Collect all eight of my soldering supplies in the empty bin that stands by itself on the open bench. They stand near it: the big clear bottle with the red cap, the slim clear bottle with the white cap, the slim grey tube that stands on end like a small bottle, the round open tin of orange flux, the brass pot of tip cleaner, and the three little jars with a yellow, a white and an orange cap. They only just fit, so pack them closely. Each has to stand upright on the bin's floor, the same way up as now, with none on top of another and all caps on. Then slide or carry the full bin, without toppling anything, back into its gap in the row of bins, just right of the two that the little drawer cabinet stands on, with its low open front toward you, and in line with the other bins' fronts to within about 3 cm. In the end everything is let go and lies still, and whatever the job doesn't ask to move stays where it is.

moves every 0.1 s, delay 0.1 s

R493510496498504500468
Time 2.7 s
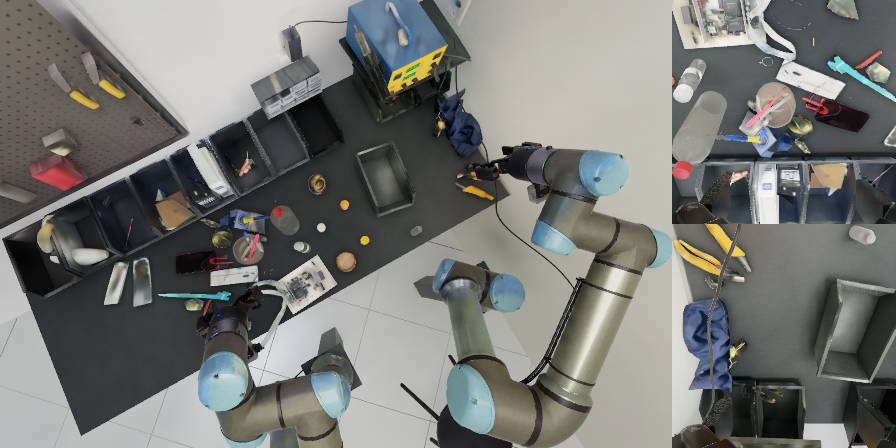C581 R600708326478588542412501452087 L438711239475588540413498451088

R485519491497508501468
R471537483494515501469
R463548477493520502485
R455557473491524502500
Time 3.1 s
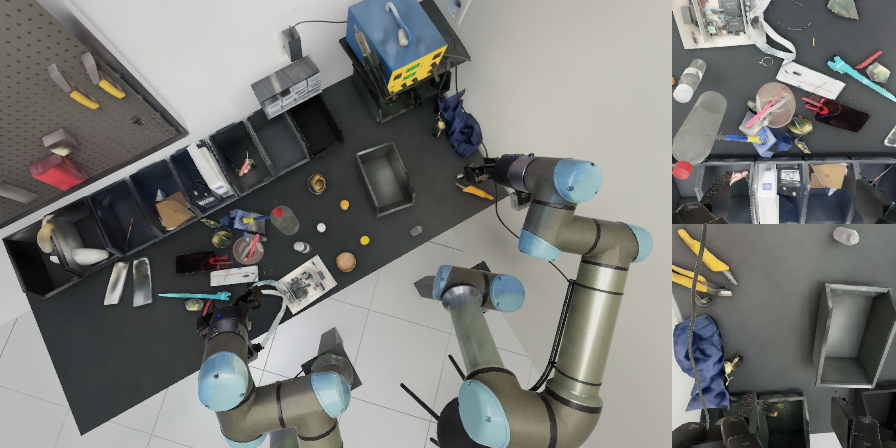C581 R594717322482590540407498464056 L438711239475588540413498451088

R455559473490525502500
R454560473490525502500
R454560473490525502500
R453560472490525502500
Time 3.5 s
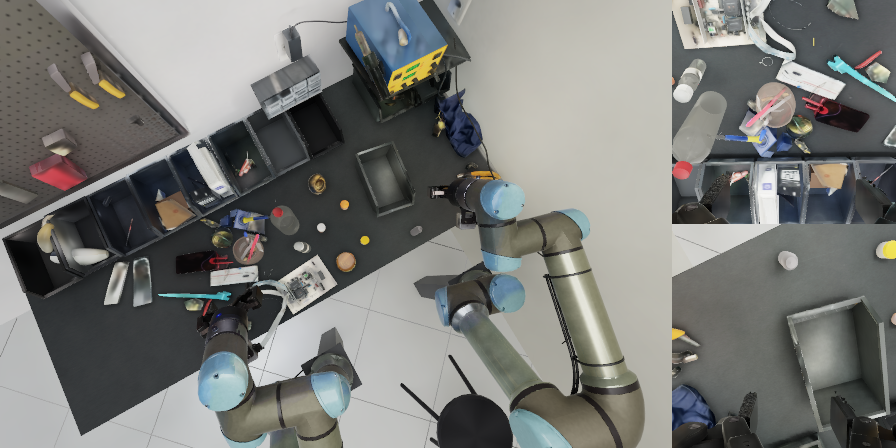C581 R577739312492594533400493496055 L438711239475588540413498451088

R454559472490525502500
R454560472490525502500
R454559472491525502500
R453560472490525502500
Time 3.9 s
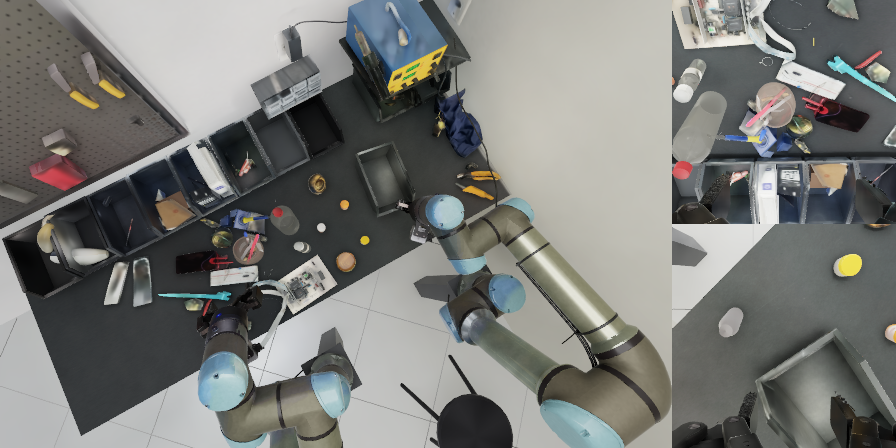C581 R560761302498598522405492529055 L438711239475588540413498451088

R454560472490525502500
R454559472490524502500
R455558472491524502500
R461550476492521502500
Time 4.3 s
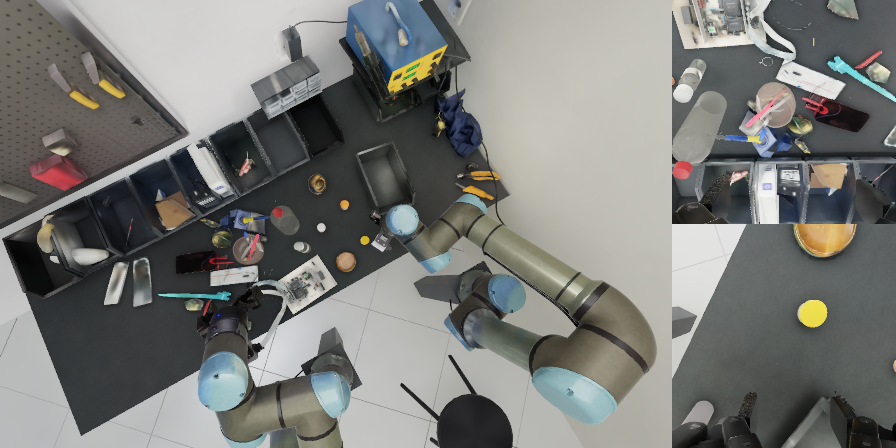C581 R543783291501600509419495558055 L438711239475588540413498451088

R466542481493518502500
R476529487495512501500
R482522490496509501500
R491510495498504500500
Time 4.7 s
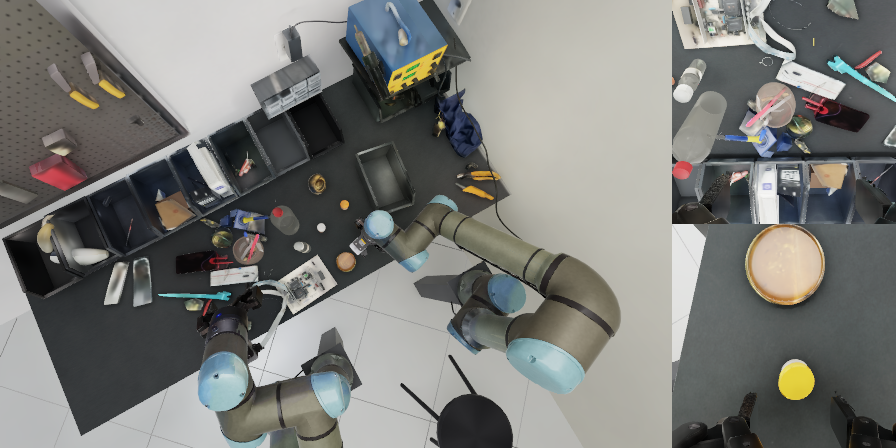C581 R532798284500600501433500574055 L438711239475588540413498451088

R495504498
hold
hold
hold
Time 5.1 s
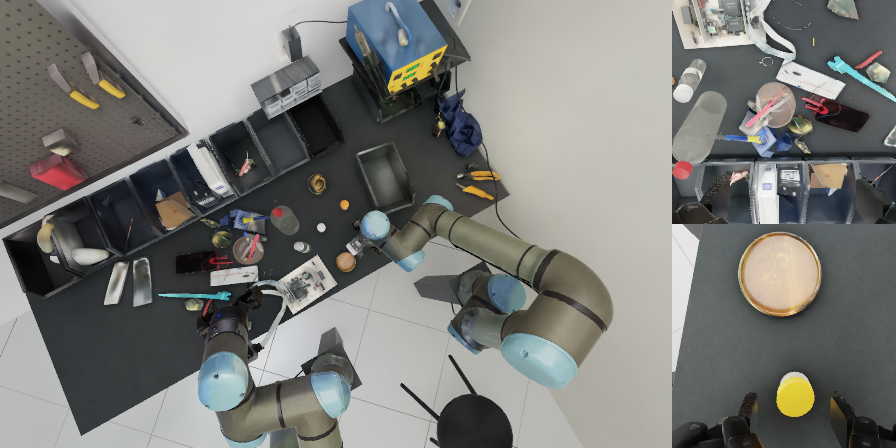C581 R530800283501600500435501576055 L438711239475588540413498451088

hold
R499503501
R499507502
R500510502
R501510500
R501510500
R500510500
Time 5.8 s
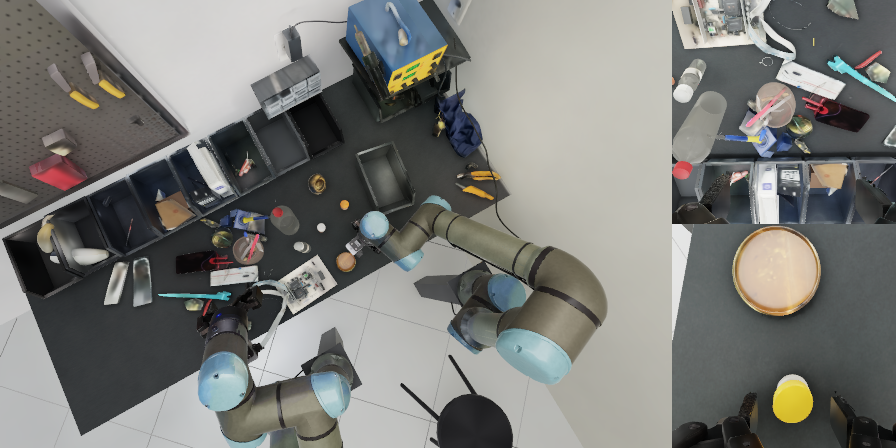C581 R530803284500600500435500576055 L438711239475588540413498451088

R500511500
R501510500
R501507500
R501503500
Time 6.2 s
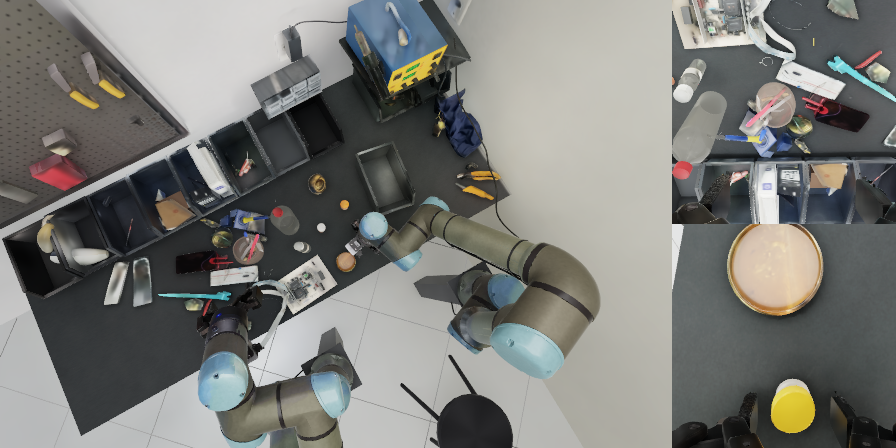C581 R530806284500600500435500576055 L438711239475588540413498451088

hold
hold
hold
R500500500501501500460
R500499500501501501460
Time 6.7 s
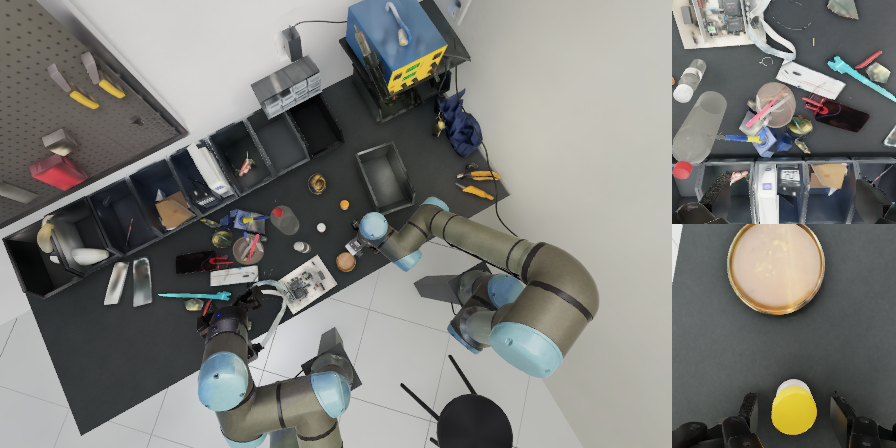C581 R530807284500600500435500576055 L438711239475588540413498451088

R500499499500500501460
R500498499500500500461
R500485500500500500468
R499471501500500500468
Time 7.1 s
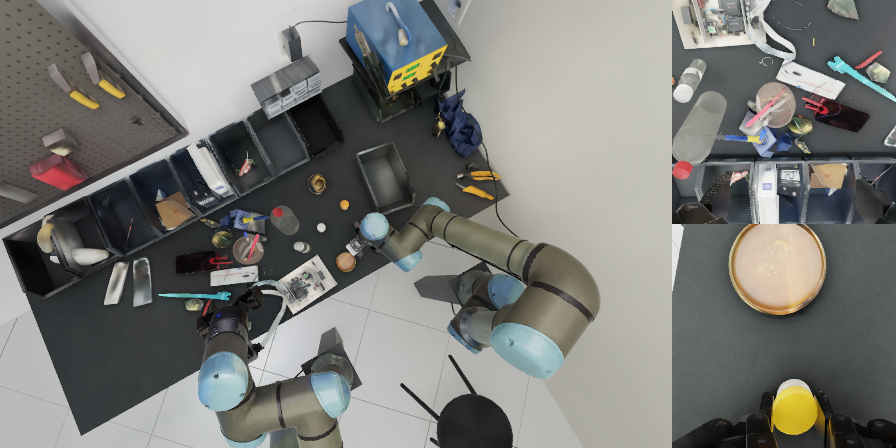C581 R530806283500600500435500576032 L438711239475588540413498451088

R499445501500500501468
R499429501
R503424518
R506431535501502500490
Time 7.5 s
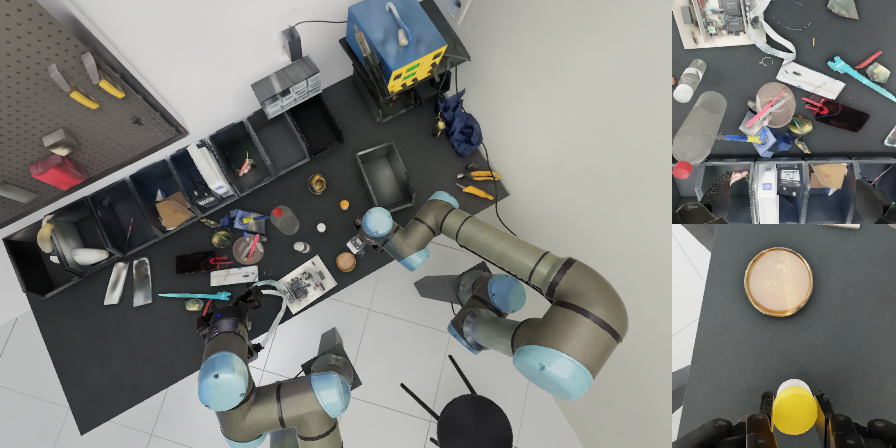C581 R530787284500600500435500576032 L438711239475588540413498451088

R510453560501510500490
R512471572501517500490
R515491581500520500490
R515498580500518500490
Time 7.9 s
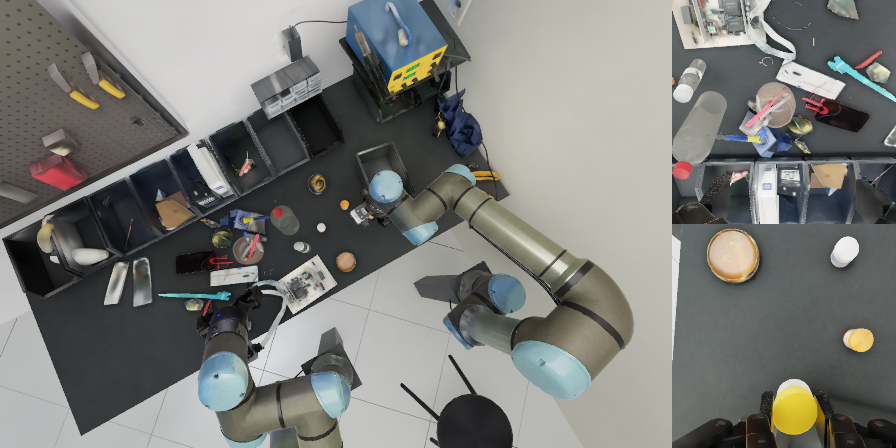C581 R534770306500600500446500584032 L438711239475588540413498451088

R513502571500514500490
R511502561500512500490
R507501543500508500490
R505502532500506500490
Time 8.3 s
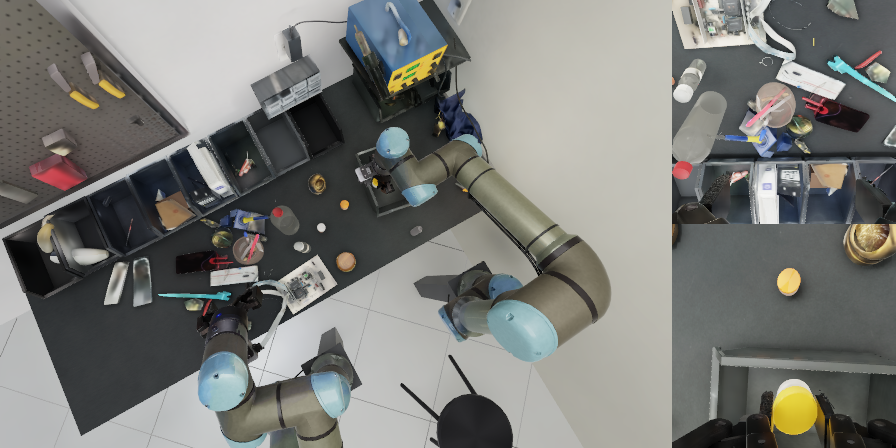C581 R538770331500600500461500592032 L438711239475588540413498451088

R502501515500503501490
R501501507
hold
hold
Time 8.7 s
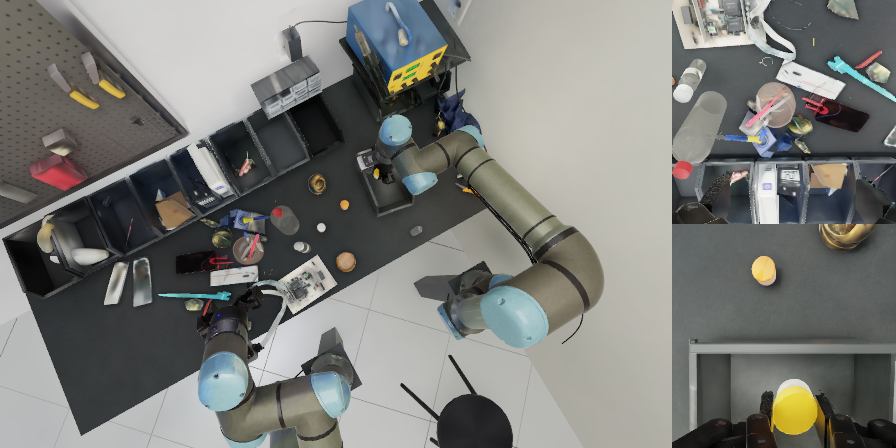C581 R539771337500600500465500594032 L438711239475588540413498451088

hold
R500511500
R500522500
R499541500
R499550500
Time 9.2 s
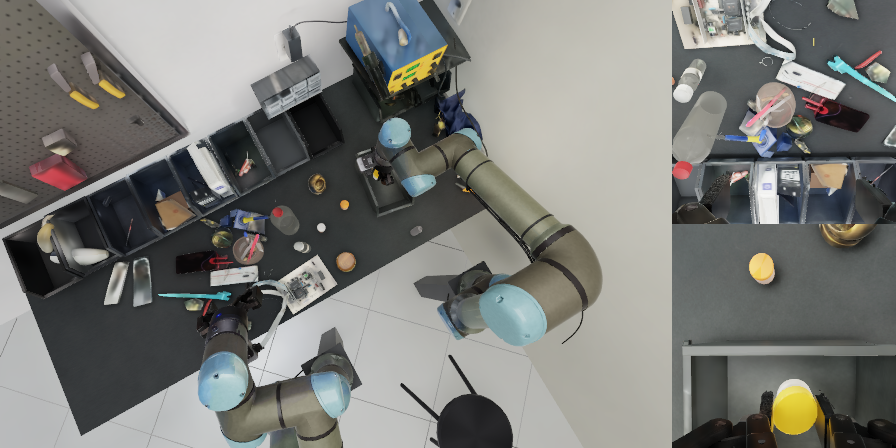C581 R539776337499600500465500594032 L438711239475588540413498451088

R499552500
R499546500
R498535500
R498526499
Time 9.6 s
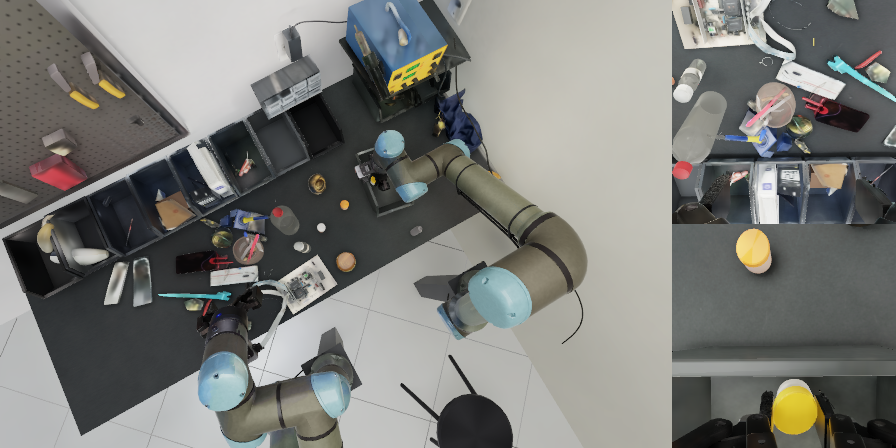C581 R539793337499600500465500594032 L438711239475588540413498451088

R497519498
R496517498
R495516498
R495516498
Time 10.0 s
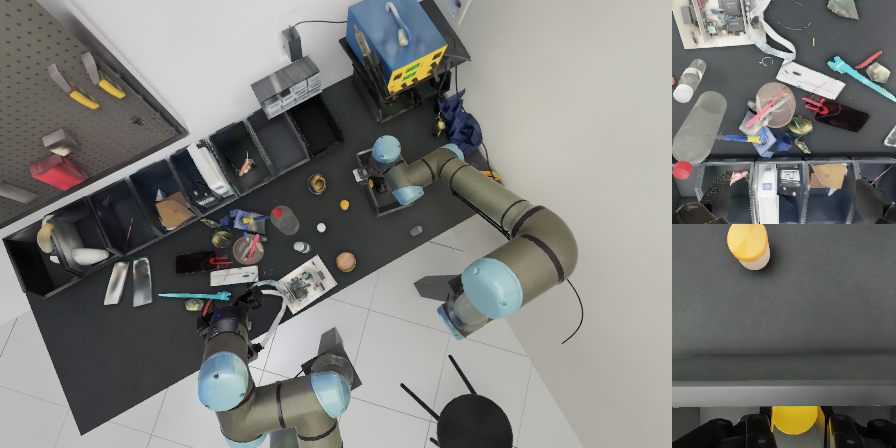C581 R538800337499600500465500594032 L438711239475588540413498451088

R496515497
R496514498
R497509498500500499514
R499505499500500499508
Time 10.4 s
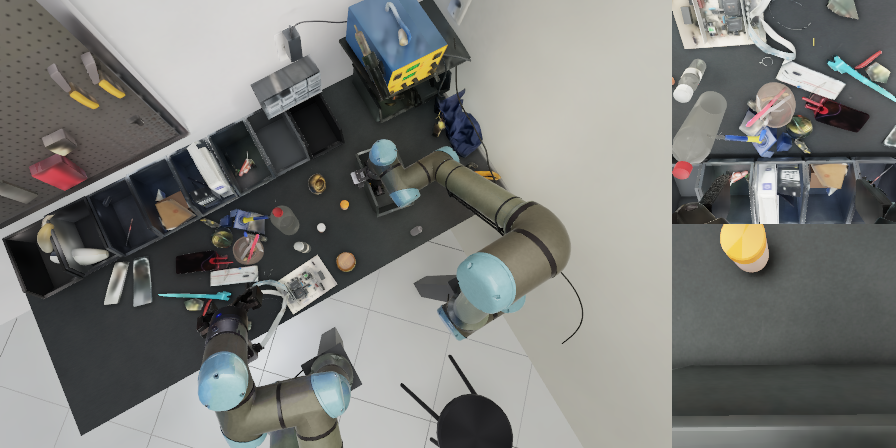C581 R536805336500600500465500594032 L438711239475588540413498451088

R500501499500500500508
hold
hold
hold
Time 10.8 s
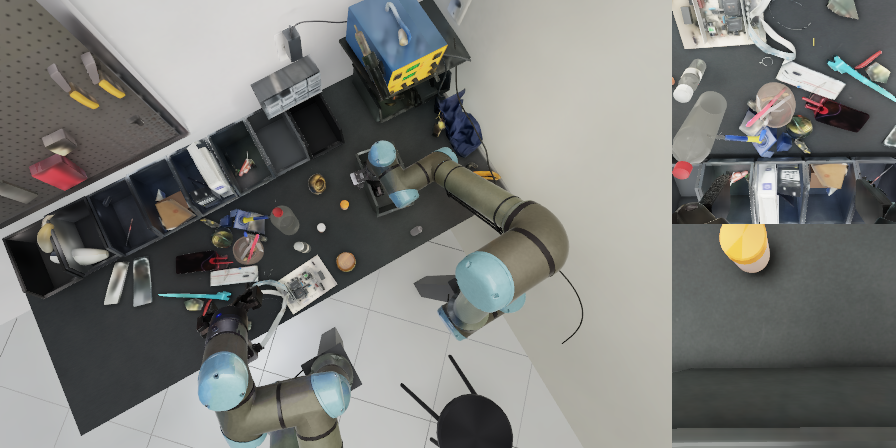C581 R536806336500600500465500594040 L438711239475588540413498451088

hold
R500488500
R500477500
R499453501
R499440501
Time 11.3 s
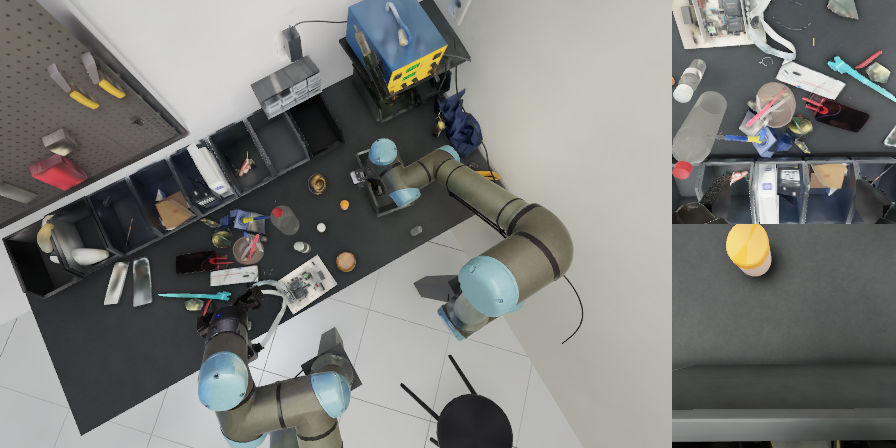C581 R536800335500600500465500594040 L438711239475588540413498451088

R491430501
R483432500
R460462501500513500540
R443491502500526500540
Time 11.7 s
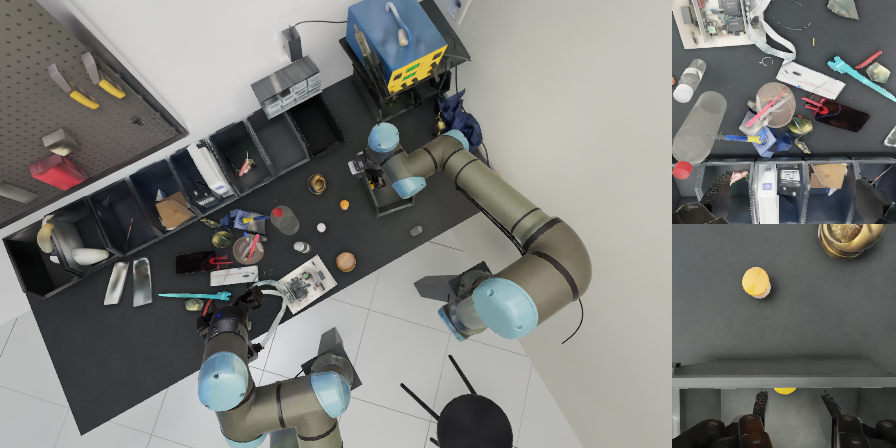C581 R532777336500600500467500594040 L438711239475588540413498451088

R432523502500533500540
R433532502500530500534
R436539502500527500522
R438538503499526500509
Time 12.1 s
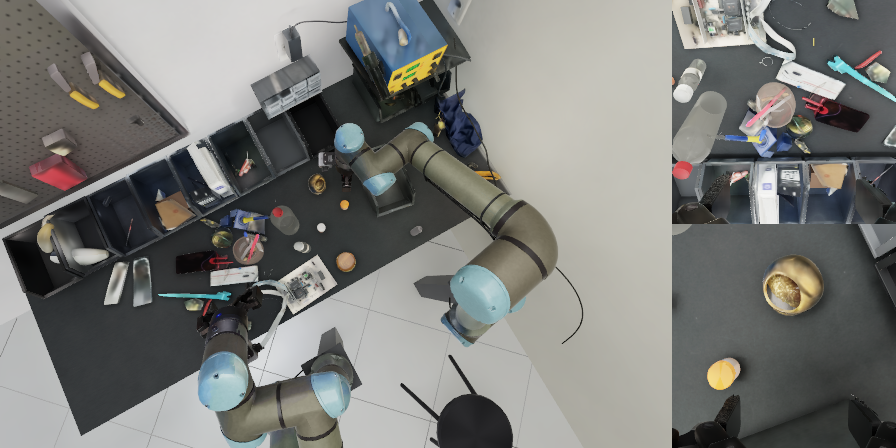C581 R508783337500600501504499600082 L438711239475588540413498451088

R447533502499522500500
R454529502499518500500
R468520500500512500500
R476515501500509500500
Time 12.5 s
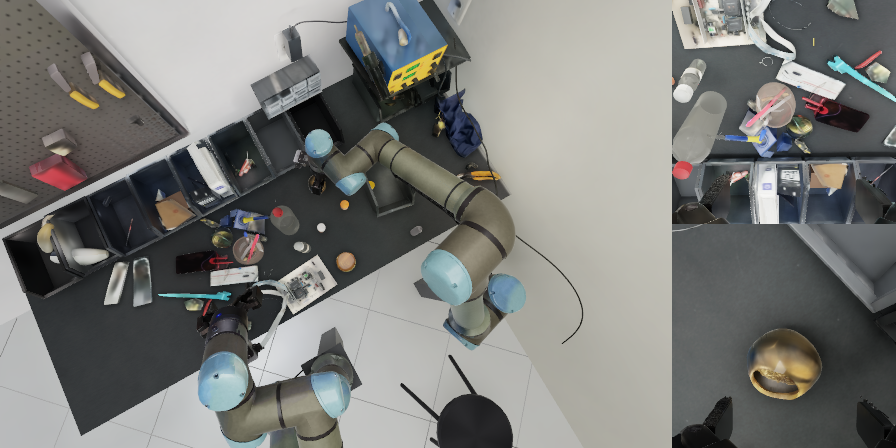C581 R489794338500600500531500595087 L438711239475588540413498451088

R489508500500505500500
R495504500
hold
hold
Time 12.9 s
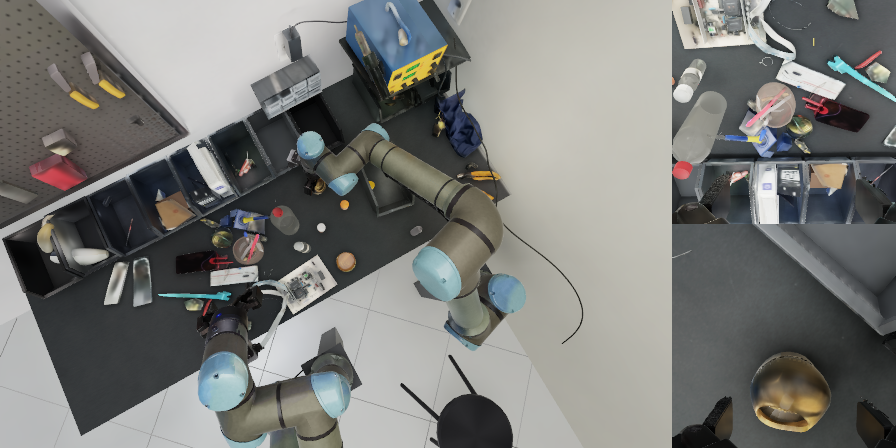C581 R485797338500600500537500593087 L438711239475588540413498451088

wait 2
R500505498
R501508497
R501510498
R500509499
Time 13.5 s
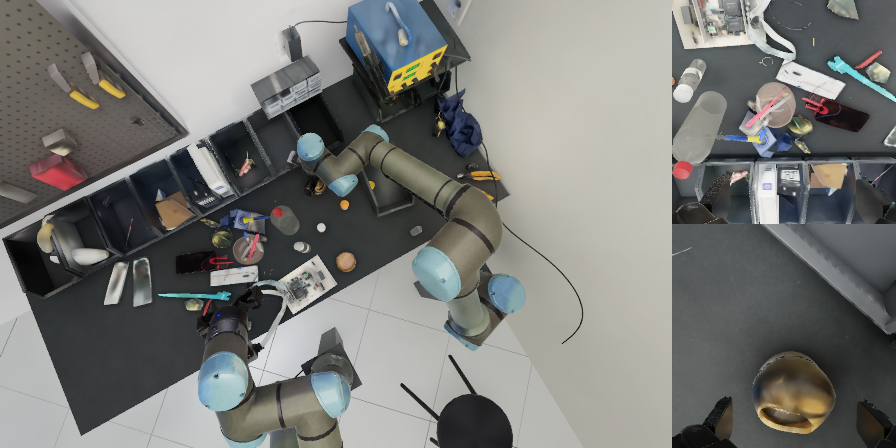C581 R485798337500600500537500593087 L438711239475588540413498451088

R500510500
R500510500
R500511500
R500510500
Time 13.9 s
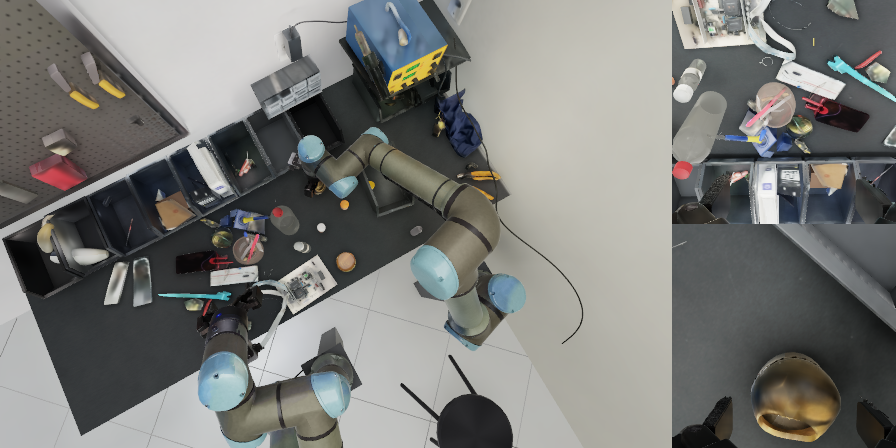C581 R485802337500600500537500593087 L438711239475588540413498451088

R500510500
R500510500
R500510500
R500510500
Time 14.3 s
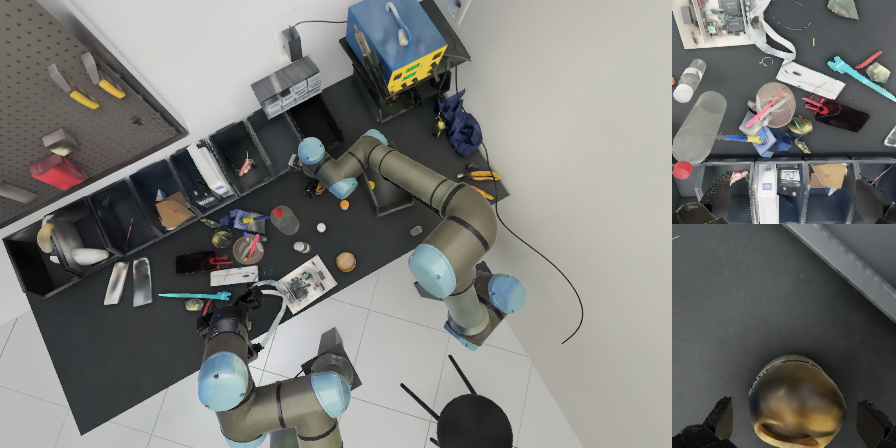C581 R485805337500600500537500593087 L438711239475588540413498451088

R500510500
R500511500
R500507500
R500504500
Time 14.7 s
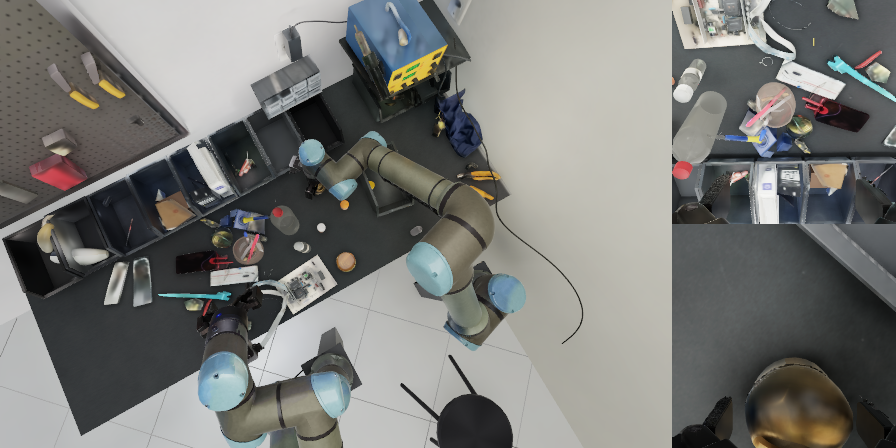C581 R485809337500600500537500593087 L438711239475588540413498451088

hold
hold
R500499500500500500485
R500498500500500500485
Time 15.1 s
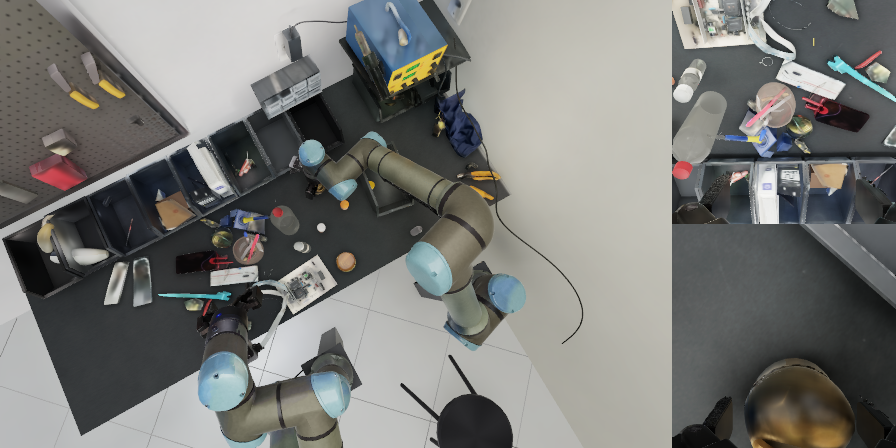C581 R485809337500600500537500593087 L438711239475588540413498451088

R500498500500500500460
R500497500500500500460
R500485500500500500460
R500475500500500500460
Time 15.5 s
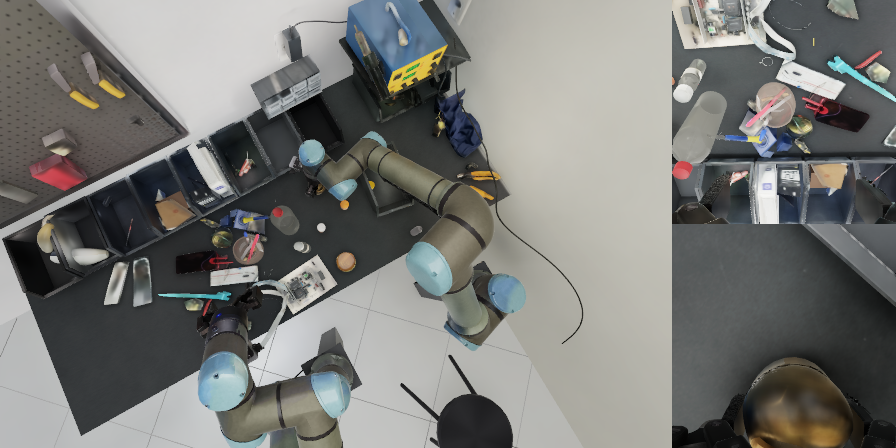C581 R485808337500600500537500593071 L438711239475588540413498451088

R499451501501500500460
R499436501
R514429499
R530434496500499501490
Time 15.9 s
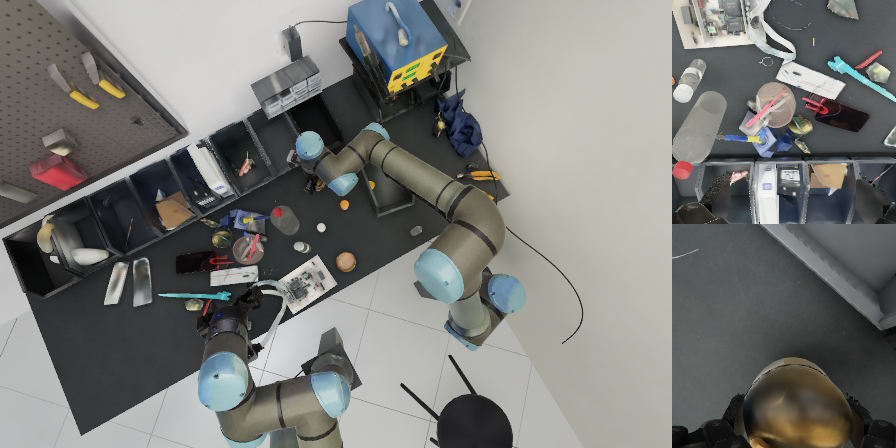C581 R486791336501600500537500593071 L438711239475588540413498451088

R554452492500489501490
R565467489500480500490
R574483488500476500490
R575488489501479500490
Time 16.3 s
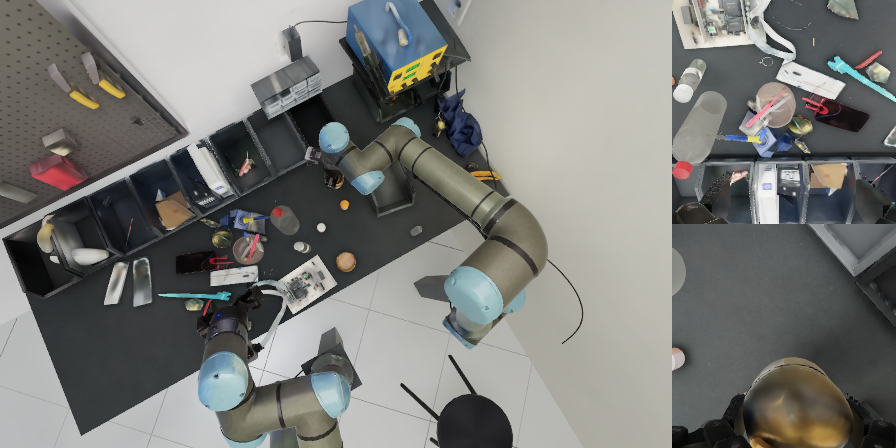C581 R505775333501600499521500598071 L438711239475588540413498451088

R575493489500481501490
R572494489501482500490
R562495490500485500490
R553495492501487500490
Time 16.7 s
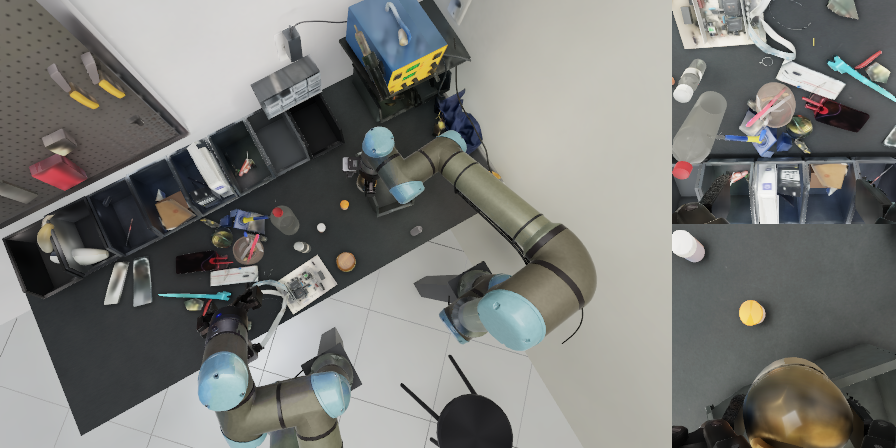C581 R532773329501600500497500600071 L438711239475588540413498451088

R538496495500491501490
R528497496500493501490
R512498498
R505498500
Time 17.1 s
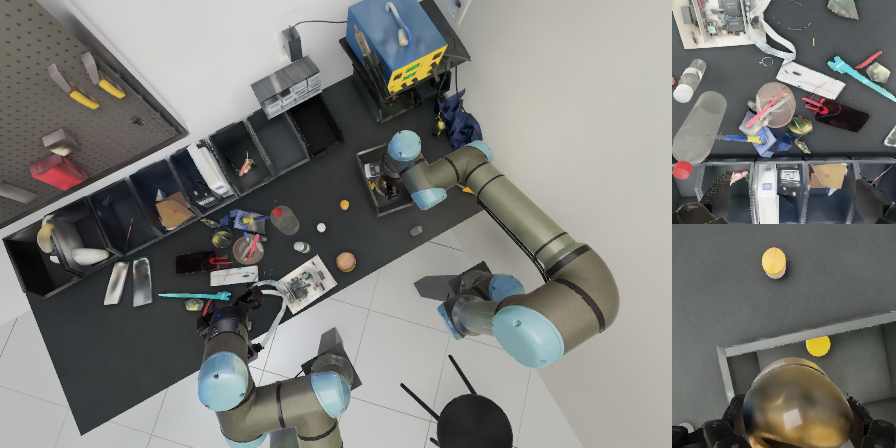C581 R546772327500600500485500599071 L438711239475588540413498451088

hold
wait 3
R500514500
R500528500
R500548500
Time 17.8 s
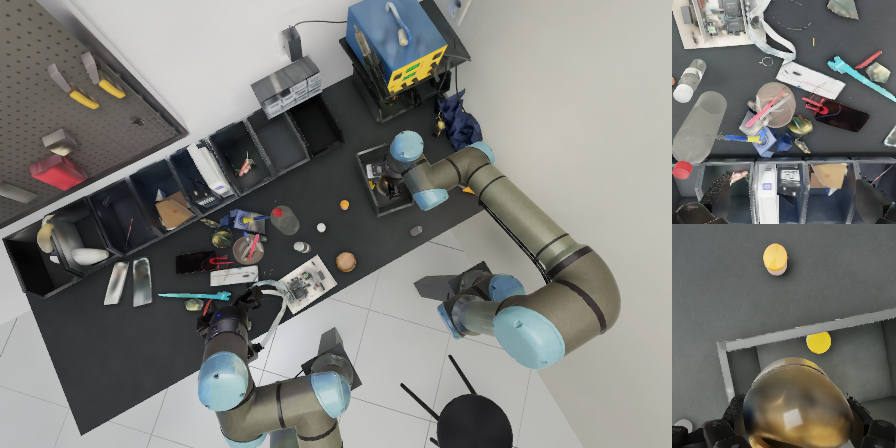C581 R546774327500600500485500599071 L438711239475588540413498451088

R500556500
R501556499
R501548499
R499534499
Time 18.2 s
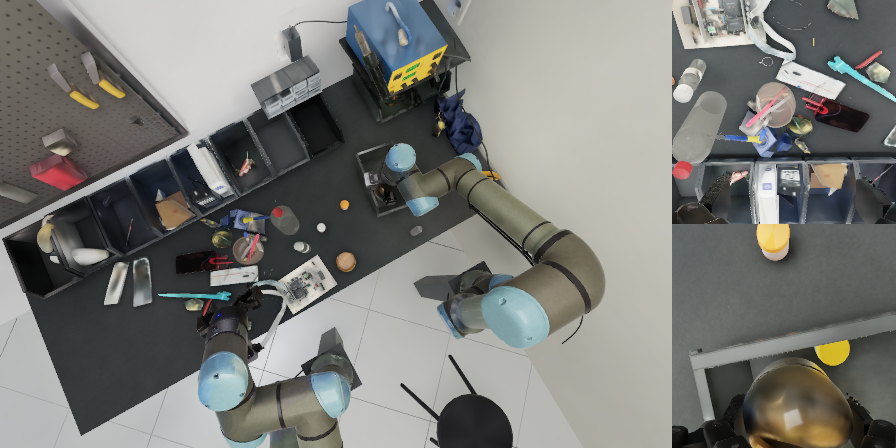C581 R546793327500600500485500599071 L438711239475588540413498451088

R497525498
R496518496
R495517495
R495516495
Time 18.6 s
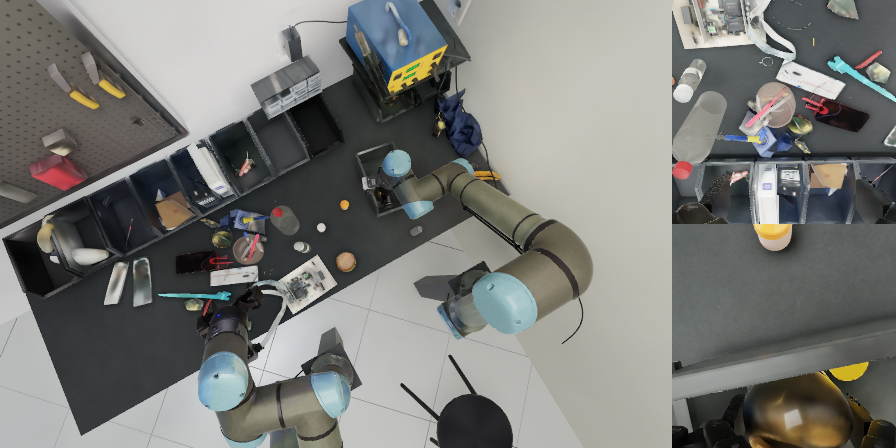C581 R545802326500600500485500599071 L438711239475588540413498451088

R495515495
R498510497500501500514
R499505498500501500508
R500501499500500500508
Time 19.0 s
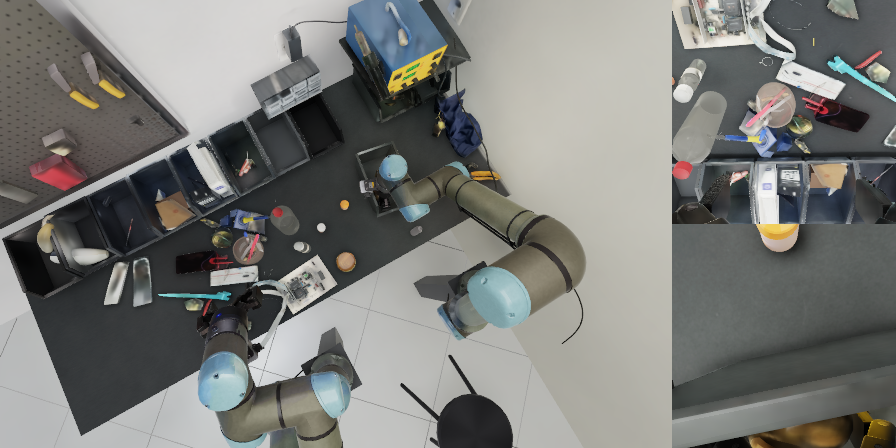C581 R544807325500600500485500599073 L438711239475588540413498451088

hold
hold
hold
hold
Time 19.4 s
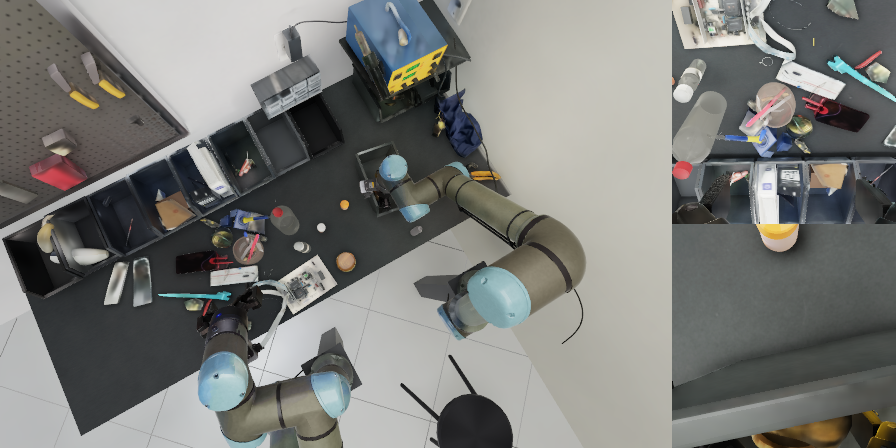C581 R544807325500600500485500599079 L438711239475588540413498451088

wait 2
R500487500
R500473500
R499453501
R499444501
R488435498501499500477
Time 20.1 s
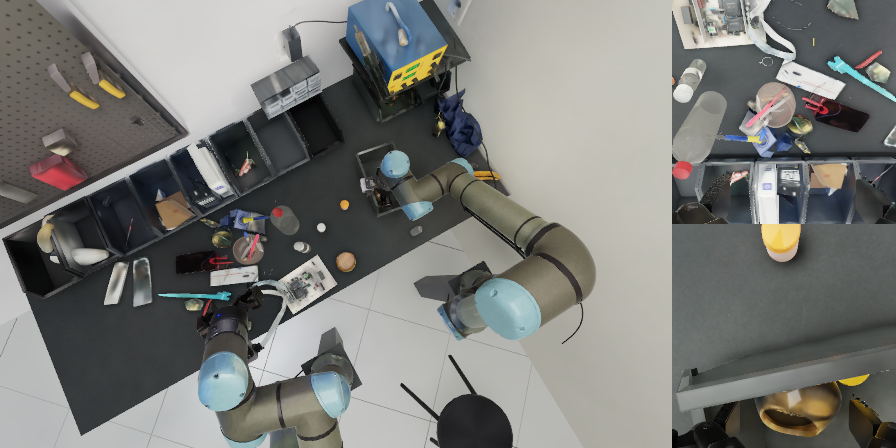C581 R544796325500600499485501599079 L438711239475588540413498451088

R477431495501499500477
R450453489501494500478
R432476485500490500493
R429516483500488500500
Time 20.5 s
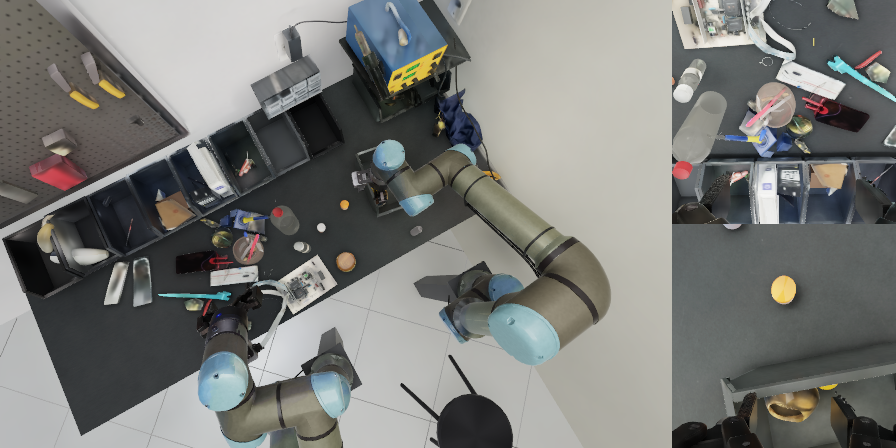C581 R532776322500600500480500598056 L438711239475588540413498451088

R439538486500490500500
R462554491500495500500
R478554496
R494542499
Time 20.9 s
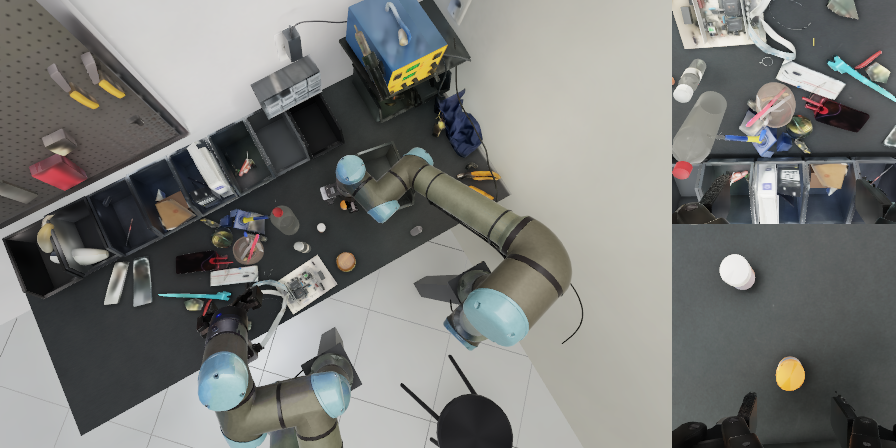C581 R512792317500600500470500595056 L438711239475588540413498451088

R497532499
R500515500
R500507500
hold
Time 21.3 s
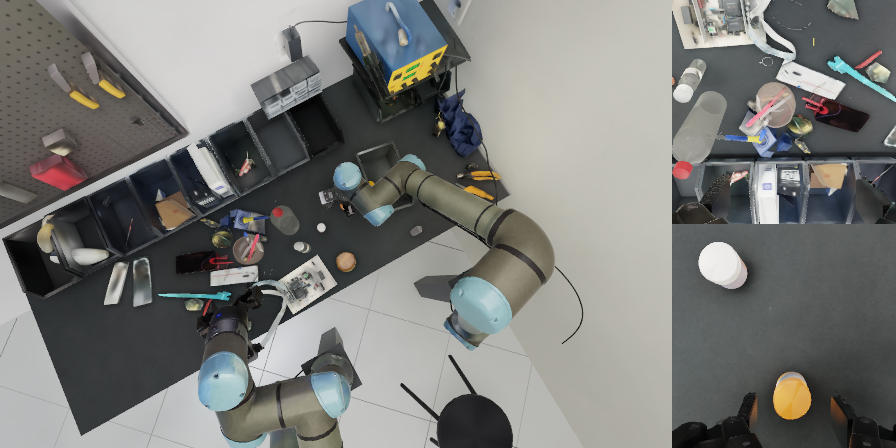C581 R511800317500600500470500595056 L438711239475588540413498451088

hold
R501503500
R501506500
R501509500
R501510500
R501510500
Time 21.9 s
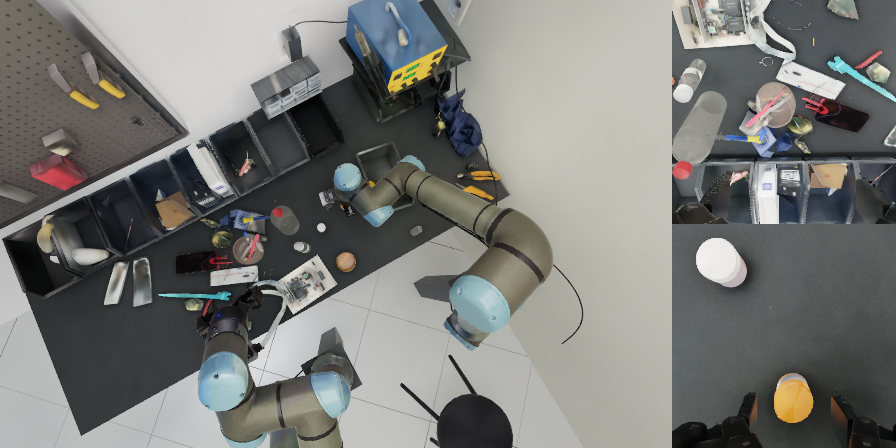C581 R511802317500600500470500595056 L438711239475588540413498451088

R500510500
R500509501
R500510501
R500506500
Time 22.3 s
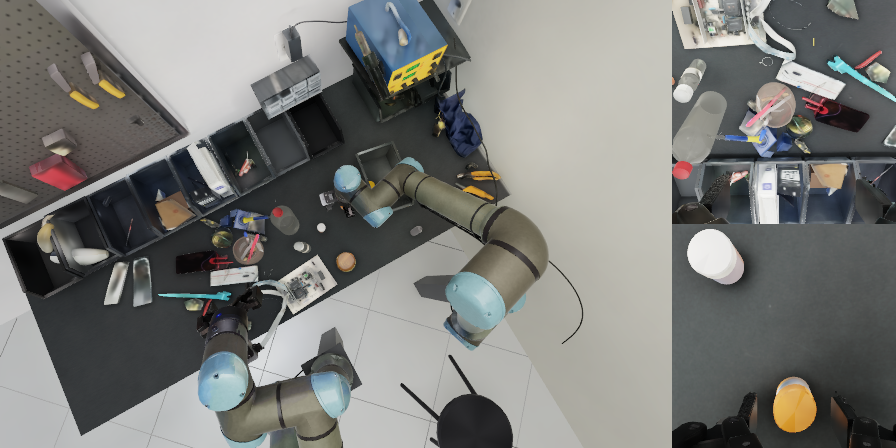C581 R511805317500600500470500595056 L438711239475588540413498451088

R500503500
hold
hold
R501500500500500500460
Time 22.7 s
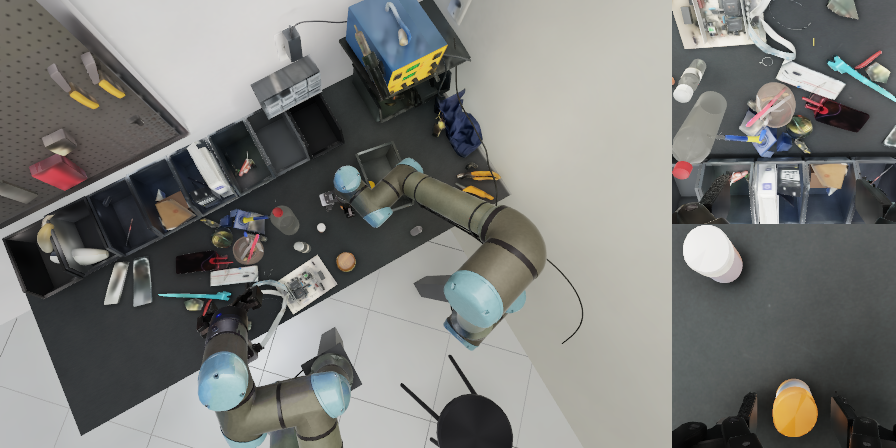C581 R511807317500600500470500595056 L438711239475588540413498451088

R501499500500500500460
R500499500500500500460
R500498501500500500460
R500485501500500500467
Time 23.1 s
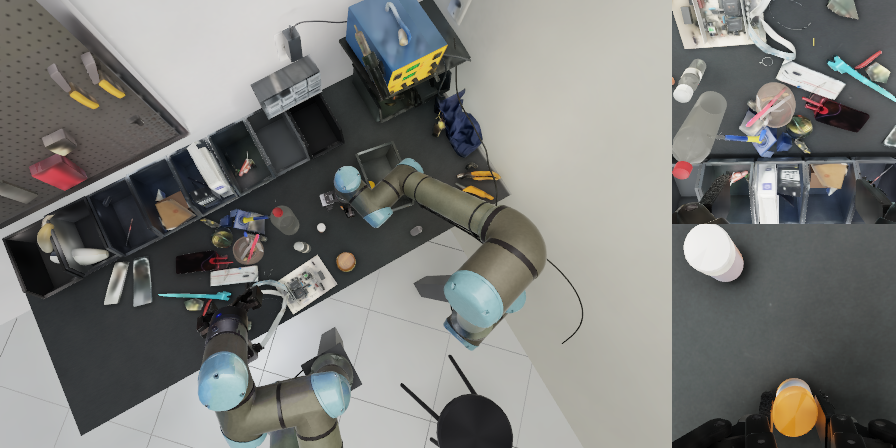C581 R512807317500600500470500595033 L438711239475588540413498451088

R500472500500500500467
R499448501500500500467
R499434500
R511426503
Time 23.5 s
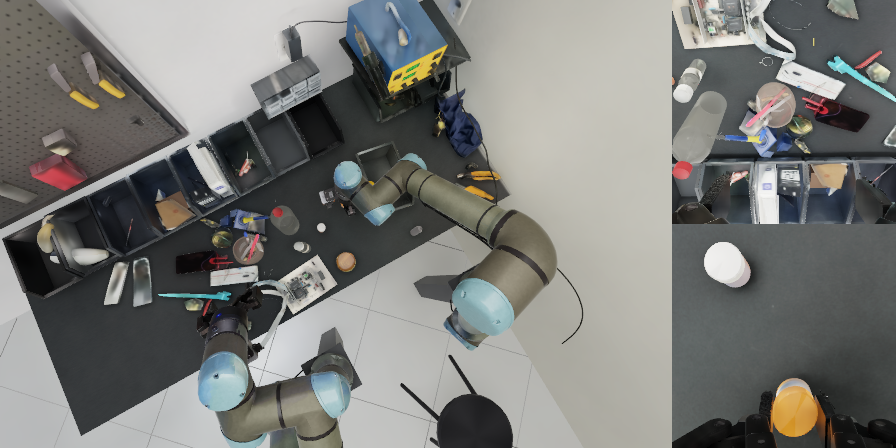C581 R512795317501600499470501595033 L438711239475588540413498451088

R525430505
R550450511
R564467515
R575487516
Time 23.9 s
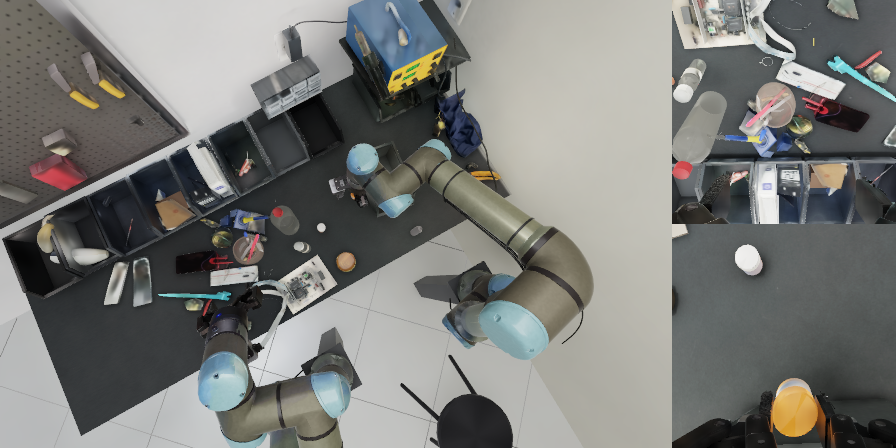C581 R523772320501600500470501595033 L438711239475588540413498451088

R574494516
R565500513
R555500512
R539500509
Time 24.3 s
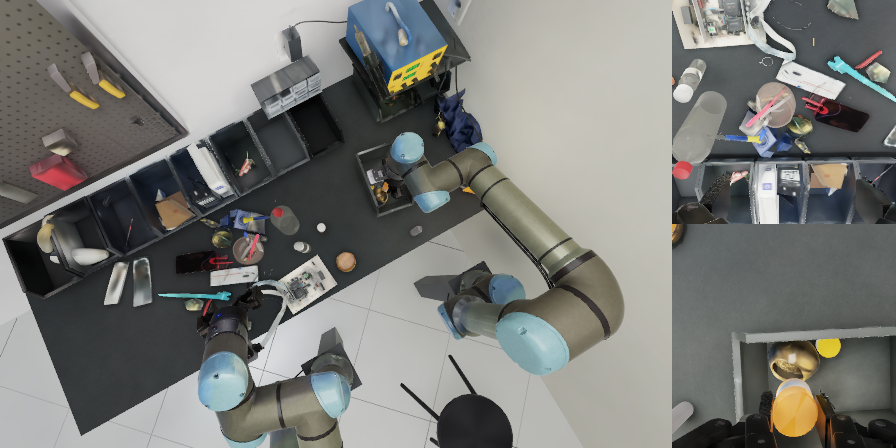C581 R549770325501600499470501595033 L438711239475588540413498451088

R529500507
R513500503
R506500501
hold
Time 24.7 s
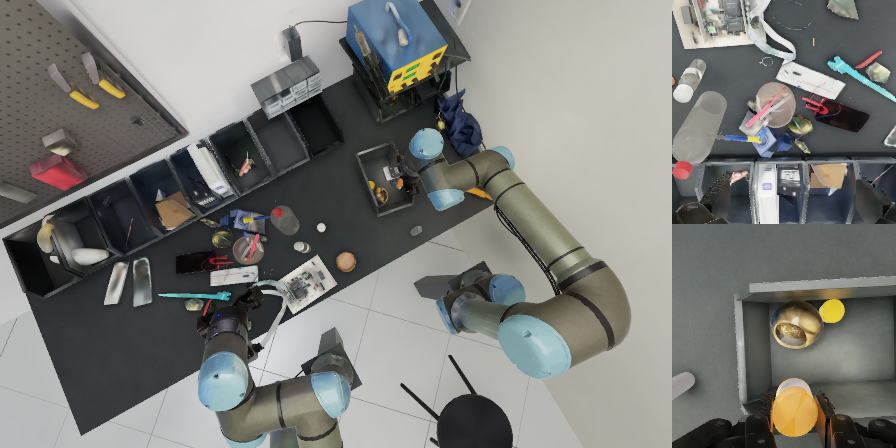C581 R558770327500600499470501595033 L438711239475588540413498451088

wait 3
R500513500
R500526500500499500490
R500545500
R500554500
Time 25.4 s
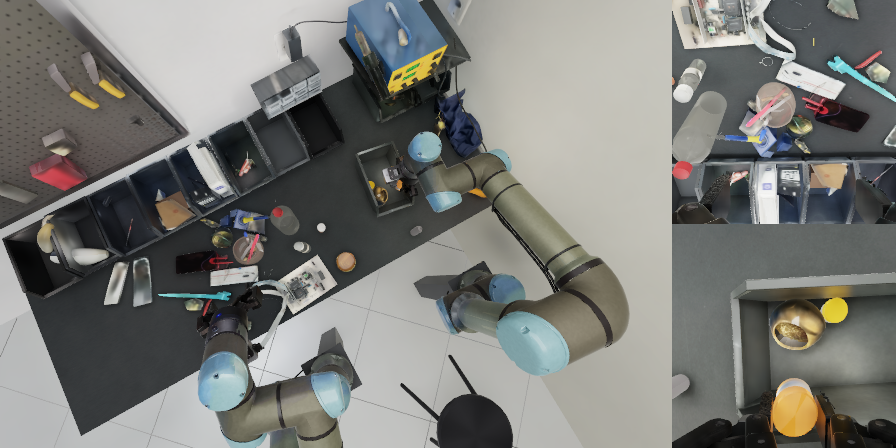C581 R558776327500600500470500595033 L438711239475588540413498451088

R501556499
R501551499
R500538498
R498528497
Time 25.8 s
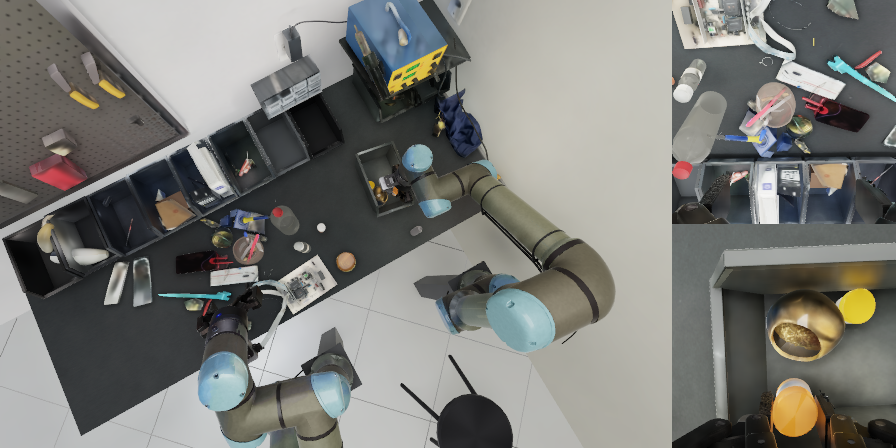C581 R559795327500600500469500595033 L438711239475588540413498451088

R497519495
R497517494
R497515494
R496514494
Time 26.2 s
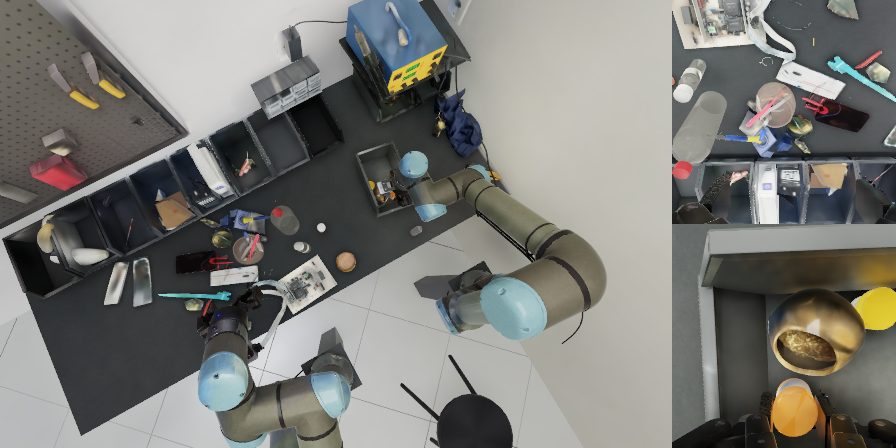C581 R558802326500600500469500595033 L438711239475588540413498451088

R497509496500500500514
R499505498500500500508
R500501499500500500508
hold
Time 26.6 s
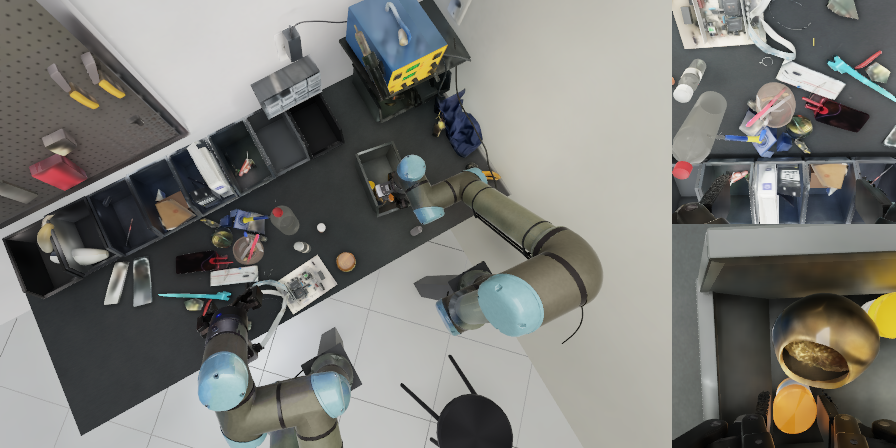C581 R557805325500600500469500595040 L438711239475588540413498451088

hold
hold
hold
R500489500
R500478500
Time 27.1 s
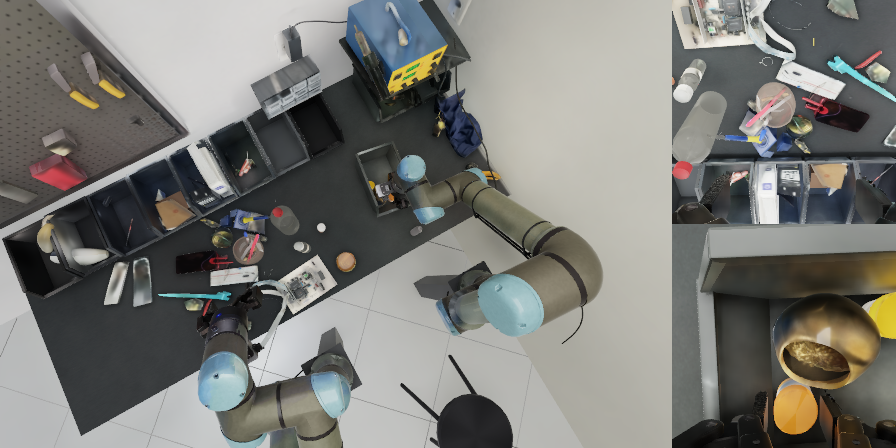C581 R557805324500600500469500595040 L438711239475588540413498451088

R499454501
R500440501
R496427500
R493426498
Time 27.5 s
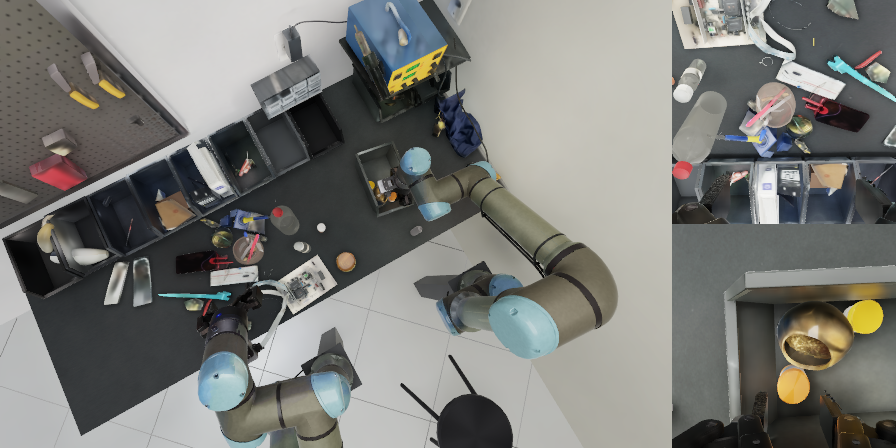C581 R557785324501600499469501595040 L438711239475588540413498451088

R472447489502490500515
R455470481502481499515
R440501474503470498515
R438516474503467497500
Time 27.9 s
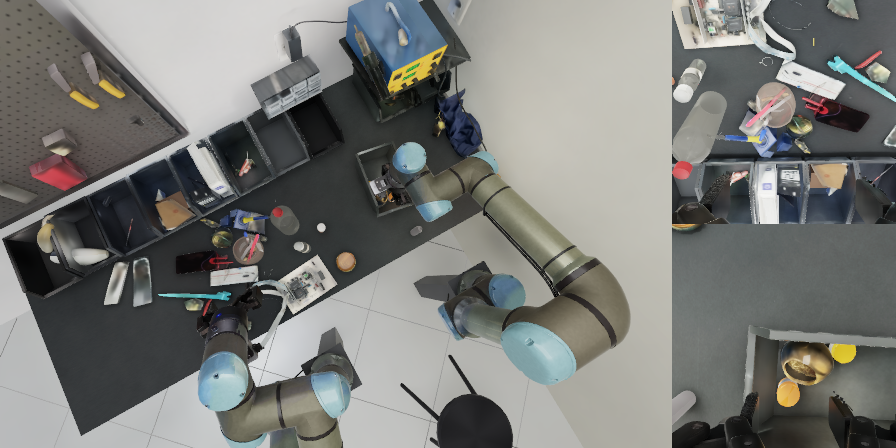C581 R546771319501600502455499589054 L438711239475588540413498451088

R437530473503467497500
R437532474503470498500
R438534474502472498500
R438534474502471498500
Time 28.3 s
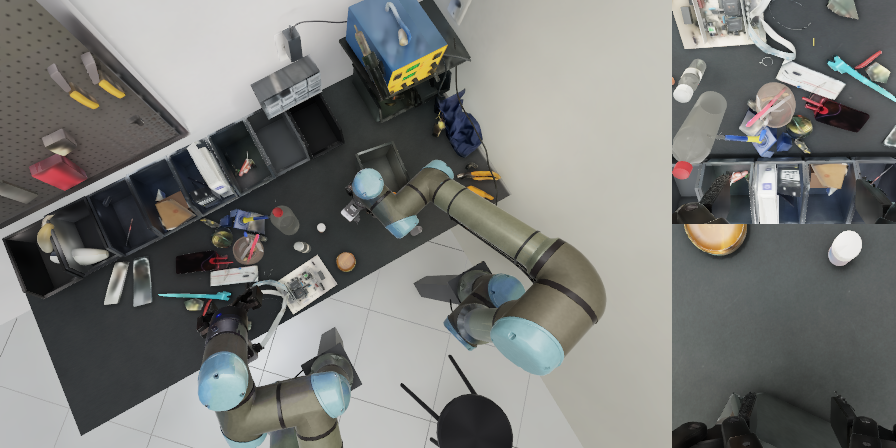C581 R523781309503600506423498564056 L438711239475588540413498451088

R440532475502472498500
R442532476503473498500
R450527480503477498500
R457524482502480498500
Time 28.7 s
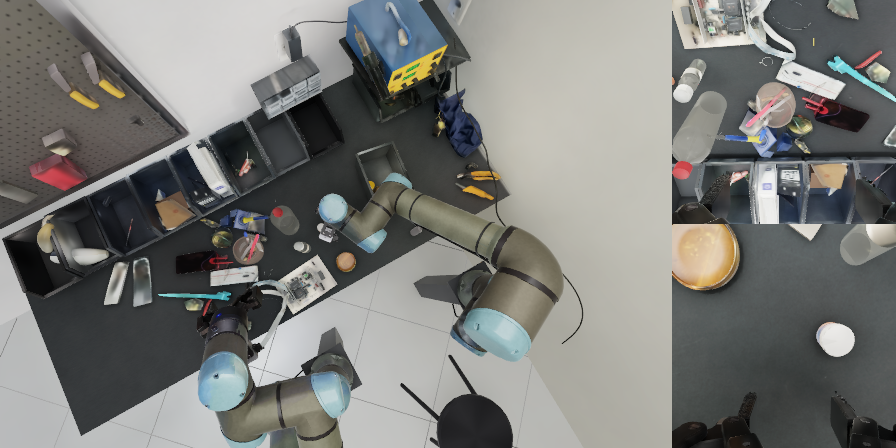C581 R501793300503599510406499533056 L438711239475588540413498451088

R470516488501486499500
R478512491501490500500
R489505496501496500500
R495502498
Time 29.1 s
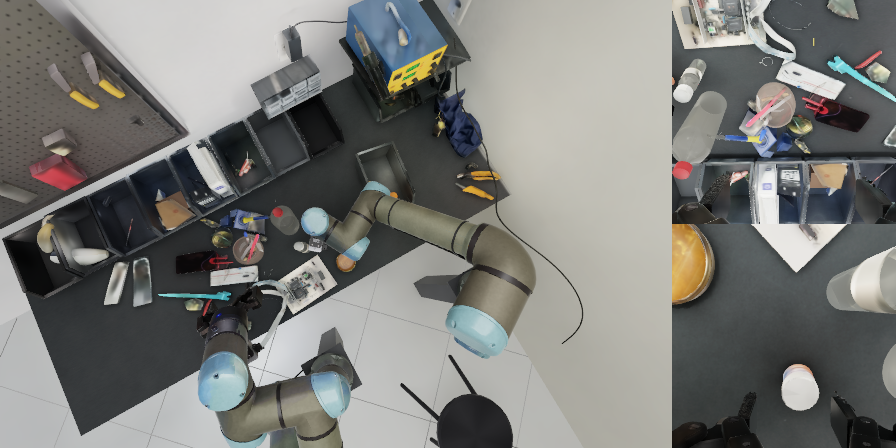C581 R491799295502599512401500517056 L438711239475588540413498451088

hold
hold
hold
R499504501
R499507502
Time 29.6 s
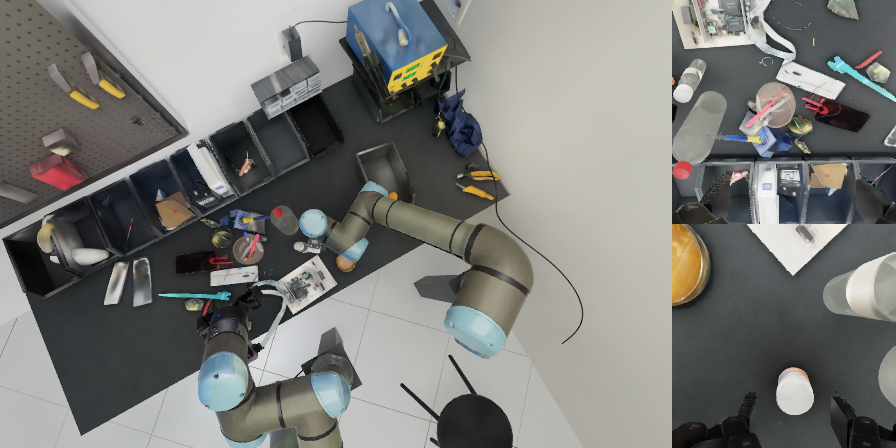C581 R490800295502599513401500516056 L438711239475588540413498451088

R499510502
R500510501
R500510500
R500510500
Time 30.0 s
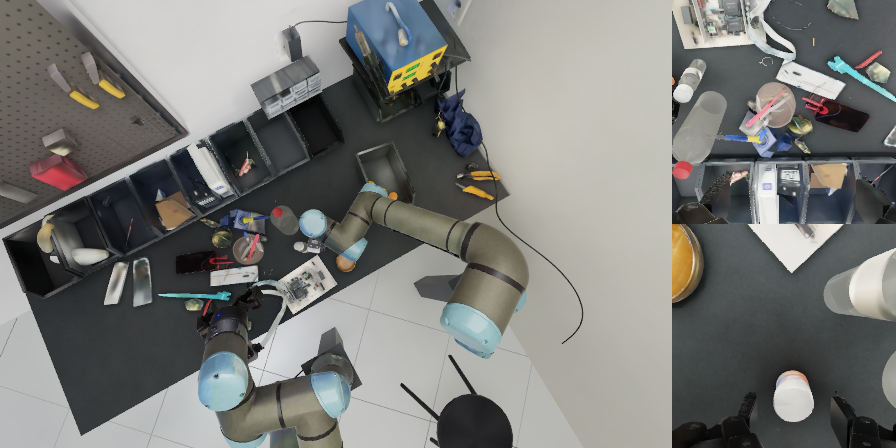C581 R489803295502599513401500516056 L438711239475588540413498451088

R500510500
R500511500
R500507500
R500503500
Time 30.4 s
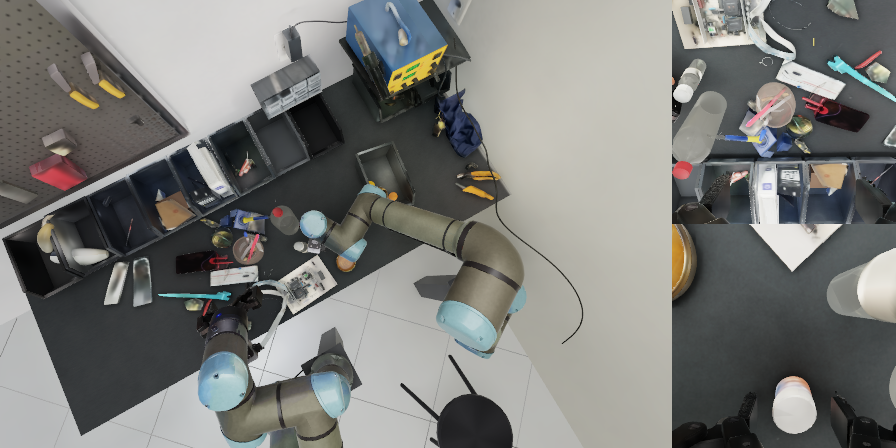C581 R489806295502599513401500516056 L438711239475588540413498451088

hold
hold
R500500500499500500460
R500500500499500500460
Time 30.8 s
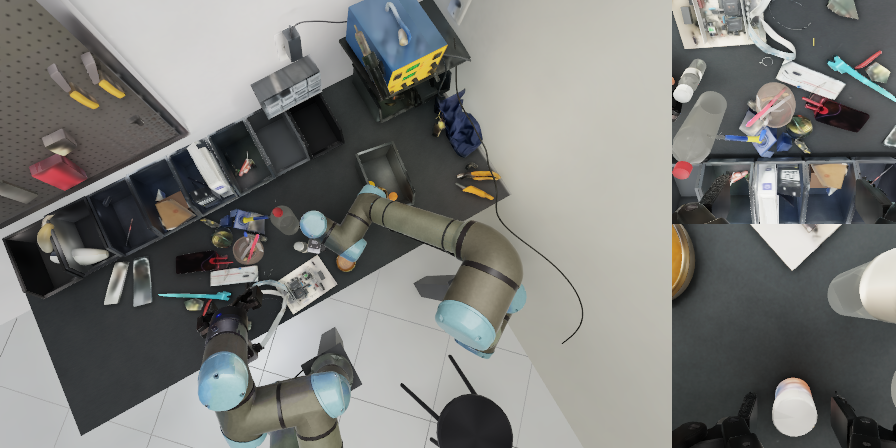C581 R489807295502599513401500516055 L438711239475588540413498451088

R500499501499500500460
R500498501500500500460
R500486501500500500469
R500474500500500500469
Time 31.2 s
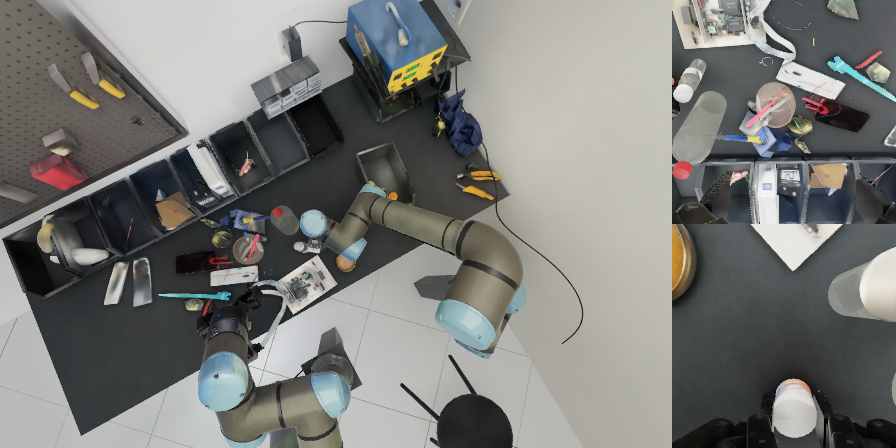C581 R490806295502599512401501516031 L438711239475588540413498451088

R507453505500500501469
R516442509
R535443521500512501490
R549454528500524500490
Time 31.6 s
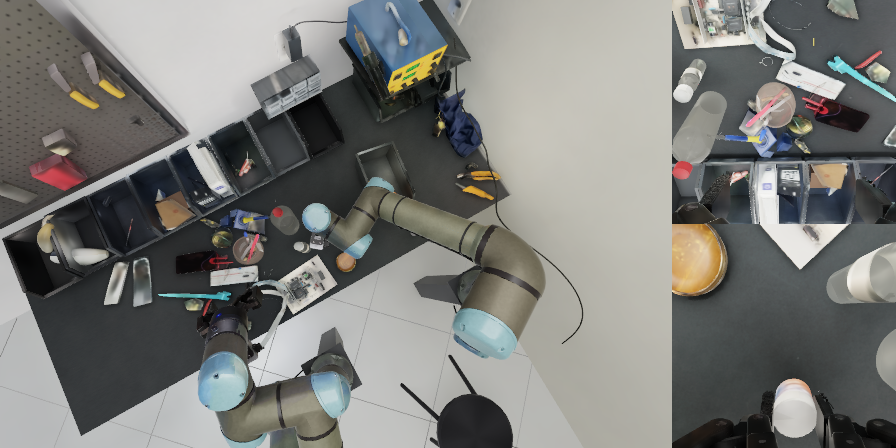C581 R495787298502599512402500519031 L438711239475588540413498451088

R561465534500532500490
R563468534500531500490
R564470535500529500490
R564471535500528500490
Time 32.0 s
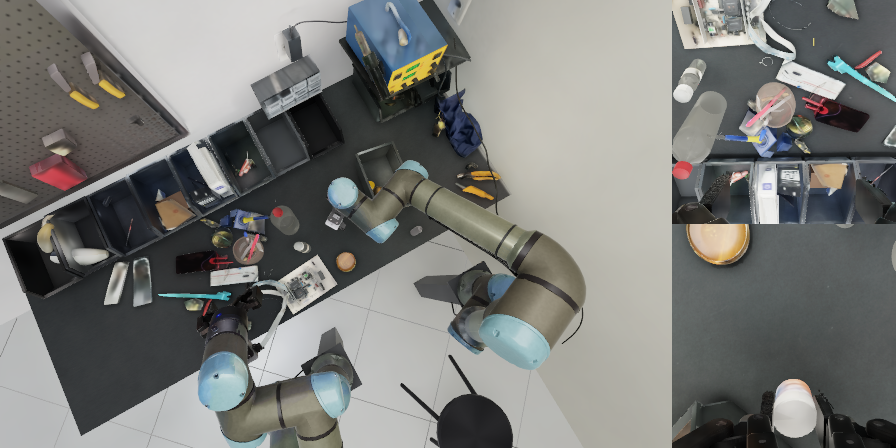C581 R515777310507599510415500552031 L438711239475588540413498451088

R565472536500528500490
R565472536500529500490
R564477535500532500490
R562483533500535500490
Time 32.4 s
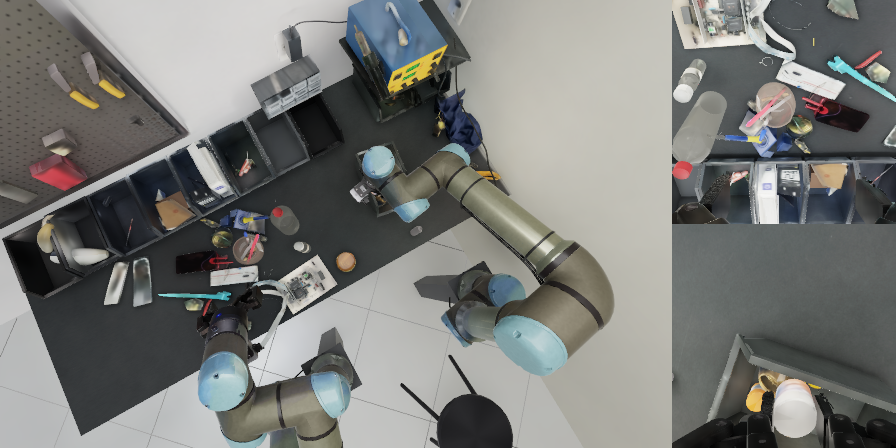C581 R539767323510599507439500579031 L438711239475588540413498451088

R552498528500525500490
R542510522500513500490
R524518512500503500490
R513519506
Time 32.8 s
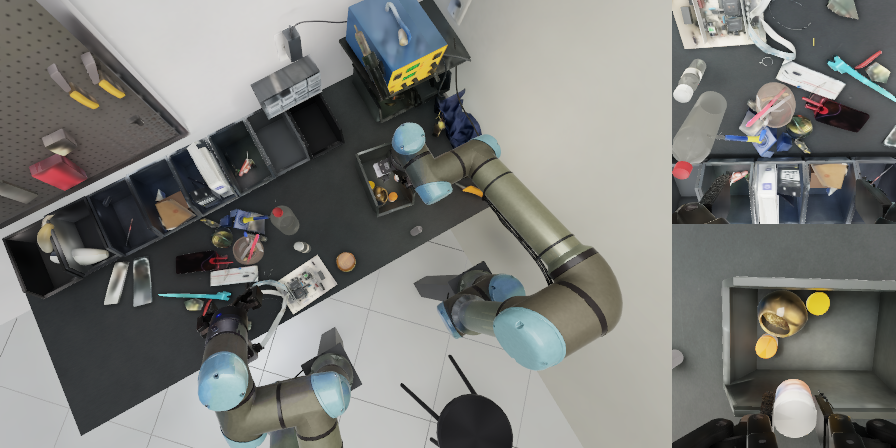C581 R557767333512599504464501593031 L438711239475588540413498451088

R502512501
R501506501
hold
hold
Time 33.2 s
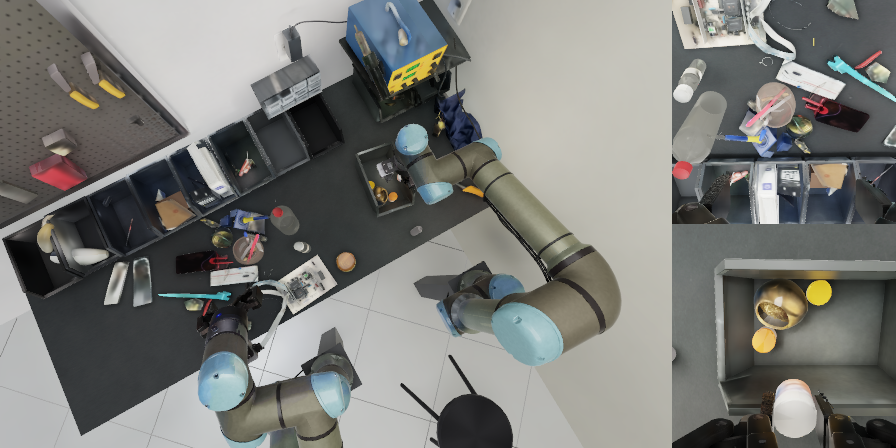C581 R559770334512599504464500593031 L438711239475588540413498451088

hold
R500512500
R500523500
R500541499
R499549500
R501555499
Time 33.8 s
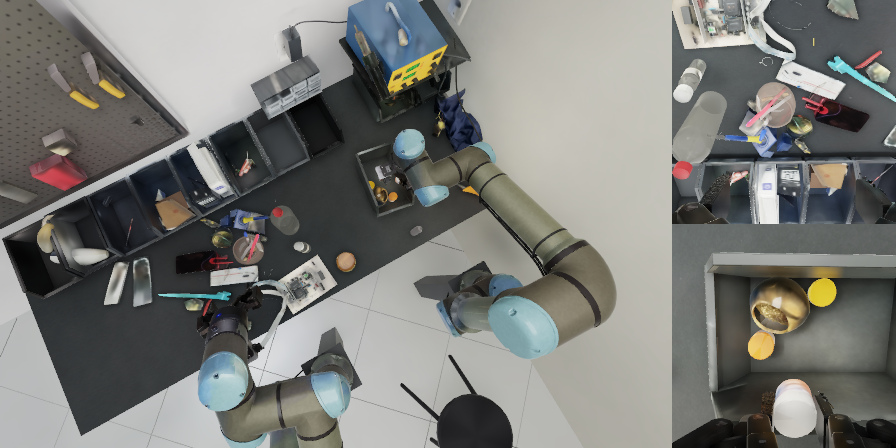C581 R558780334512599504464500593031 L438711239475588540413498451088

R503553500
R505544498
R505536498
R505524495
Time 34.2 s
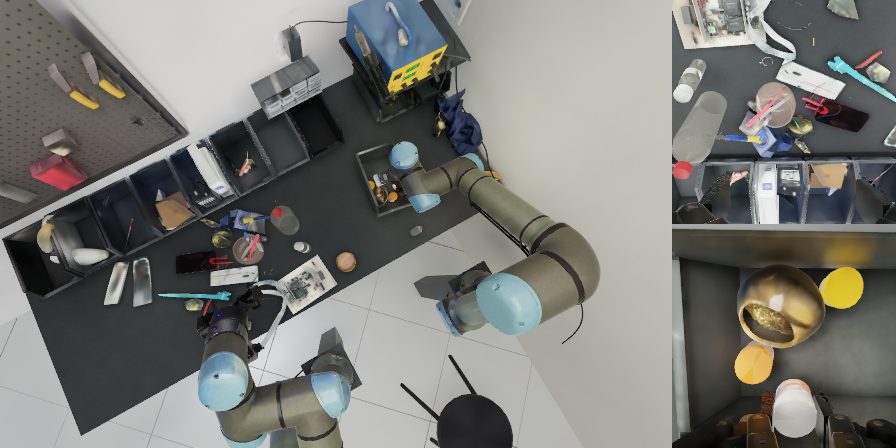C581 R559798334512599504464500593031 L438711239475588540413498451088

R505518494
R504511493
R504510492
R503506495500500501514
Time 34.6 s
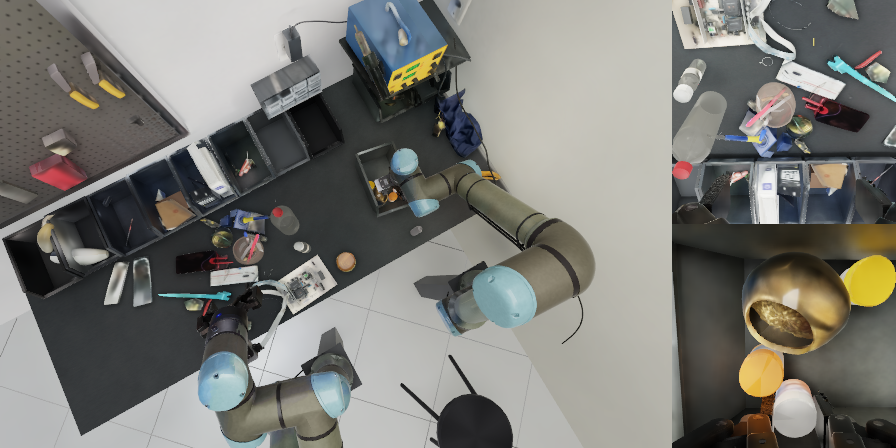C581 R561804332512599504464500593031 L438711239475588540413498451088

R502503497500500501508
R500500500500500501508
hold
hold
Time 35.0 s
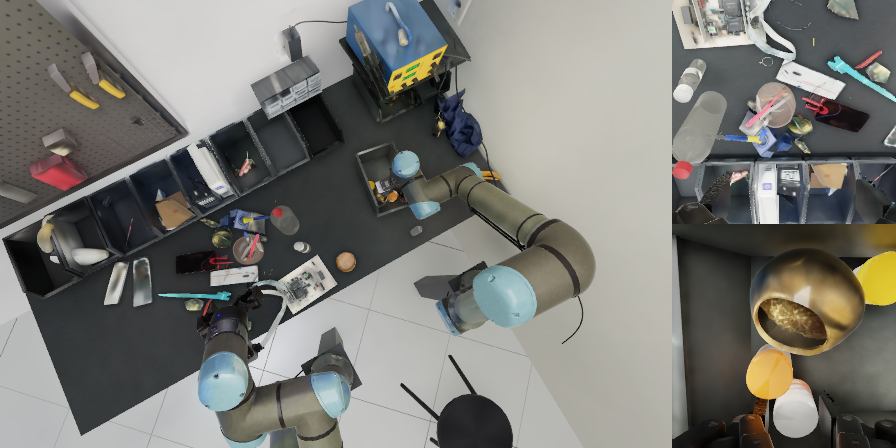C581 R562806331511599504464500593039 L438711239475588540413498451088

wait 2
R500487500
R500474500
R499449499
R498435498
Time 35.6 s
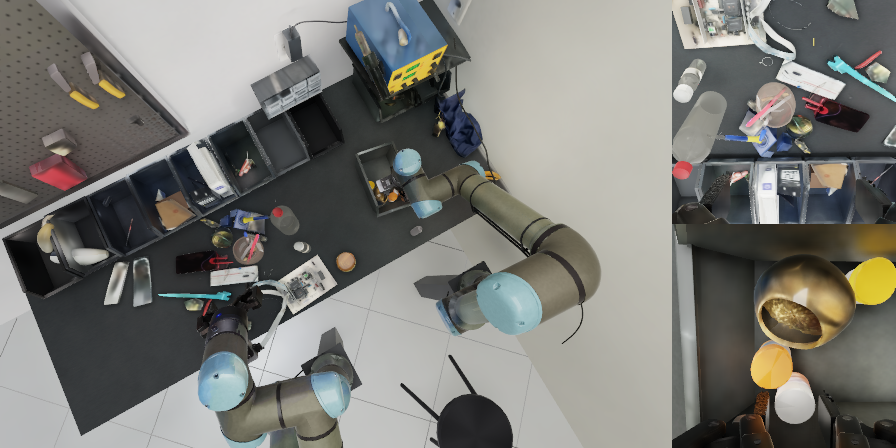C581 R562799331511599504464500593038 L438711239475588540413498451088

R483439478500501501540
R468454458500502501540
R455475440499504502540
R453485438499504503535
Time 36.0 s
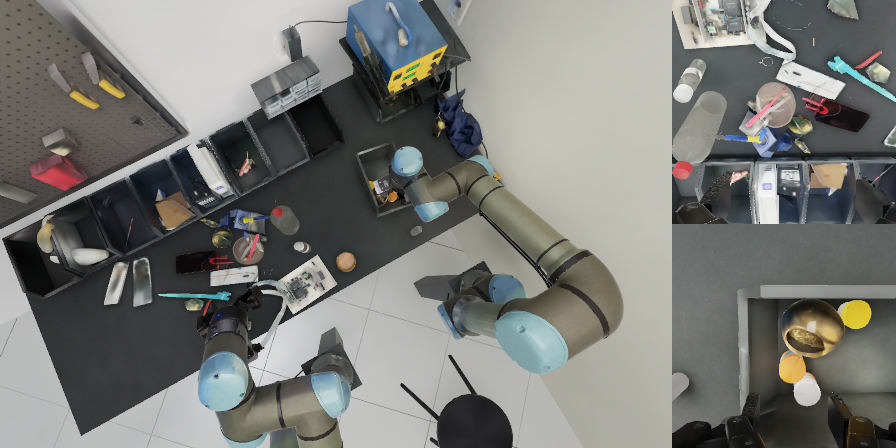C581 R554780321510599503466500594058 L438711239475588540413498451088

R452496435499504504523
R452499434499504504511
R452501434499504503500
R451501434499504503500
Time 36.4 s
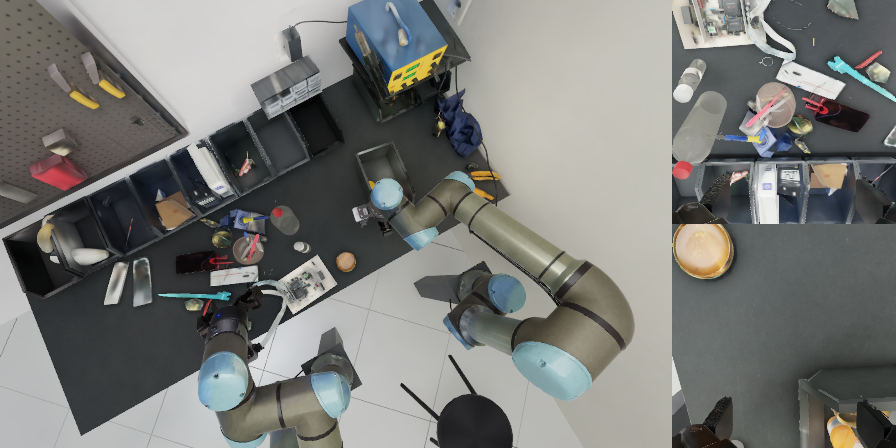C581 R537777297506600502471500596087 L438711239475588540413498451088

R452510437499504503500
R454520438499504504500
R461540448499503503500
R469553456
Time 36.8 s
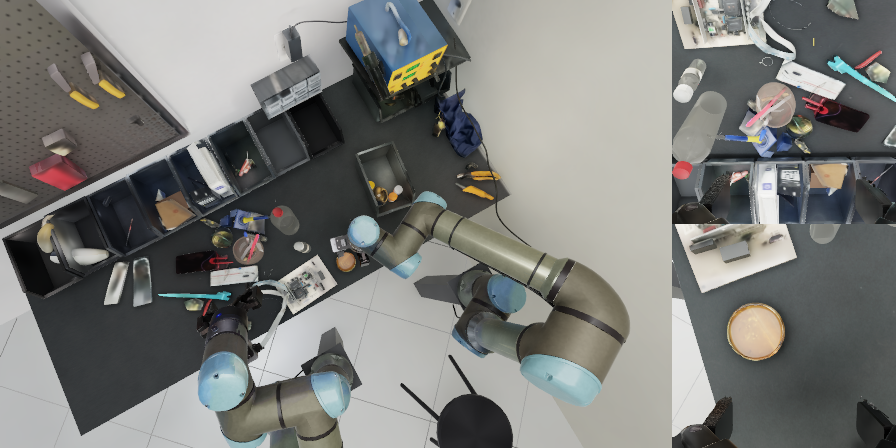C581 R518783272500600501476500597087 L438711239475588540413498451088

R481558473
R490554483
R497542494
R499532496
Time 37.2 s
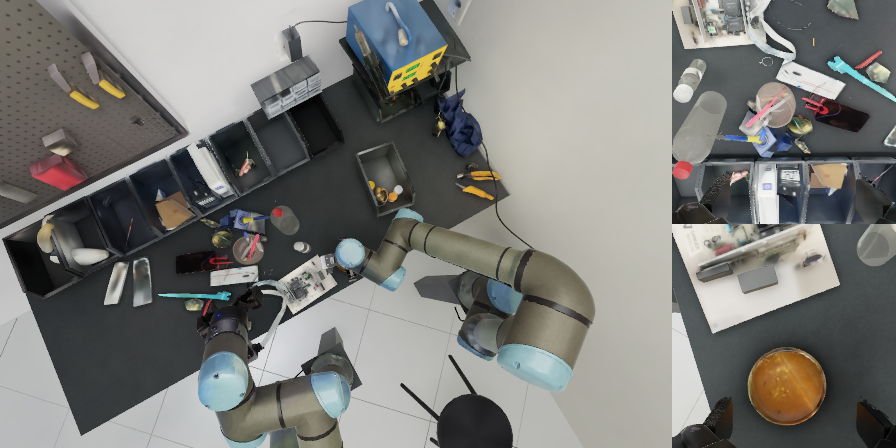C581 R513801265500600500477500597087 L438711239475588540413498451088

R500515499
R500507499
hold
hold
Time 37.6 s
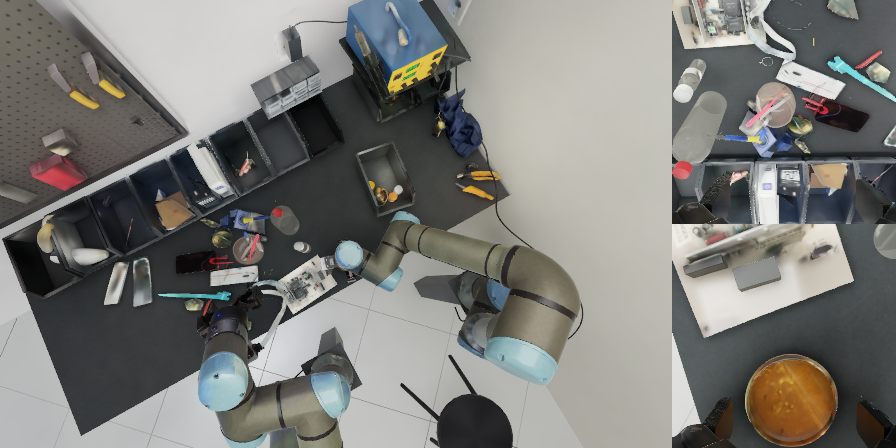C581 R513807264500600500477500597087 L438711239475588540413498451088

R500504499
R499507498
R499508498
R500509498
R500509499
R500509499
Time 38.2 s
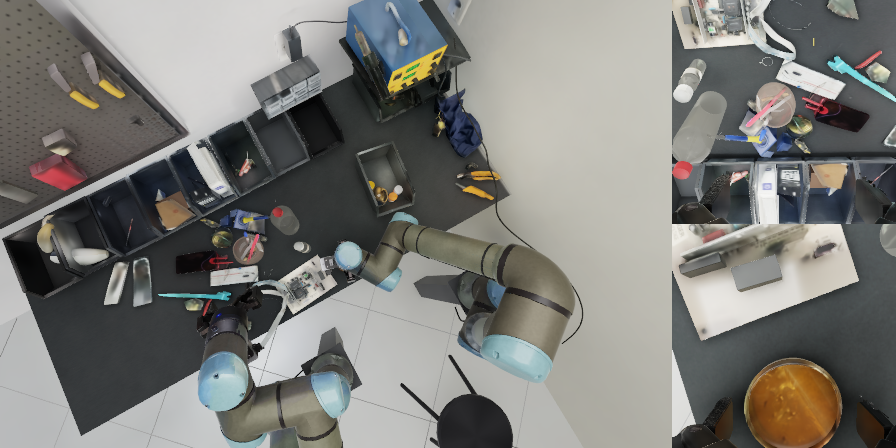C581 R512810264500600500477500597087 L438711239475588540413498451088

R500508499
R501509499
R501506499
R501503500
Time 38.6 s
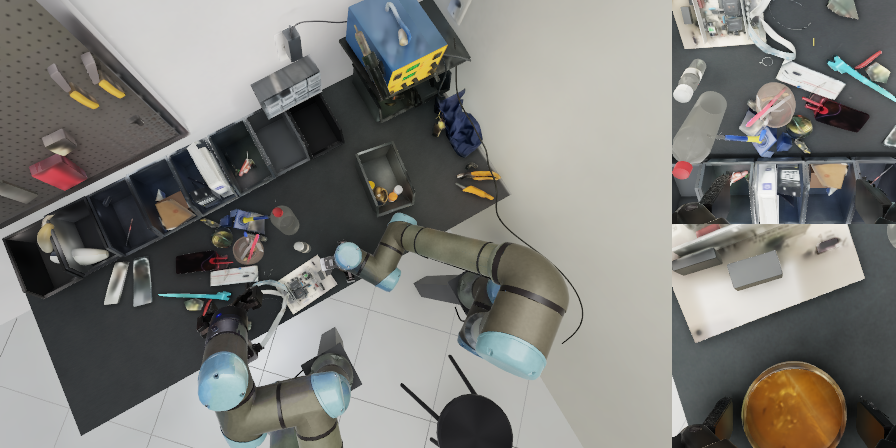C581 R512812264500600500477500597087 L438711239475588540413498451088

R500501500
hold
R500500500499501500489
R500498500499501501489
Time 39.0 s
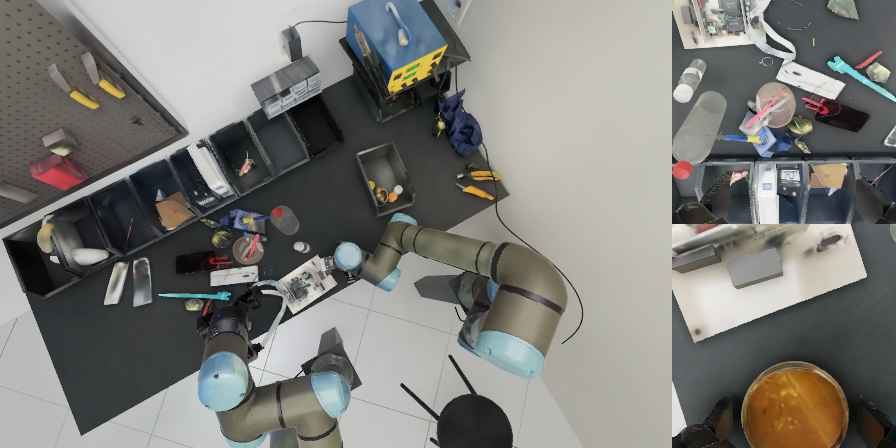C581 R512813264500600500477500597087 L438711239475588540413498451088

R500497500500500500460
R500497500501500500460
R500487500500500500460
R500477500500500501460
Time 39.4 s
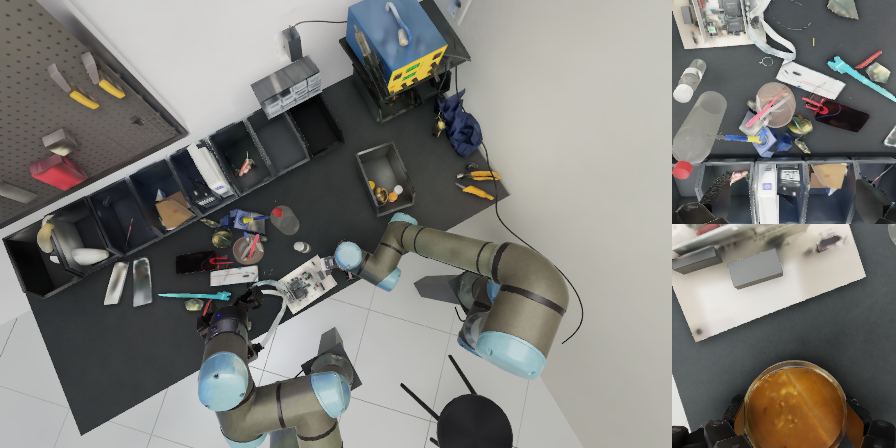C581 R512812264501600500477500597071 L438711239475588540413498451088

R499454500500500501460
R500439500500500500460
R506431514
R512436527
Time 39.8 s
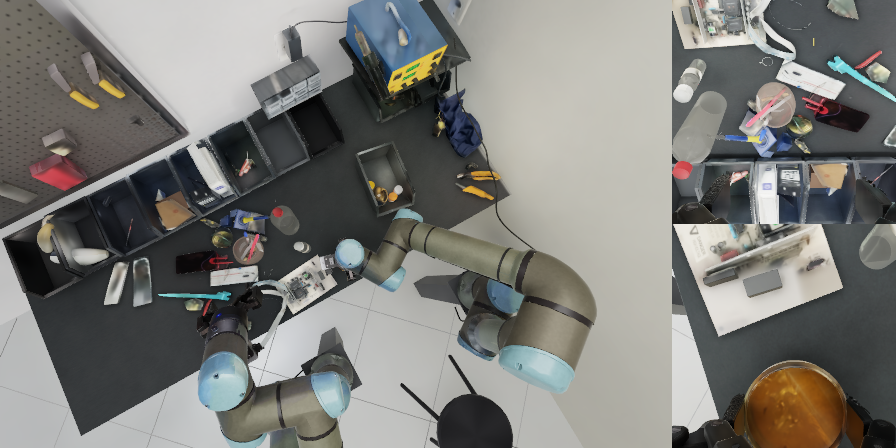C581 R513795264500600499477501597071 L438711239475588540413498451088

R522454548
R527468558
R533484567
R532489568
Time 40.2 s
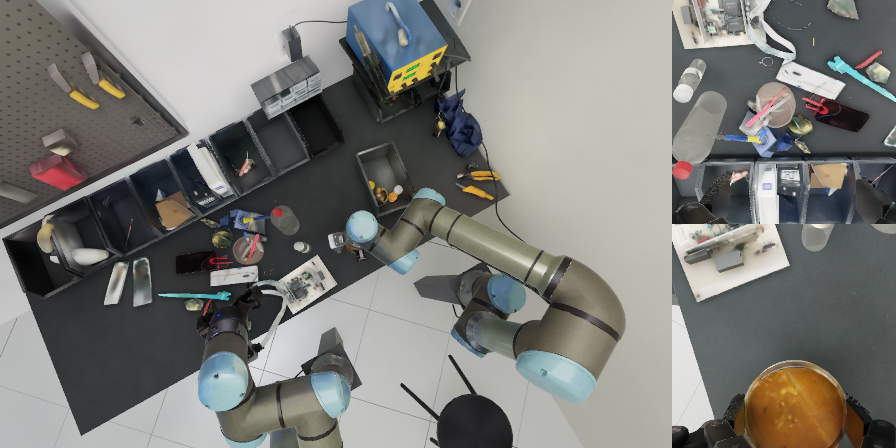C581 R522778284500600499477501597071 L438711239475588540413498451088

R533495569
R533496569
R534497569
R533497569
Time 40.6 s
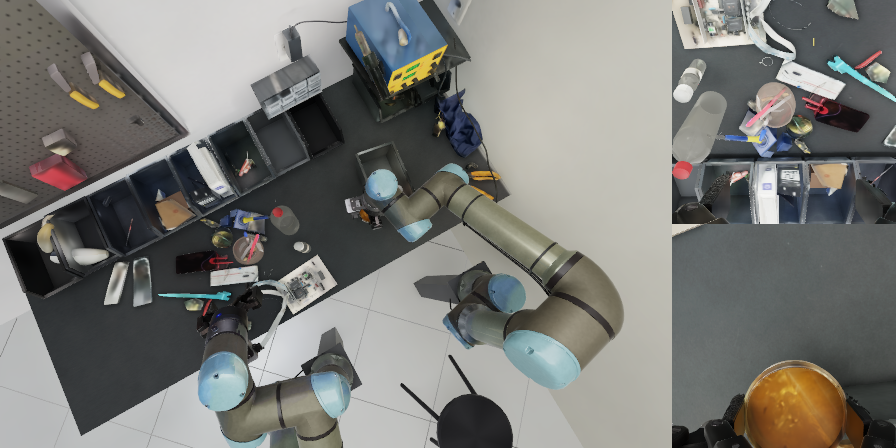C581 R534776310500600499477501597071 L438711239475588540413498451088

R532497567
R532498565
R527498556
R523499548
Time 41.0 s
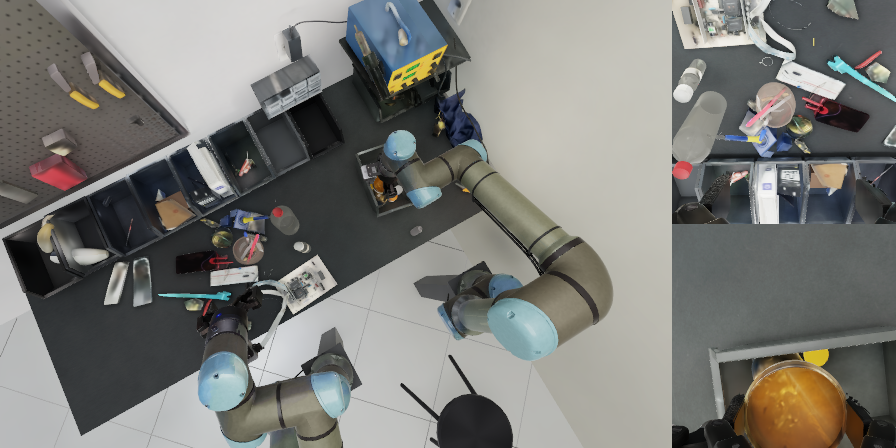C581 R544776331500600499477501597071 L438711239475588540413498451088

R516499533
R513500525
R506500512
R502500505
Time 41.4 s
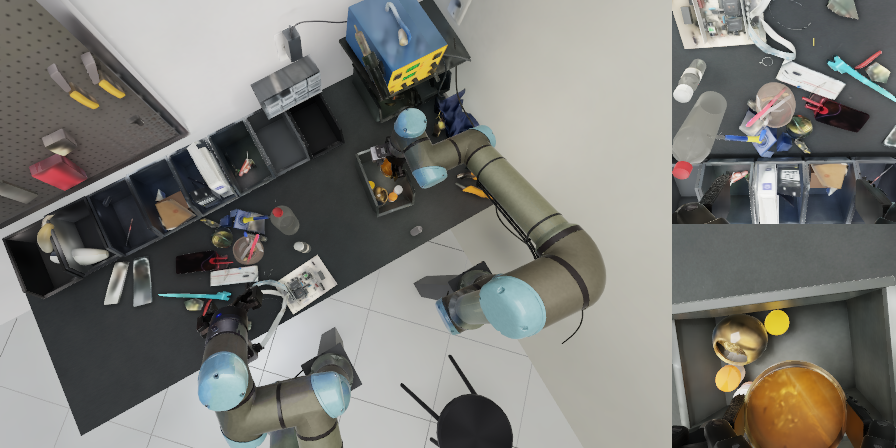C581 R550775343500600499477501597071 L438711239475588540413498451088

hold
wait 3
R500513500
R500526500
R500544499
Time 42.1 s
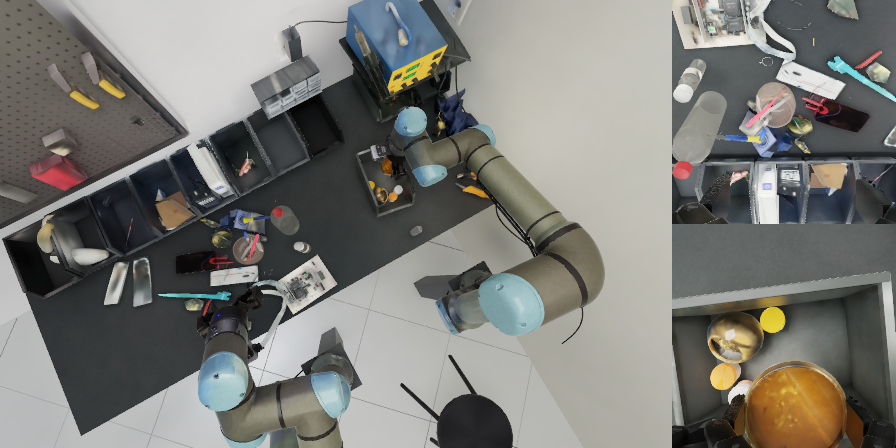C581 R550777344500600499477501597071 L438711239475588540413498451088

R500552499
R500555499
R500552500
R501539498
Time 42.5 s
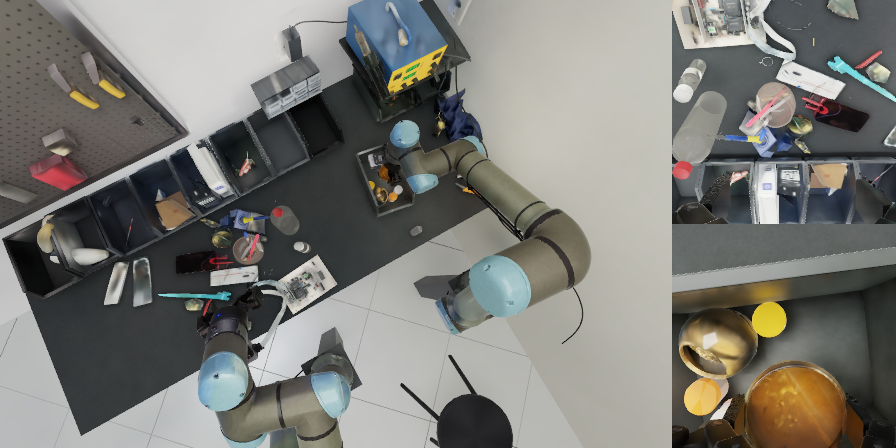C581 R550796344500600499477501597071 L438711239475588540413498451088

R502529496
R503519494
R504517494
R505513493
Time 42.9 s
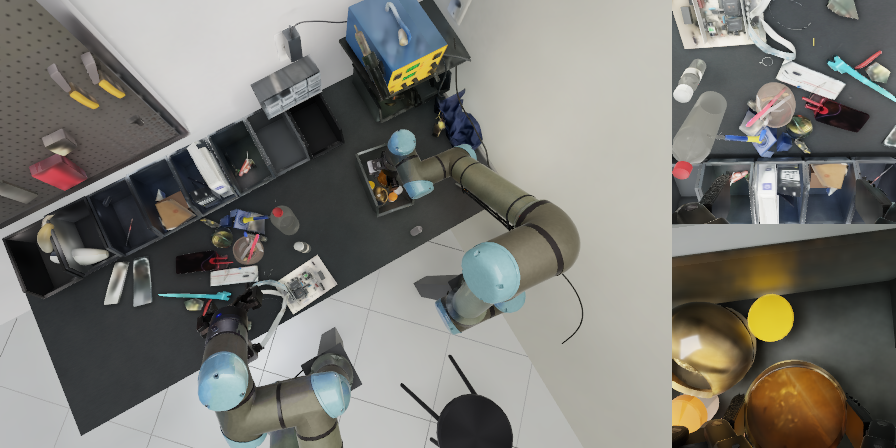C581 R551806343500600499477501597071 L438711239475588540413498451088

R506512493
R504507496501500500514
R502504500501500500508
R500501501500500500508
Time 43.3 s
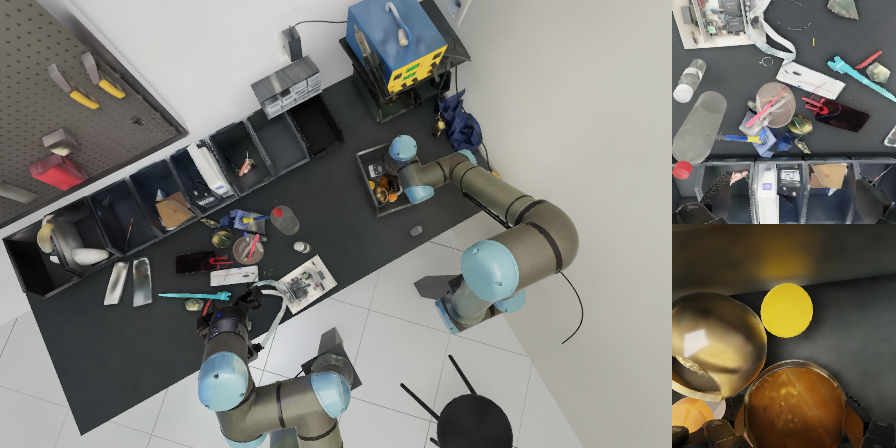C581 R552810341500600500477500597072 L438711239475588540413498451088

hold
hold
hold
hold
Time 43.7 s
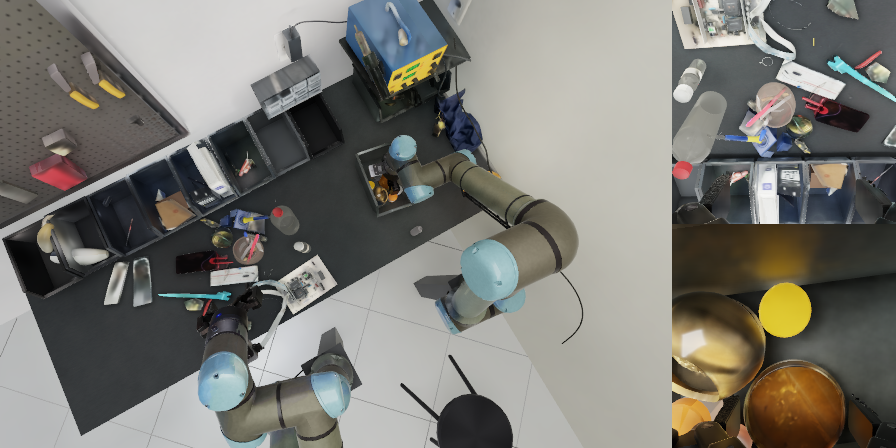C581 R552810341500600500477500597078 L438711239475588540413498451088

R500487500
R500473500
R501446500
R501431499
R511432477501499500473
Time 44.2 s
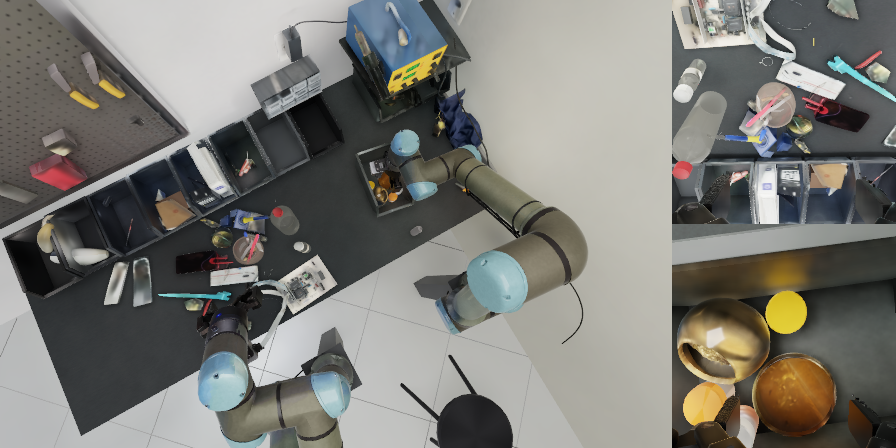C581 R552798341500600499477501597078 L438711239475588540413498451088

R520445456501497500473
R531468435501495500474
R533482430500494500490
R535496426500494500500
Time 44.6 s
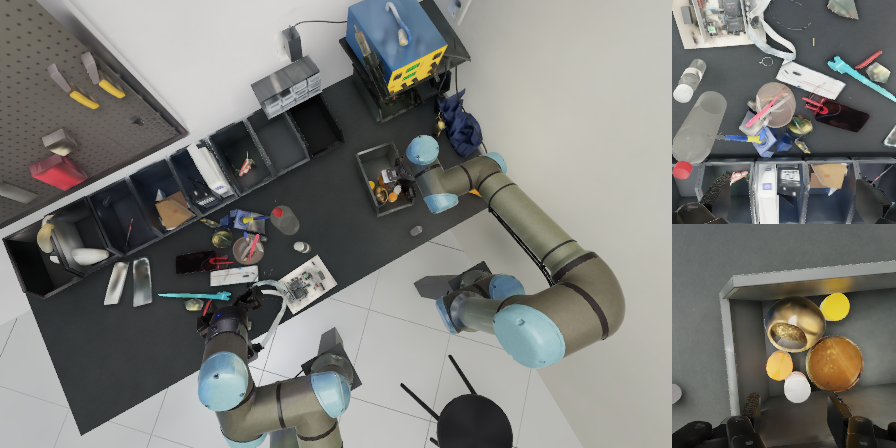C581 R560780324500600500473500596051 L438711239475588540413498451088

R534500428500494500500
R530506437500495500500
R526508447500495500500
R517512466
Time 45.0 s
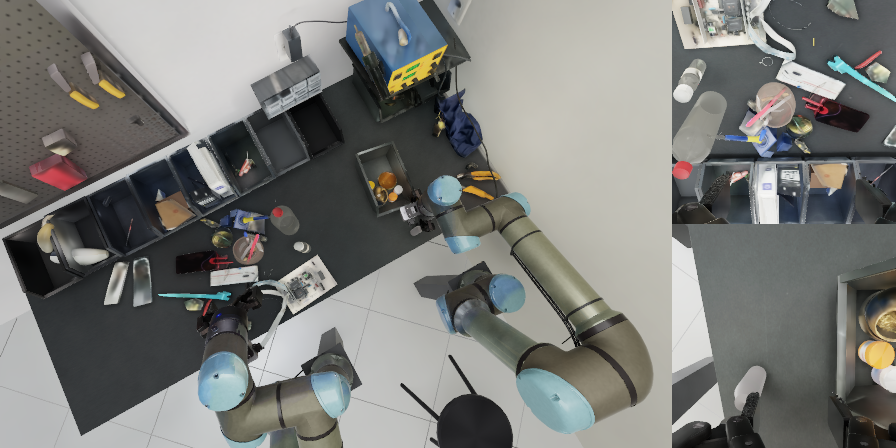C581 R572780299500600500466500594052 L438711239475588540413498451088

R511514478
R504509491
R502503496
hold
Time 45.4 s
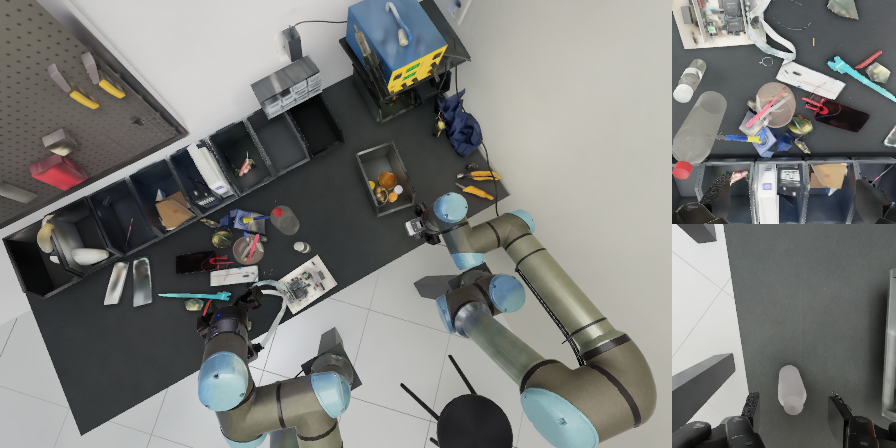C581 R576784291500600500464501593052 L438711239475588540413498451088

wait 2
R500503500
R500507501
R500509501
R501510500
R501509499
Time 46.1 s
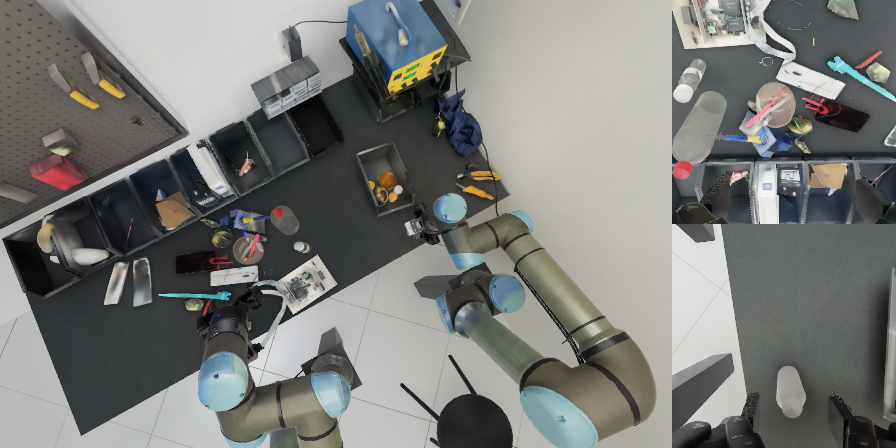C581 R576786292500600500464500593052 L438711239475588540413498451088

R500510499
R500509500
R500510500
R500509500
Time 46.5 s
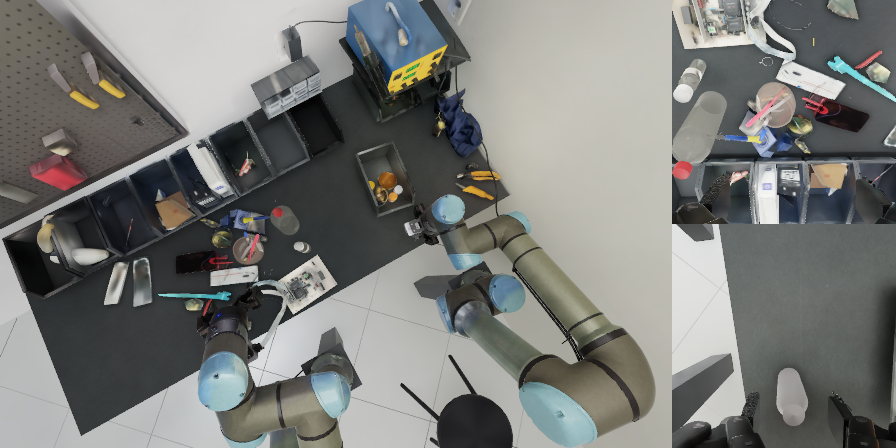C581 R576790292500600500464500593052 L438711239475588540413498451088

R500510500
R500510499
R500510499
R500509499
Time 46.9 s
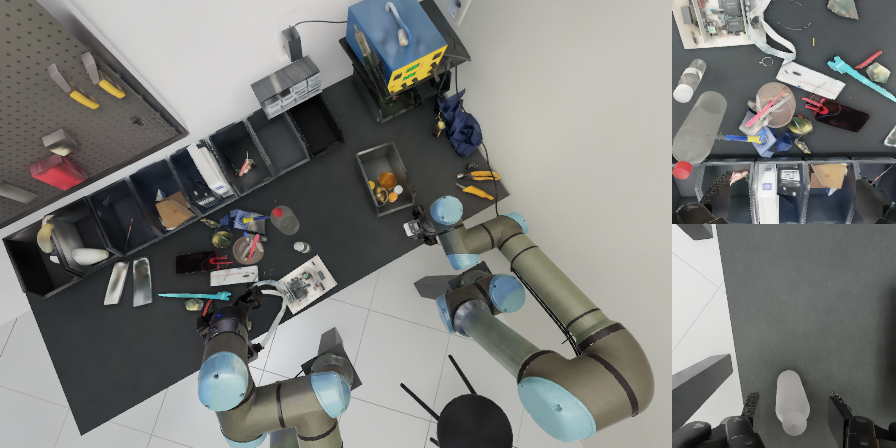C581 R576793292500600500464500593052 L438711239475588540413498451088

R500509500
R500506499
R500503500
hold
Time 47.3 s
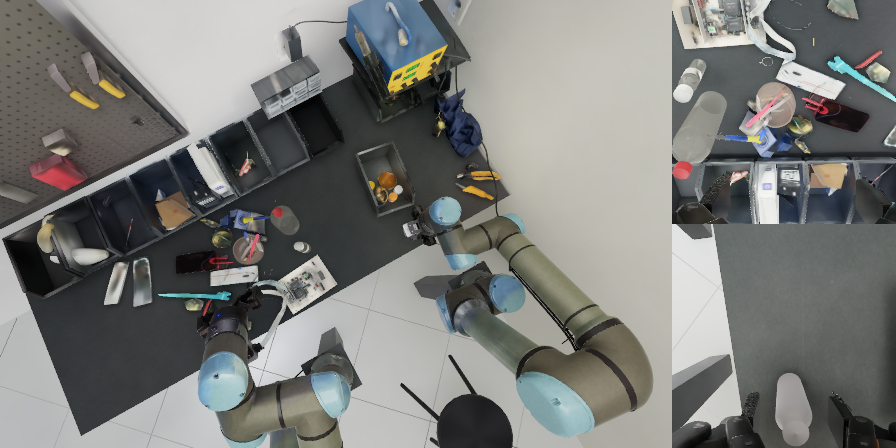C581 R576795292500600500464500593052 L438711239475588540413498451088

hold
R500500500500500500460
R500500500500500500460
R500500500500500500460
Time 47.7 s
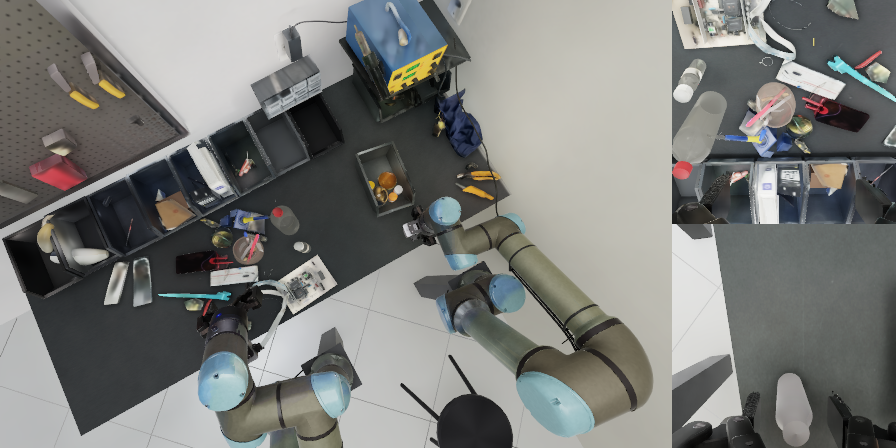C581 R576796292500600500464500593043 L438711239475588540413498451088

R500499500500500500464
R500486499500500500473
R500472499500500500474
R500447500501500500474
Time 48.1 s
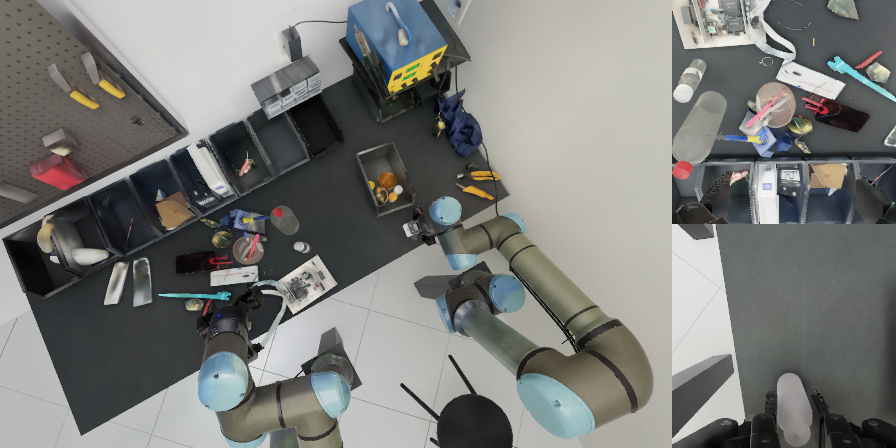C581 R576791291500600499464501593026 L438711239475588540413498451088

R500432501
R494425515
R488430529
R479452552
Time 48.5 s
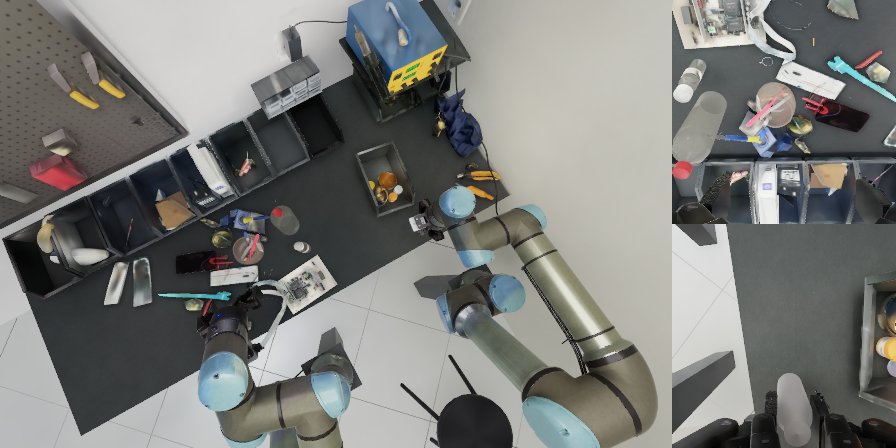C581 R575769295500600500464500593026 L438711239475588540413498451088

R473470565
R469491574
R469496575
R470502574
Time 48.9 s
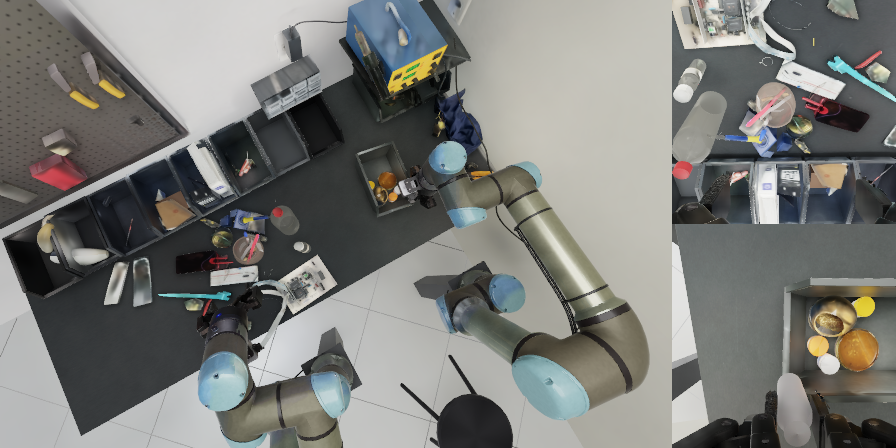C581 R565758318500600500464500593026 L438711239475588540413498451088

R470502574
R474503564
R477502556
R484501538
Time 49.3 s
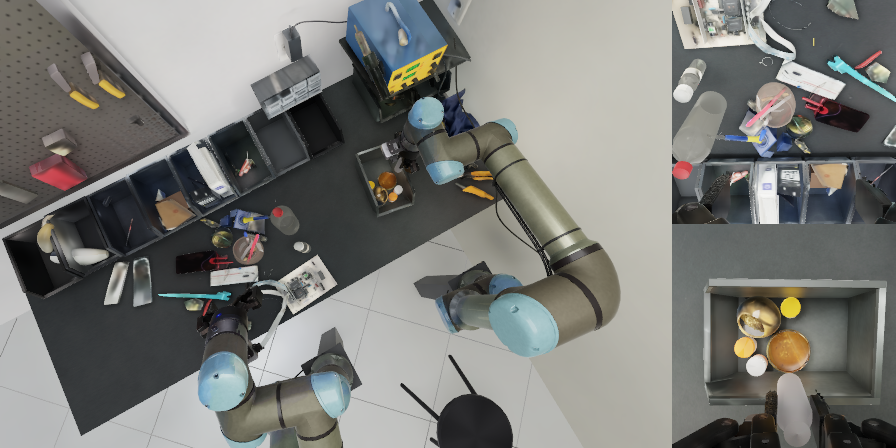C581 R555759344500600500464500593026 L438711239475588540413498451088

R488501528
R494501512
R497501505
hold
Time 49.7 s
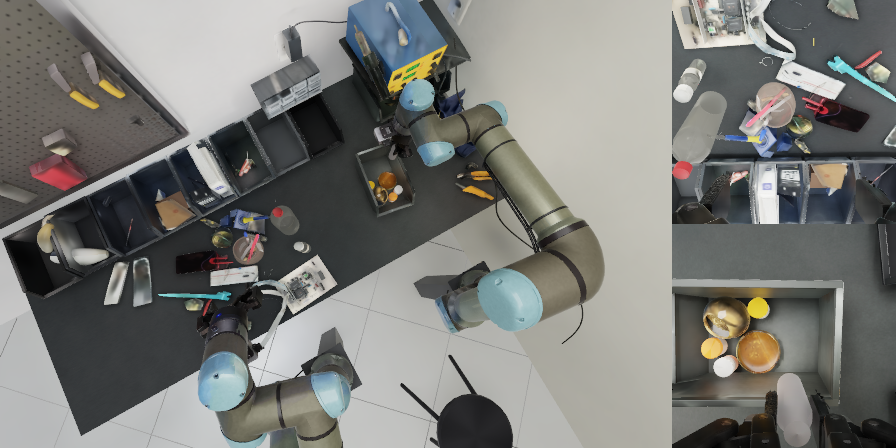C581 R551760353500600500464500593026 L438711239475588540413498451088

hold
R499513500
R499527500
R499547500
R499555500500501501490
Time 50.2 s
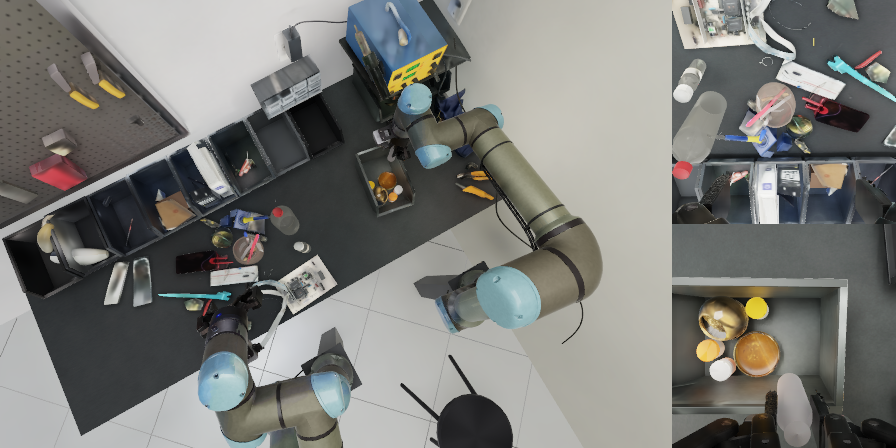C581 R550766353500600500464500593026 L438711239475588540413498451088

R502558501
R504553502
R506540502
R505530501
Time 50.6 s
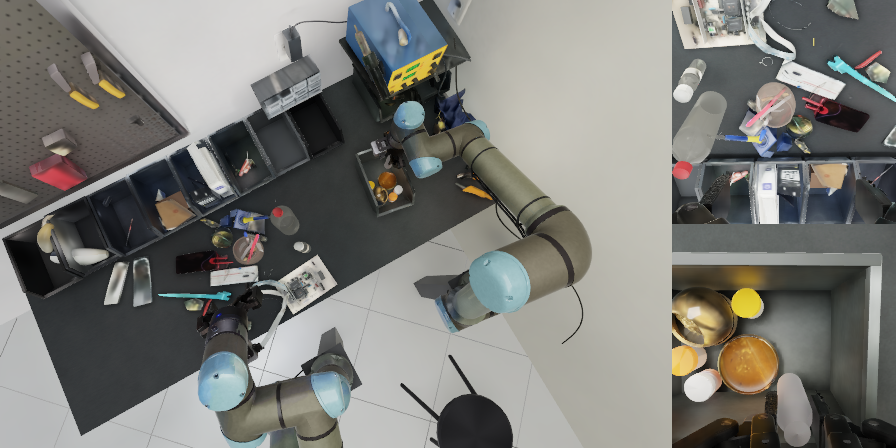C581 R551786354499600500465499594026 L438711239475588540413498451088

R504520500
R502518499
R501511499
R501507499
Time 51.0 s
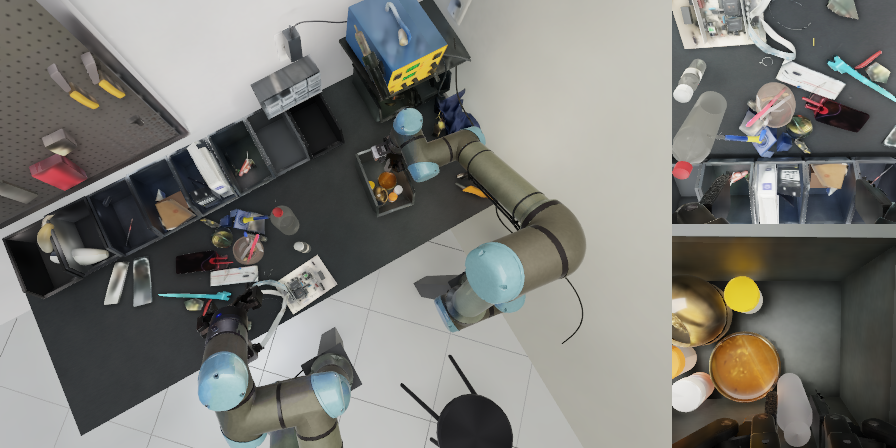C581 R552794354499600500465499594026 L438711239475588540413498451088

R501502500500500500514
R501502500500500500508
R500501501500500500508
hold
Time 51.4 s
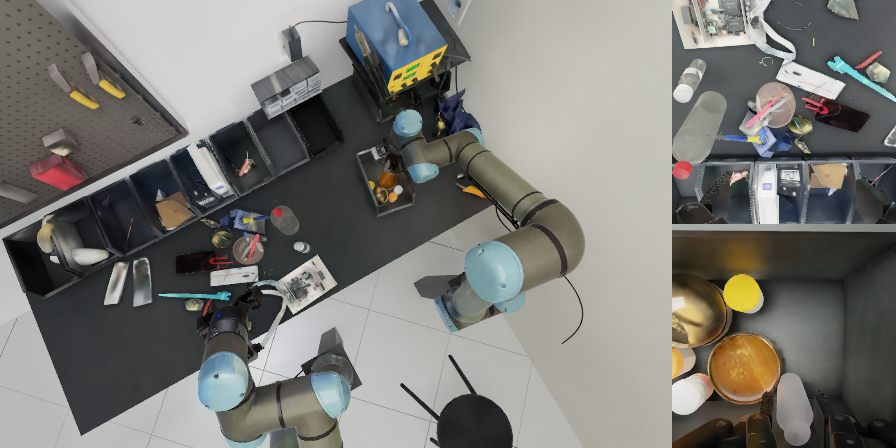C581 R552794353499600500465499594034 L438711239475588540413498451088

hold
hold
hold
R500487500
R500475500
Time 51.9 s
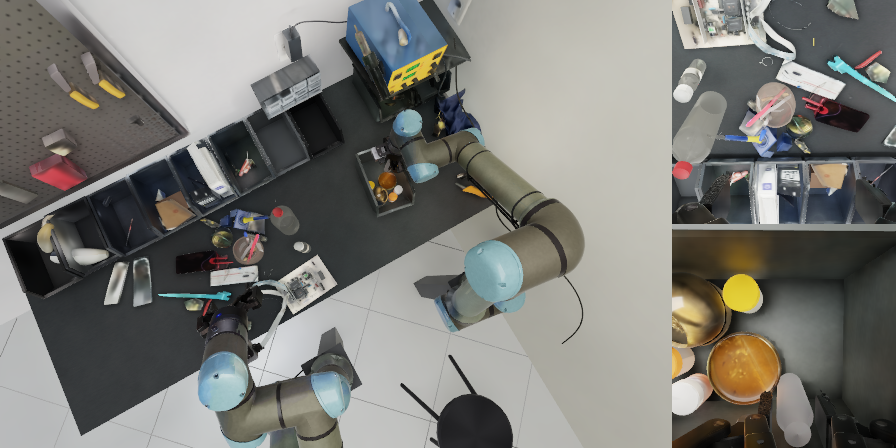C581 R552794353500600500465500594034 L438711239475588540413498451088

R499455499
R497445498
R478450479500499500522
R459463460500498500522
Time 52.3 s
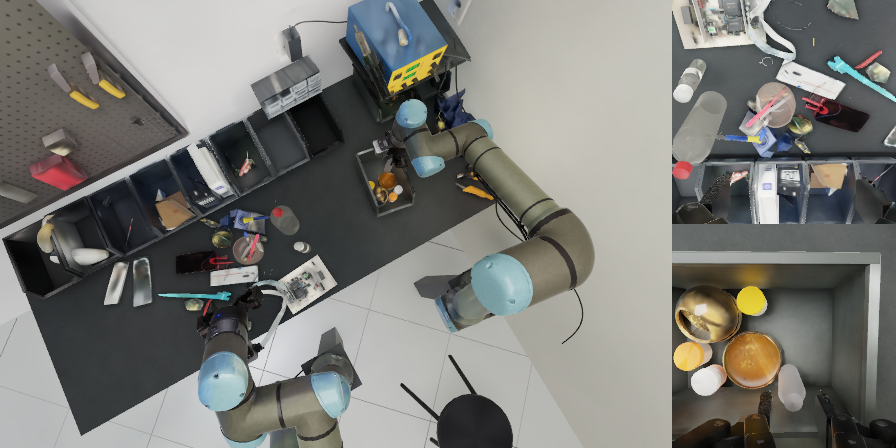C581 R551779352500600500465500594034 L438711239475588540413498451088

R445478446500496500521
R444483446500496500508
R444489445500496500500
R443489445500496500500
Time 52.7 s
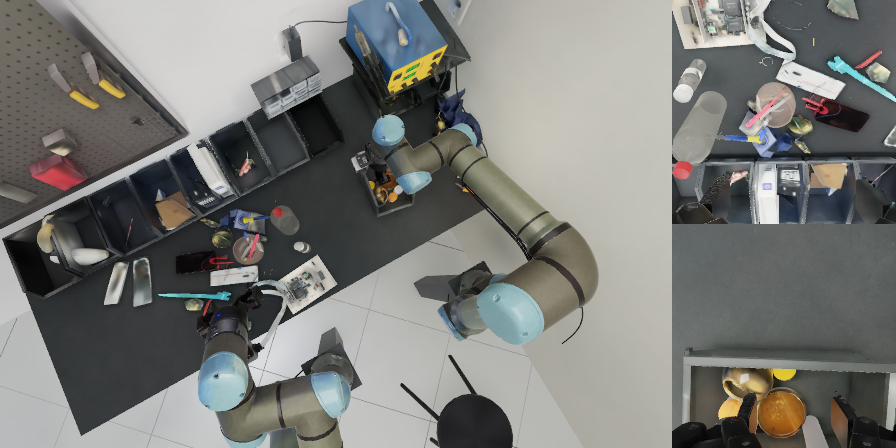C581 R532771334500600500461500592056 L438711239475588540413498451088

R443489445500496500500
R443490445500497500500
R443491444500497500500
R443492444500497500500
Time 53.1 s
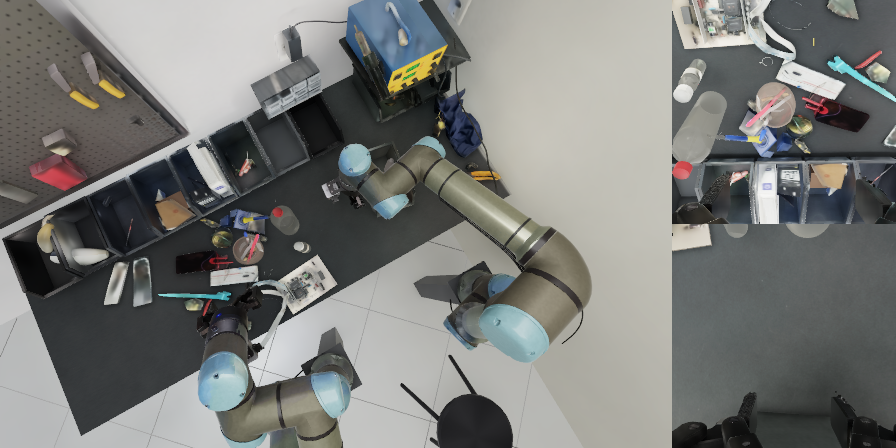C581 R512767314500600500457500590056 L438711239475588540413498451088

R443492445500496500500
R444492445500496500500
R445494446500496500500
R446497446500496500500
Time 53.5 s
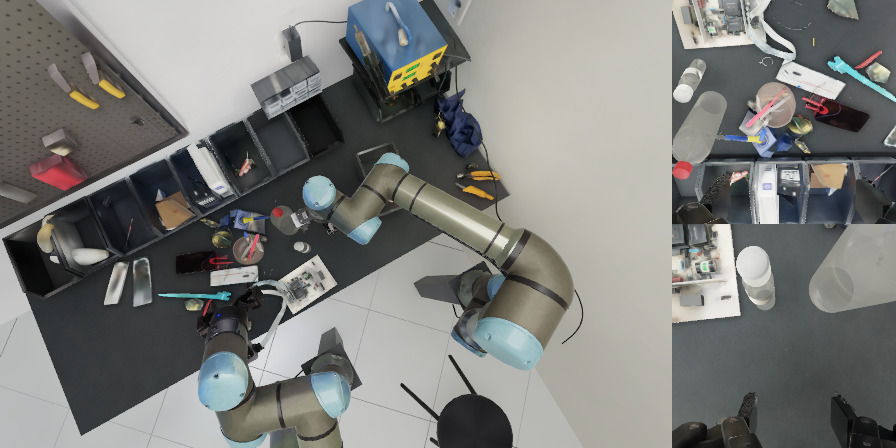C581 R488763291500600500452500588056 L438711239475588540413498451088

R453504454500497500500
R461509461
R476515476
R486517485
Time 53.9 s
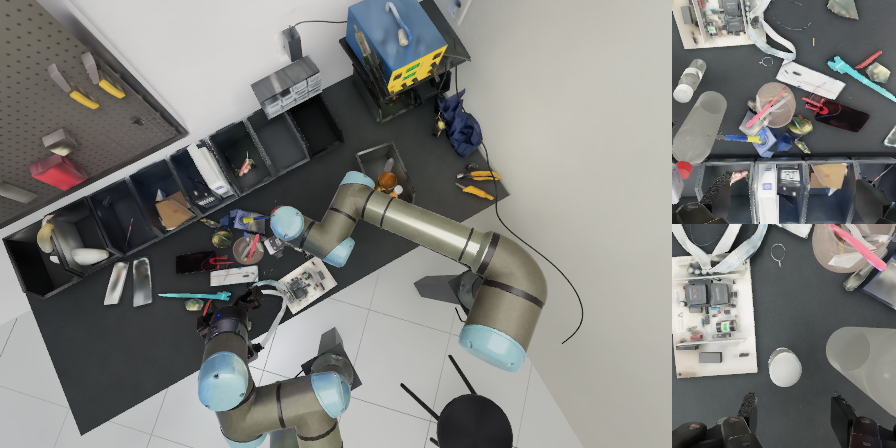C581 R474765277500600500450500587056 L438711239475588540413498451088

R495512495
R498506497
hold
hold
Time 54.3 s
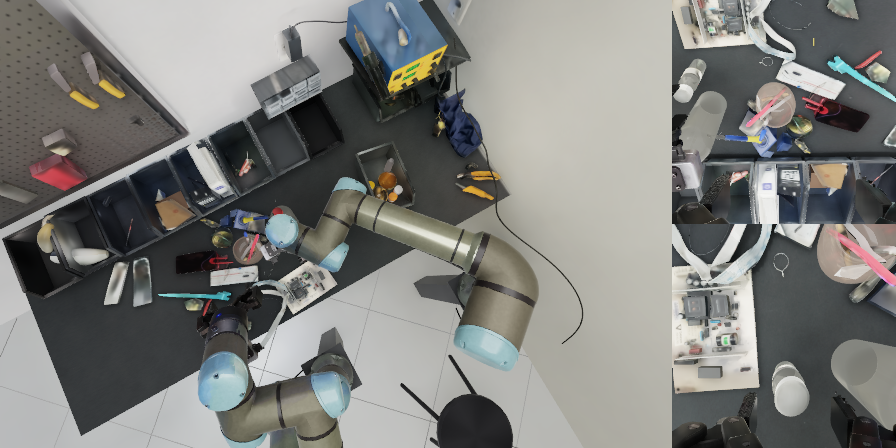C581 R472769275500600500450500587056 L438711239475588540413498451088

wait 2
R500503500
R500506500
R500509500
R501510500
R501510500
R501510500
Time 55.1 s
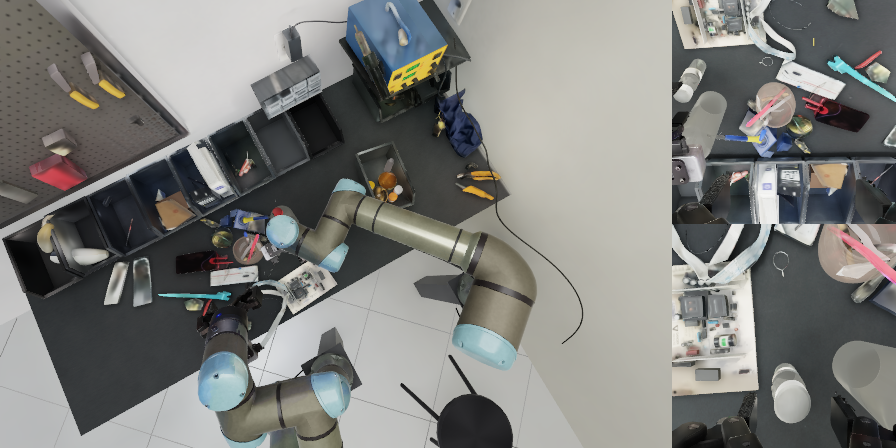C581 R472772275500600500450500587056 L438711239475588540413498451088

R500510500
R500510500
R501510500
R501510500
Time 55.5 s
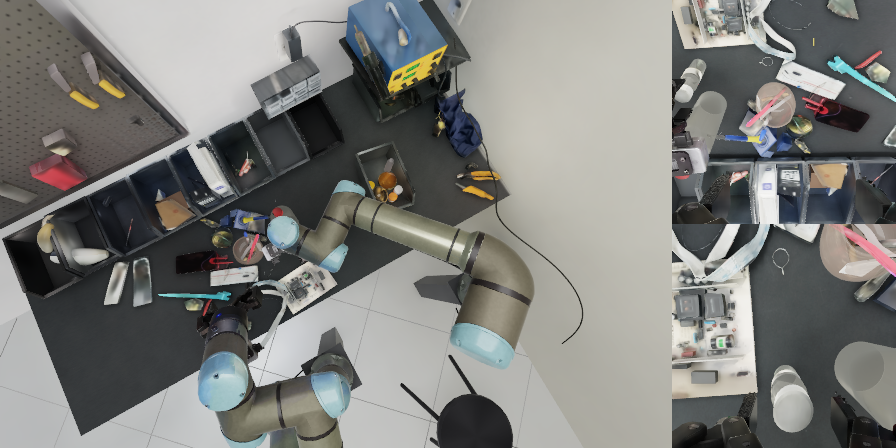C581 R472775275500600500450500587056 L438711239475588540413498451088

R501509500
R500509500
R501506500
R501504500
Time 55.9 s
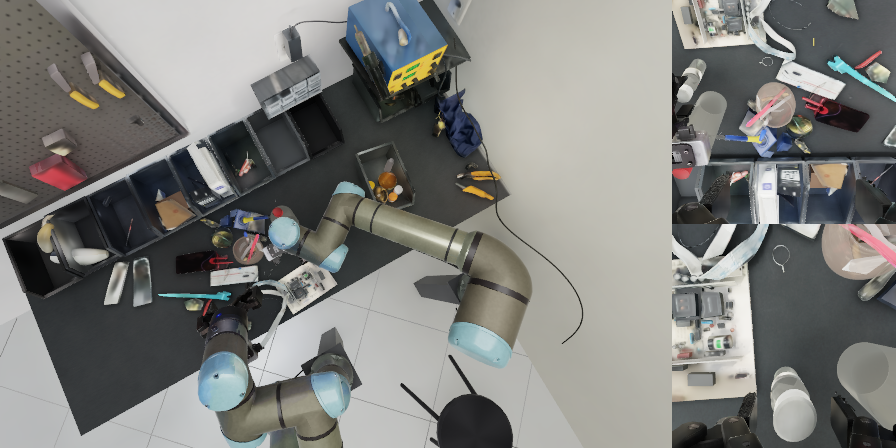C581 R472778275500600500450500587056 L438711239475588540413498451088

hold
hold
hold
R500500500500499499460
R500499500500499500460
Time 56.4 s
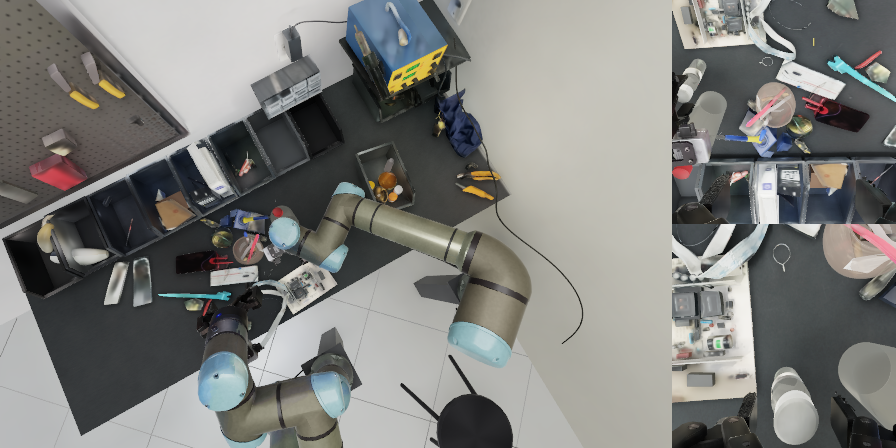C581 R472779275500600500450500587055 L438711239475588540413498451088

R500499500500499500460
R500499500500500500461
R500484500500500500469
R500471500500500500469
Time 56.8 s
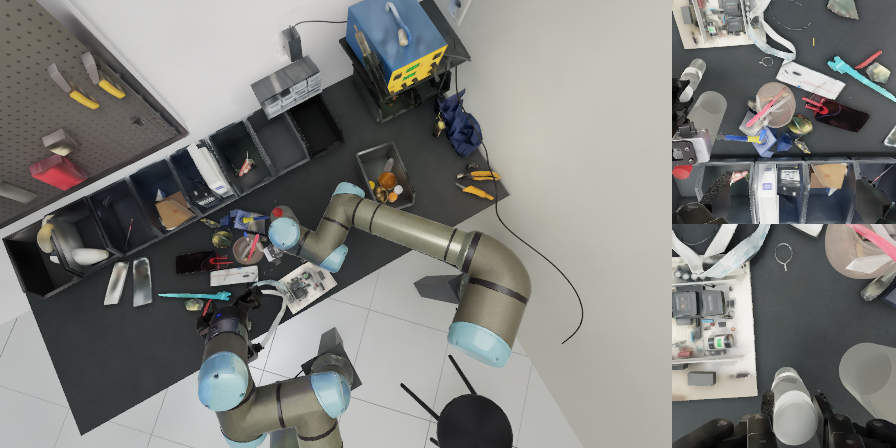C581 R472778275500600500449500586031 L438711239475588540413498451088

R512456514500500500469
R522450527
R538455546
R545465553
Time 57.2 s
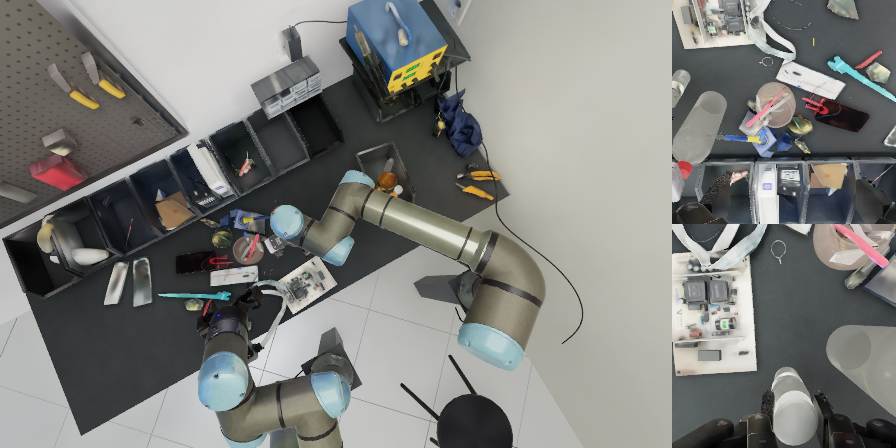C581 R477764281501600500449501586031 L438711239475588540413498451088

R552474560500501500490
R551475560
R552477560
R552477560500501500490
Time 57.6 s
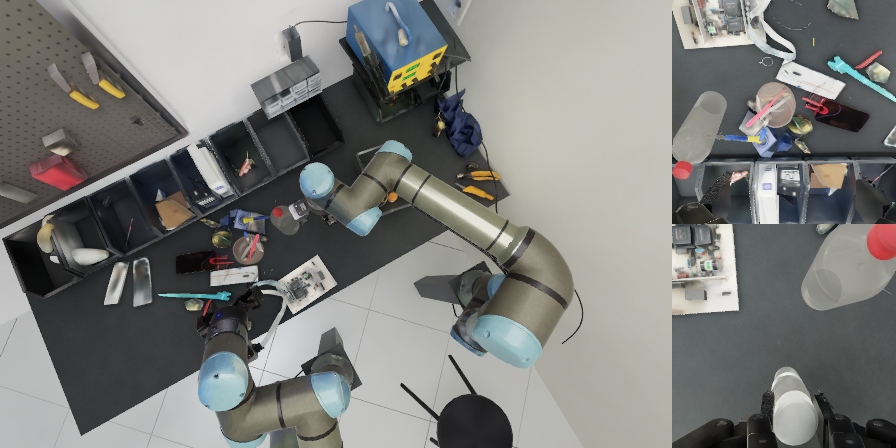C581 R495753303501600500450501587031 L438711239475588540413498451088

R552478560
R551477560
R551476560
R552476560501501500490
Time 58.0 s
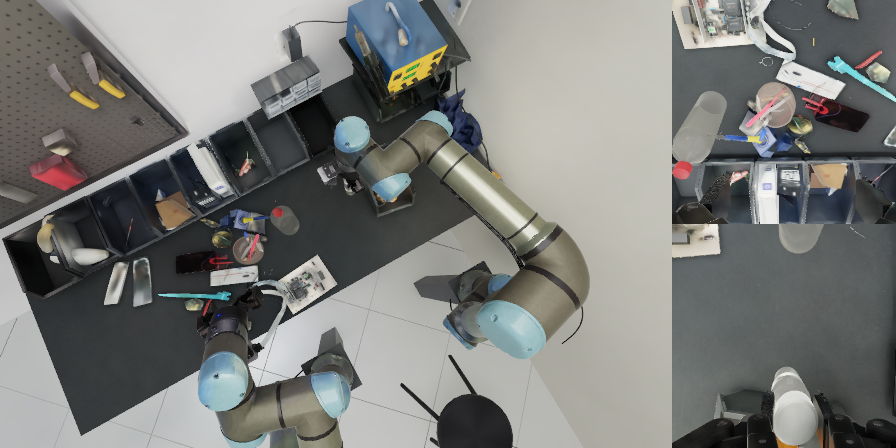C581 R514745325501600499451501587031 L438711239475588540413498451088

R552479560
R551482559
R544492552500501501490
R538502545
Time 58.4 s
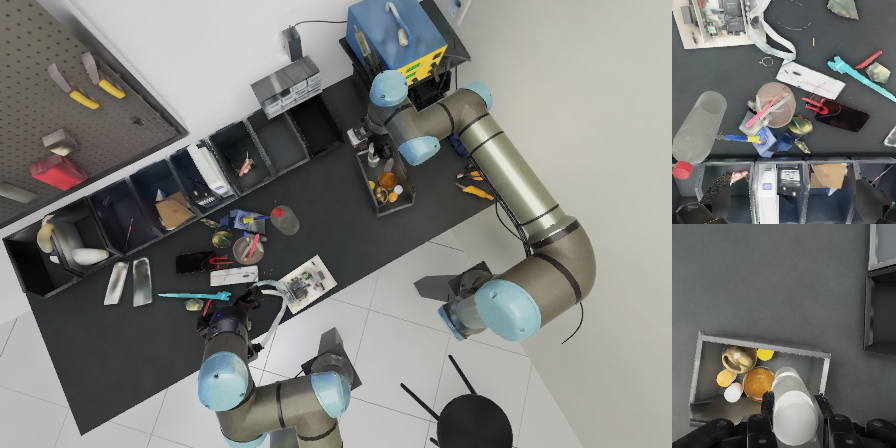C581 R535738350500600500452500588031 L438711239475588540413498451088

R523513528
R514517517
R504513505
R502506502
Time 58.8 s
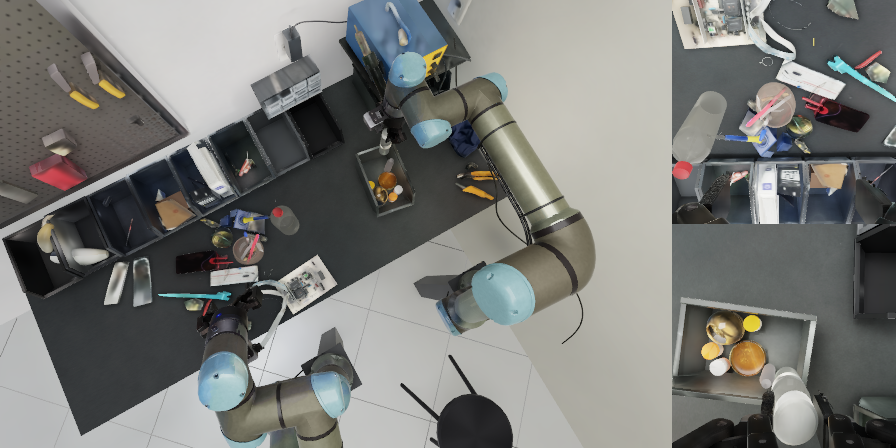C581 R541742357500600500453500588031 L438711239475588540413498451088

hold
hold
R500515500
R500528500
R503546502
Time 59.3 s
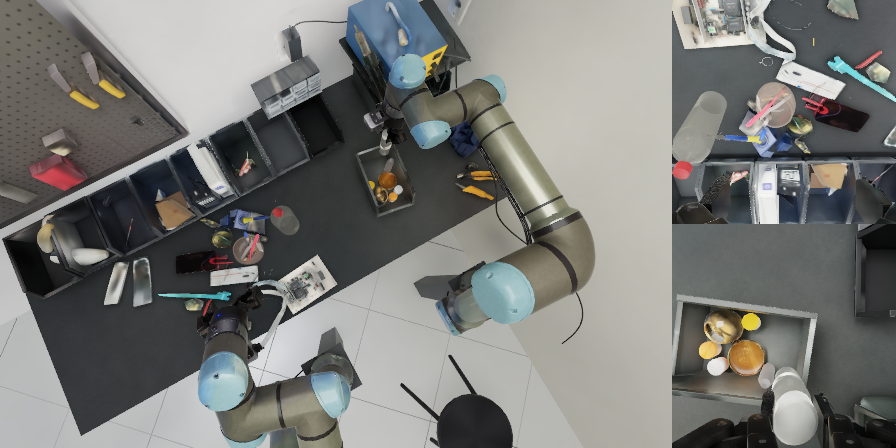C581 R542745357500600500453500588031 L438711239475588540413498451088

R507554505
R509553506
R509545507
R507532505
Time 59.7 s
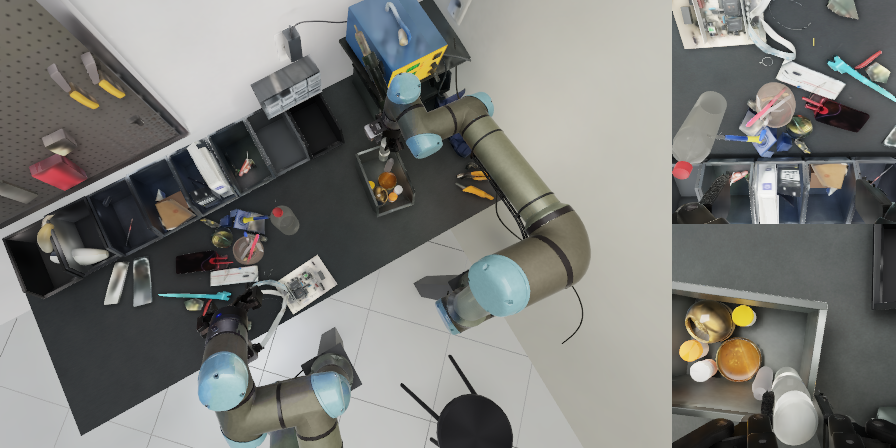C581 R544763359500600500453500588031 L438711239475588540413498451088

R505524503
R502518501
R502518501
R502517500
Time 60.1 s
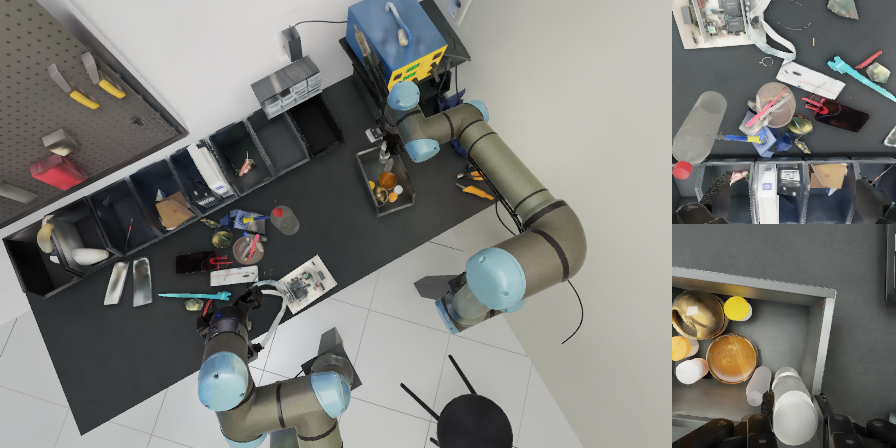C581 R545773360500600500453500588031 L438711239475588540413498451088

R502516500
R501511500
R501507501
R501503500500500499516
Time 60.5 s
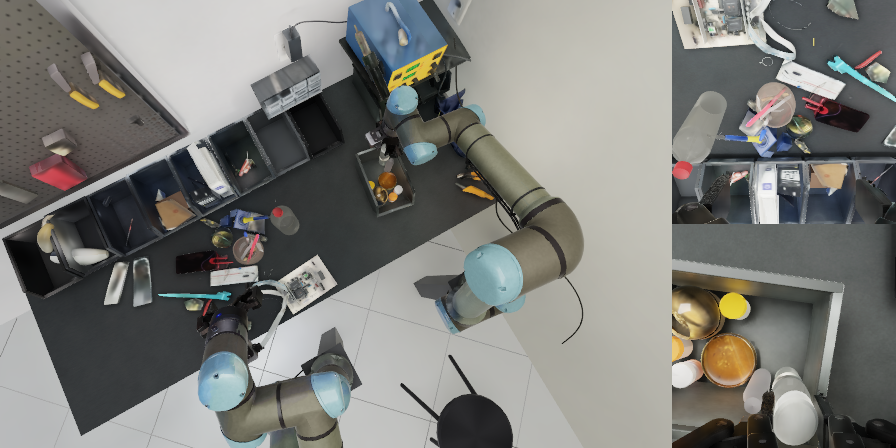C581 R546777360500600500453500588031 L438711239475588540413498451088

R501502500500500499516
R500501500500500500516
R499501500500499500511
hold
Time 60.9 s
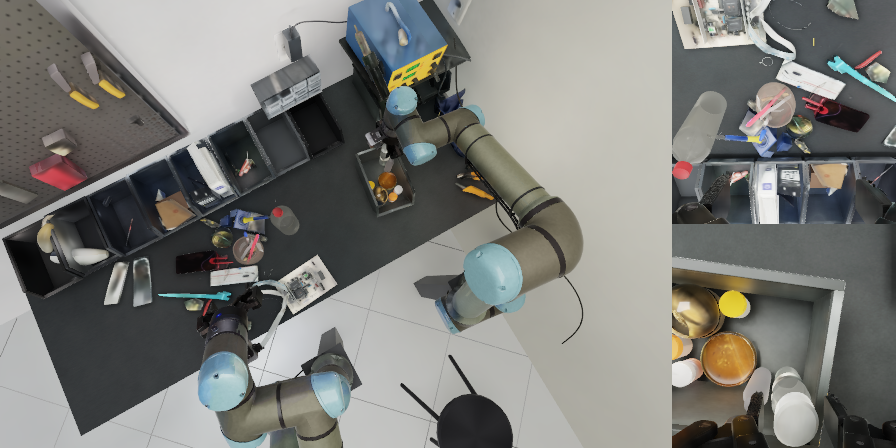C581 R546778360500600500453500588046 L438711239475588540413498451088

hold
hold
hold
R500486500
R500473500
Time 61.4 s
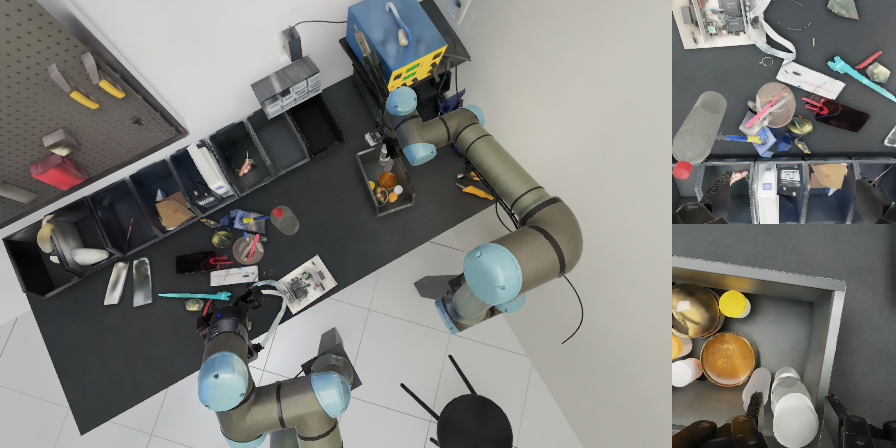C581 R546778360501600500452500588047 L438711239475588540413498451088

R486460490500500500509
R472459481500500500509
R451464466500498500509
R441470460500496501500
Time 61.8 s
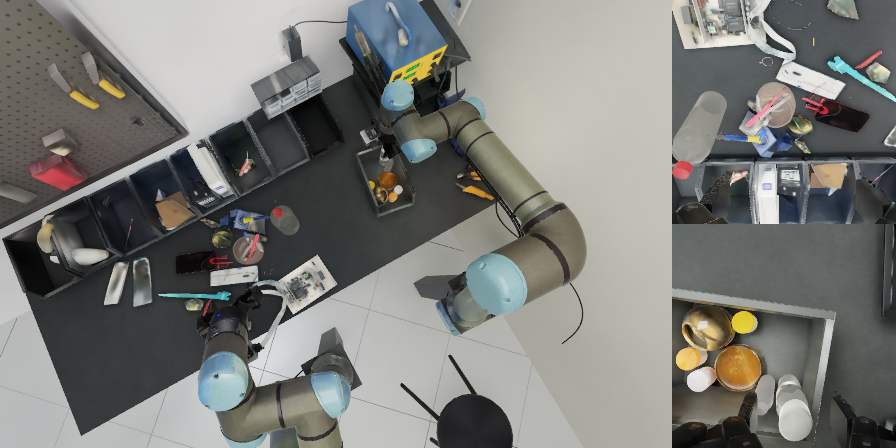C581 R539765356501600499452501588056 L438711239475588540413498451088

R433475454500495501500
R434476455500496500500
R435478455500496500500
R435478455500496500500
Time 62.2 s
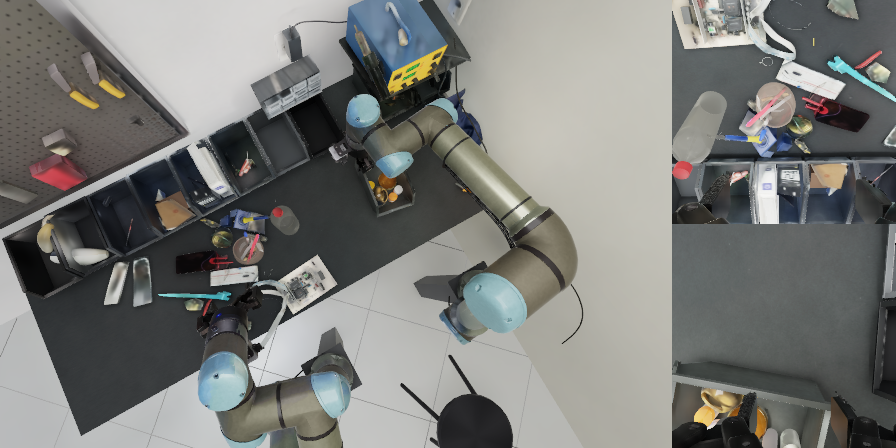C581 R515755339500600499447501585056 L438711239475588540413498451088

R435478455500496500500
R434478454500496500500
R435478455500496500500
R434478455500497500500
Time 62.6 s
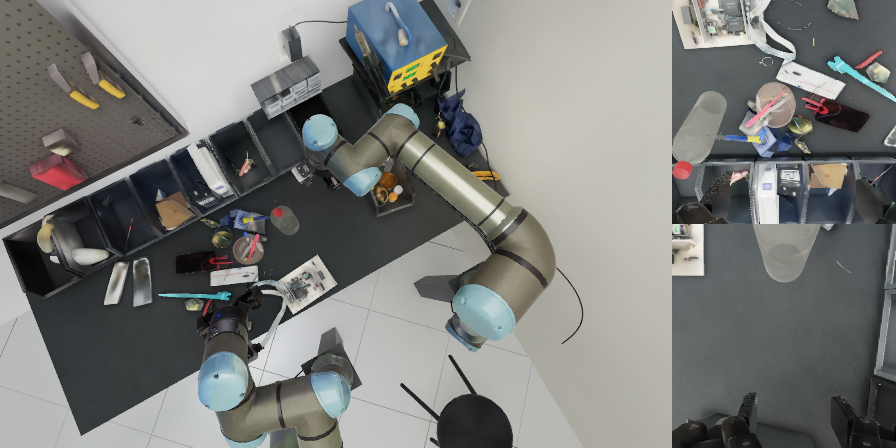C581 R488746320500600500442500582056 L438711239475588540413498451088

R435483455500496500500
R435487455500496500500
R444500461500496500500
R453510468
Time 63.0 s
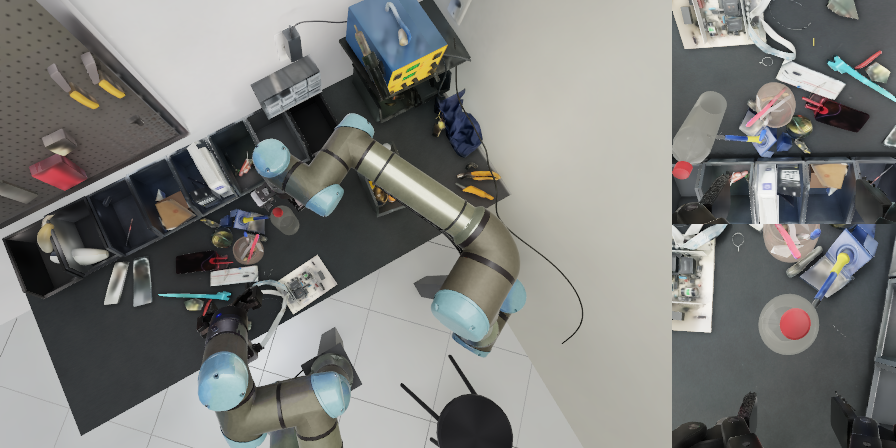C581 R468741306500600500439500579056 L438711239475588540413498451088

R474520481
R486522490
R497515498
R498506499
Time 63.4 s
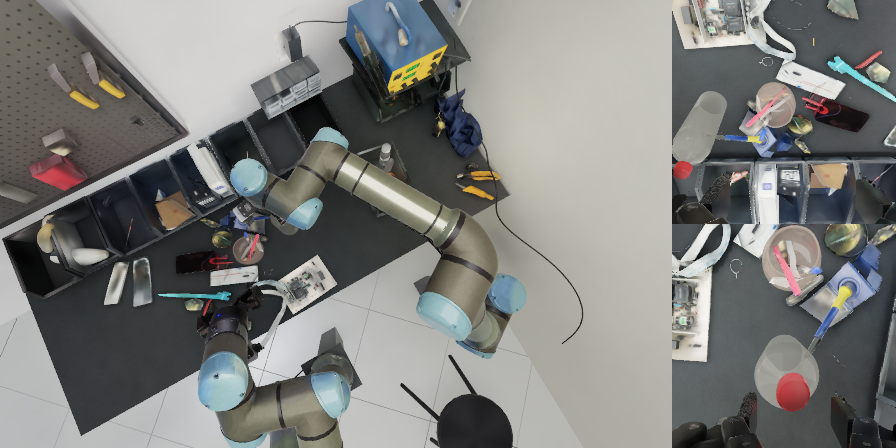C581 R458747299500600500438500579056 L438711239475588540413498451088

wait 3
R500504500
R500508500
R500511500
R500510500
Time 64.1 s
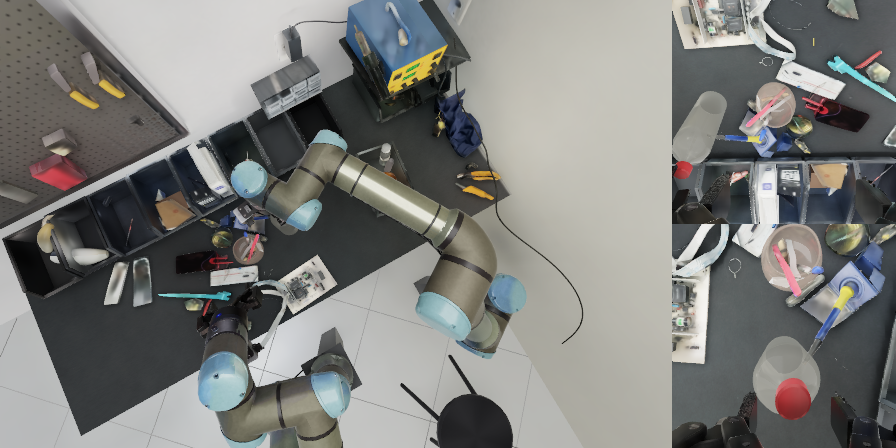C581 R458750299500600500438500579056 L438711239475588540413498451088

R500510500
R500510500
R500510500
R500510500
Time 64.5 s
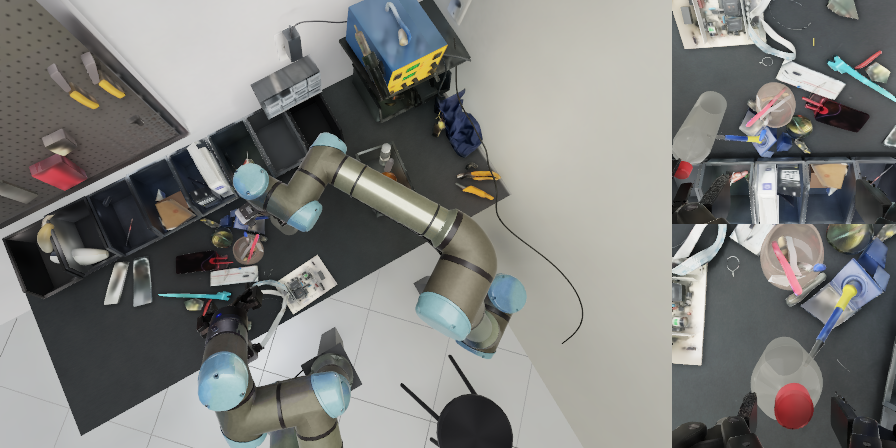C581 R458753299500600500438500579056 L438711239475588540413498451088

R500511500
R500511500
R500507500
R500503500
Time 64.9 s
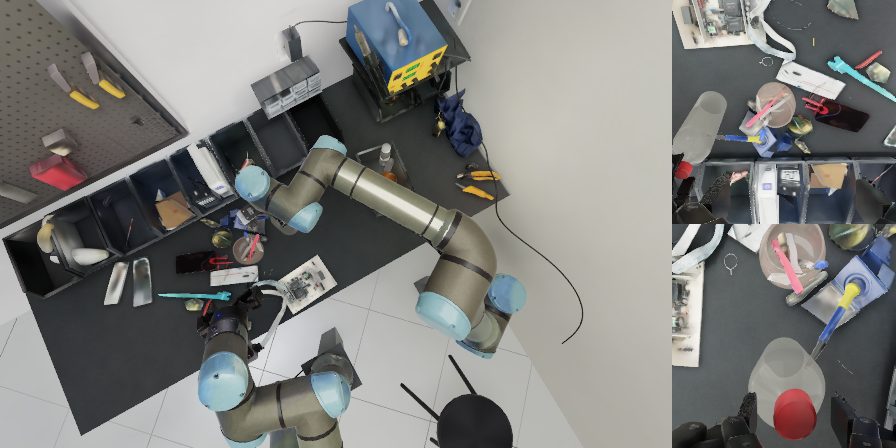C581 R458757299500600500438500579056 L438711239475588540413498451088

hold
hold
R500501500500500500460
R500500500500500500460
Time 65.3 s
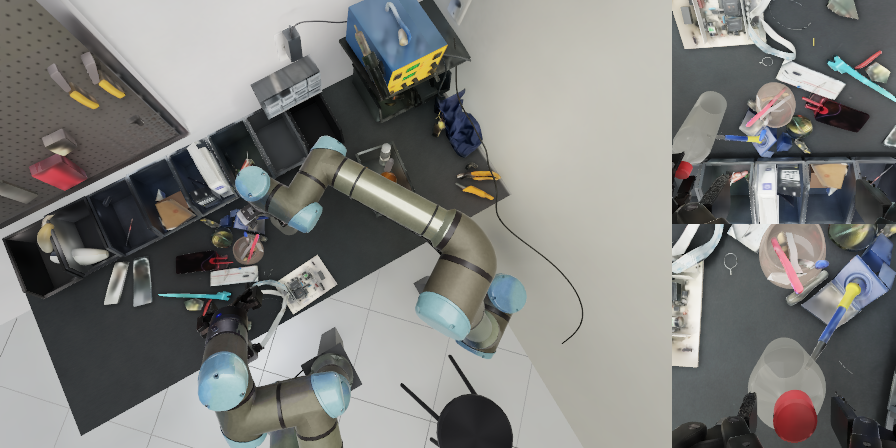C581 R458757299500600500438500579056 L438711239475588540413498451088

R500500500500500500460
R500499500500500500460
R500487500500500500470
R500475500500500500470
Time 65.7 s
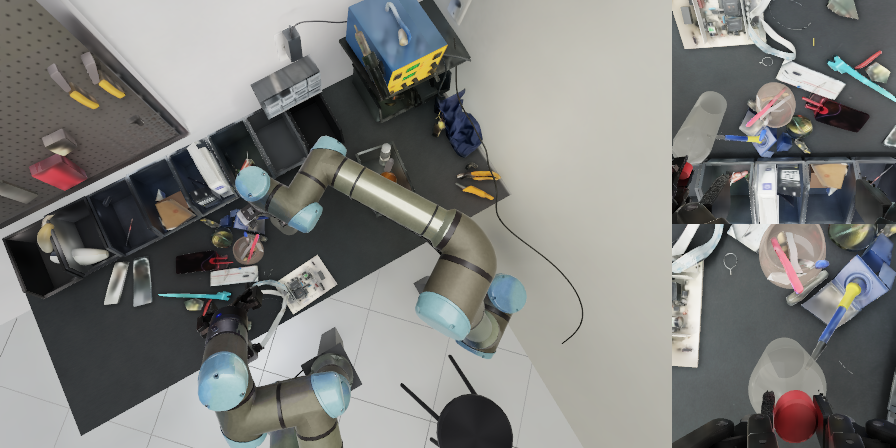C581 R458757299500600500438501579030 L438711239475588540413498451088

R500452500500500500470
R500438500
R502427502
R505427503
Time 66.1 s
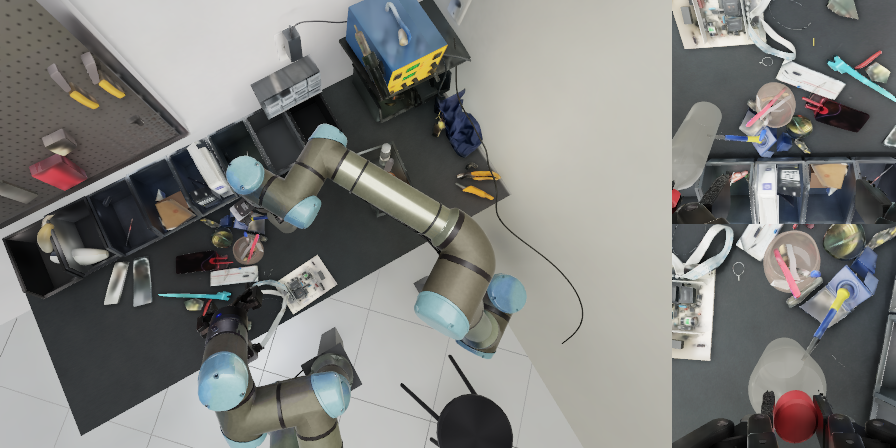C581 R458739299501600499438501579030 L438711239475588540413498451088

R522434514500498500490
R536443523500497500490
R553462534500494500490
R559471536501493501490
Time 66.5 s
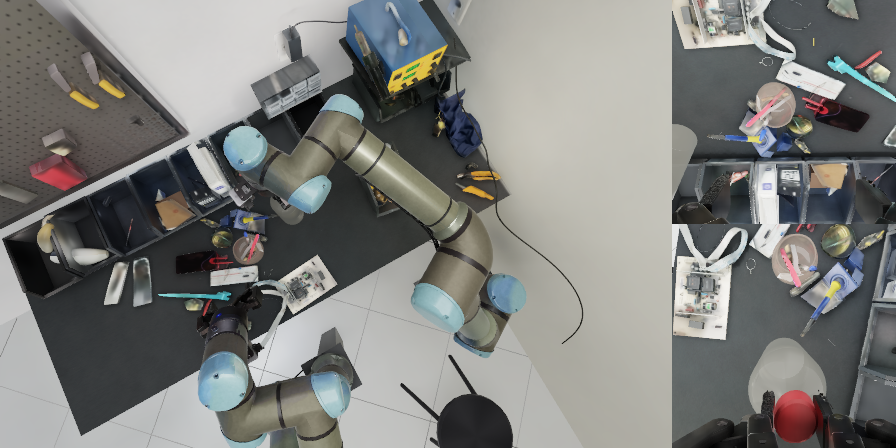C581 R467717304501600499436502577030 L438711239475588540413498451088

R566487539501492501490
R566492540501492501490
R566496540500493501490
R565496540500493501490
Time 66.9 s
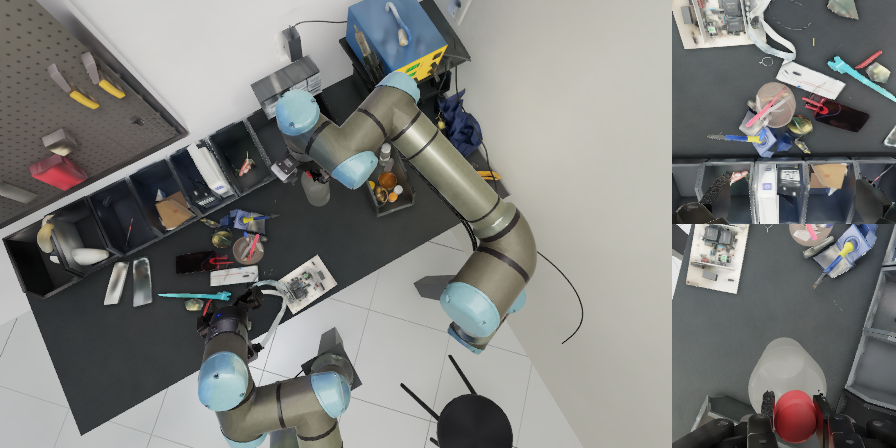C581 R493713321501600499428501569030 L438711239475588540413498451088

R565497539501493500490
R566497540501493500490
R564497539501493500490
R562497538500493501490
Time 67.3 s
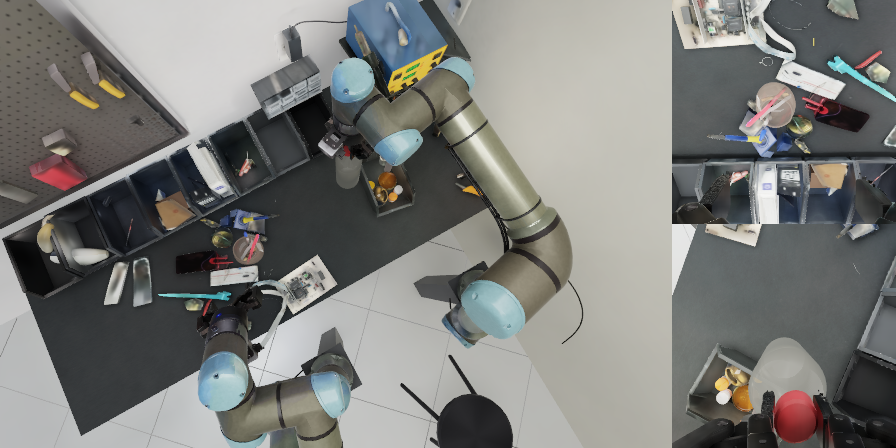C581 R514713334501600499423501563030 L438711239475588540413498451088

R552498531501494501490
R545498527501495501490
R532498518501497500490
R525497514
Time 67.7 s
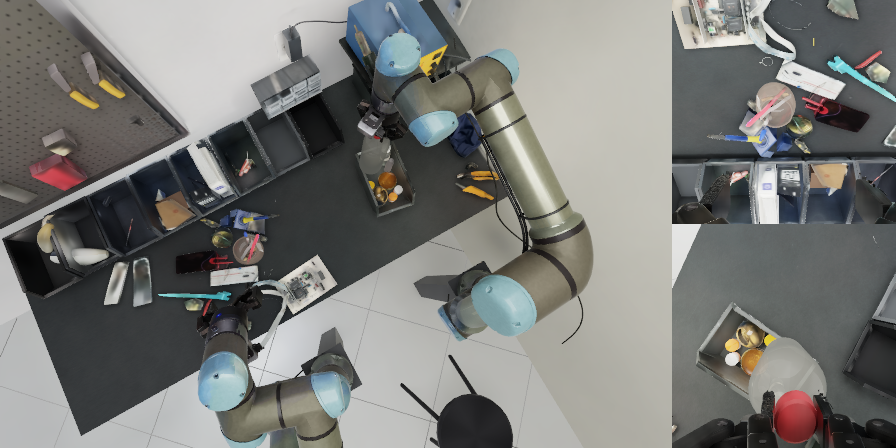C581 R532713345500600500418500557030 L438711239475588540413498451088

R512498506
R506498503
R500498500
R500497500
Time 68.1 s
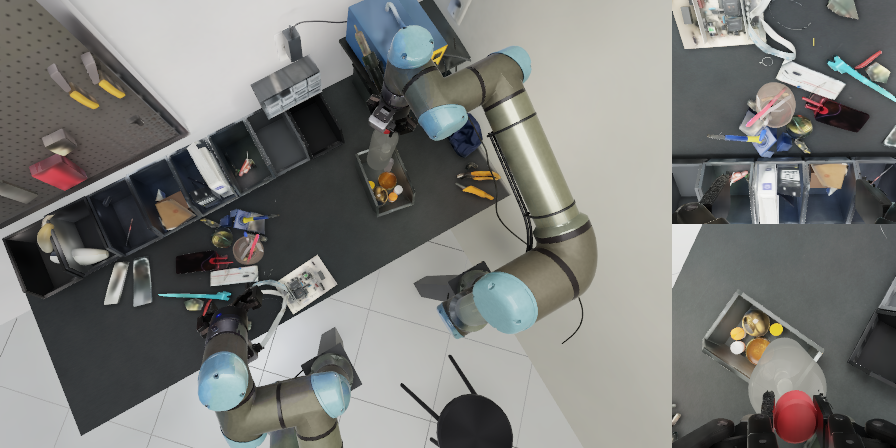C581 R537713348501600500418501557030 L438711239475588540413498451088

R500497500
R500498500
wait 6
R501511499
R501522499500499500490
R501539499
R501548500
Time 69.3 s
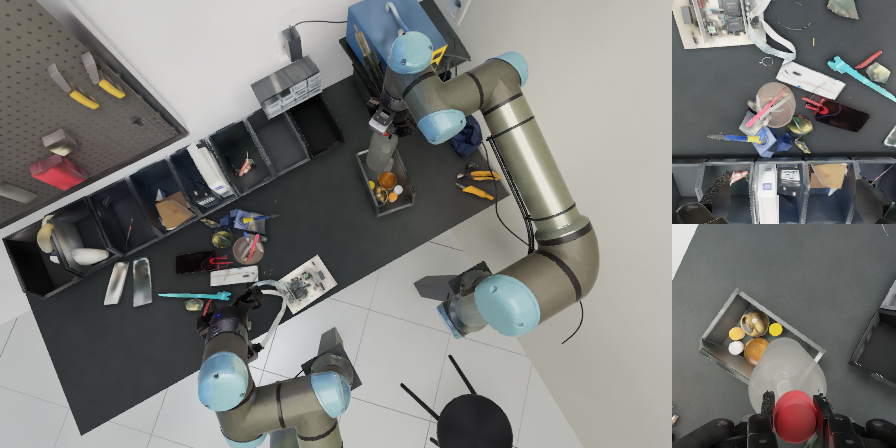C581 R537717348500600500417500556030 L438711239475588540413498451088

R498554502
R495553506
R494550508
R494550507
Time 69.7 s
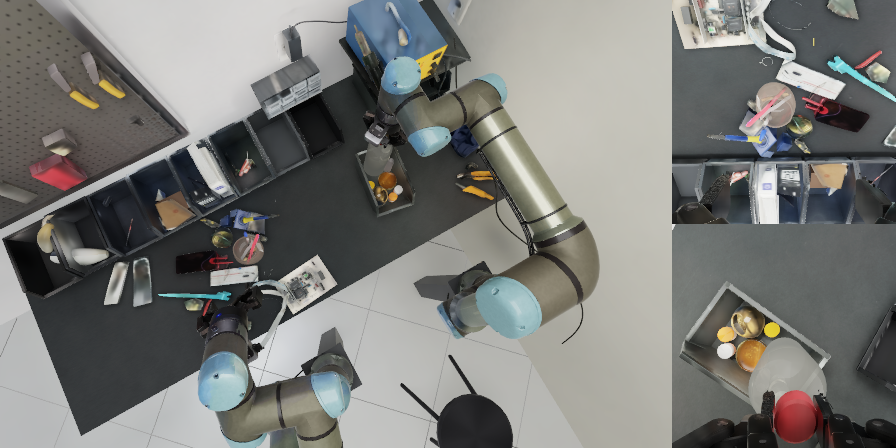C581 R536735349500600501417500556030 L438711239475588540413498451088

R496540504
R497532502
R500522501
R500520500
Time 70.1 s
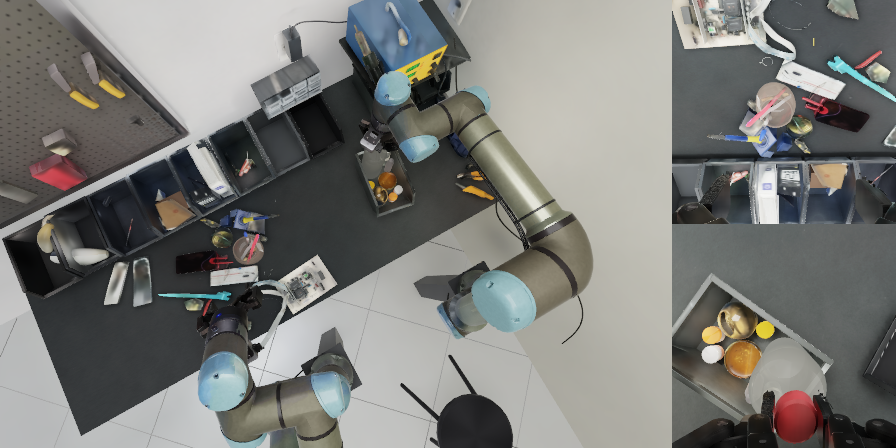C581 R534749351500600500417500556030 L438711239475588540413498451088

R500517500
R500517500
R500512500
R500509500
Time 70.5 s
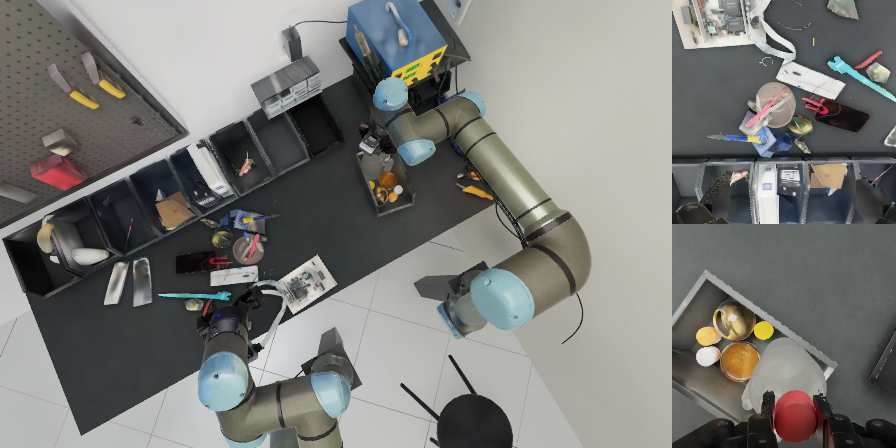C581 R534754351500600500417500556030 L438711239475588540413498451088

R500505500499500500516
R501505499499500500516
R501503499499500500516
R501503500499500500511
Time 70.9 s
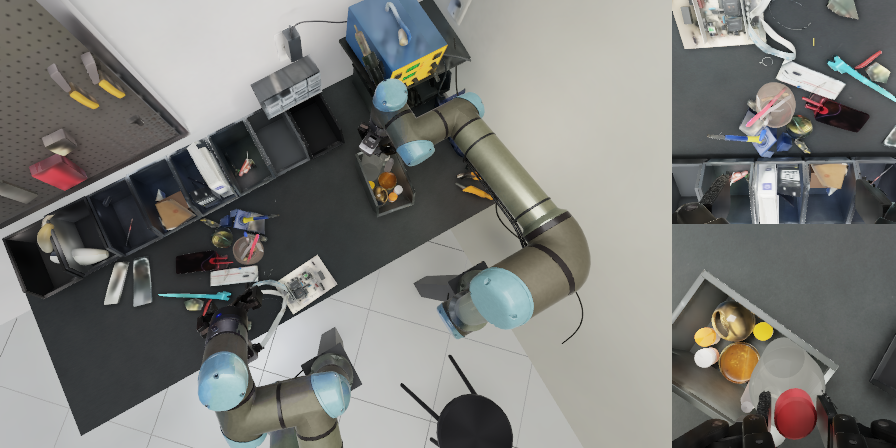C581 R534755351500600500417500556041 L438711239475588540413498451088

hold
hold
R500502500
hold
hold
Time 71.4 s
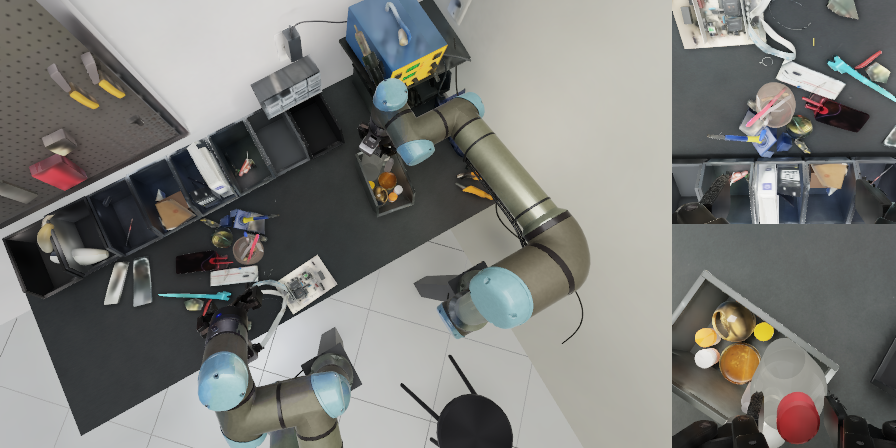C581 R534755351500600499417500556046 L438711239475588540413498451088

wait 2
R500487500
R500475500
R502453497
R504441493
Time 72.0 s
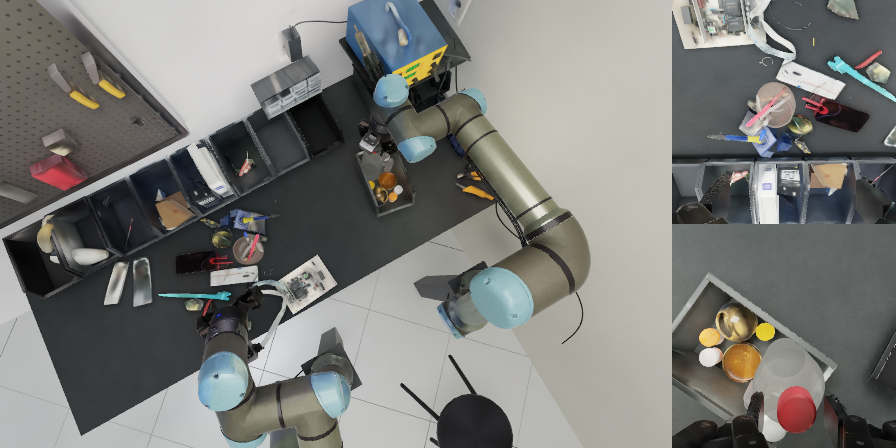C581 R534750351500600499417501556046 L438711239475588540413498451088

R515449474507509505489
R524468456512517509489
R534486439518526514490
R535492435519529515500
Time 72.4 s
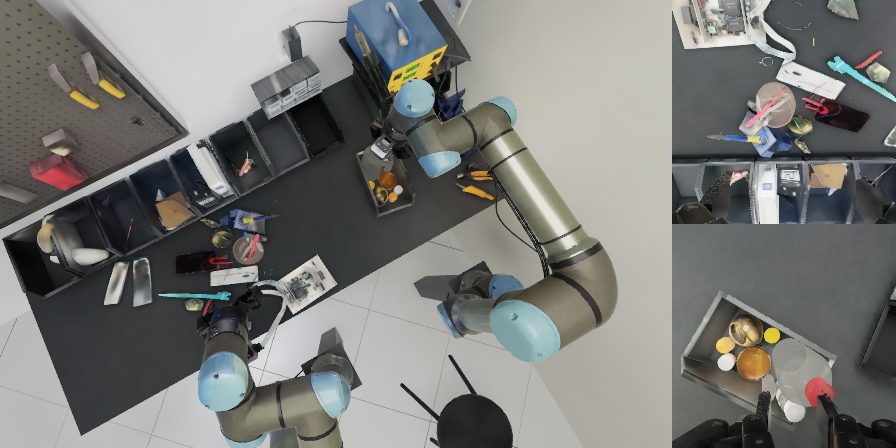C581 R540735340493599509426489566036 L438711239475588540413498451088

R536508435521532516500
R535521438521533517500
R527544451515523512500
R521559462508512506500
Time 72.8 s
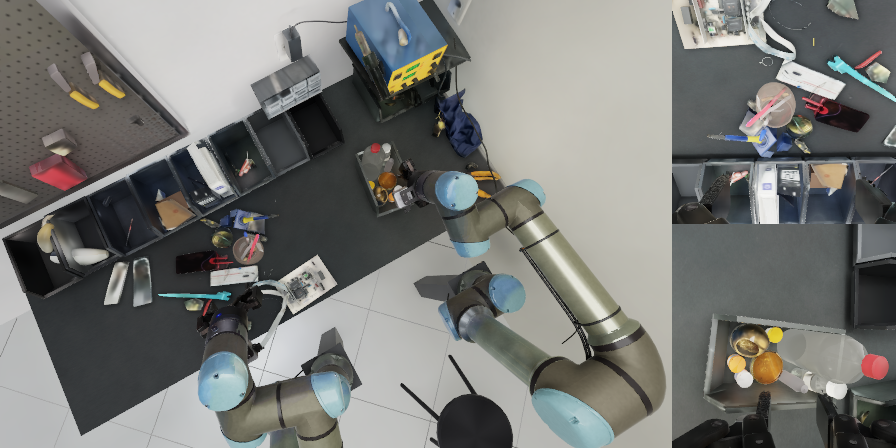C581 R555741314483589542466455583036 L438711239475588540413498451088

R511572479502503501500
R506576488
R501577496
R500577498
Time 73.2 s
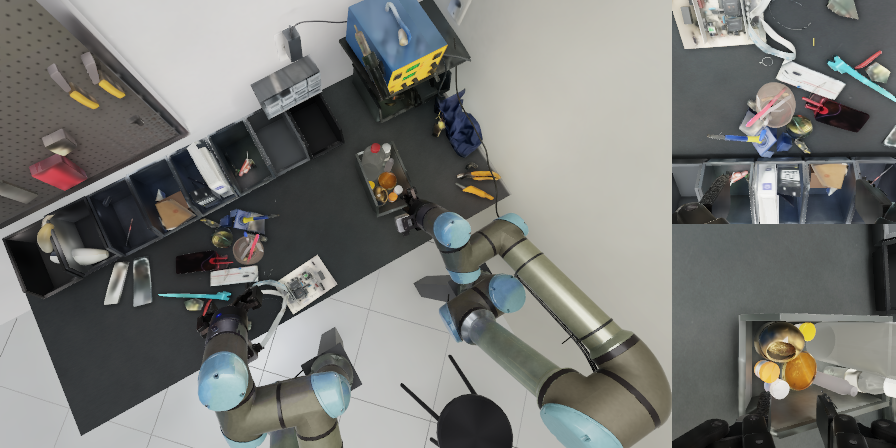C581 R558765309483588544469453583036 L438711239475588540413498451088

R500566499
R501557499
R500539499
R500530499
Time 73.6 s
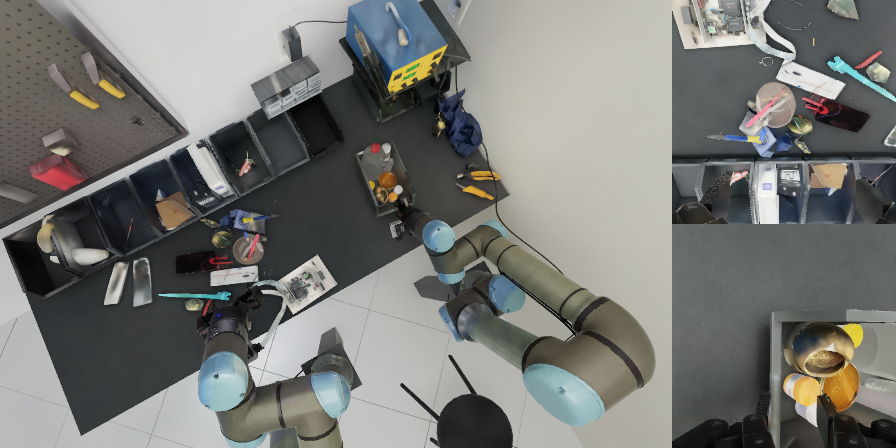C581 R558791309483588544469453583036 L438711239475588540413498451088

R500514499
R501506499
hold
hold
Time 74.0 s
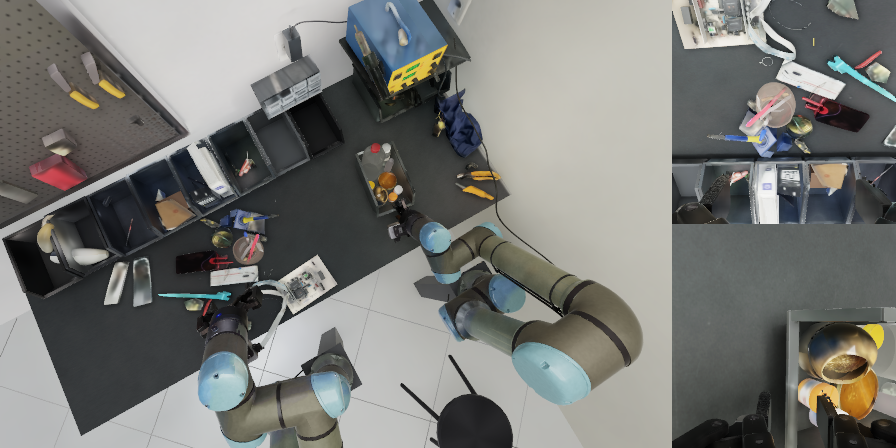C581 R558794309483588544469453583036 L438711239475588540413498451088

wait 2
R499503501
R498506503
R498509504
R498508504
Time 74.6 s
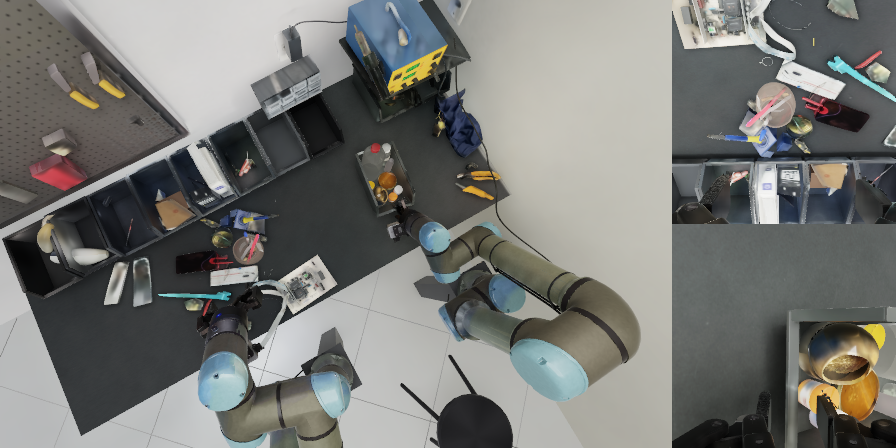C581 R558795310483588544469453583036 L438711239475588540413498451088

R499508504
R499508504
R499509504
R498509504
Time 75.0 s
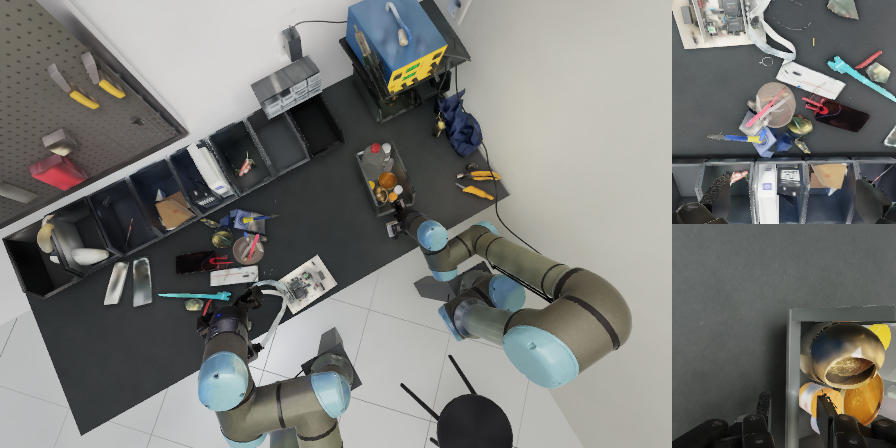C581 R557798311483588544469453583036 L438711239475588540413498451088

R498509504
R498508504
R498508504
R498508505
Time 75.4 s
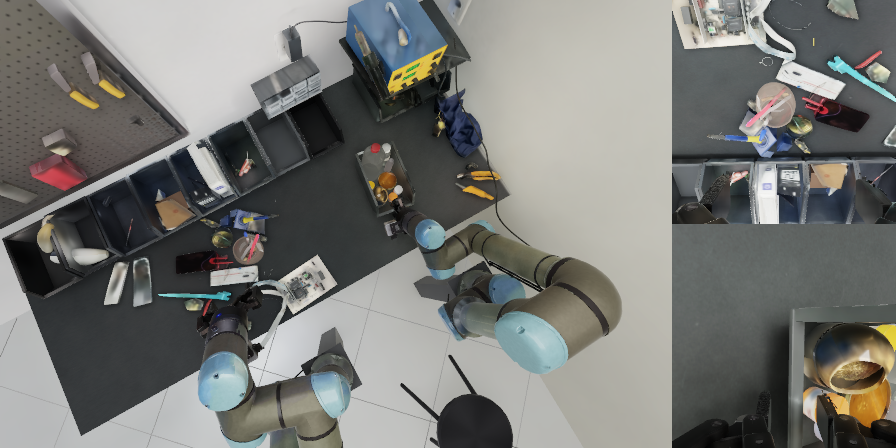C581 R556802312483588544469453583036 L438711239475588540413498451088

R499505503
R500502502
hold
hold
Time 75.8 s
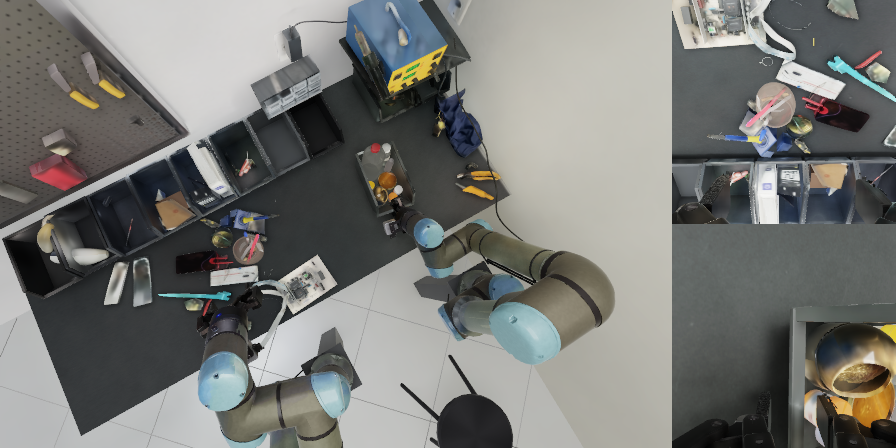C581 R556803313483588544469453583036 L438711239475588540413498451088

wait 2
R500499500500500500464
R500499500500500500464
R500499500500500500465
R500499500500500500481
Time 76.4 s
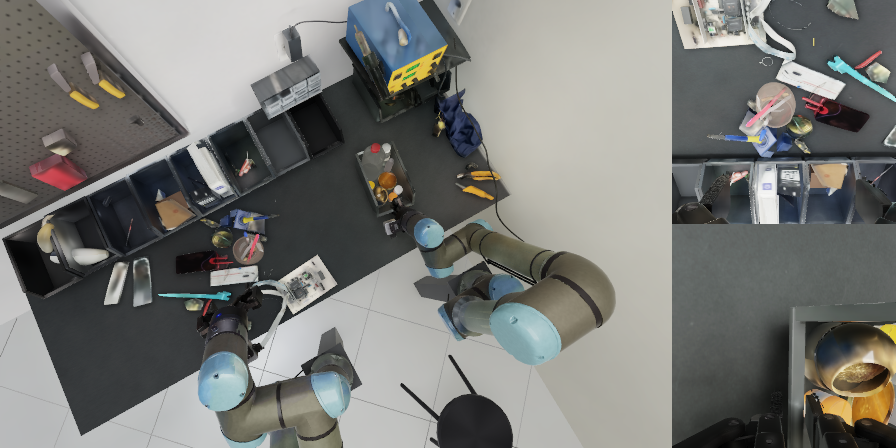C581 R556803313483588544469453583016 L438711239475588540413498451088

R502496502499501499488
R504493503497502499488
R508494508497501499488
R510497512499499500490
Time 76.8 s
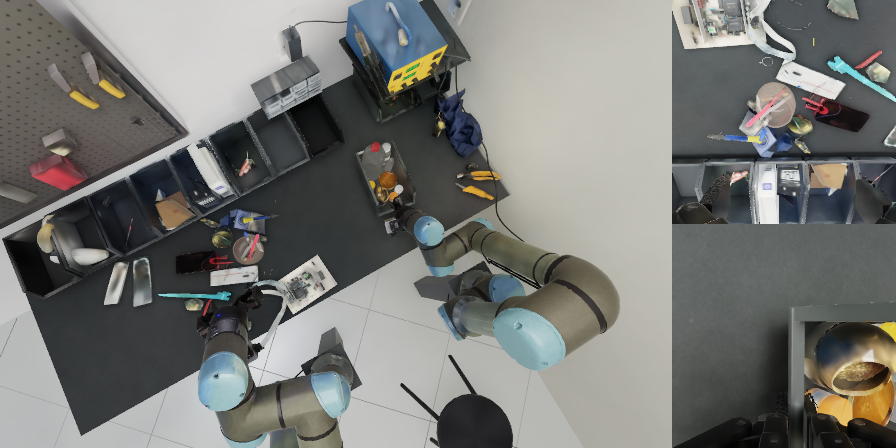C581 R557802314485590542469456584012 L438711239475588540413498451088

R511500519500496500490
R510499522501494500490
R506500526500493500490
R502500527500494500490
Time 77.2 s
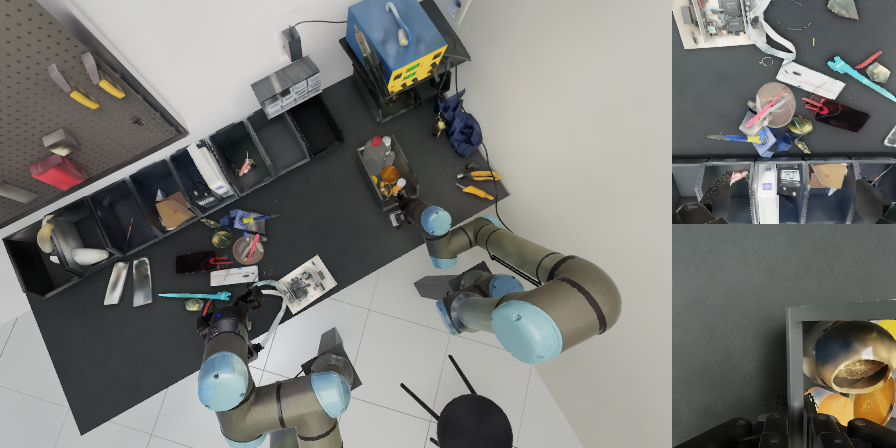C581 R561801320483590540465456583012 L438711239475588540413498451088

R496500527500495500490
R493500524500496500490
R490500521
R491500519
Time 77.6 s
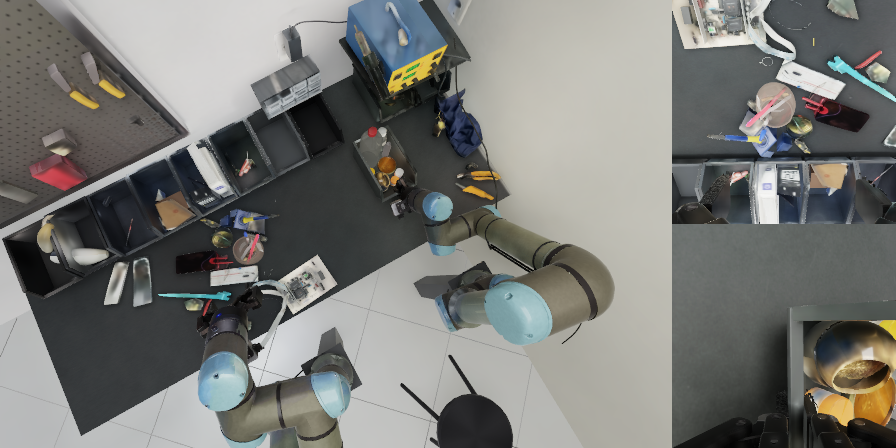C581 R559801330480590539460456580012 L438711239475588540413498451088

R493500513
R495500509
R497500503
R499500502
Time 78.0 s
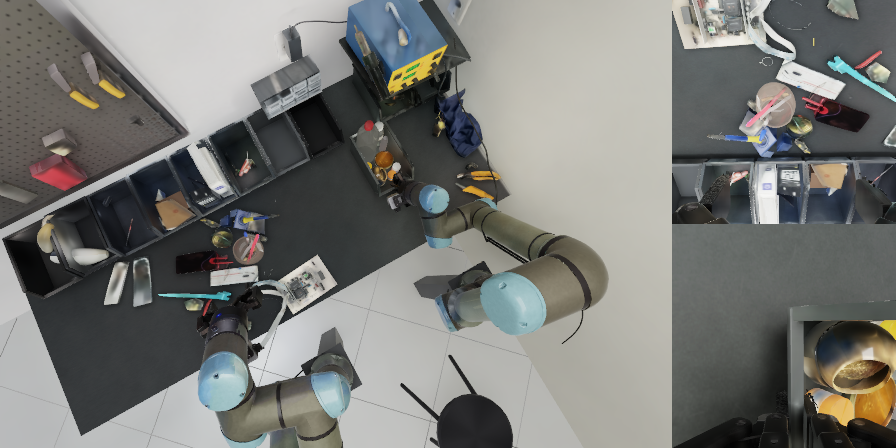C581 R557801334480590539459456580012 L438711239475588540413498451088

hold
hold
R497500502500497500490
R495500505500495500490
R491500513500496500490
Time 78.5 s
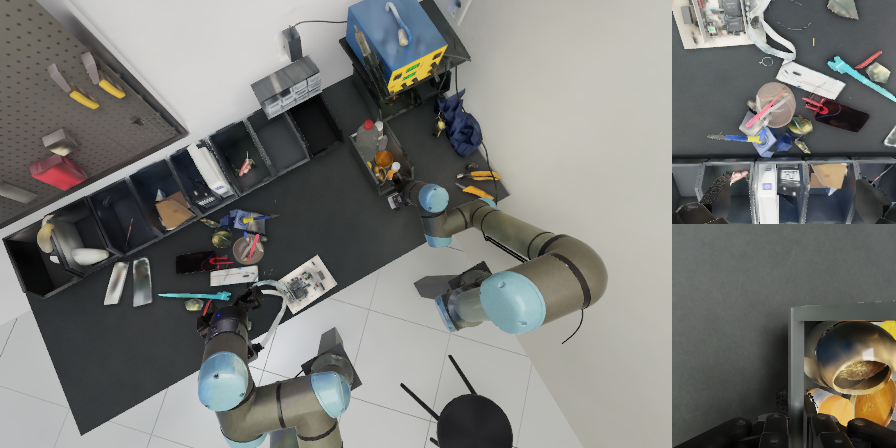C581 R557801335479590539458456579012 L438711239475588540413498451088

R489500518
R485500526
R483501529
R481501535
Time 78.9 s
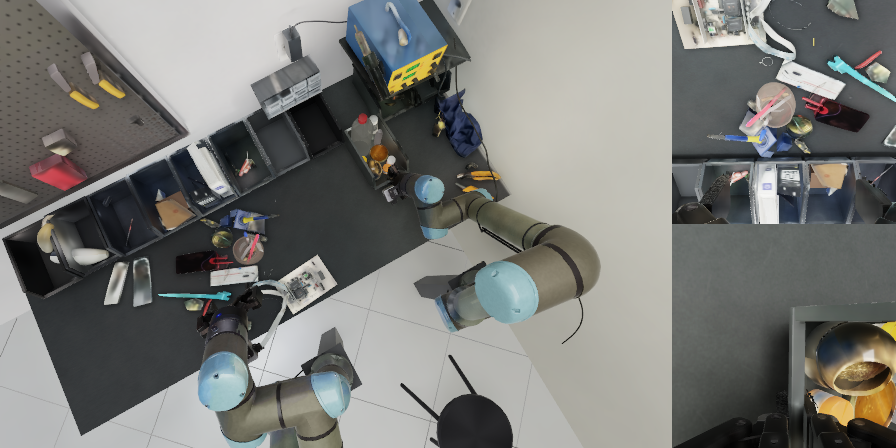C581 R551801344478590538456456578012 L438711239475588540413498451088

R479501537
R477500541500501500490
R477500542
R477500543
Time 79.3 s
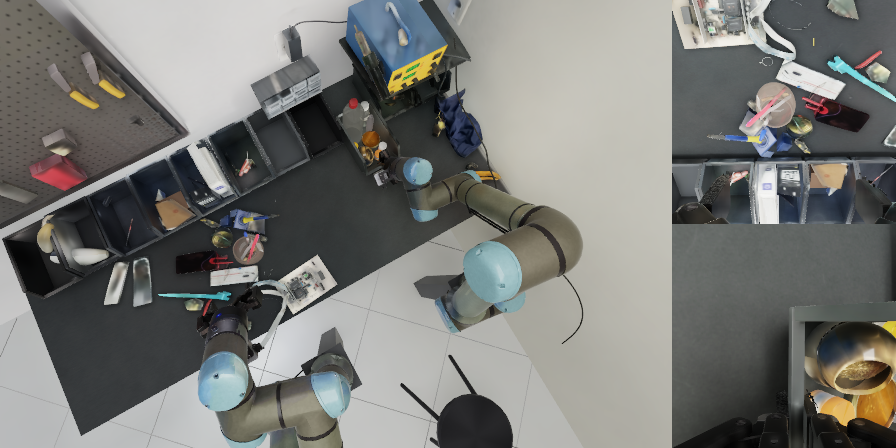C581 R544801356478590538457456579012 L438711239475588540413498451088

R476500543
R476501541
R477501540
R480501536
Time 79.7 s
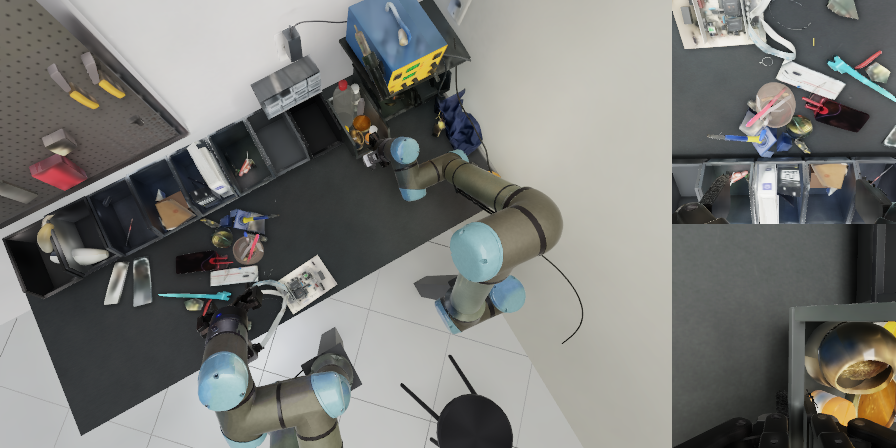C581 R536801372478590538457456579012 L438711239475588540413498451088

R481500534
R484501528
R486501525
R490501516
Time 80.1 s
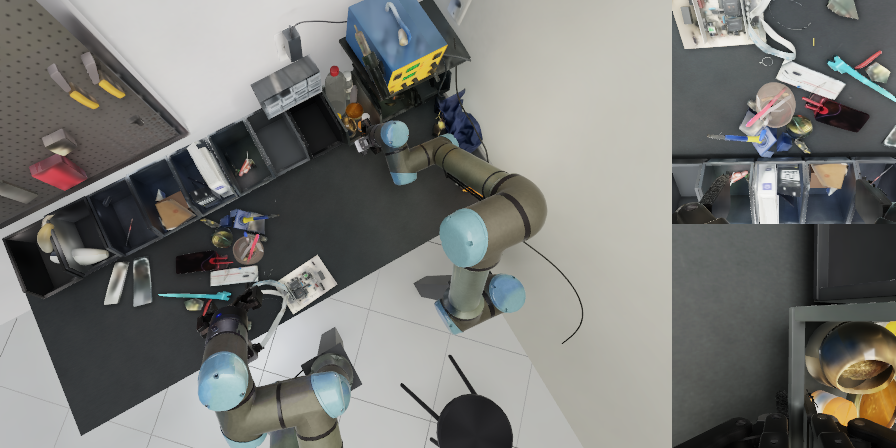C581 R529801385478590538457456579012 L438711239475588540413498451088

R493500511
R497502505501500500490
R498504503502500501490
R499504500502500501524
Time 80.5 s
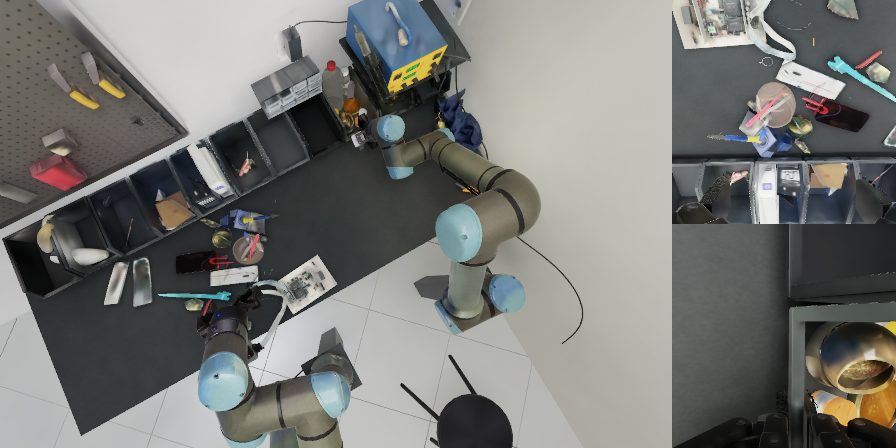C581 R527801388478589539457455578012 L438711239475588540413498451088

R499503499500500500524
R500502499500500500524
R500501500500500500515
hold
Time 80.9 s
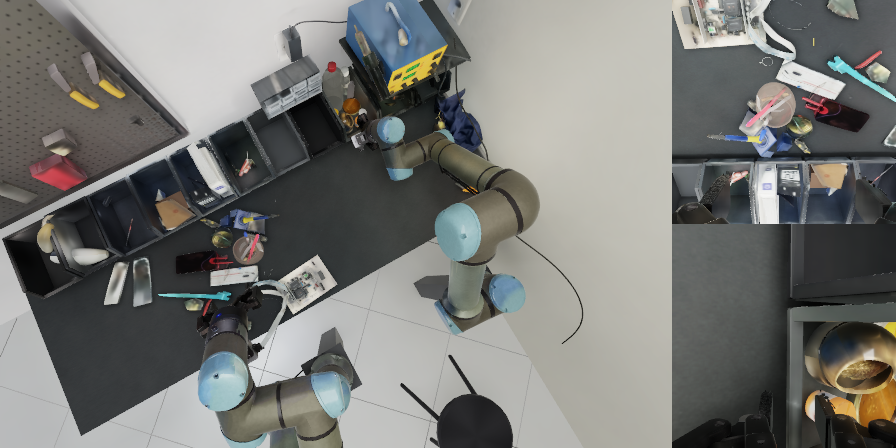C581 R527802388478589540457454578034 L438711239475588540413498451088

hold
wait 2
R503489495
R505478490
R510457480
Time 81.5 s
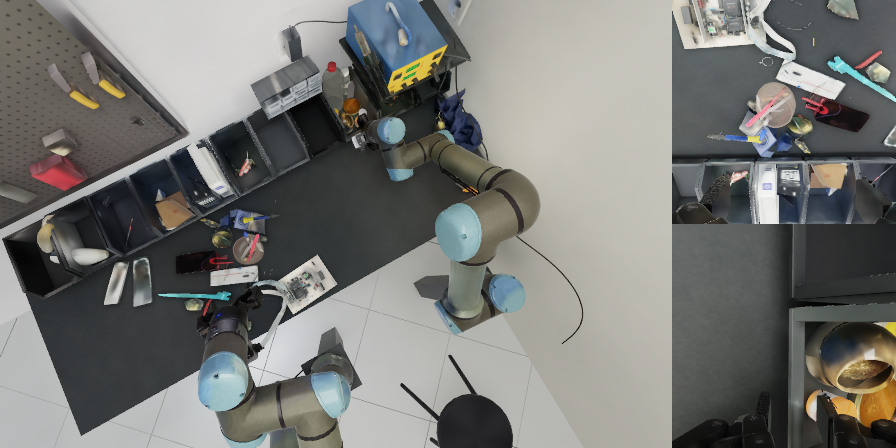C581 R527801387478589540457454578036 L438711239475588540413498451088

R513445475
R514442475
R512449478
R509463484
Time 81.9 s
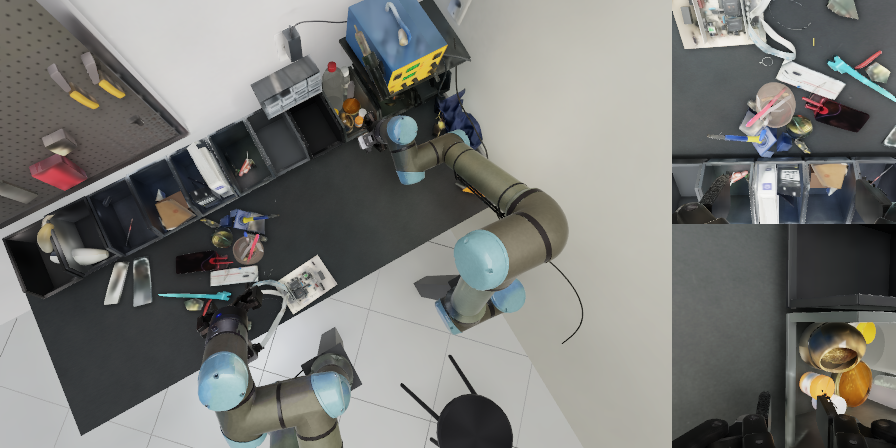C581 R532782379478589540457454578036 L438711239475588540413498451088

R507473488
R503487494
R501494497
hold
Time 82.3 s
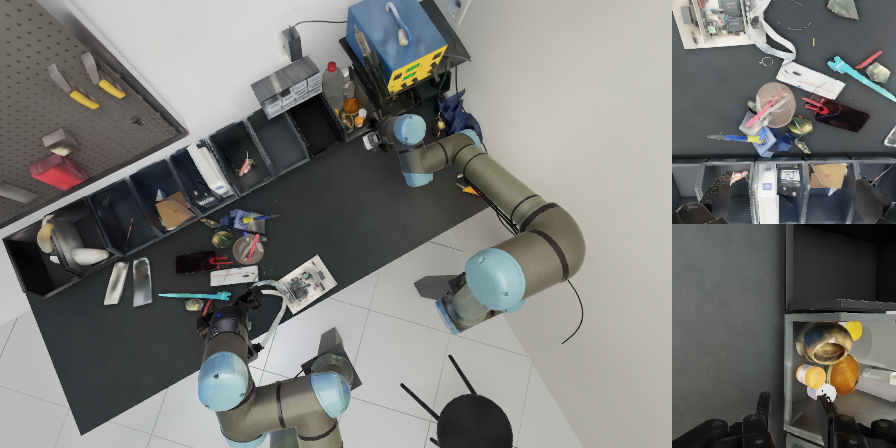C581 R534774375478589540457454578036 L438711239475588540413498451088

hold
hold
hold
hold
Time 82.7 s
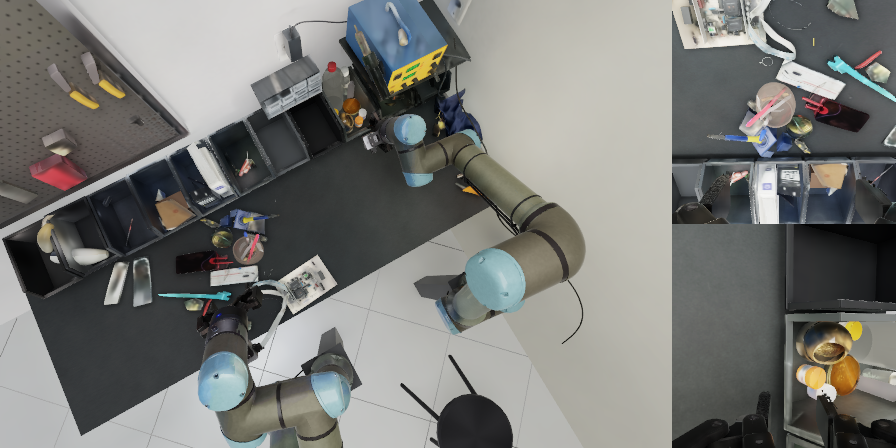C581 R534774375478589540457454578036 L438711239475588540413498451088

hold
hold
hold
hold
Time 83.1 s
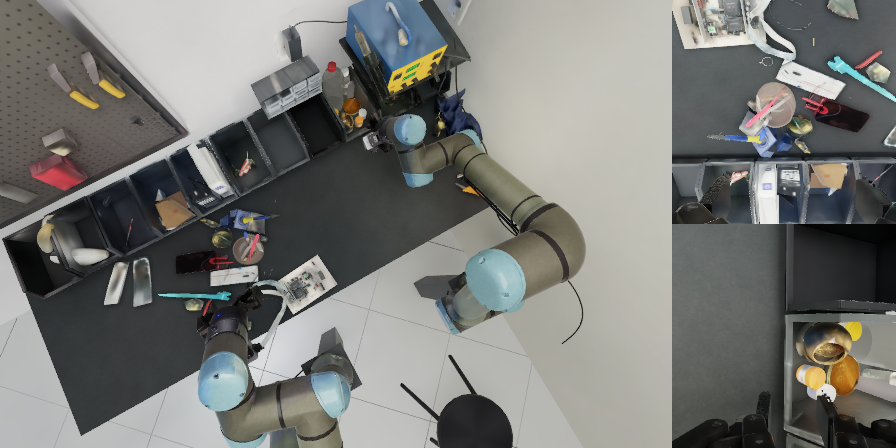C581 R534774375478589540457454578036 L438711239475588540413498451088

hold
hold
hold
hold
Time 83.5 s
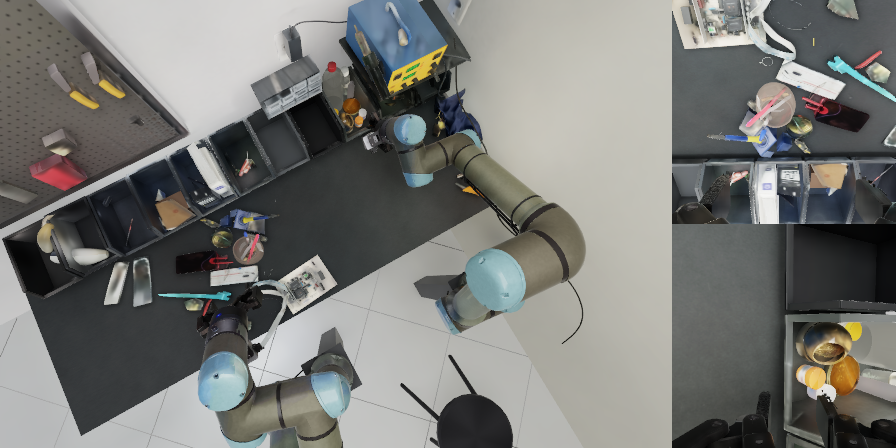C581 R534774375478589540457454578036 L438711239475588540413498451088

done
